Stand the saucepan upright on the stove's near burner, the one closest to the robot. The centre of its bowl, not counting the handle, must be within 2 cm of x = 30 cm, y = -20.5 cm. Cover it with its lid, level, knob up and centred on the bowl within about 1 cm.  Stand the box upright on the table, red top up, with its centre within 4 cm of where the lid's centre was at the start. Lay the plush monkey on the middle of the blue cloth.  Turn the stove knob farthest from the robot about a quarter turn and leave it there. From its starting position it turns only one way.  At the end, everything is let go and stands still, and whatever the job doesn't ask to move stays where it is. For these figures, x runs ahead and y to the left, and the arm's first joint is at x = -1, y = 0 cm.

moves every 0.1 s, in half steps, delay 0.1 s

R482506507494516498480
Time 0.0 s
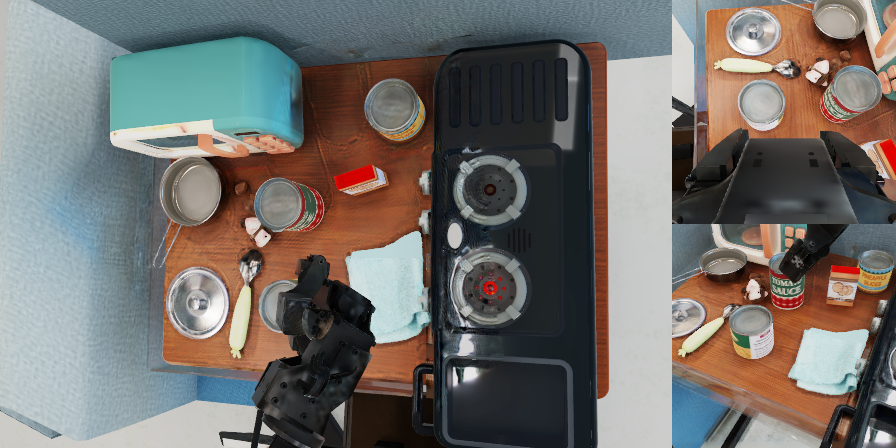C572 R444646239447584511486504401051

R458514510489528495480
R446518509489530495488
R436518507486526496500
R436518507486526496500
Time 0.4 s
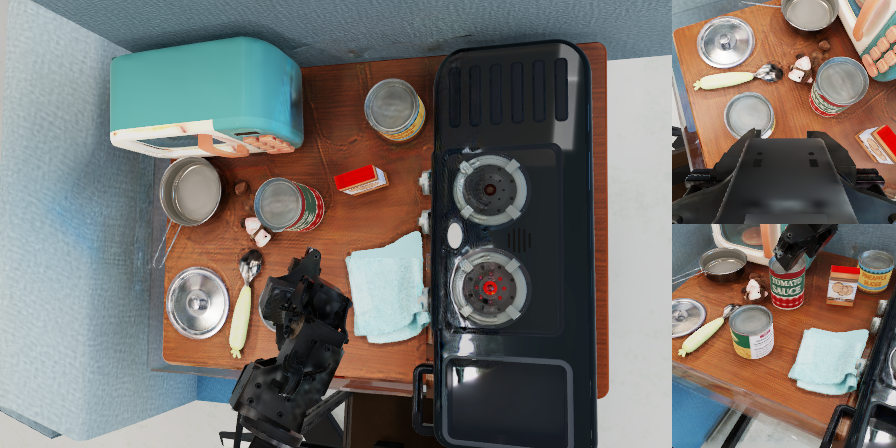C572 R440648243453586519462499408032

R436520507487526494500
R439522506485524494500
R439522504485524494500
R439522504485526494500
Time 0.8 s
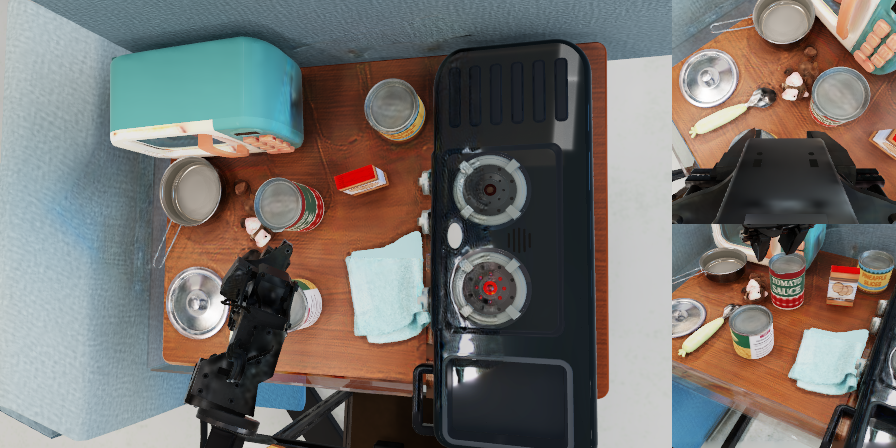C572 R430650246460588524438493422032

R439522504486526492500
R439524504484524491500
R437524505485524494500
R439526506485524494500
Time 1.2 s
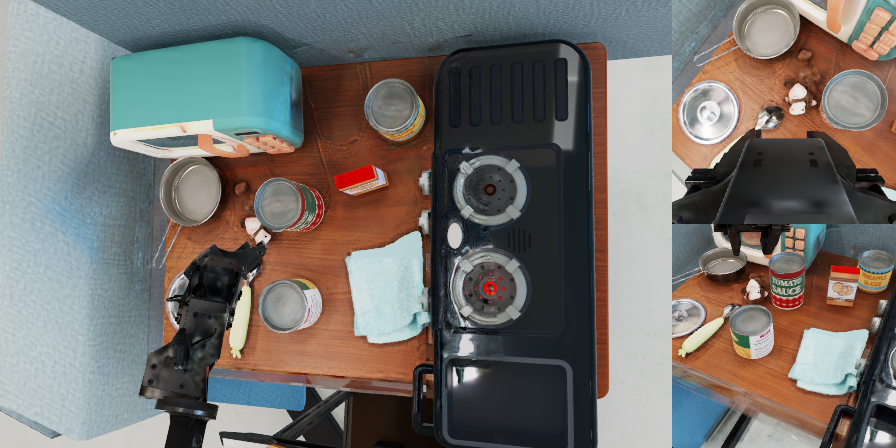C572 R420653248468592525419488442032

R440522507486524492500
R440524509486524492500
R438524508486524492500
R440524507486526492500
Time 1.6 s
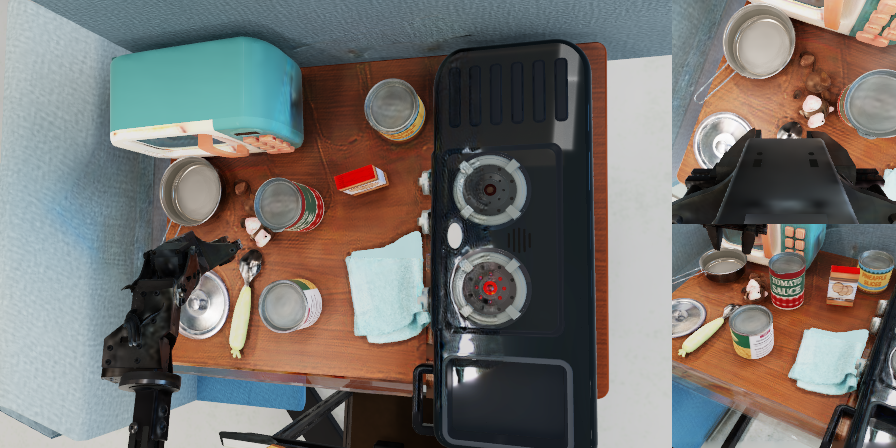C572 R411656251477594523407485467032

R440524507486526492500
R441526505484526491500
R442526503484526491500
R442526503482524490500
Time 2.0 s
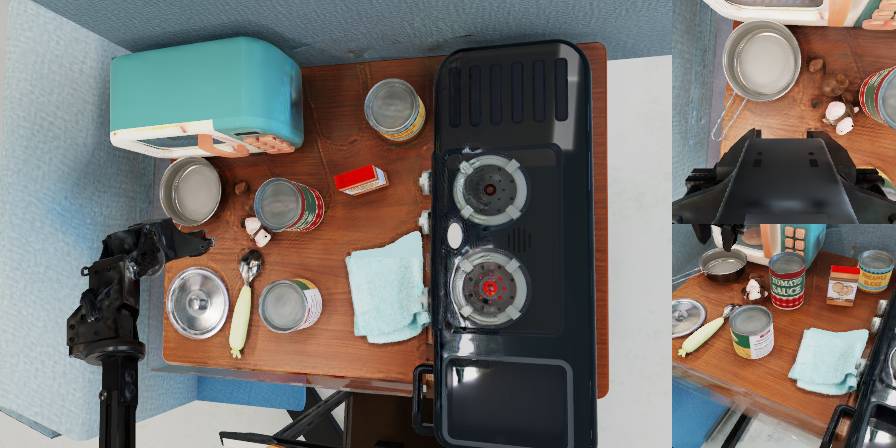C572 R401658255484597520401485494032

R444526504484526491500
R449528502484526491500
R452530499482526490500
R459532500485526489500
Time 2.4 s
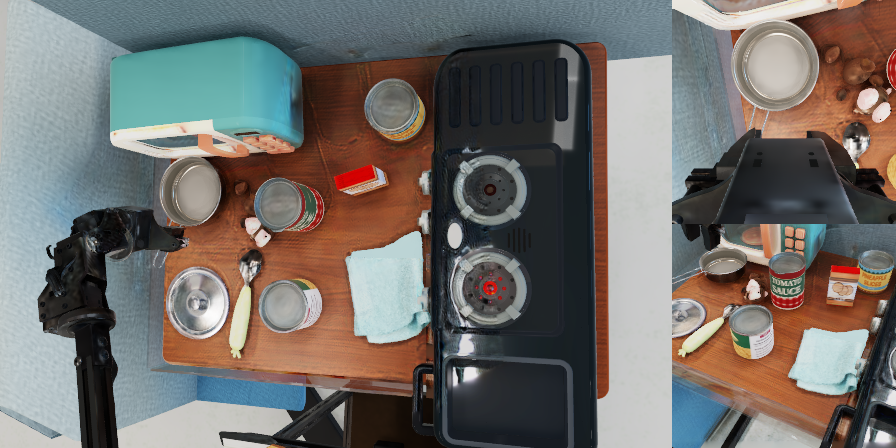C572 R391661258490599514403488520032

R465530500487522490500
R474526495488514493500
R481524494492508494500
R488526493492506492500
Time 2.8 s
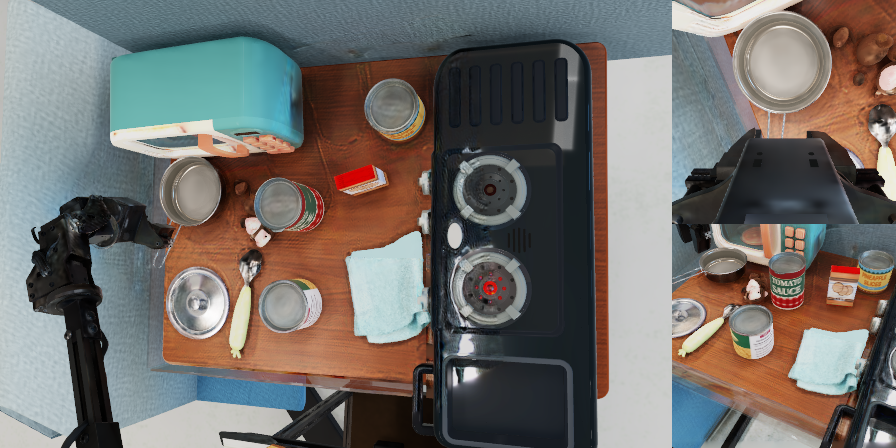C572 R386665259494600508408492538032

R489524491492506492500
R489524491492504492500
R489522491493504495500
R491522492493504495500
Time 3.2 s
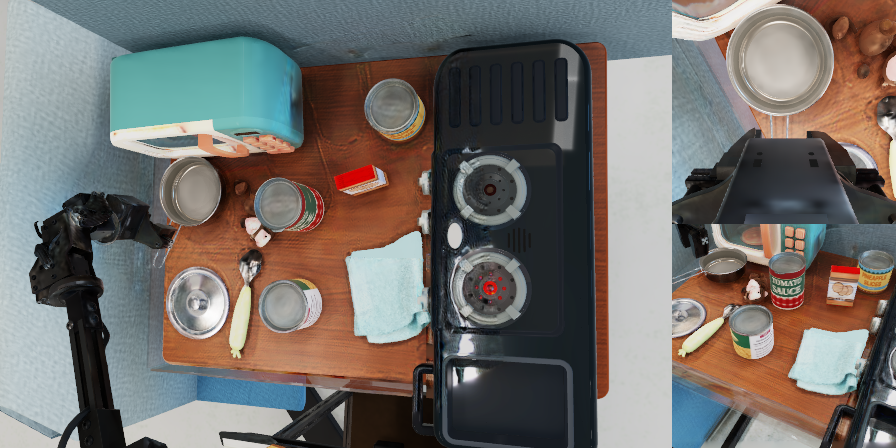C572 R385668260496600505411494546032

R491518492493502495500
R491514490496498494500
R494508489497496497500
R494506489497494497500
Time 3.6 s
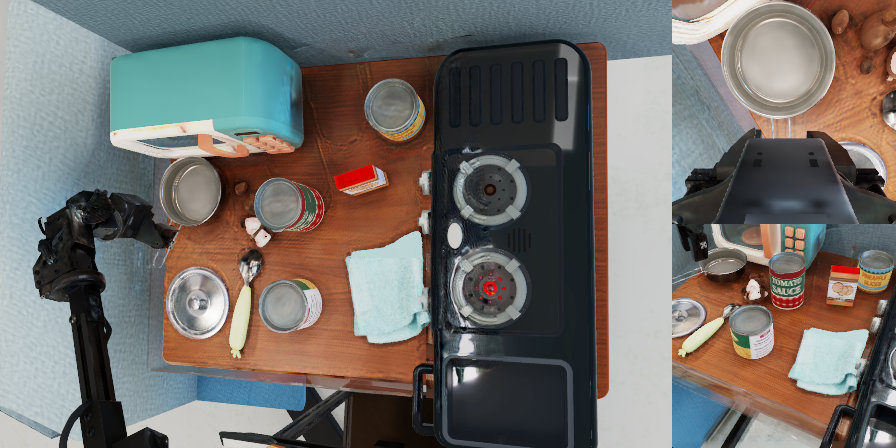C572 R384670260497600503413496550032

R498508490497494497500
R495508491497494497500
R496504494
R498506495
R500502496
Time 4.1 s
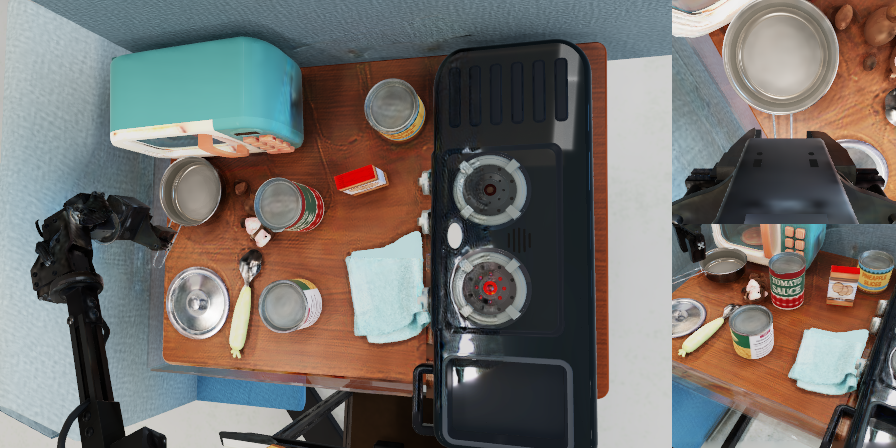C572 R383670259498600503413497549032

R501500498
hold
R497524497
R495550496
R494556493
R496550494
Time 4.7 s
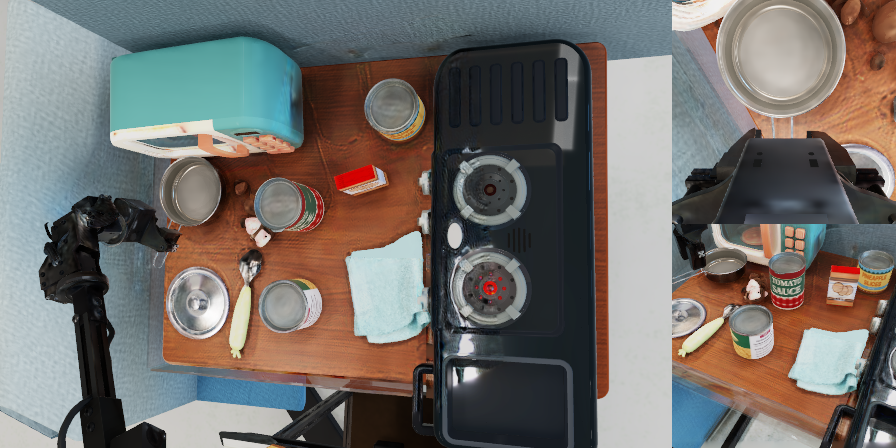C572 R383676259498600502412497548032

R496534498
R498530499
R500520500500502500469
R500508500500502500469
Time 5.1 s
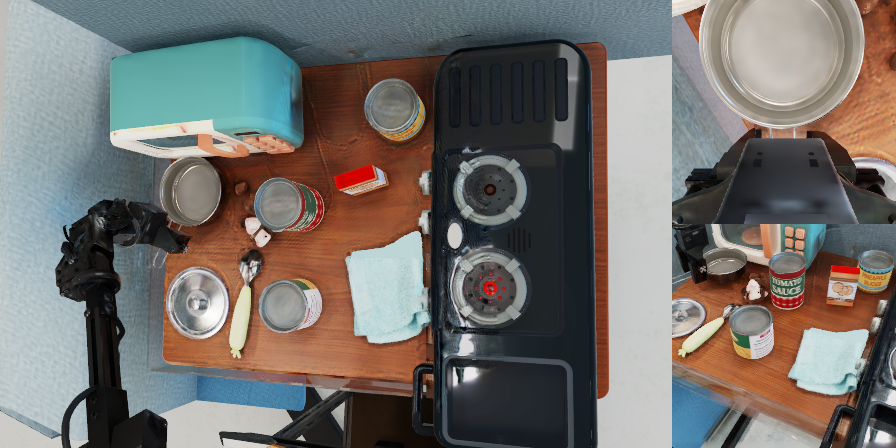C572 R382682258499600502412498548025

R500502500500500500482
R500502500500500500483
R500502500500500500483
R498460499
R497420497
R494396493
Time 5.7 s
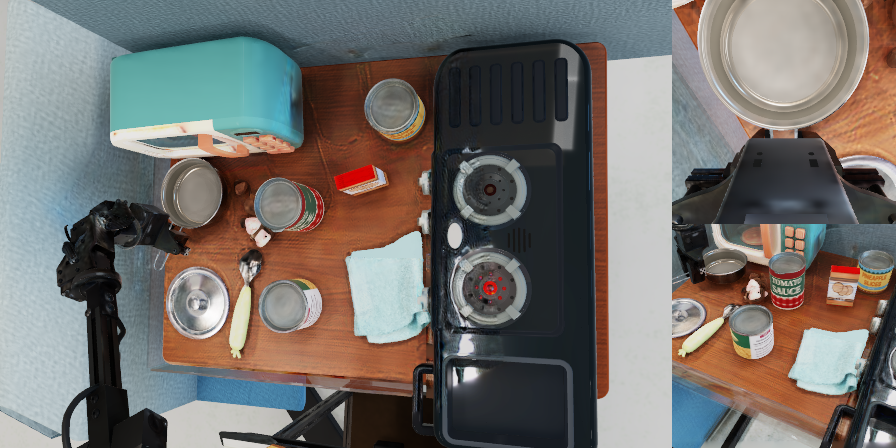C572 R383681257500600498412501548018

R487380499509502504490
R489420500507500503490
R493464501506500502490
R499490502
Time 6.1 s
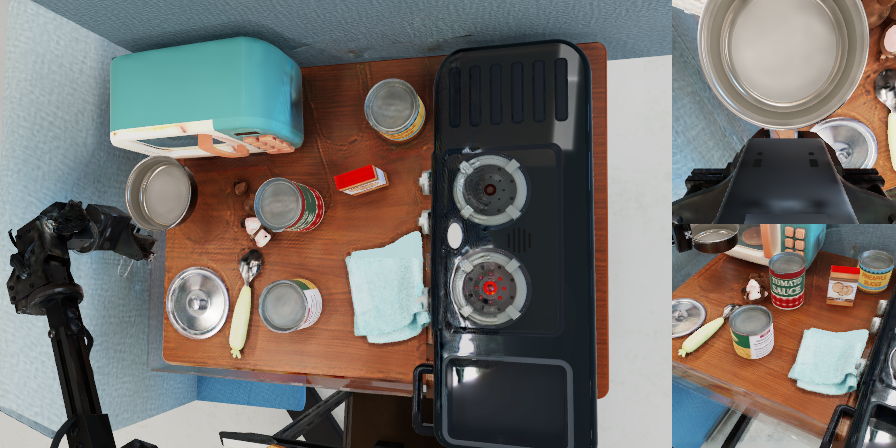C572 R381665256499600500412499548018

R501494503
R499494502
R501492503
R500494500
R499494502
R499496502
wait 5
R520484494
R542468490
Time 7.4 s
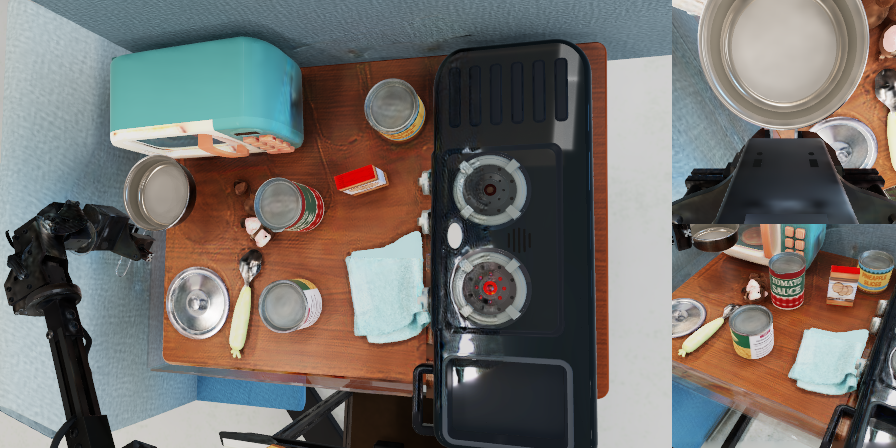C572 R381664256499600501412499548018

R561474485
R573488483
R581500483
R581500485
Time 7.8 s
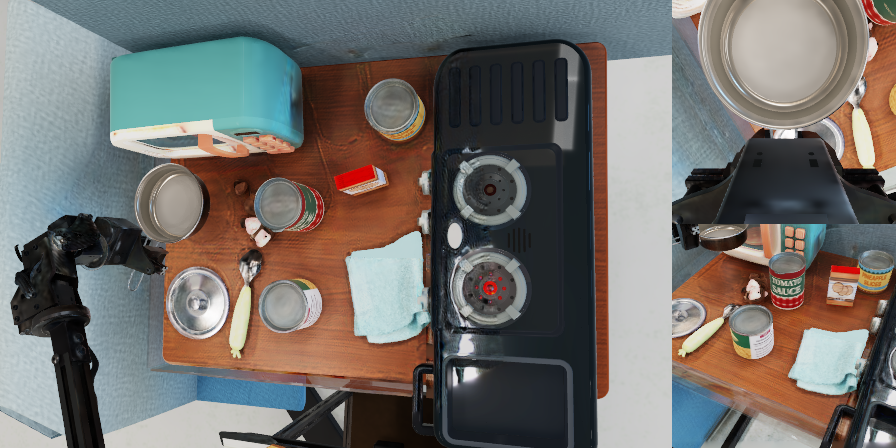C572 R391660251500600501411499546018

R579498484
R578498486501502503490
R579500484
R580500482
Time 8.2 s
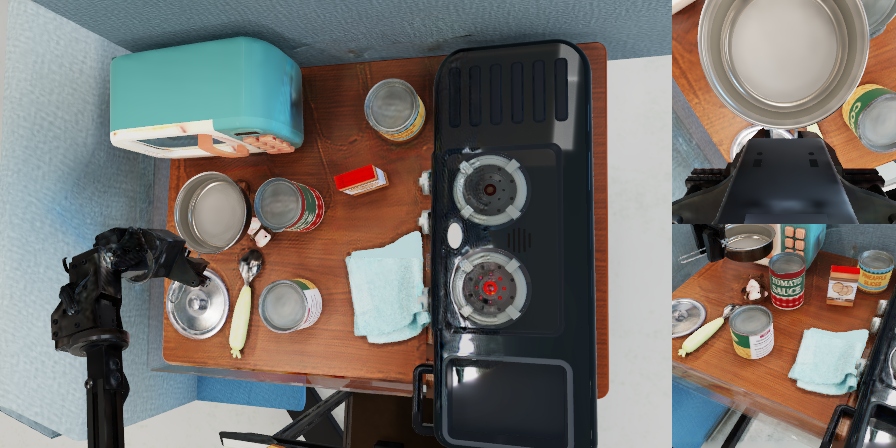C572 R405660248501600501411500545018

R578500481
R575500482
R575502482
R576502481
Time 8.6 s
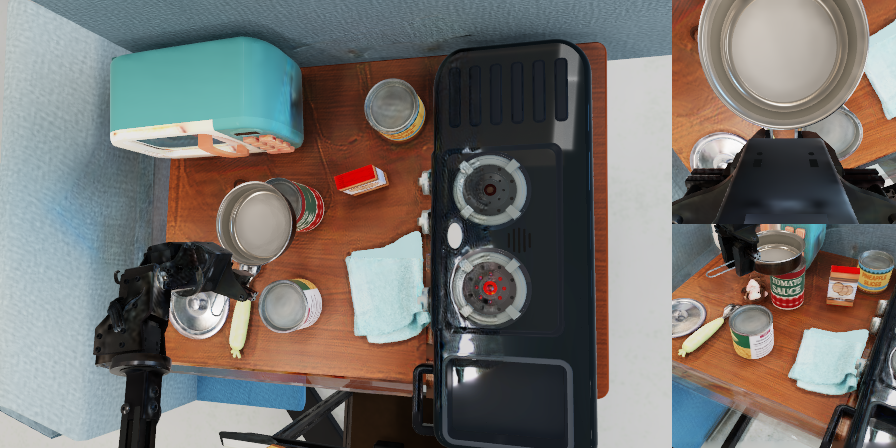C572 R419659244501600501411500545018

R576502481
R576500481
R576502481
R576502481
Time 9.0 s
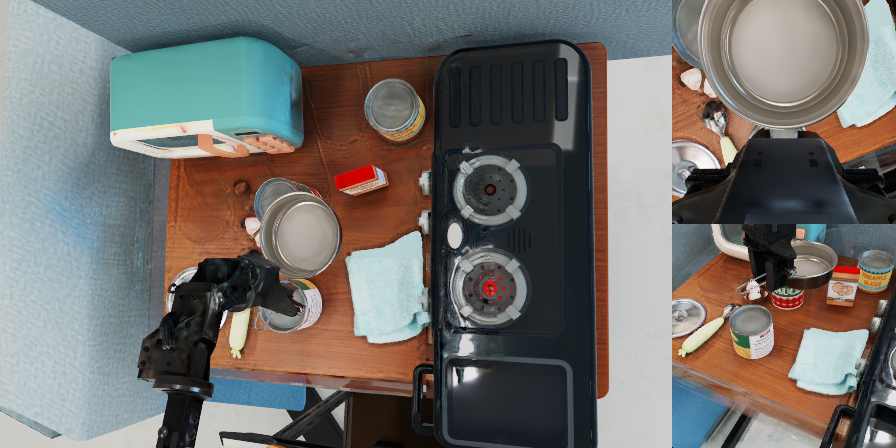C572 R433659240501600501410500544018

R577502479
R577502479
R577502479501506503490
R577502479
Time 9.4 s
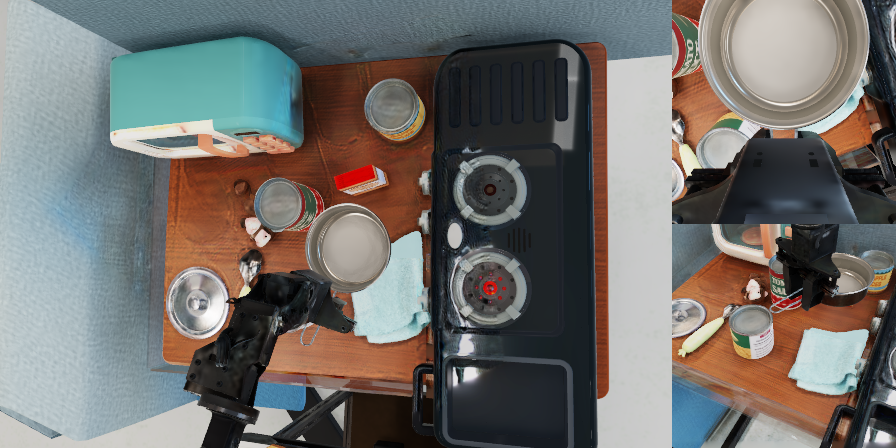C572 R447659237501600501410501544018

R577504479499506502490
R577504479499506502490
R578504477501506503490
R576506476501506503490
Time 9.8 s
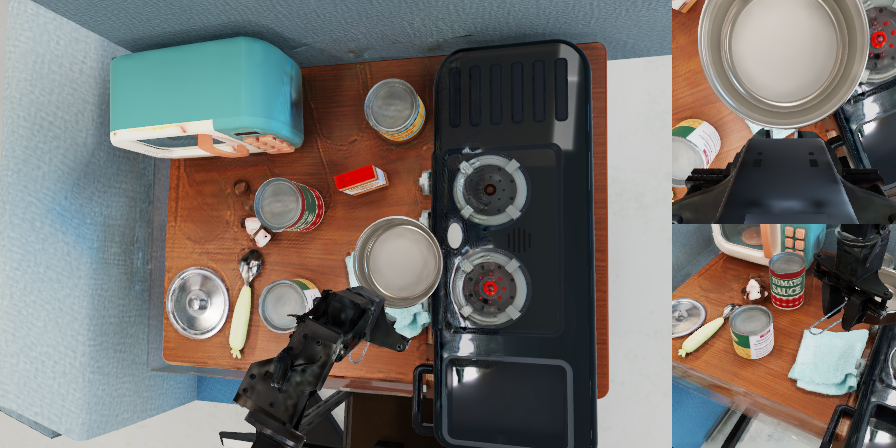C572 R461659232502600501410501543018

R577506479501508503490
R574508480501508503490
R549508487501506503490
R538520488501506503490
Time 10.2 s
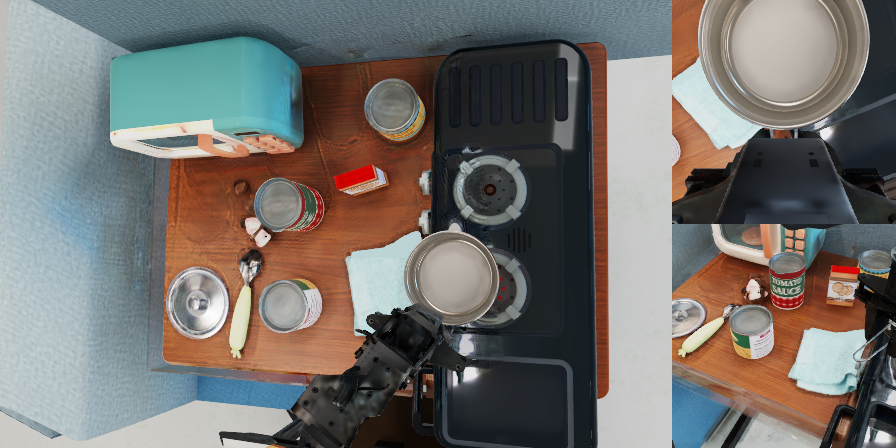C572 R475659228502600501410502544018

R534528493
R534530491
R522520494
R510520498
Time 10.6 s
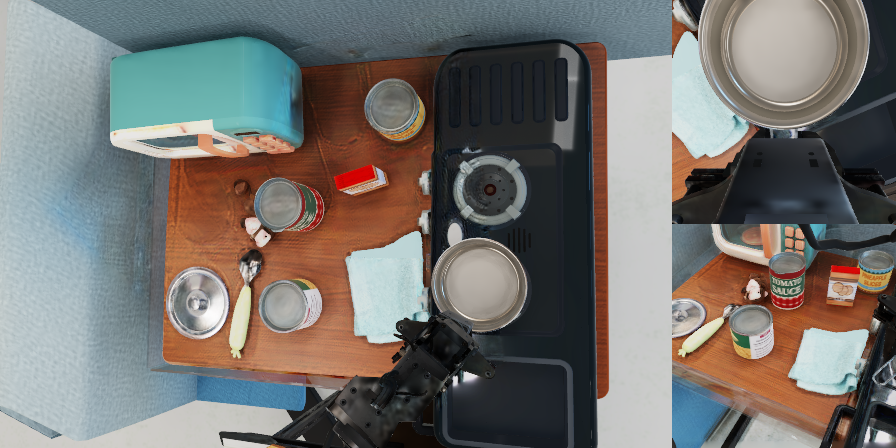C572 R480663227502600501411501545018

R504524500
R503524499
R501524498
R499520497
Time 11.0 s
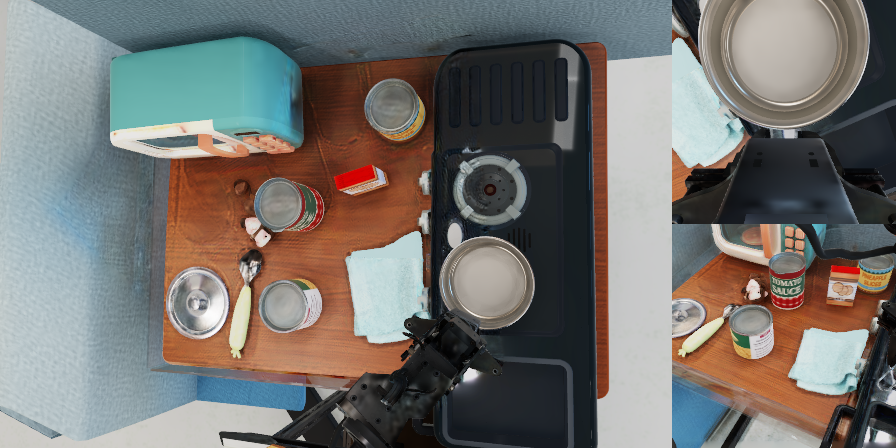C572 R482666228503600502411502545018

R499518497
R501520498
R501522498
R499518497
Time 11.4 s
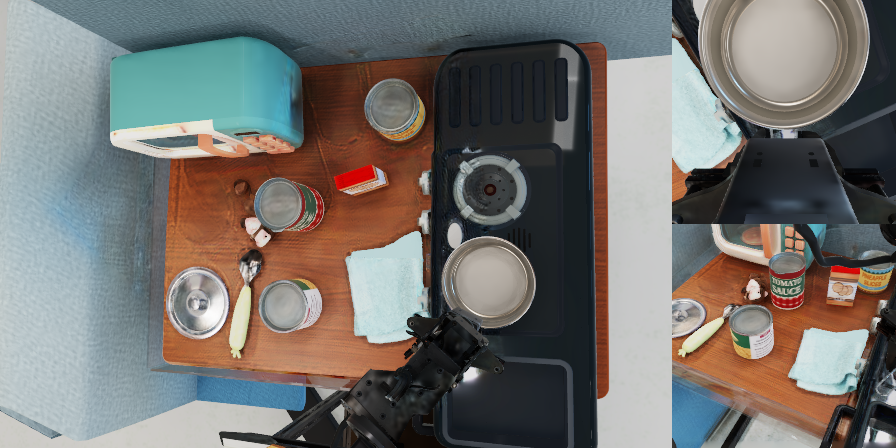C572 R482668228503600502411502545018

R497512497500502504514
R499508497500502504514
R499508497501500503511
R501508498
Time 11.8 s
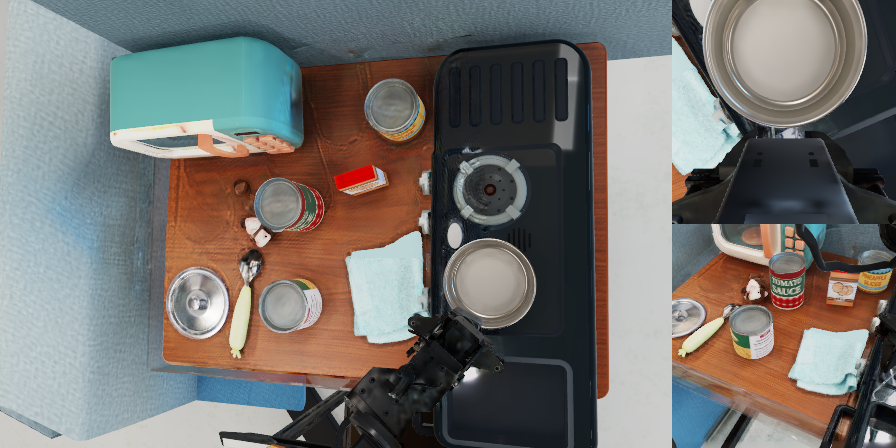C572 R482669228503600502411501545030

R499508497
R499506497
R499504497
hold
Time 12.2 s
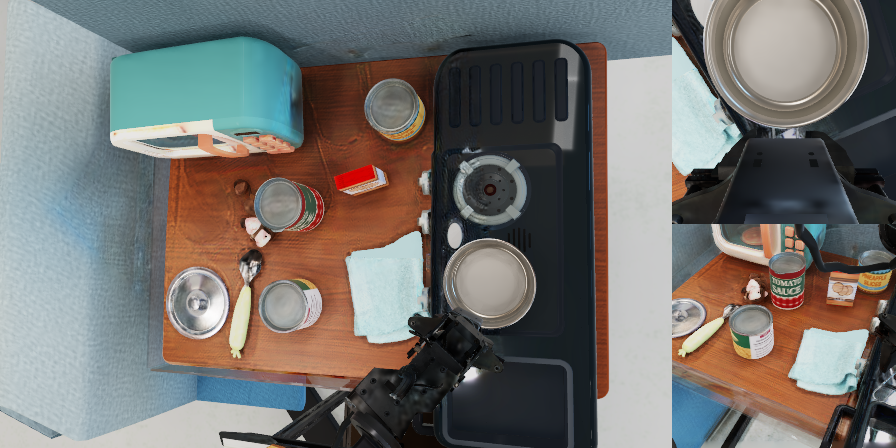C572 R482669228502600503411501545030

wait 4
R500454500
R500404500
R476426505501500498507
R452470510504500495507
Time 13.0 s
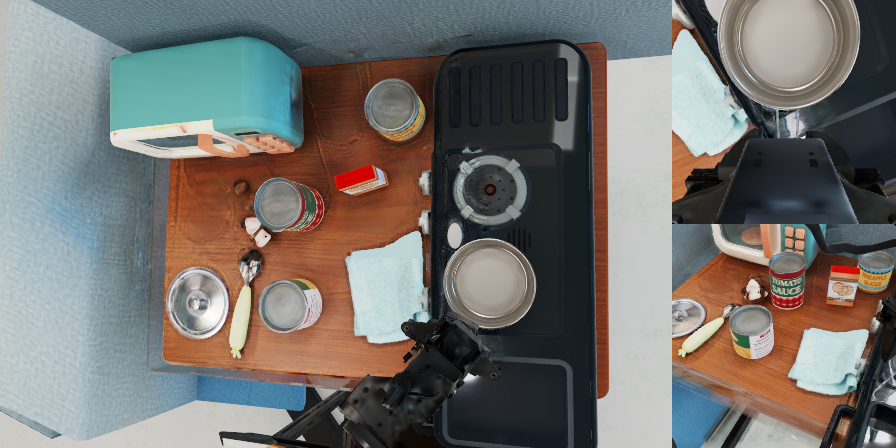C572 R481661227500600502411499546032

R432498506
R421506507
R424502511501494498500
R424502511
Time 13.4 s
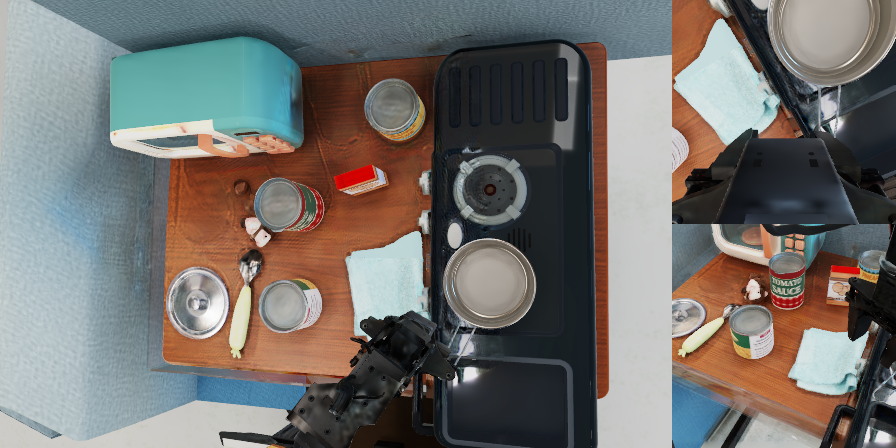C572 R469661227499600502412499548036

R424504509501494498500
R423504508501494498500
R423504508499494497500
R423504508500492496500
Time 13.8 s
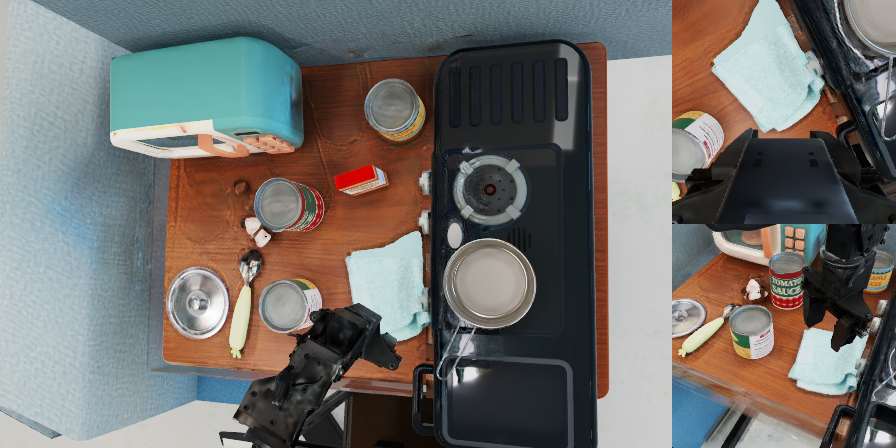C572 R455662229499600502413498549036

R423504506502492496500
R423504506501492498500
R424506504501492498500
R423504506502492496500
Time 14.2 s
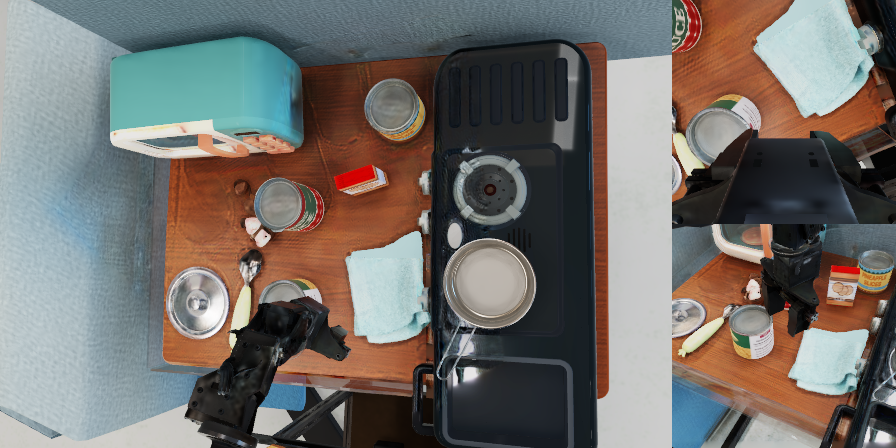C572 R441664230499600502413498549036

R422506503499492497500
R423506506501492498500
R425506507501492498500
R423506506501492498500
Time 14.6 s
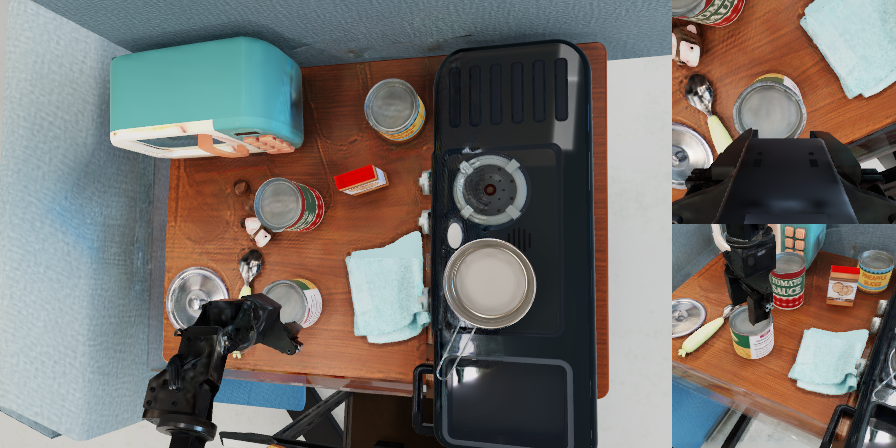C572 R427665231498600501413498549036

R423506508502492496500
R423506508502492496500
R421506507503492499500
R423506506501494498500
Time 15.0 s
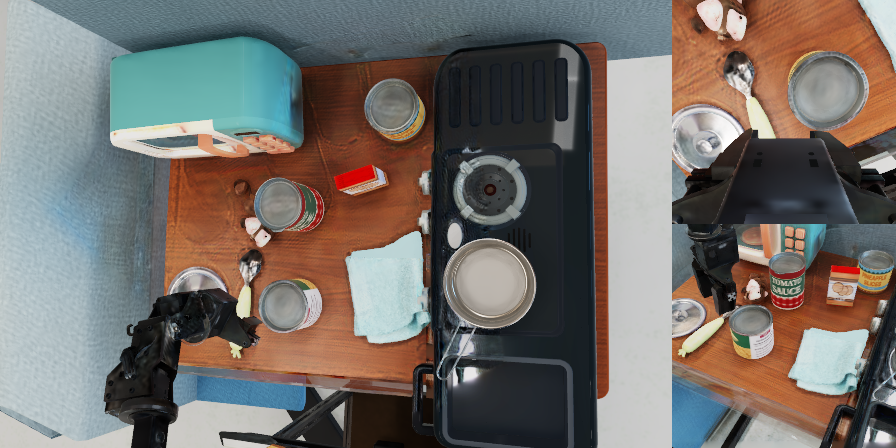C572 R413667232499600501413499549036

R423506506501494498500
R423508506501492498500
R450504500501494498500
R457508499501494498500
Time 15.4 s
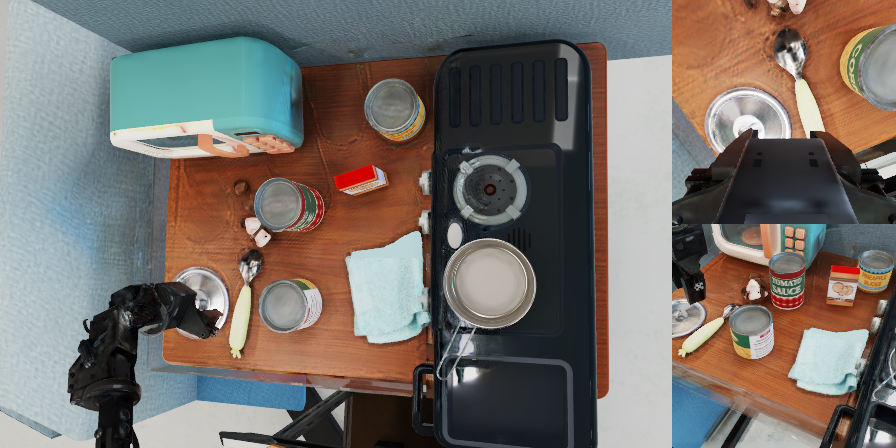C572 R400668233498600501412498548036

R457508503
R455508502
R470506500502494496500
R478510501
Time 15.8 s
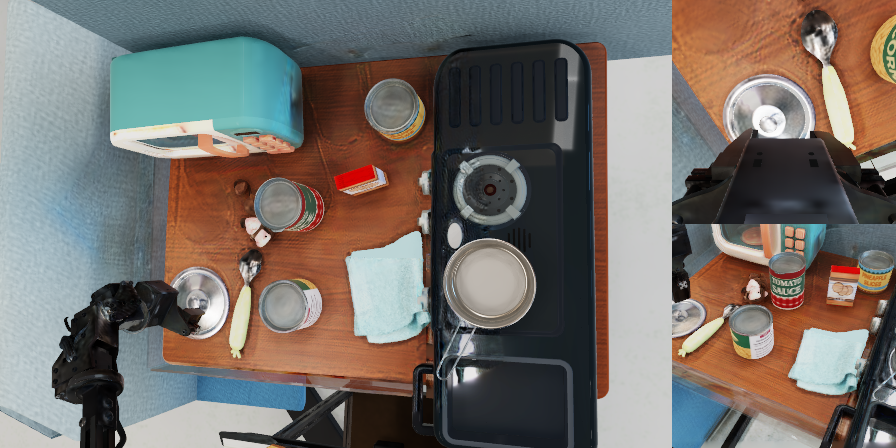C572 R393670234498600500412498548036

R481514503
R482516501
R484512502
R486508503
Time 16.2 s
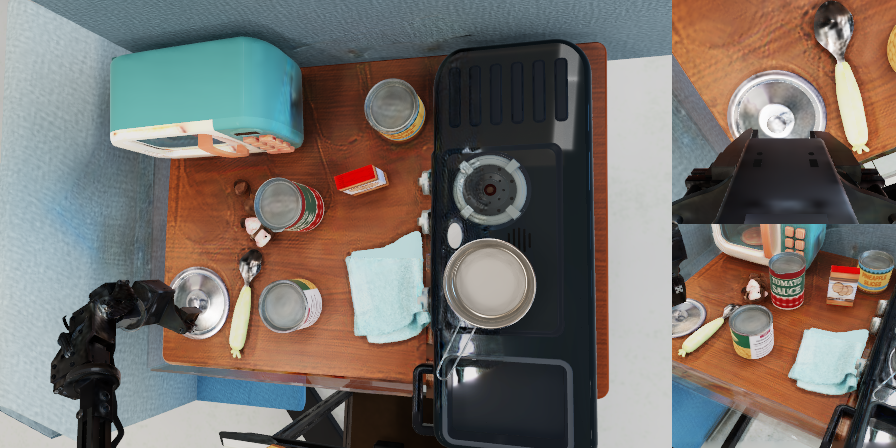C572 R391673234499600500412499548036

R486508503
R487510501
R488506502
R490502502
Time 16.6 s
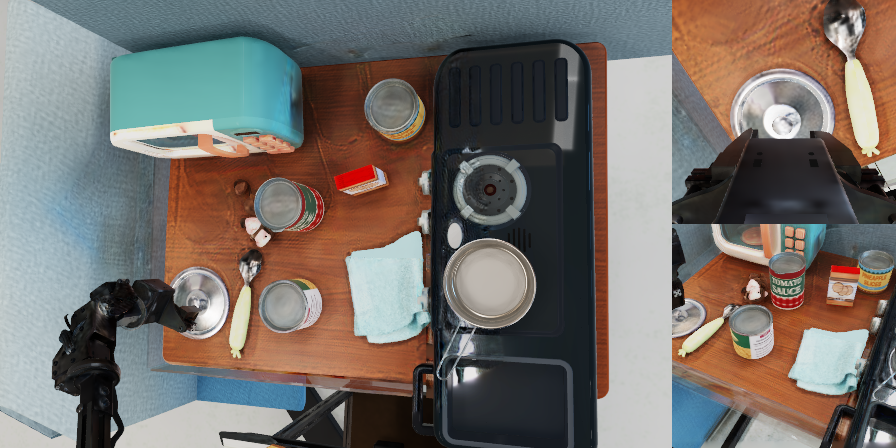C572 R389675234499600500412499547036

R492498503
R494496504
R494496504
R495496502
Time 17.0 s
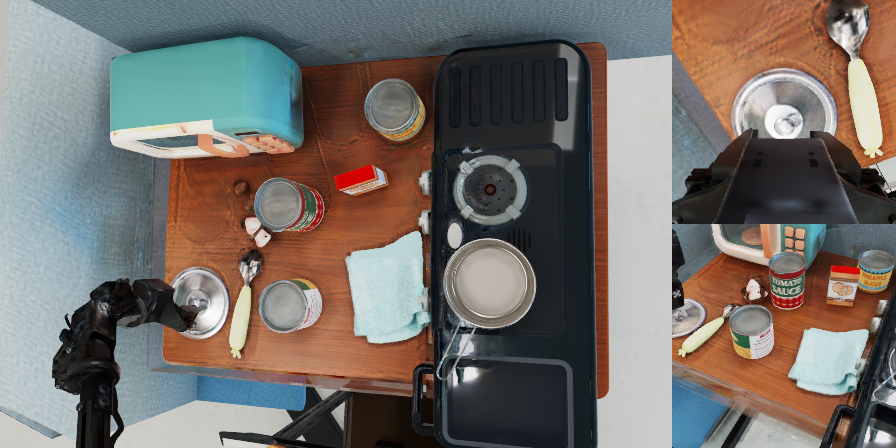C572 R389676234499600500412499547037

R495496502
R496498500
hold
hold
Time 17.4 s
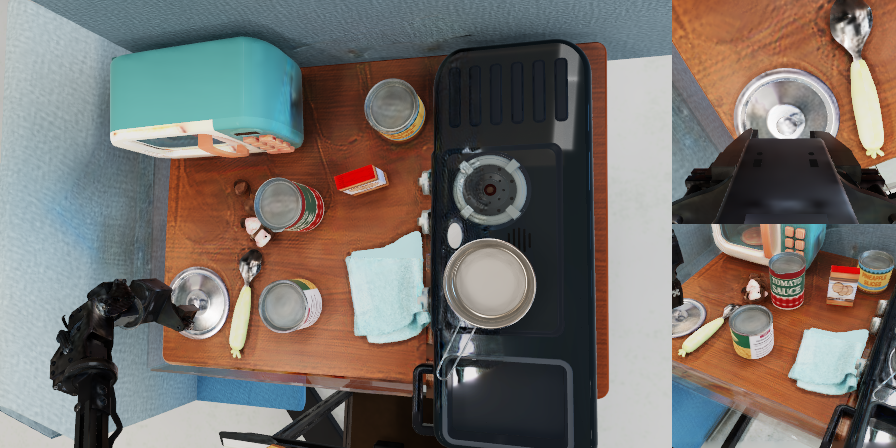C572 R388676234499600501411499546037

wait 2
R502522496
R504544495
R506546492
R507542488
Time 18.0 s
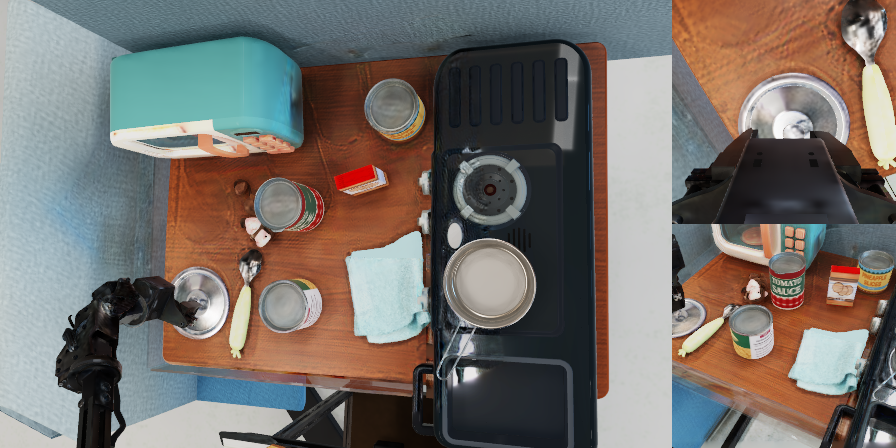C572 R387679235498600503411497546037

R504532491
R503530493
R505520493496500498464
R504510495498500499464
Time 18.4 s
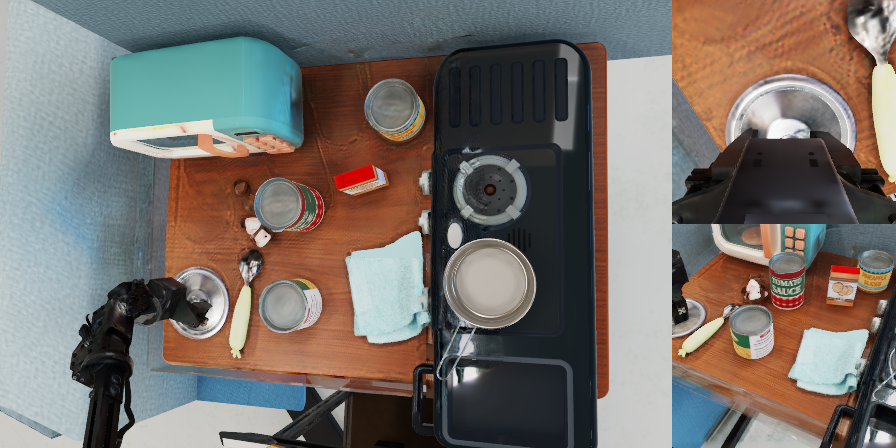C572 R388685234499600503411497546030

R502504494498502499477
R502504494498500499482
R503502497498500499482
R504504495498500499482
R502464494
R502428496
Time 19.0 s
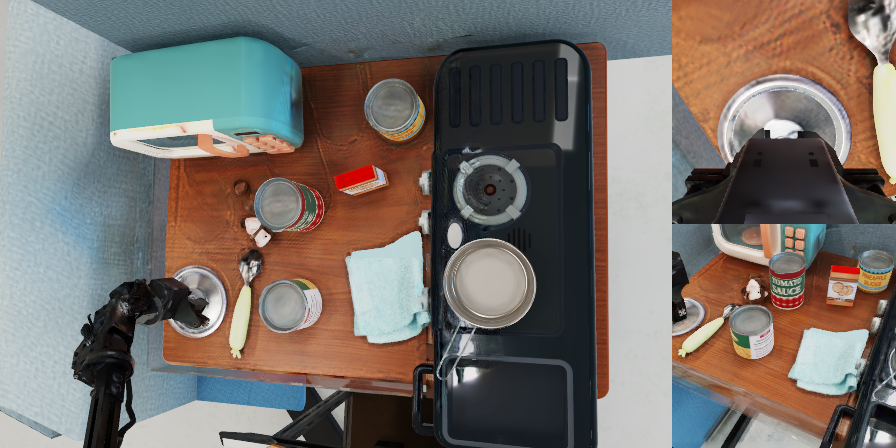C572 R388685234499600502411498547019

R500404500
R495394507
R495430507505500504490
R495470507505500504490
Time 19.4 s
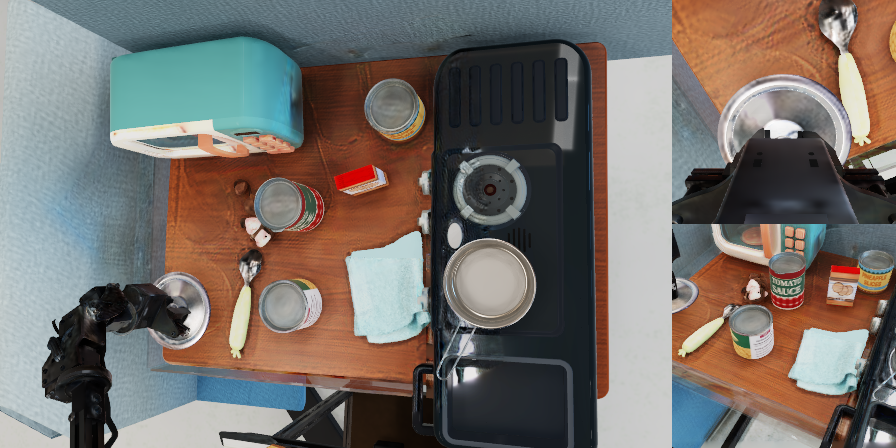C572 R389671233500600500412500547019

R498490504
R499494502
R497494501
R497494501
R499496502
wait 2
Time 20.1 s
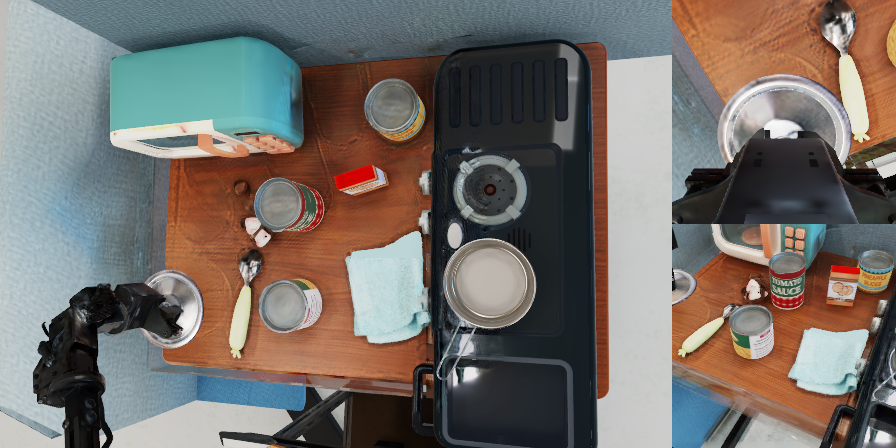C572 R389668233499600501412499547019

hold
R529496504
R557494505
R572494505
R583496510500506500490
R580496511500506500490
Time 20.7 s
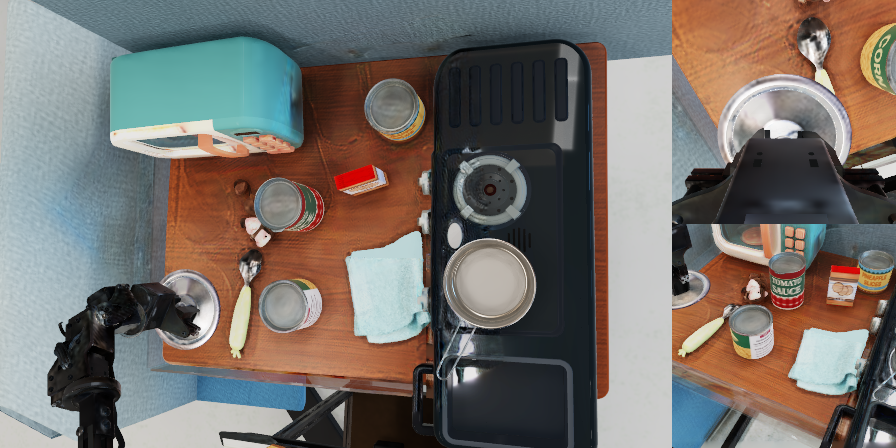C572 R397667233500600501410499543019

R578496510500506500490
R578496510502508501490
R577498507501508503490
R579498508501506503490
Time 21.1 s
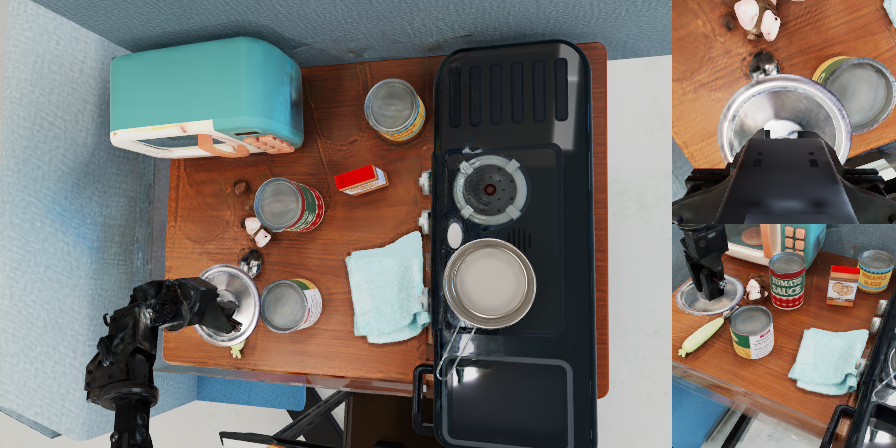C572 R411666235501600501410500543019

R579498508500506500490
R579496508500508500490
R580496506499508502490
R581498504501508503490
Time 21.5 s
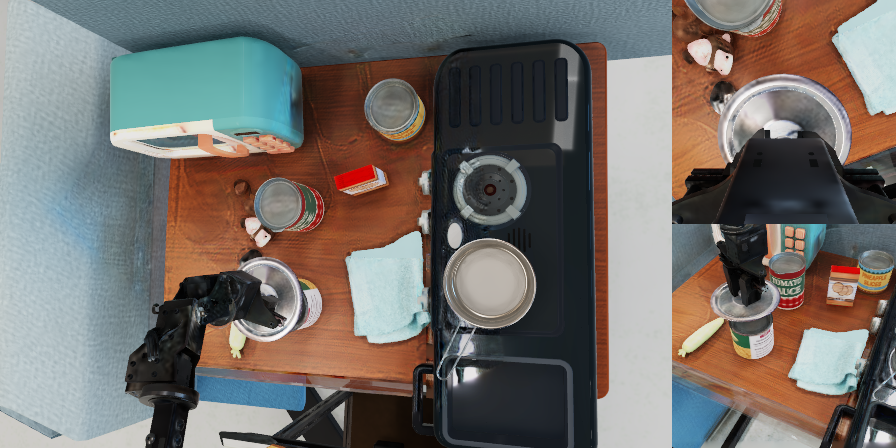C572 R425665237501600502410500543019

R581498504500508500490
R579496504500506500490
R579496504499506502490
R578496506499508502490
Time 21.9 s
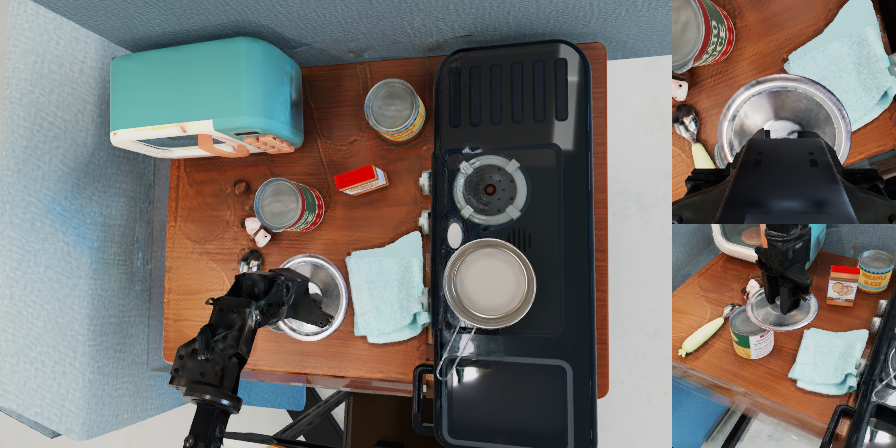C572 R440664238501600503410500543019

R578500506499508502490
R578500506499506502490
R581500504499506502490
R579500504500506500490
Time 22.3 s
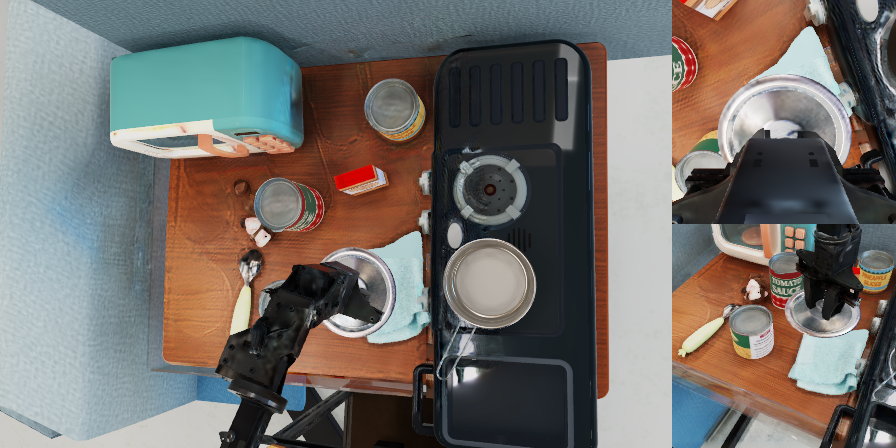C572 R454663240501600503410500543019

R579500504499508502490
R577500503497506501490
R581500504499506502490
R580502502
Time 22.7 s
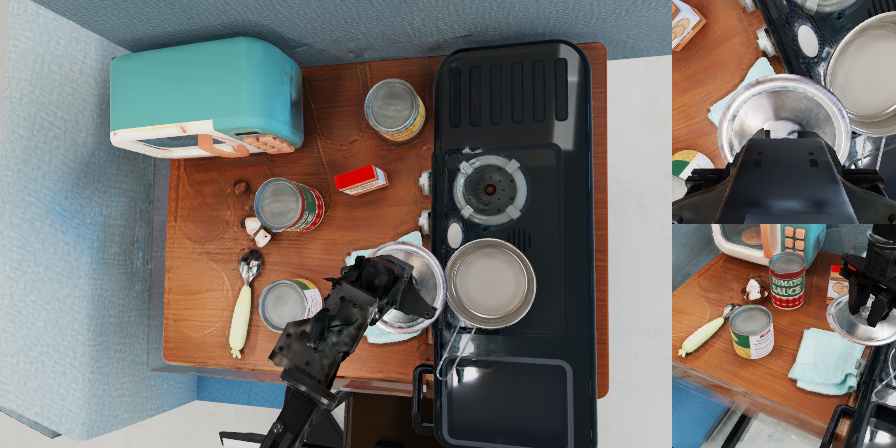C572 R468661241502600503410500544019

R580502502499506502490
R551504498499506502490
R545506498
R544504499
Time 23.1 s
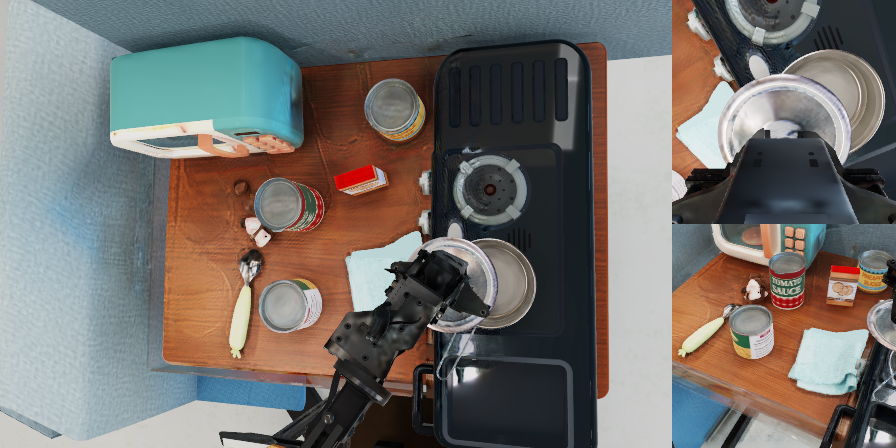C572 R480661242502600502411501545019

R545504502
R534506497
R525514498
R519520497
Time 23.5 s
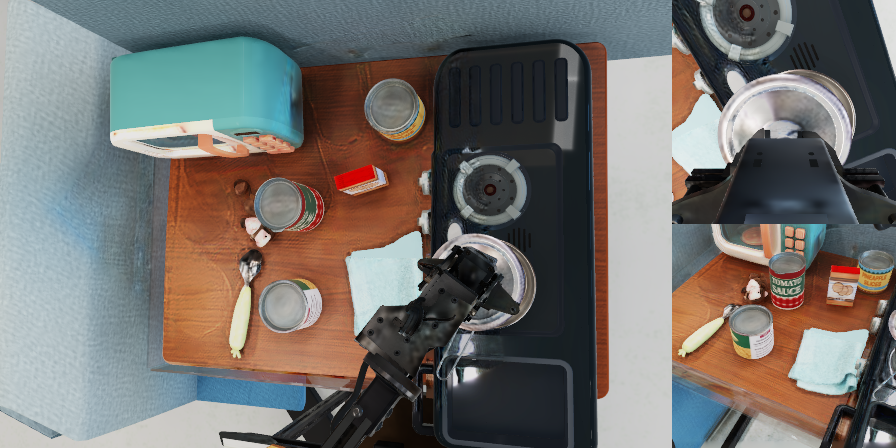C572 R486661242502600502411501545019

R518520499
R516518498
R513512499
R509512500
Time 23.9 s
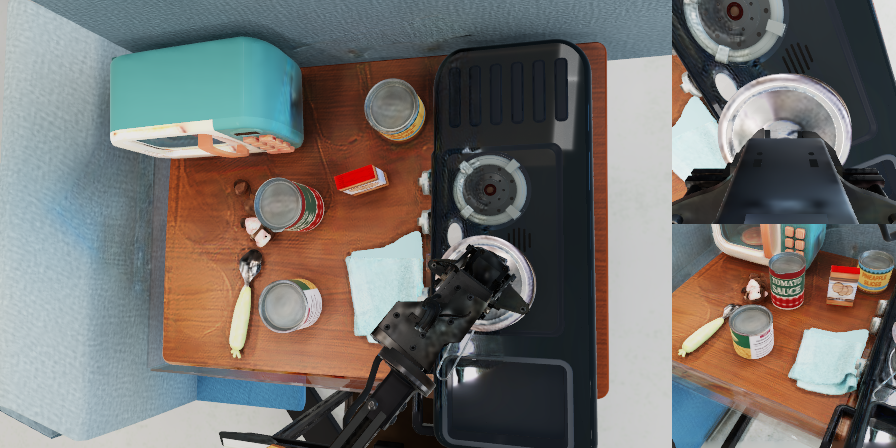C572 R488664242501600500411501545019

R507514499
R505518498
R505518498
R503512497499502502514
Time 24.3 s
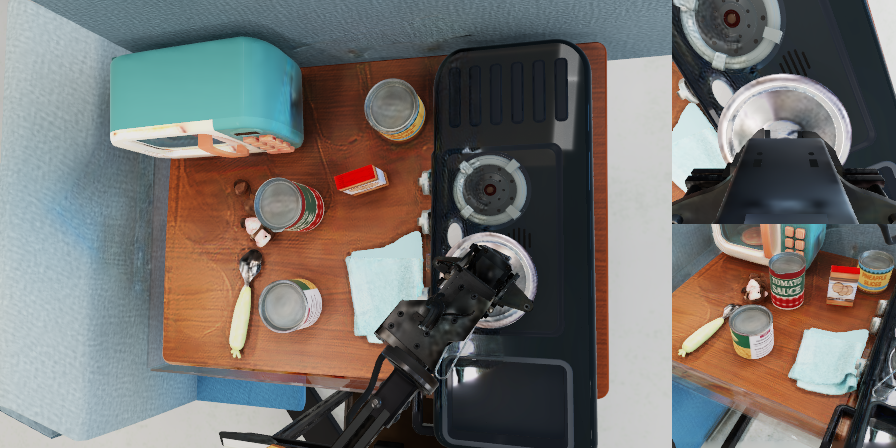C572 R489665243502600502411501545019

R504510495499502502513
R502512494499502502511
R502508494
R502510496
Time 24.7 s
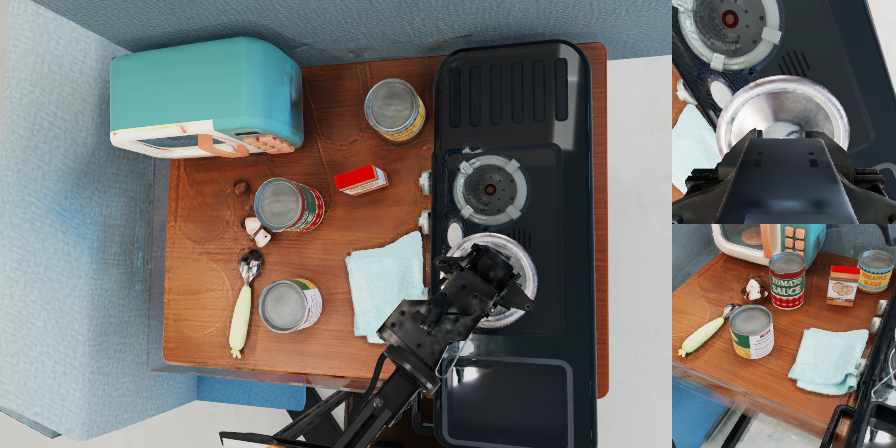C572 R489665243502600502411501545030

R502508496
R501506498
R502506496
R502504496
R501504498
R501504498
hold
R501454498
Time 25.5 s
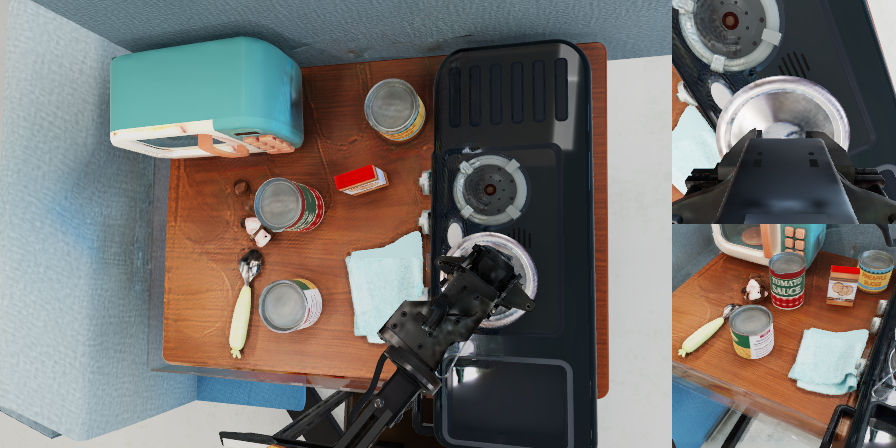C572 R489665243502600503411500545030

R501406498
R481424518501512498505
R462456542507522494505
R447484547503524497500
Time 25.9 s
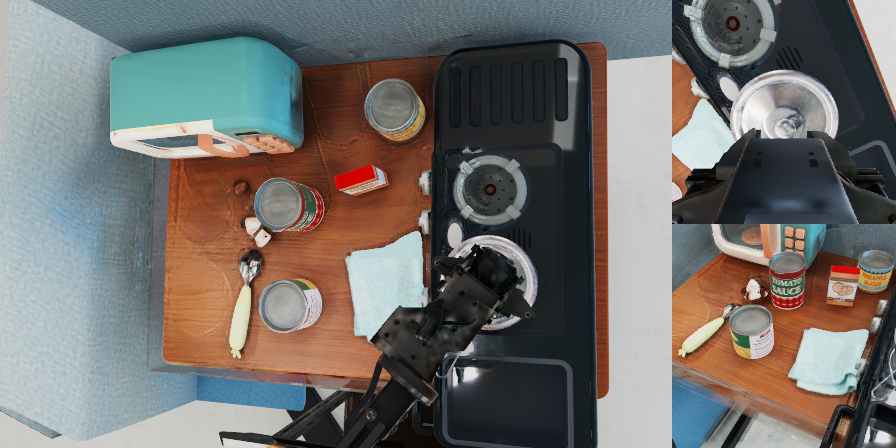C572 R489657243500600502415499553033

R435490555502520496500
R434492552501520498500
R437490551501520498500
R437490551501520498500
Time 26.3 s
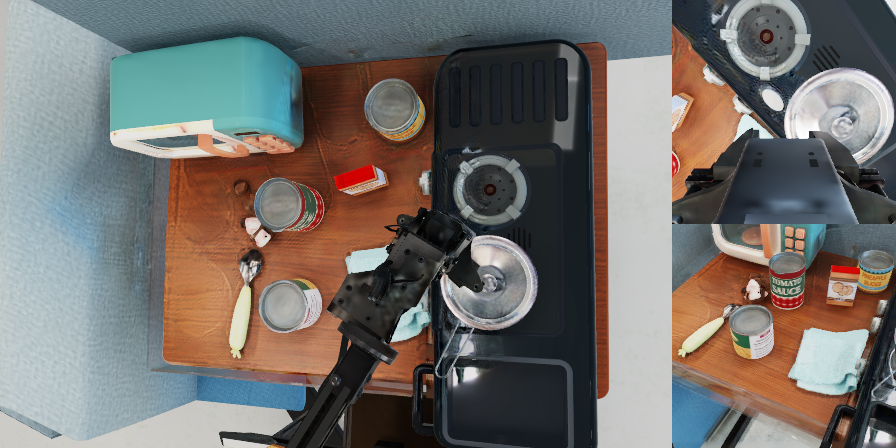C572 R478657252500600502428498570035

R437492551501520498500
R437492549501520498500
R437494549501522498500
R437494549502522496500
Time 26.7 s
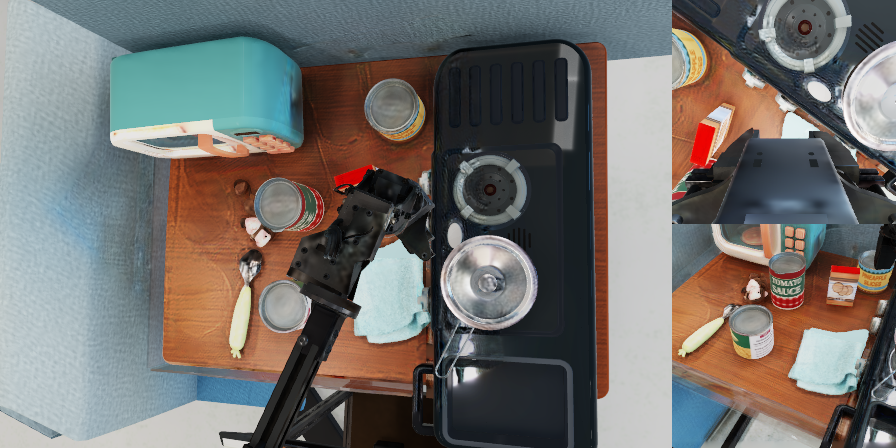C572 R468658261499600503444497583035

R438494547500520496500
R456492531499508497500
R462494527501510498500
R464496528503520499500
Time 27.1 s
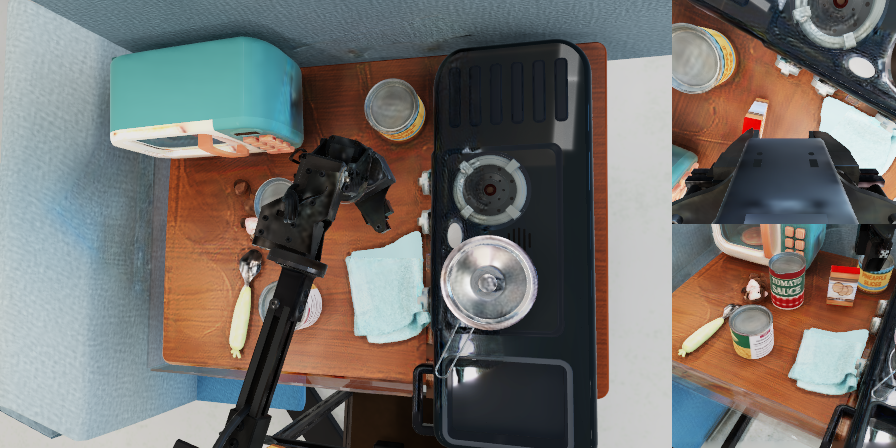C572 R459659268499600502457498590035

R462496527503518499500
R471494518501506498500
R477498512501502498500
R483500510501506498500
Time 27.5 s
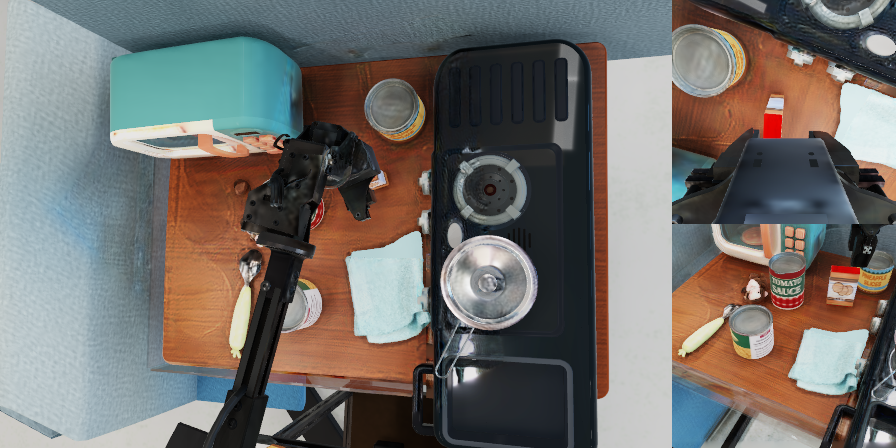C572 R455660271499600502468498595035

R483502510502506496500
R482500512503504497500
R484500511503504497500
R484500511503504497500
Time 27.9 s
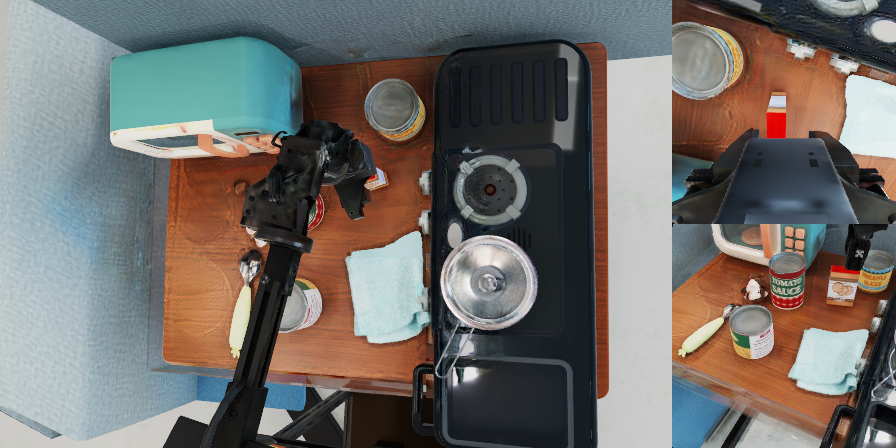C572 R453663272499600501474499596035

R484500511503502499500
R485496509
R488490508
R490486509
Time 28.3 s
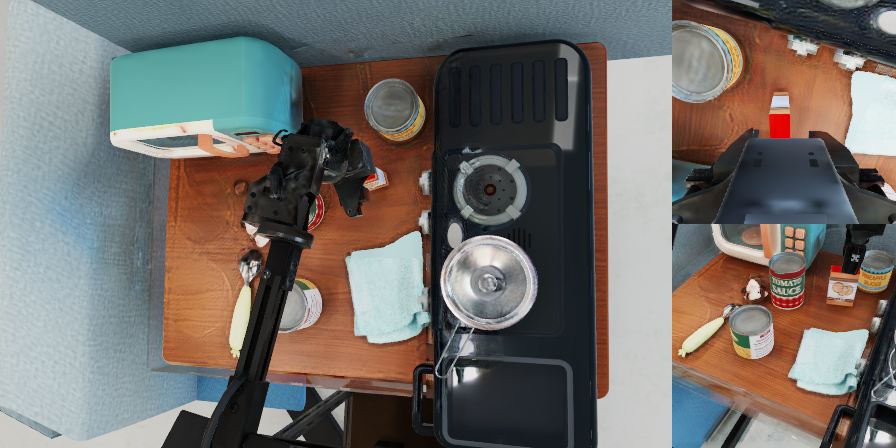C572 R453665273499600500476500597035

R491488507
R489488506
R489486506
R493488506
R497492503
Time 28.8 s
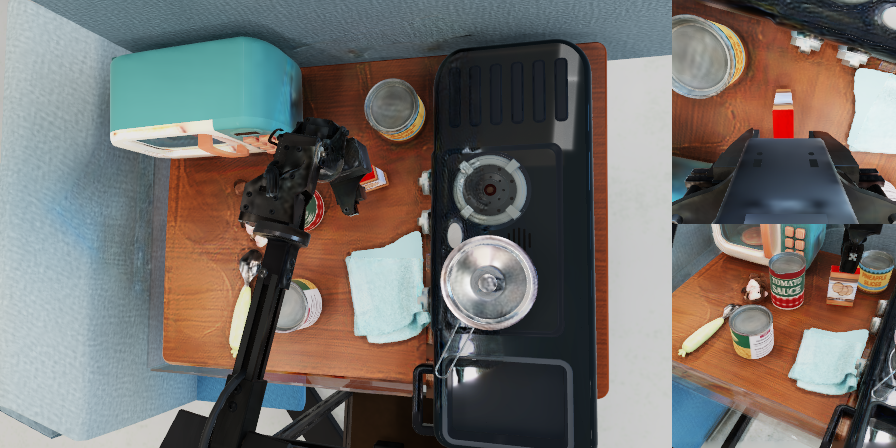C572 R452665273499600500476499597035

R500496500
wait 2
R499518497
R499536493
R499540493
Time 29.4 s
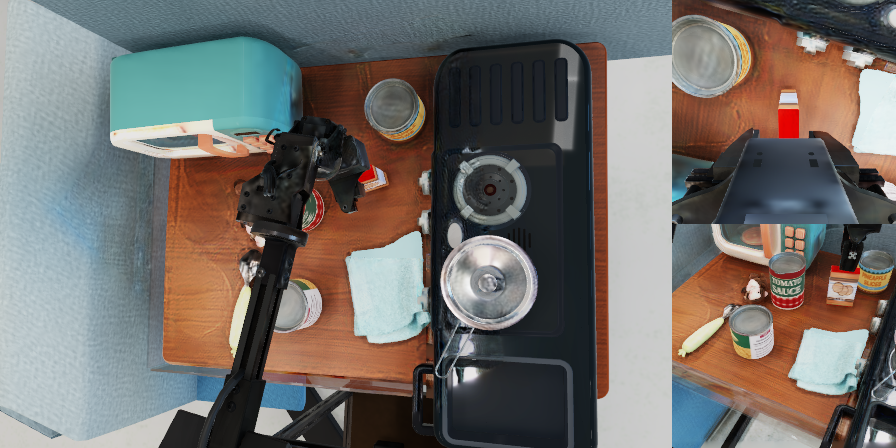C572 R451666274499600502476498597035

R498532495
R499526497
R499528497
R499520497498502499465
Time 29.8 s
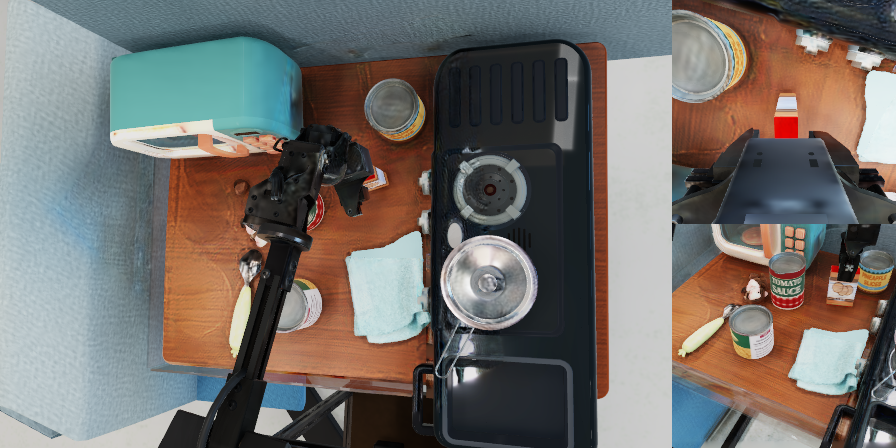C572 R451670274500600503476497597035

R499514497498502499465
R499508497498500499479
R501506498498500499485
R501506498497500501485
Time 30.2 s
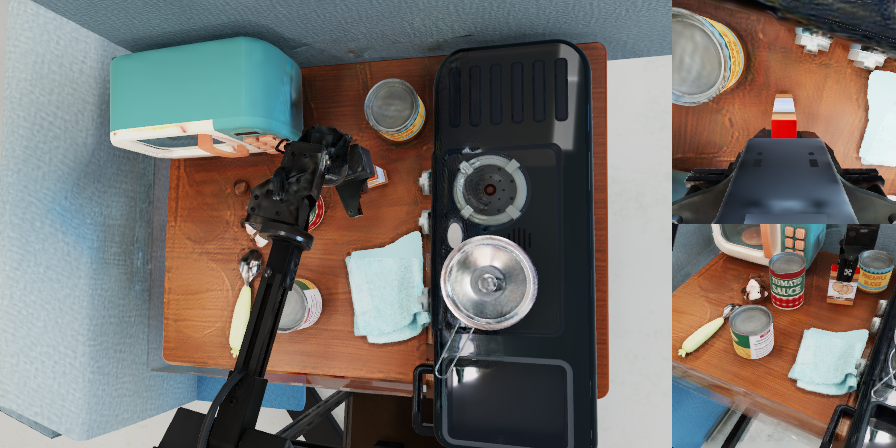C572 R451671274500600503476497597016

R499508497497500501485
R499466497
R500422500
R501396503
R502384505507500499490
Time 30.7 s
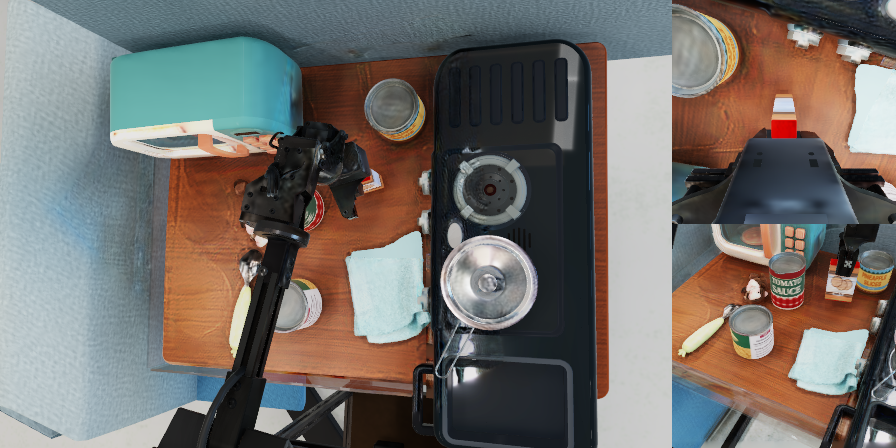C572 R451665272499600498476501597016

R503426503507500499490
R506468502
R506490501
R504494500
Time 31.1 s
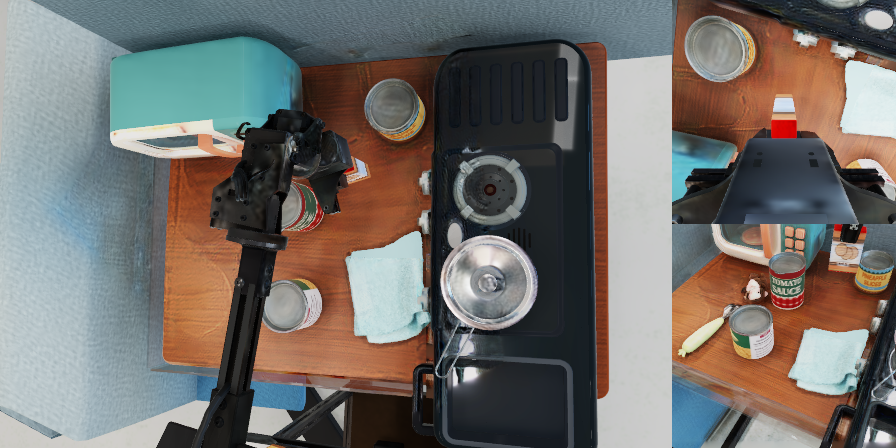C572 R450653273500600502475498597016

R504494500
R503494499
R502496501
hold
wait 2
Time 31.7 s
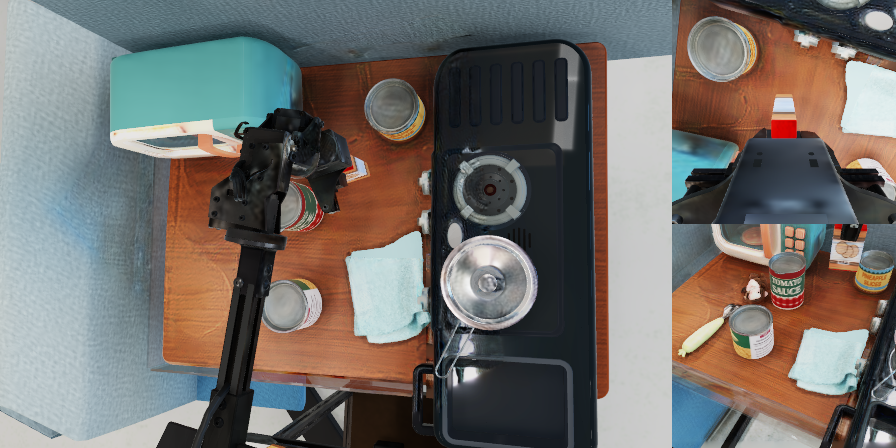C572 R450653273500600502475498597017

hold
R490476493500490500490
R480454487500478500490
R460458476502472501490
R444470469503472499490
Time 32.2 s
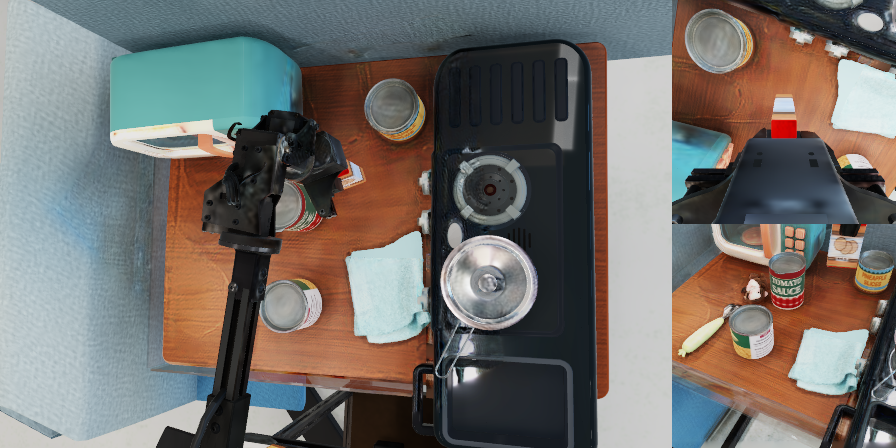C572 R449649271499600501469499595017

R431486464501470498490
R431494464503470499490
R432496462502472501490
R432496462502474501490
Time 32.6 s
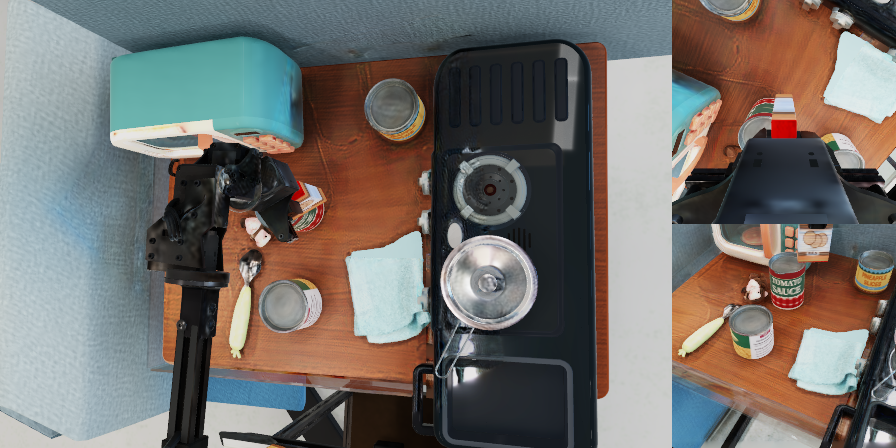C572 R438646264500600500452500588017

R432494462502474501490
R432496462503472499490
R433496462503472499490
R432498460502474501490
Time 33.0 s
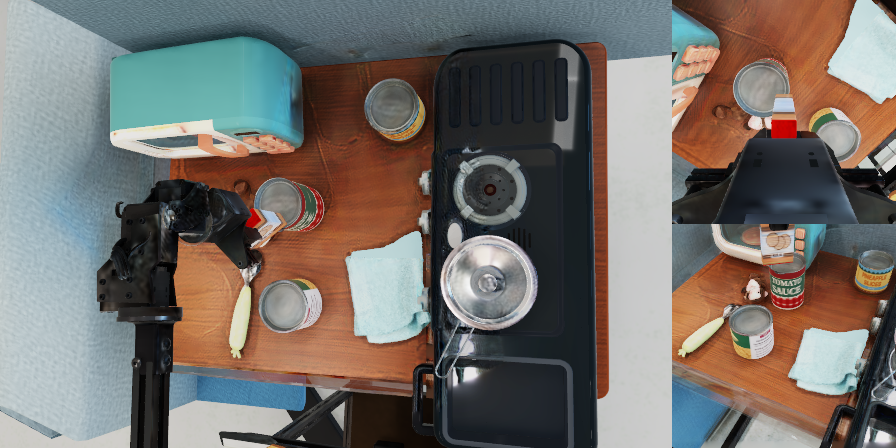C572 R426646257500600500439500579017

R432498460502474501490
R432498460502472501490
R432498460502472501490
R432498460502472501490
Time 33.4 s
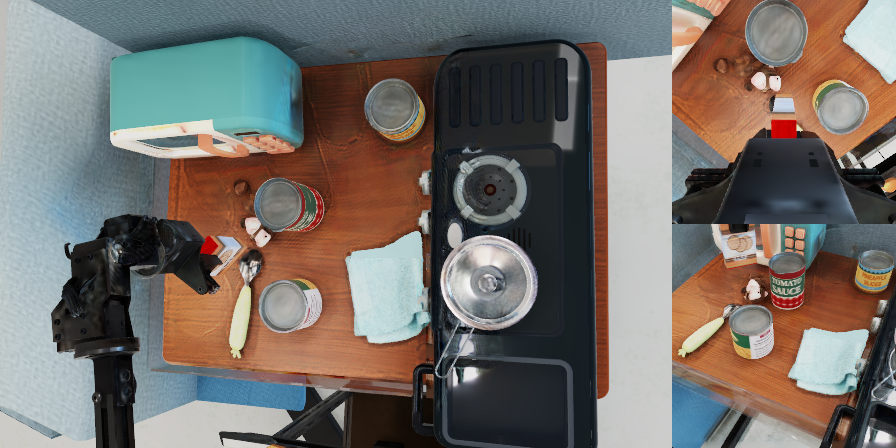C572 R414646249499600500427499569017

R432498460502472501490
R432500460502472501490
R433502458502472501490
R433504458502472501490
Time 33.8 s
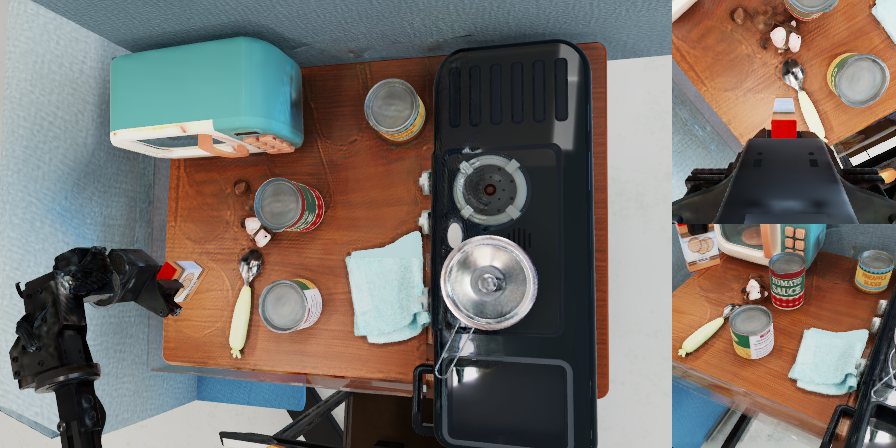C572 R402646242499600500417499556017

R438520462502468501490
R442534464502464501490
R458552471500466500490
R472564479500468500490
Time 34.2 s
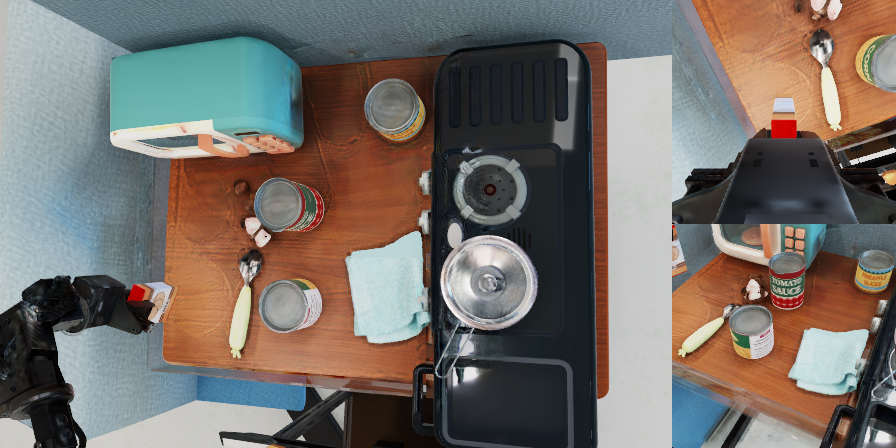C572 R391650235498600502408497538017

R488570488499472497490
R497566492499476497490
R498550495498482499490
R499540497498484499490
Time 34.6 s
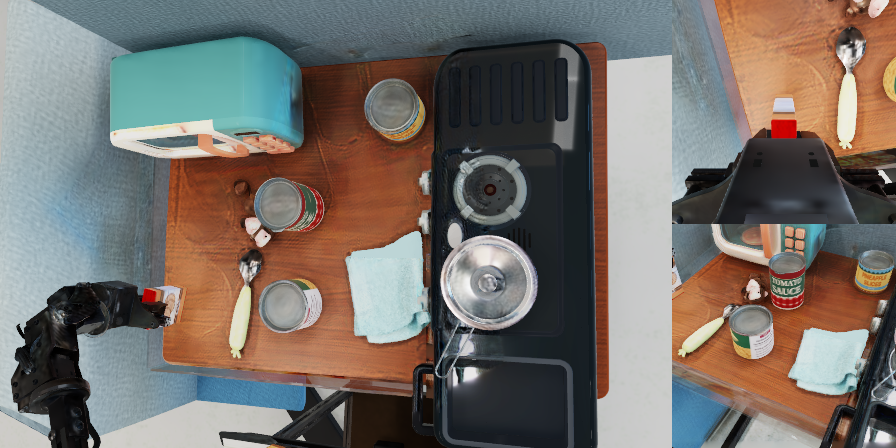C572 R388662234498600502402498522017

R497536497498484499490
R498534495498488499490
R498528495498492499490
R497522497
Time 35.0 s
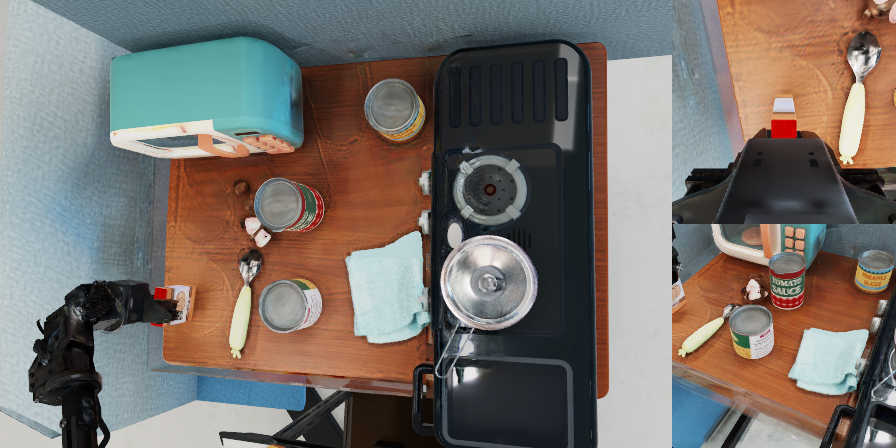C572 R388667234498600502401498513017

R499520497
R499520497
R500522496
R500522496
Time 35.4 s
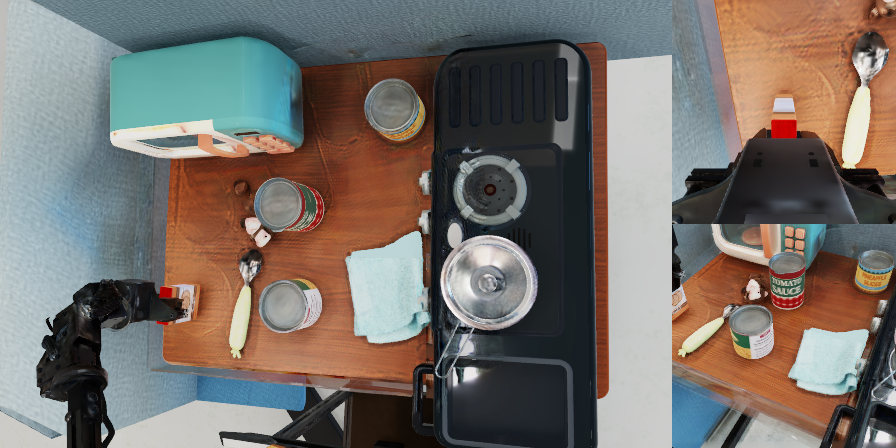C572 R388671234499600502401498513017

R500514496
R500510496500498500517
R500510496500498500517
R500510496500498500513
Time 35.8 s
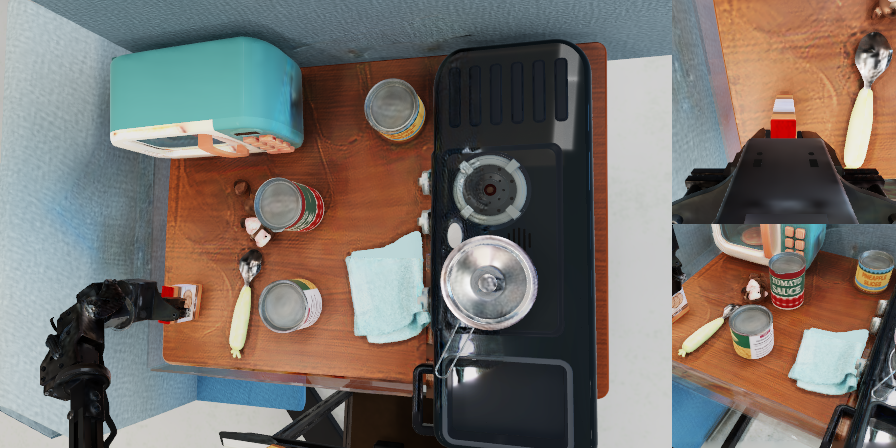C572 R388672234498600502401498513024

R500508496
R500506496
R499502497
hold
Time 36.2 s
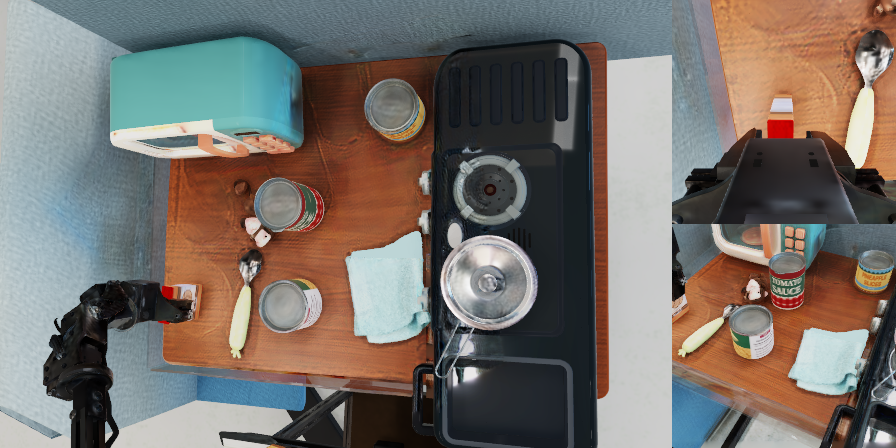C572 R388673234498600502401498513031

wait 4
R500452500
R499404502
R510426528503486503511
R521472553505472504511
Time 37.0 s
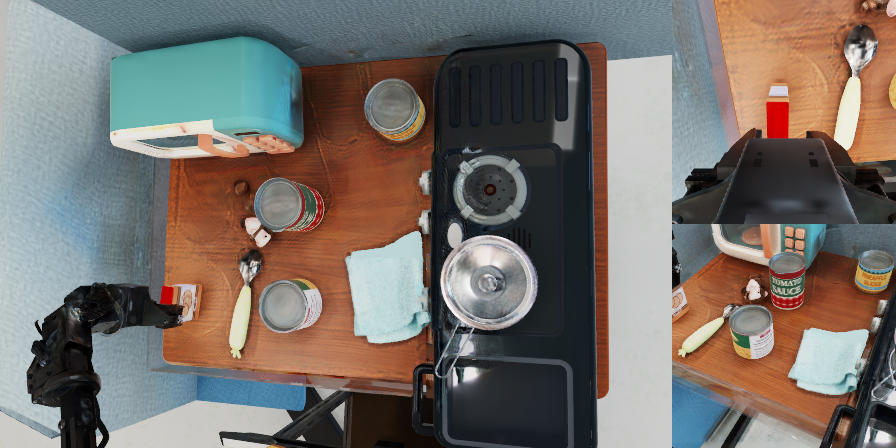C572 R388664234499600501400499508033

R534504556500470500506
R545510563498474499500
R544508565498474499500
R543510562498474499500
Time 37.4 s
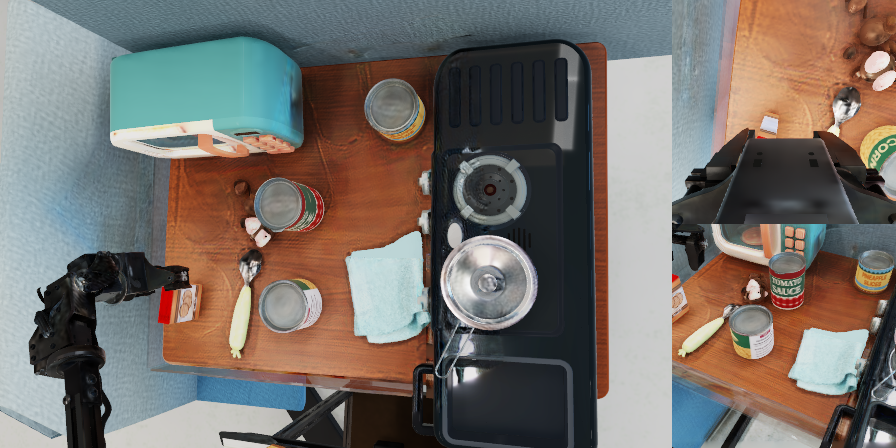C572 R393663244499600503402499481041

R543510562498474499500
R541510561497474501500
R542510559497474501500
R542512555497472501500
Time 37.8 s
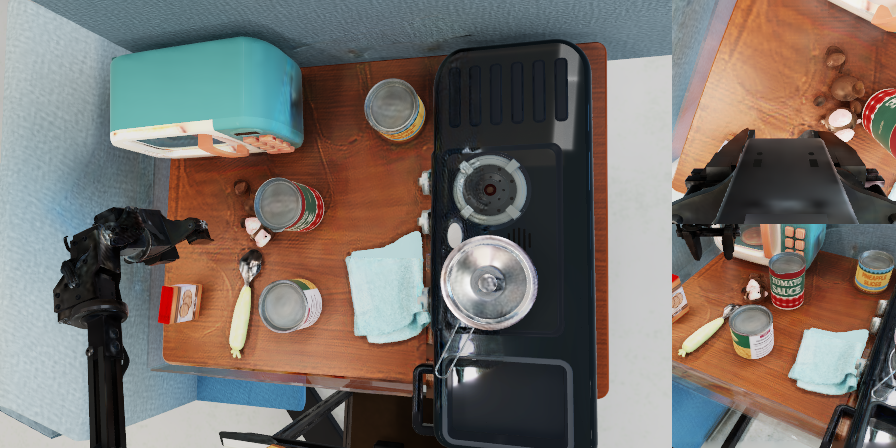C572 R400665256500600504410501457041

R528508536497486501500
R523512527497488501500
R522512529499480502500
R521510527499486502500
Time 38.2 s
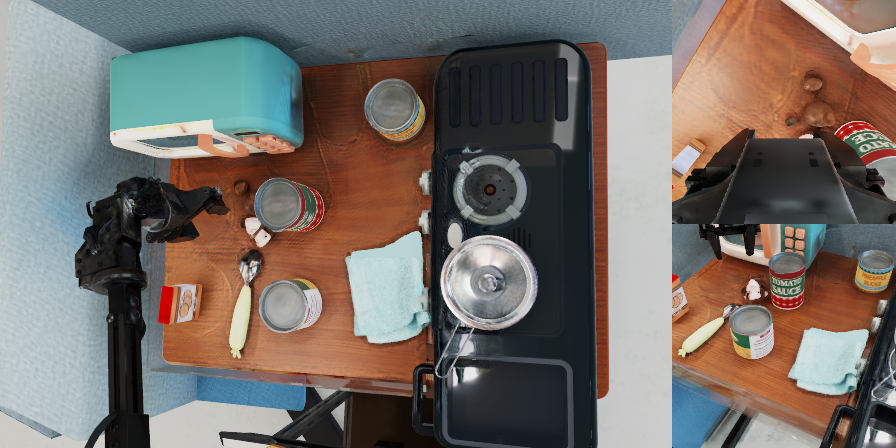C572 R405667263500600503419502441041

R522512520498492504500
R517514516498492504500
R516512513499496502500
R512512512499498502500
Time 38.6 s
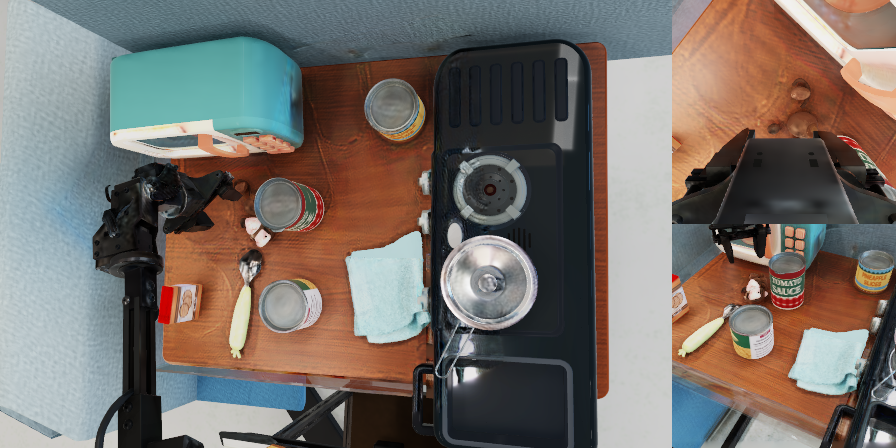C572 R408670266500600502425501434041

R513510510499496502500
R512508512499496502500
R514508513501498503500
R510506511501498503500
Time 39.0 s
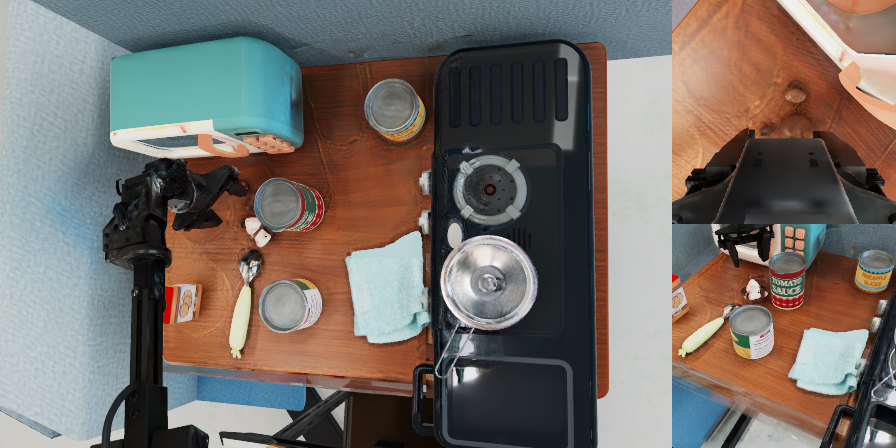C572 R409672268500600501429501430041

R508504508
R507498505
R505496504
R505496504
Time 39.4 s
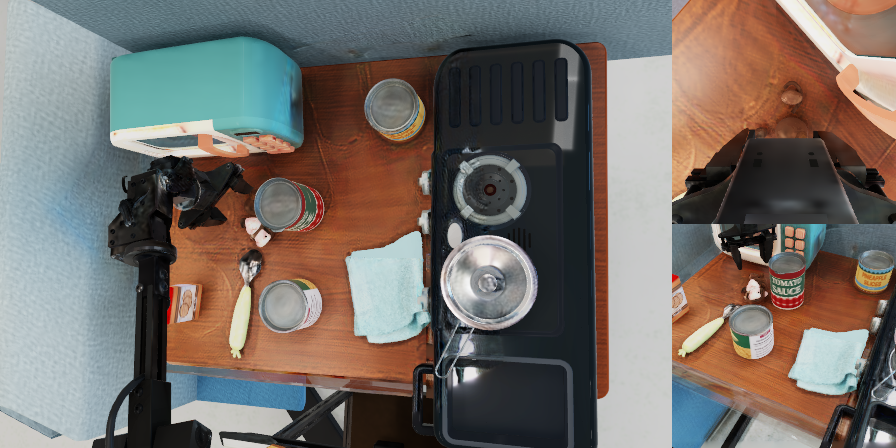C572 R409673268500600501430501429041

R505496504
R505498504
hold
hold
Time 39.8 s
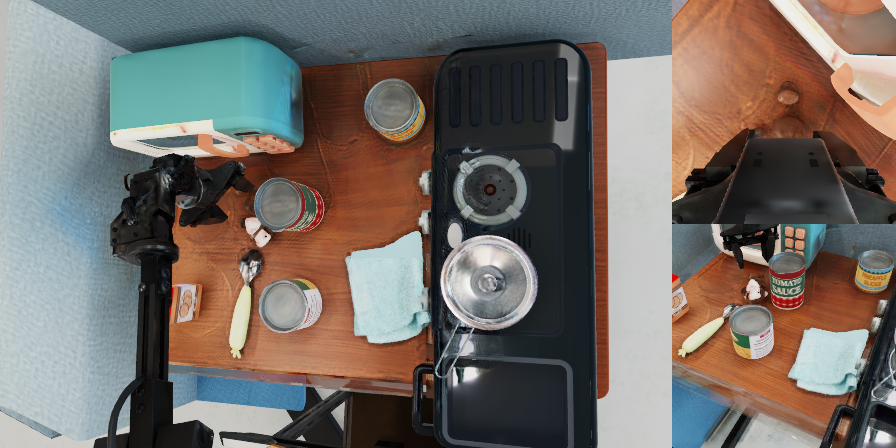C572 R410673269499600502429501429041

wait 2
R506510496500488500500
R509522493500474500500
R508536492500472500500
R505542493498476499500
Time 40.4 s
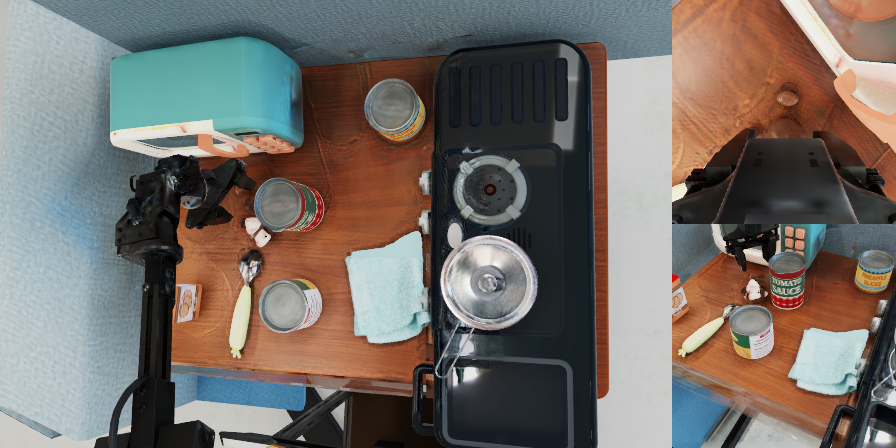C572 R411675269499600503438502421041

R503544493496488498500
R502544494
R502538494
R502530494
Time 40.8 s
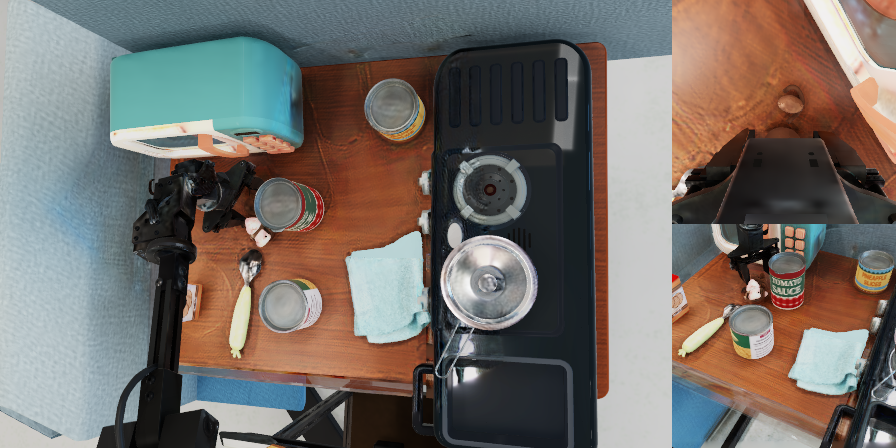C572 R411682269499600503445502417041

R502520496498500499460
R502510496500500500460
R502504496500500500473
R500504496498500499478
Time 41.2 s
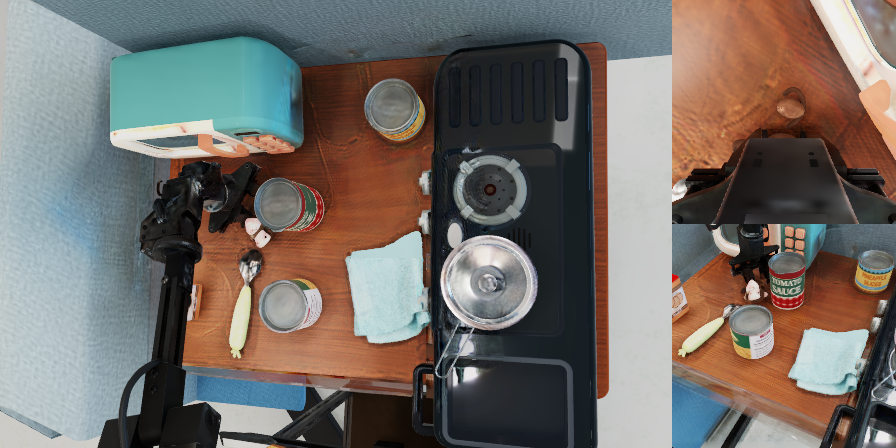C572 R411685269499600503445502417023

R501502498498500499478
R500502496500500500479
R499464497
R497426497
R491404496
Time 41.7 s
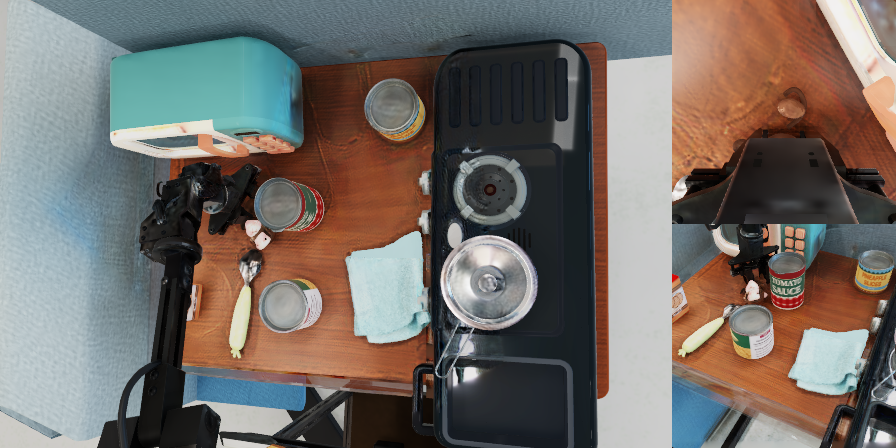C572 R412683268499600501445500417022

R485394500
R488432502
R493472501
R496490500
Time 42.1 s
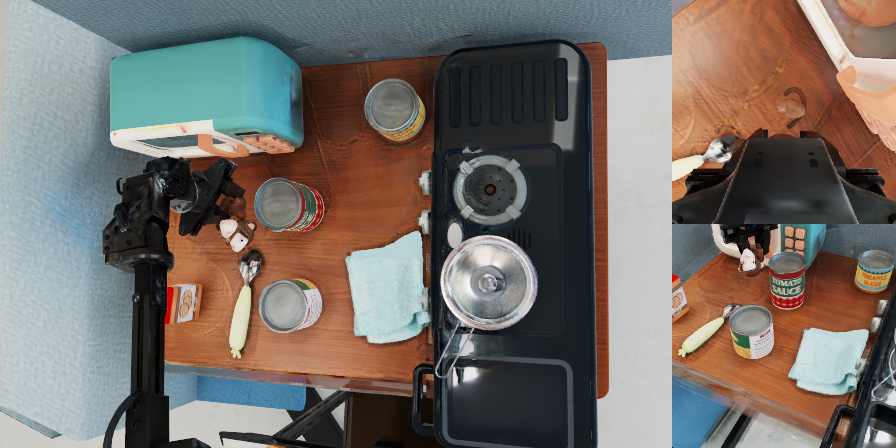C572 R411668268499600503444501417022

R496496500
R496496498
R496496498
R497496501
hold
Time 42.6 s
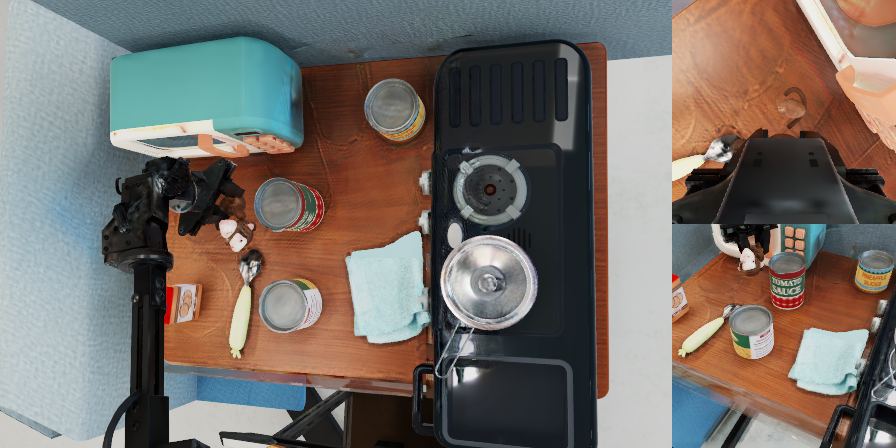C572 R411668267499600502444501417022

R496498500
hold
hold
hold
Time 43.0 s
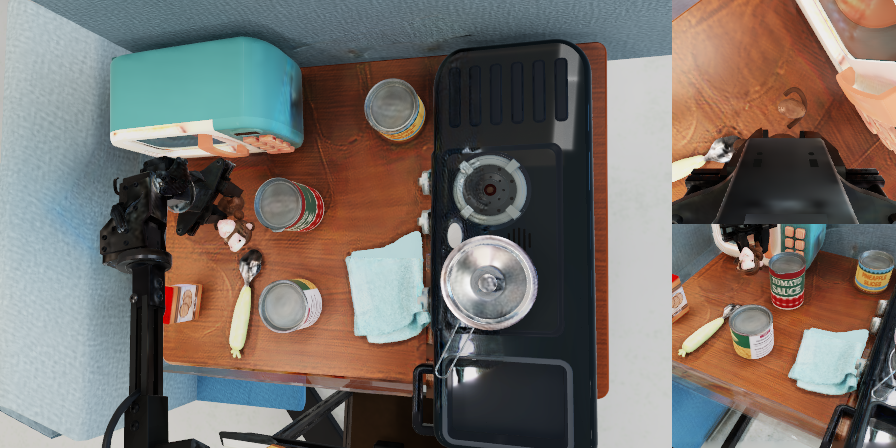C572 R411667268499600503444501417022

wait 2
R506474496498506499490
R513446495500514500490
R533446490502516501490
R552458481504518502490
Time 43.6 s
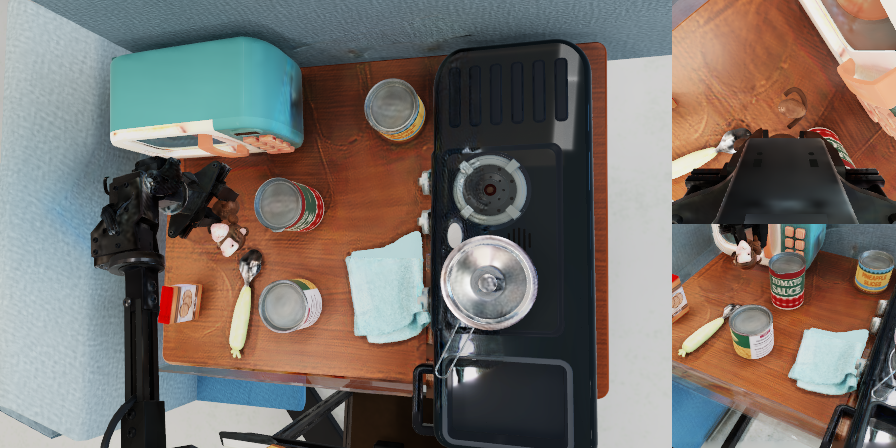C572 R411662266499600501440500420022

R568478475502520501490
R578492471500520500490
R577496472503520499490
R575496472503520499490
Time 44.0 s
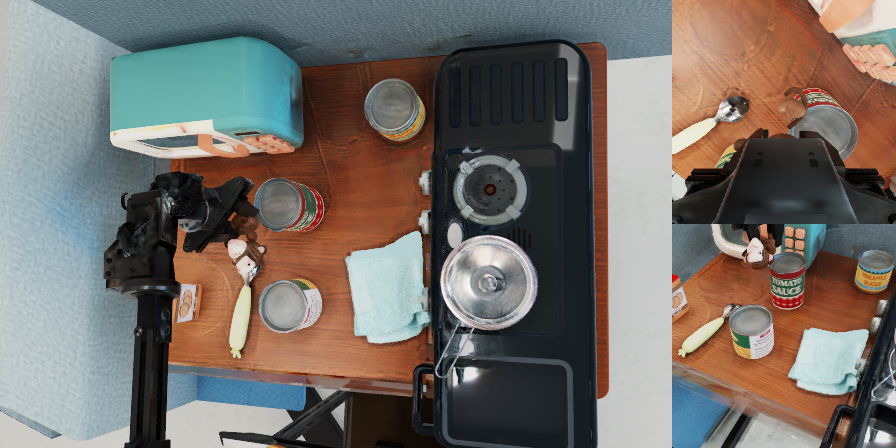C572 R422658260499600501432500427021

R575496472502518501490
R576498470502518501490
R574498471504518502490
R574498469502518501490
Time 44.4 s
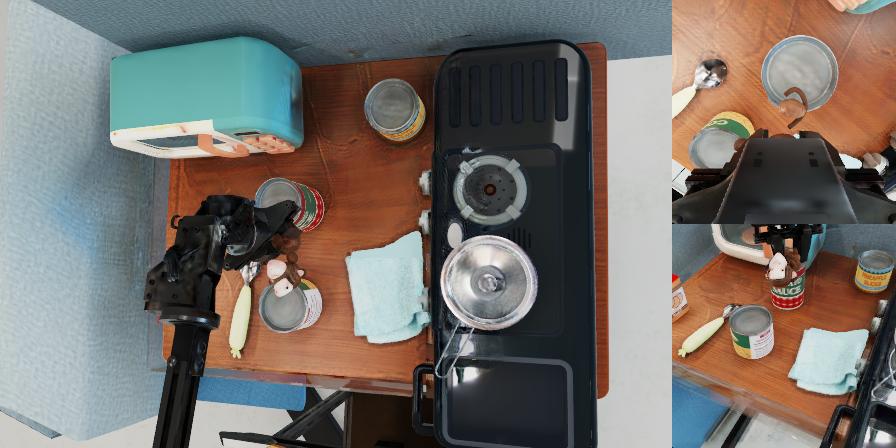C572 R435658254500600501424501435021

R573498468502518501490
R574498469504520502490
R574502469504520502490
R574508469502522501490
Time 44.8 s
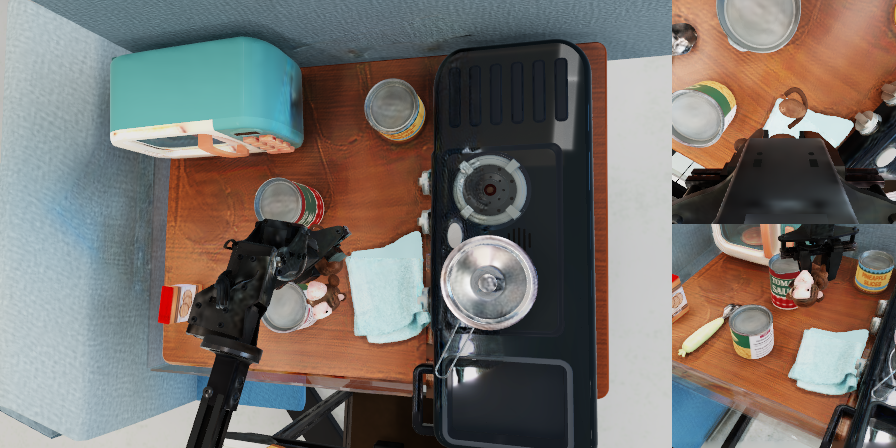C572 R448658249500600501418501443021

R564528473502522501490
R556544476502524501490
R534558482499522502490
R520562489499518502490
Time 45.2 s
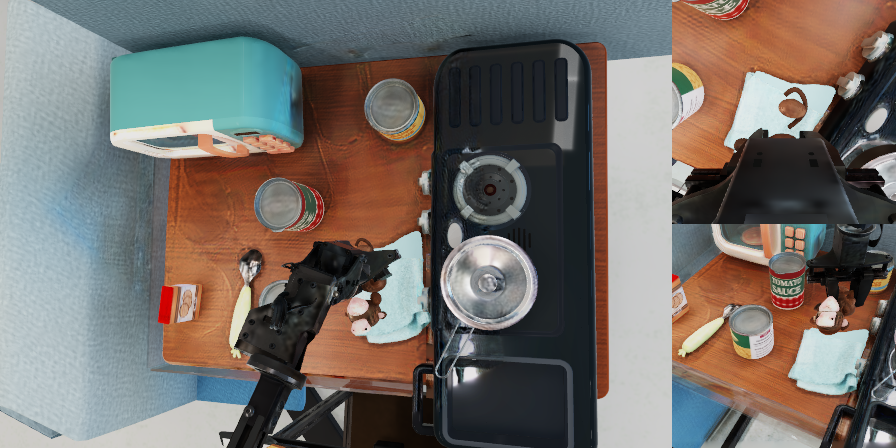C572 R459663244501600503411503454021

R508550492499512502490
R505542493497512501490
R504538495499512502490
R503536497499510502490
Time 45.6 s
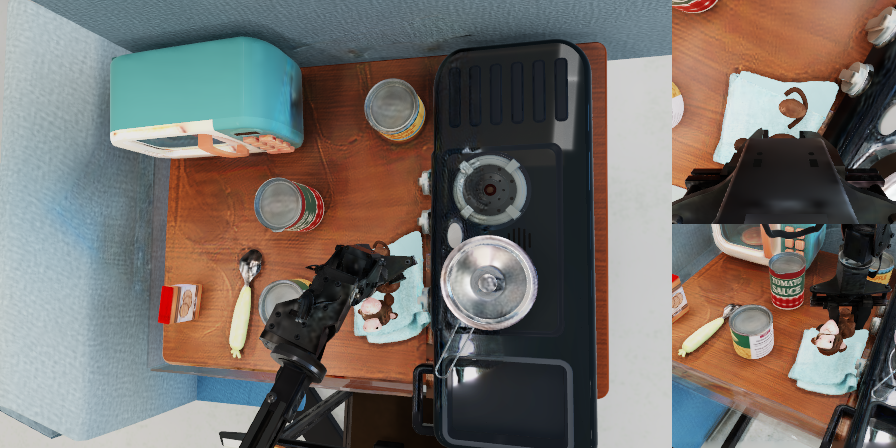C572 R460672244501600503408502461021

R503526497499508502490
R503522497
R504520495
R502520494
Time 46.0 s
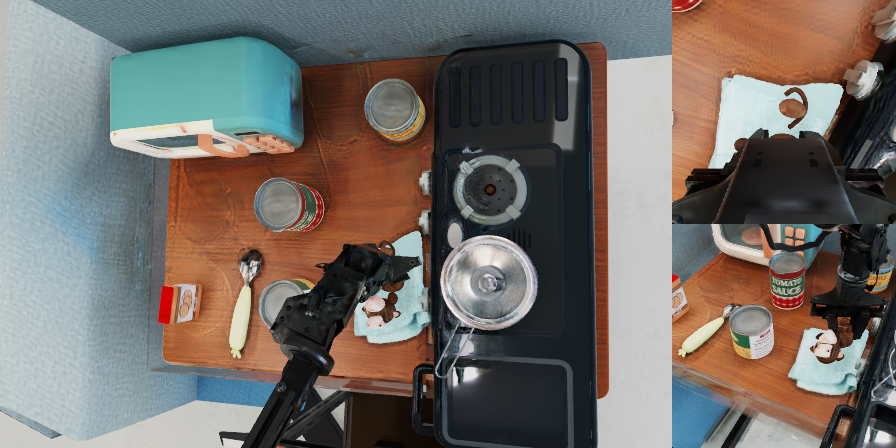C572 R460676244501600503407502464021

R502520496
R503520497
R503520497
R502516496
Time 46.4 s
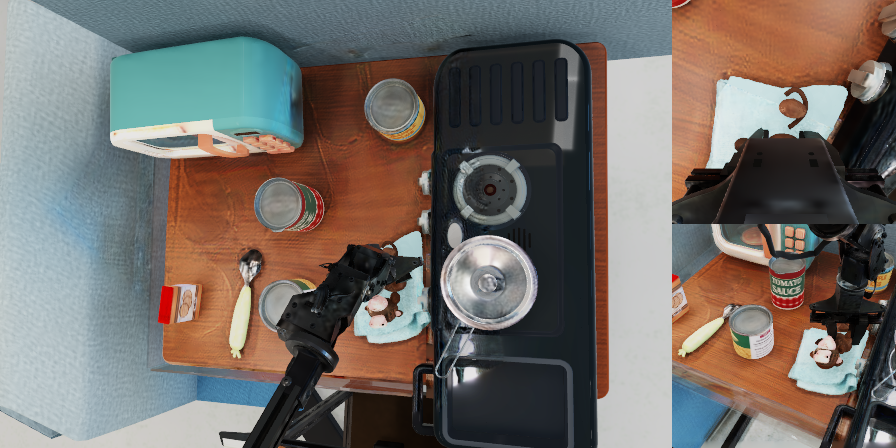C572 R460679244501600503407502464021

R502510496500504500520
R503506497500504500520
R502504496500502500516
R502504496
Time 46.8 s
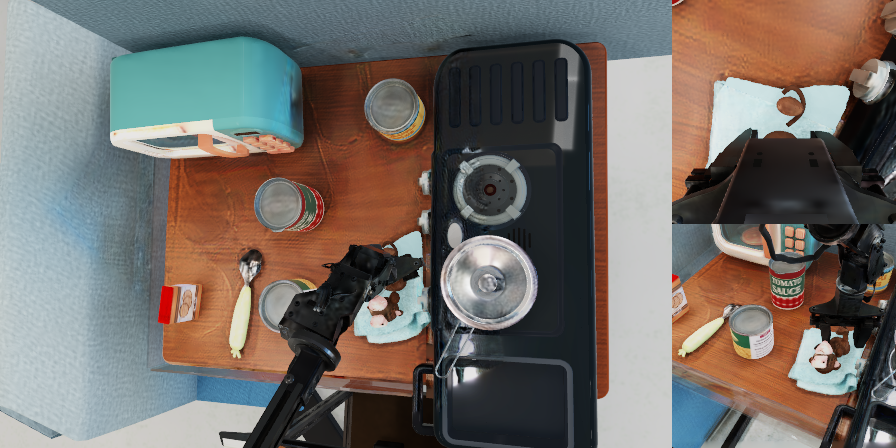C572 R460680244501600502406502465038

R503504497
R503504499
hold
hold
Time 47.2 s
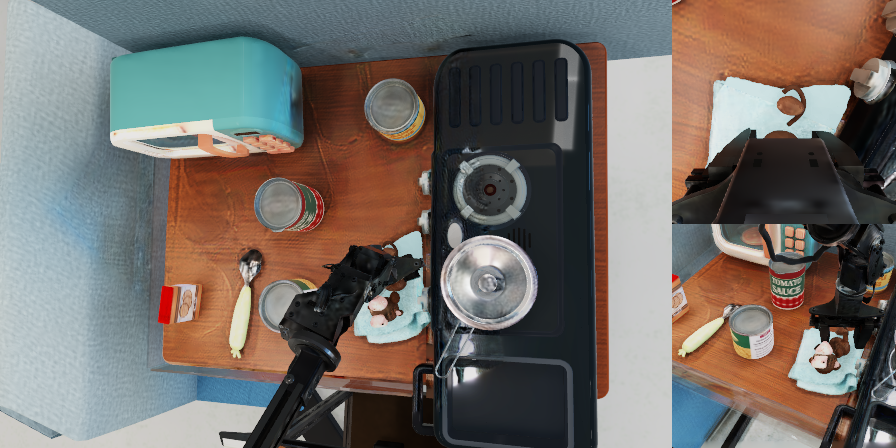C572 R460681244501600503406502465039

hold
hold
hold
hold
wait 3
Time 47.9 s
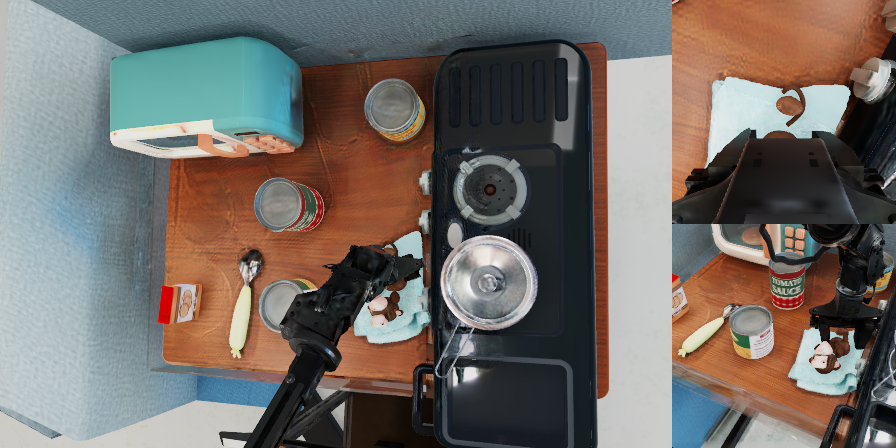C572 R460681244501600503406502465039

hold
hold
hold
R501452498
R500404500
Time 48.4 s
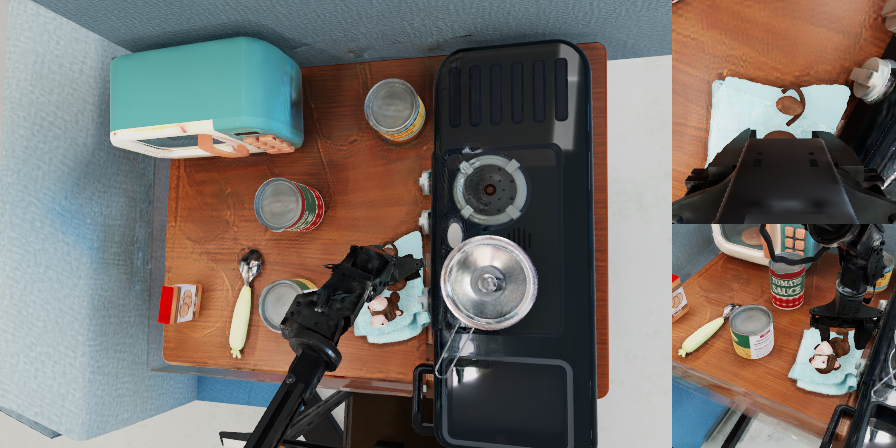C572 R460681243500600501406501466039

R498420534504508500461
R498460569508516497461
R494492574501516498475
R490502574497516501495
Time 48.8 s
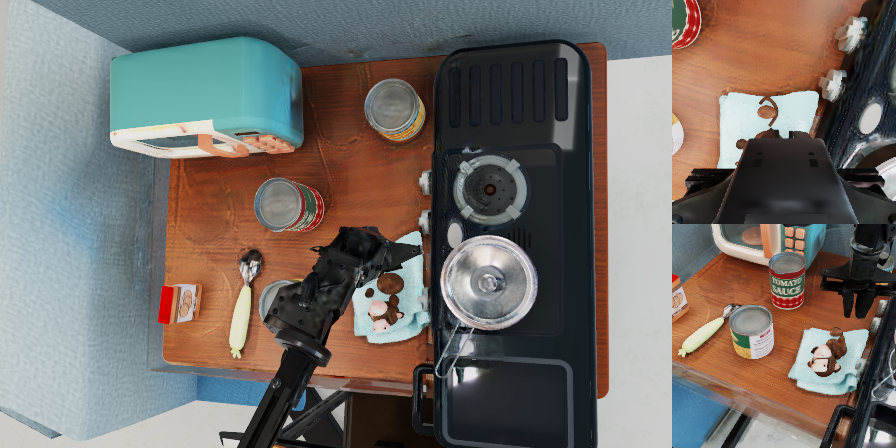C572 R461669250501600504403501477003

R493506576497516501500
R501508574498516499500
R511512566498514499500
R514514554498512499500
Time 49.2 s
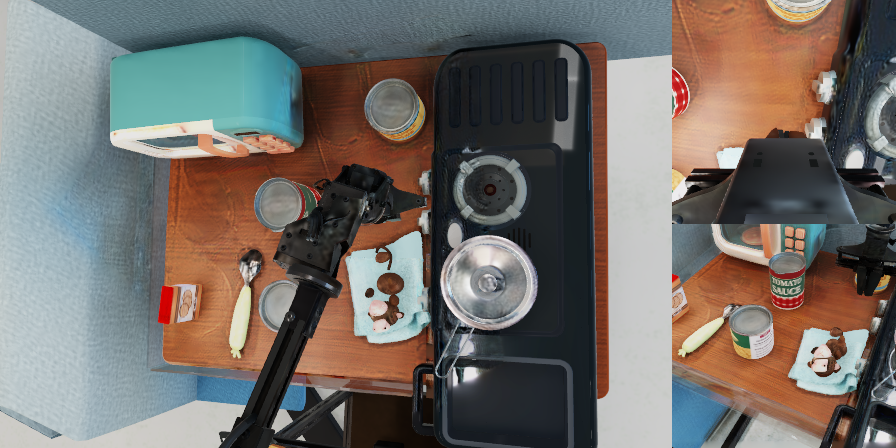C572 R462669264500600504400500491000

R512514542498510499500
R508508523
R511506516498504499500
R513502516500506500500
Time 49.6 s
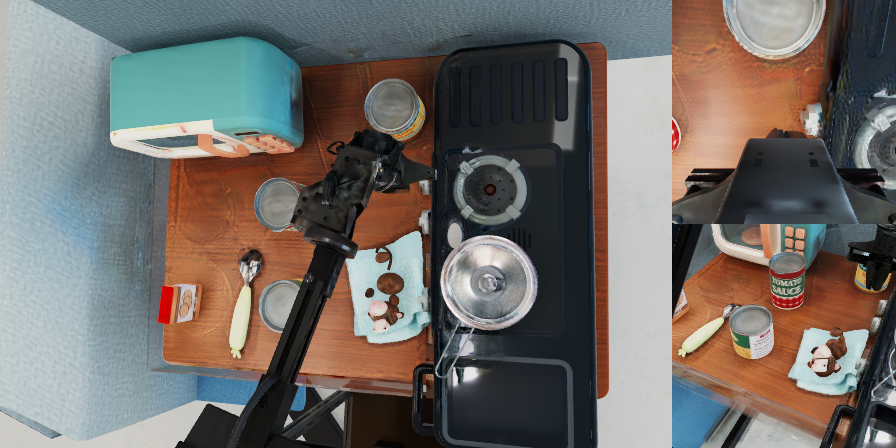C572 R464671271500600503400500497000

R512504518
R512504514498504499500
R512502512
R512502512501504498500
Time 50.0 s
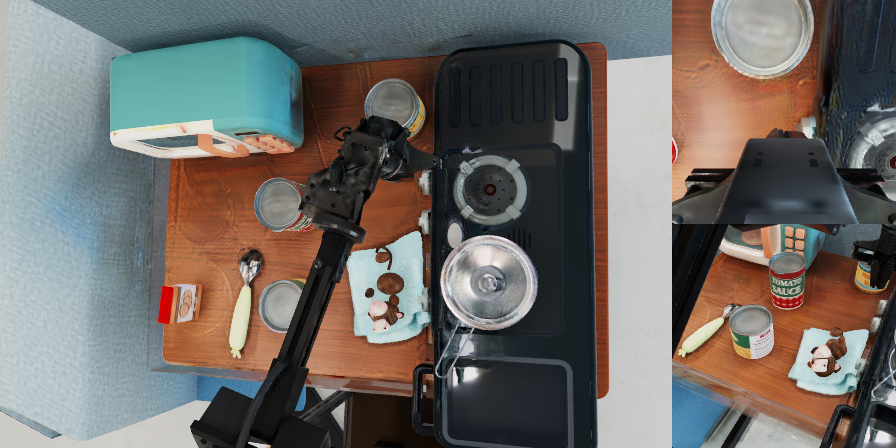C572 R466672275500600503400500500000

R513502510
R511502509500504500500
R508500506
R506500501
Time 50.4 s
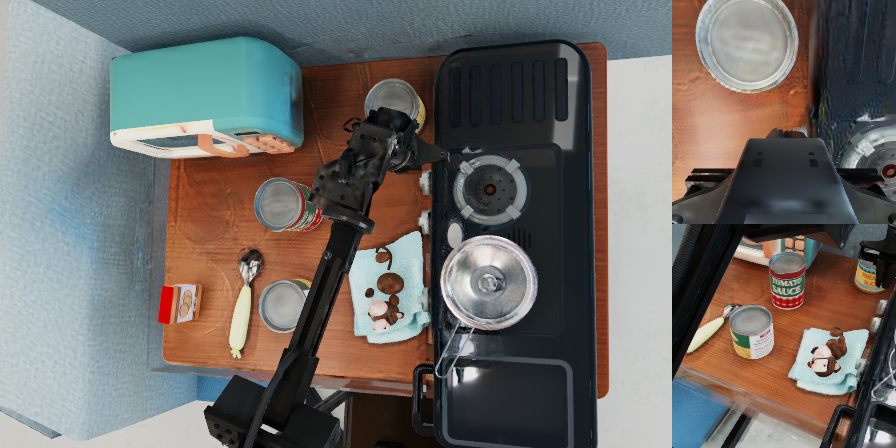C572 R468673277500600503400500503000

R502494501
R502494501
R502494501
R499494502
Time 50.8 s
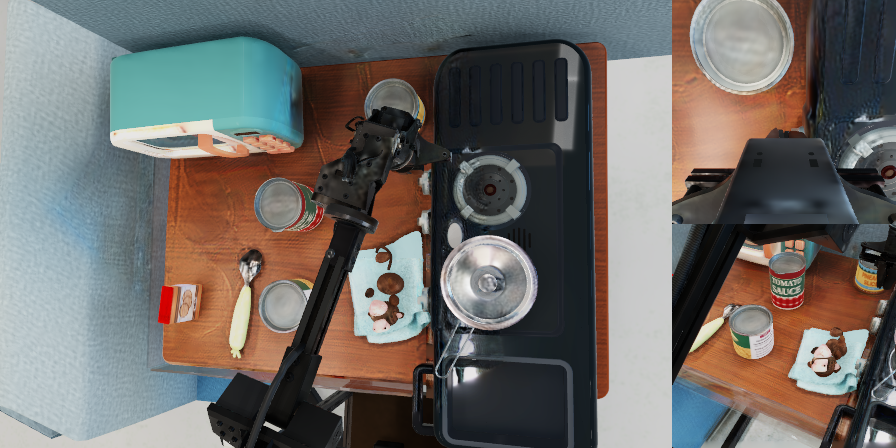C572 R468674277500600503400500503000

R502496501
hold
hold
hold
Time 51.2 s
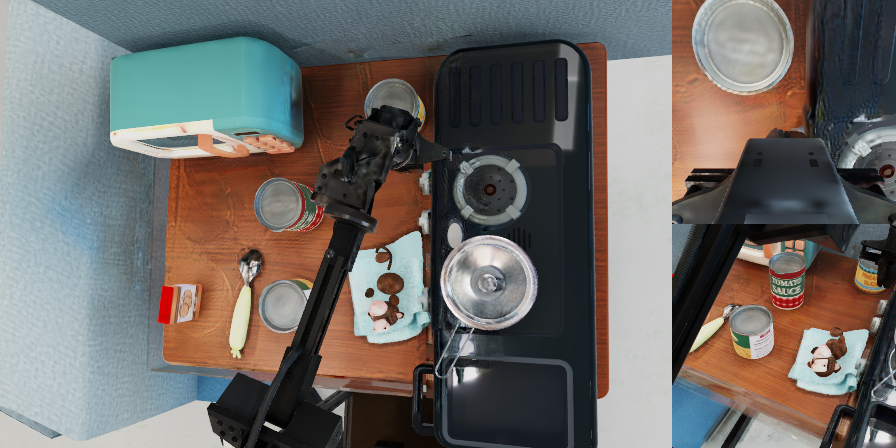C572 R468673277500600503400500503000

R500518500
R497536501
R499540502
R498540499
R498524490
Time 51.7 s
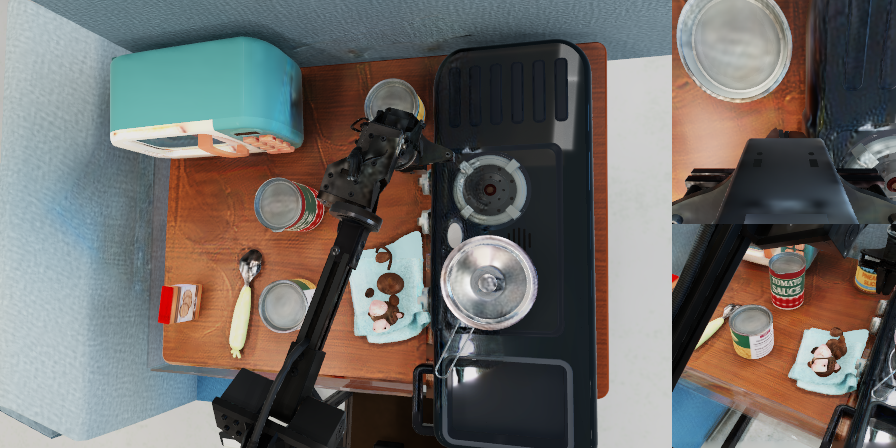C572 R469678277500600503400500503000

R496510483
R496502479
R500502476
R499504478
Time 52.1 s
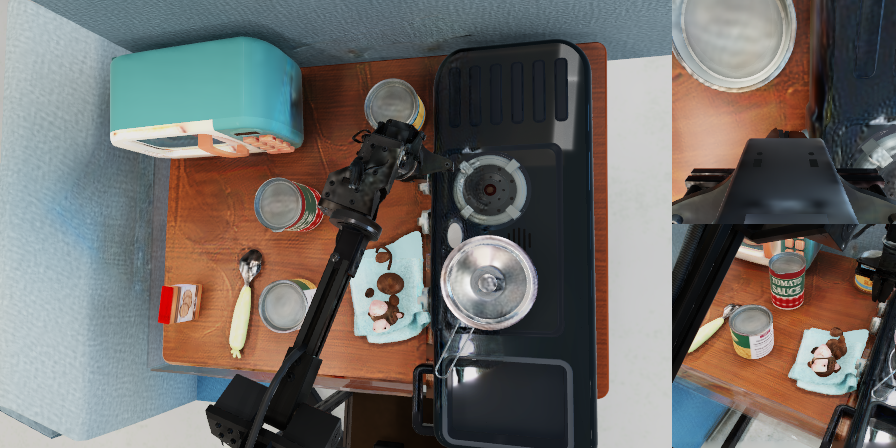C572 R468680274500600503400500504000

R501506478
R503512484
R502516490
R504512495
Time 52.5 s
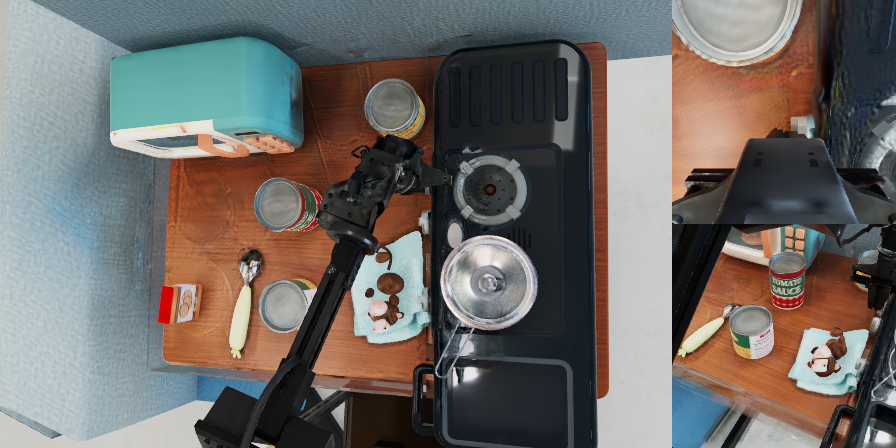C572 R467681271500600502400500504000

R505508498
R503484499
R501462498
R489432495
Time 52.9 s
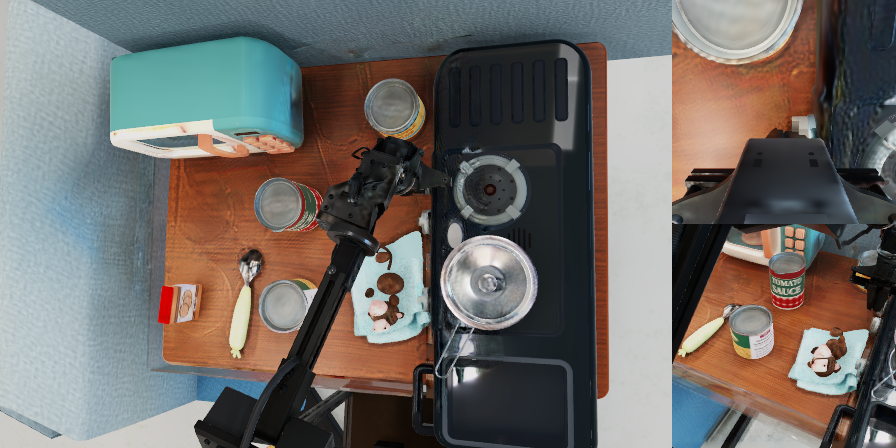C572 R467681271499600502400499504000

R478412495
R464404493503498497540
R455402489503498497540
R466436494503496497540
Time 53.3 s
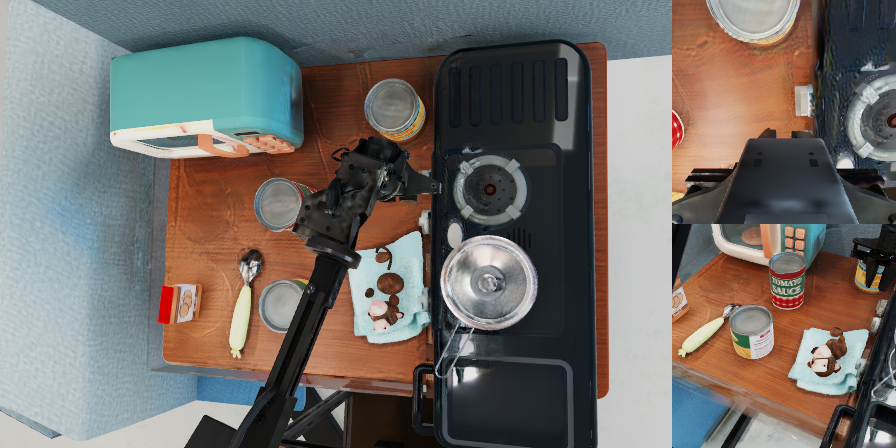C572 R465666268499600501400499507020

R478474501503494497521
R491498500501496498508
R493500501
R495500502
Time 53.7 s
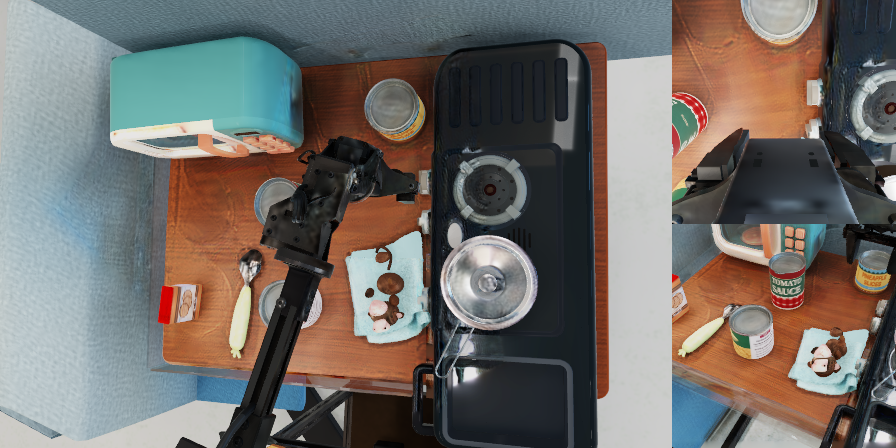C572 R462660267500600503400499505050

R493500501
R496502500
R497500501
hold
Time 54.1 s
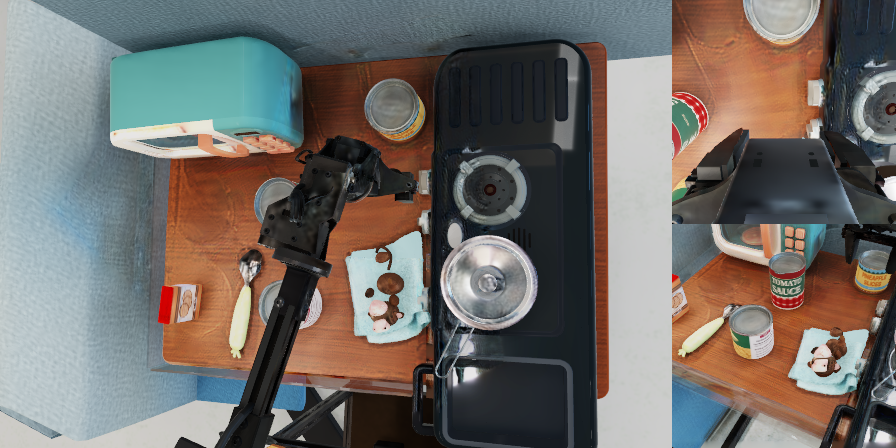C572 R461660268500600503400500504050

hold
hold
hold
hold
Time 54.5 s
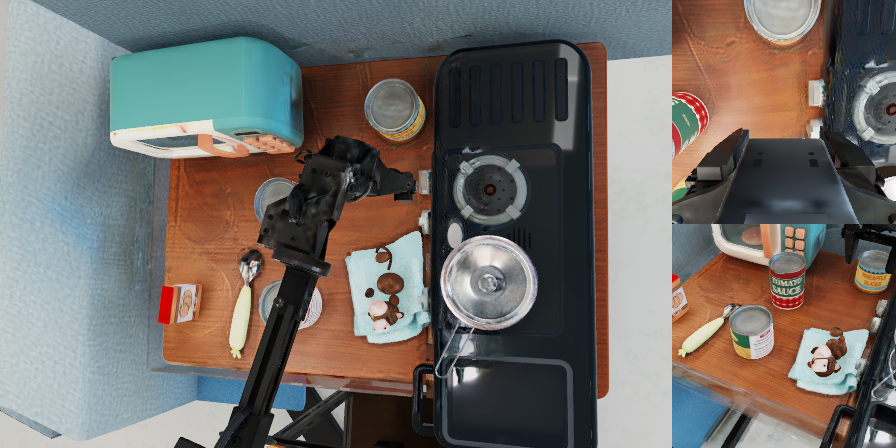C572 R461660268500600503400500504050

hold
hold
hold
hold
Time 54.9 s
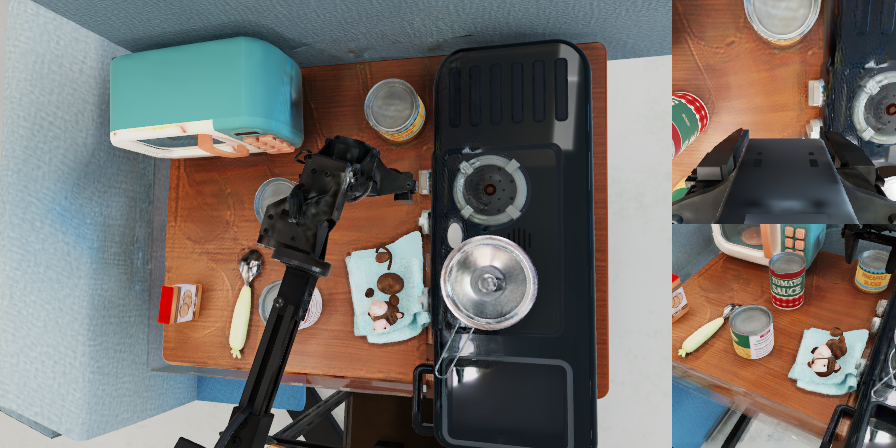C572 R461660268500600503400500504050

hold
hold
hold
hold
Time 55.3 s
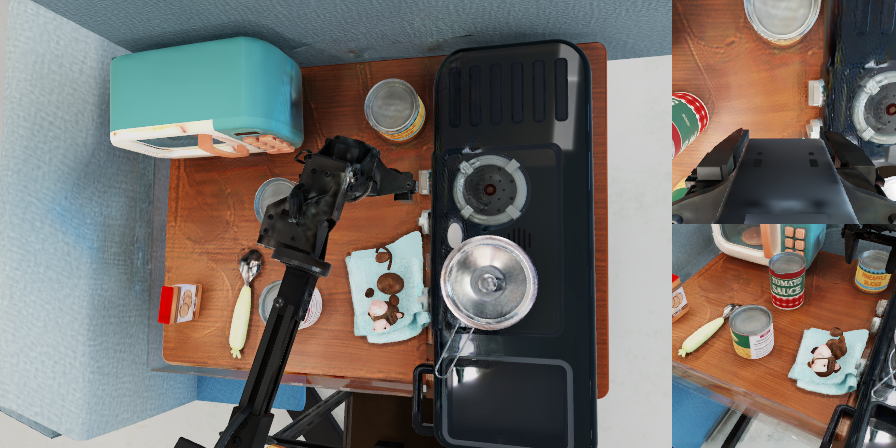C572 R461660268500600503400500504050

done
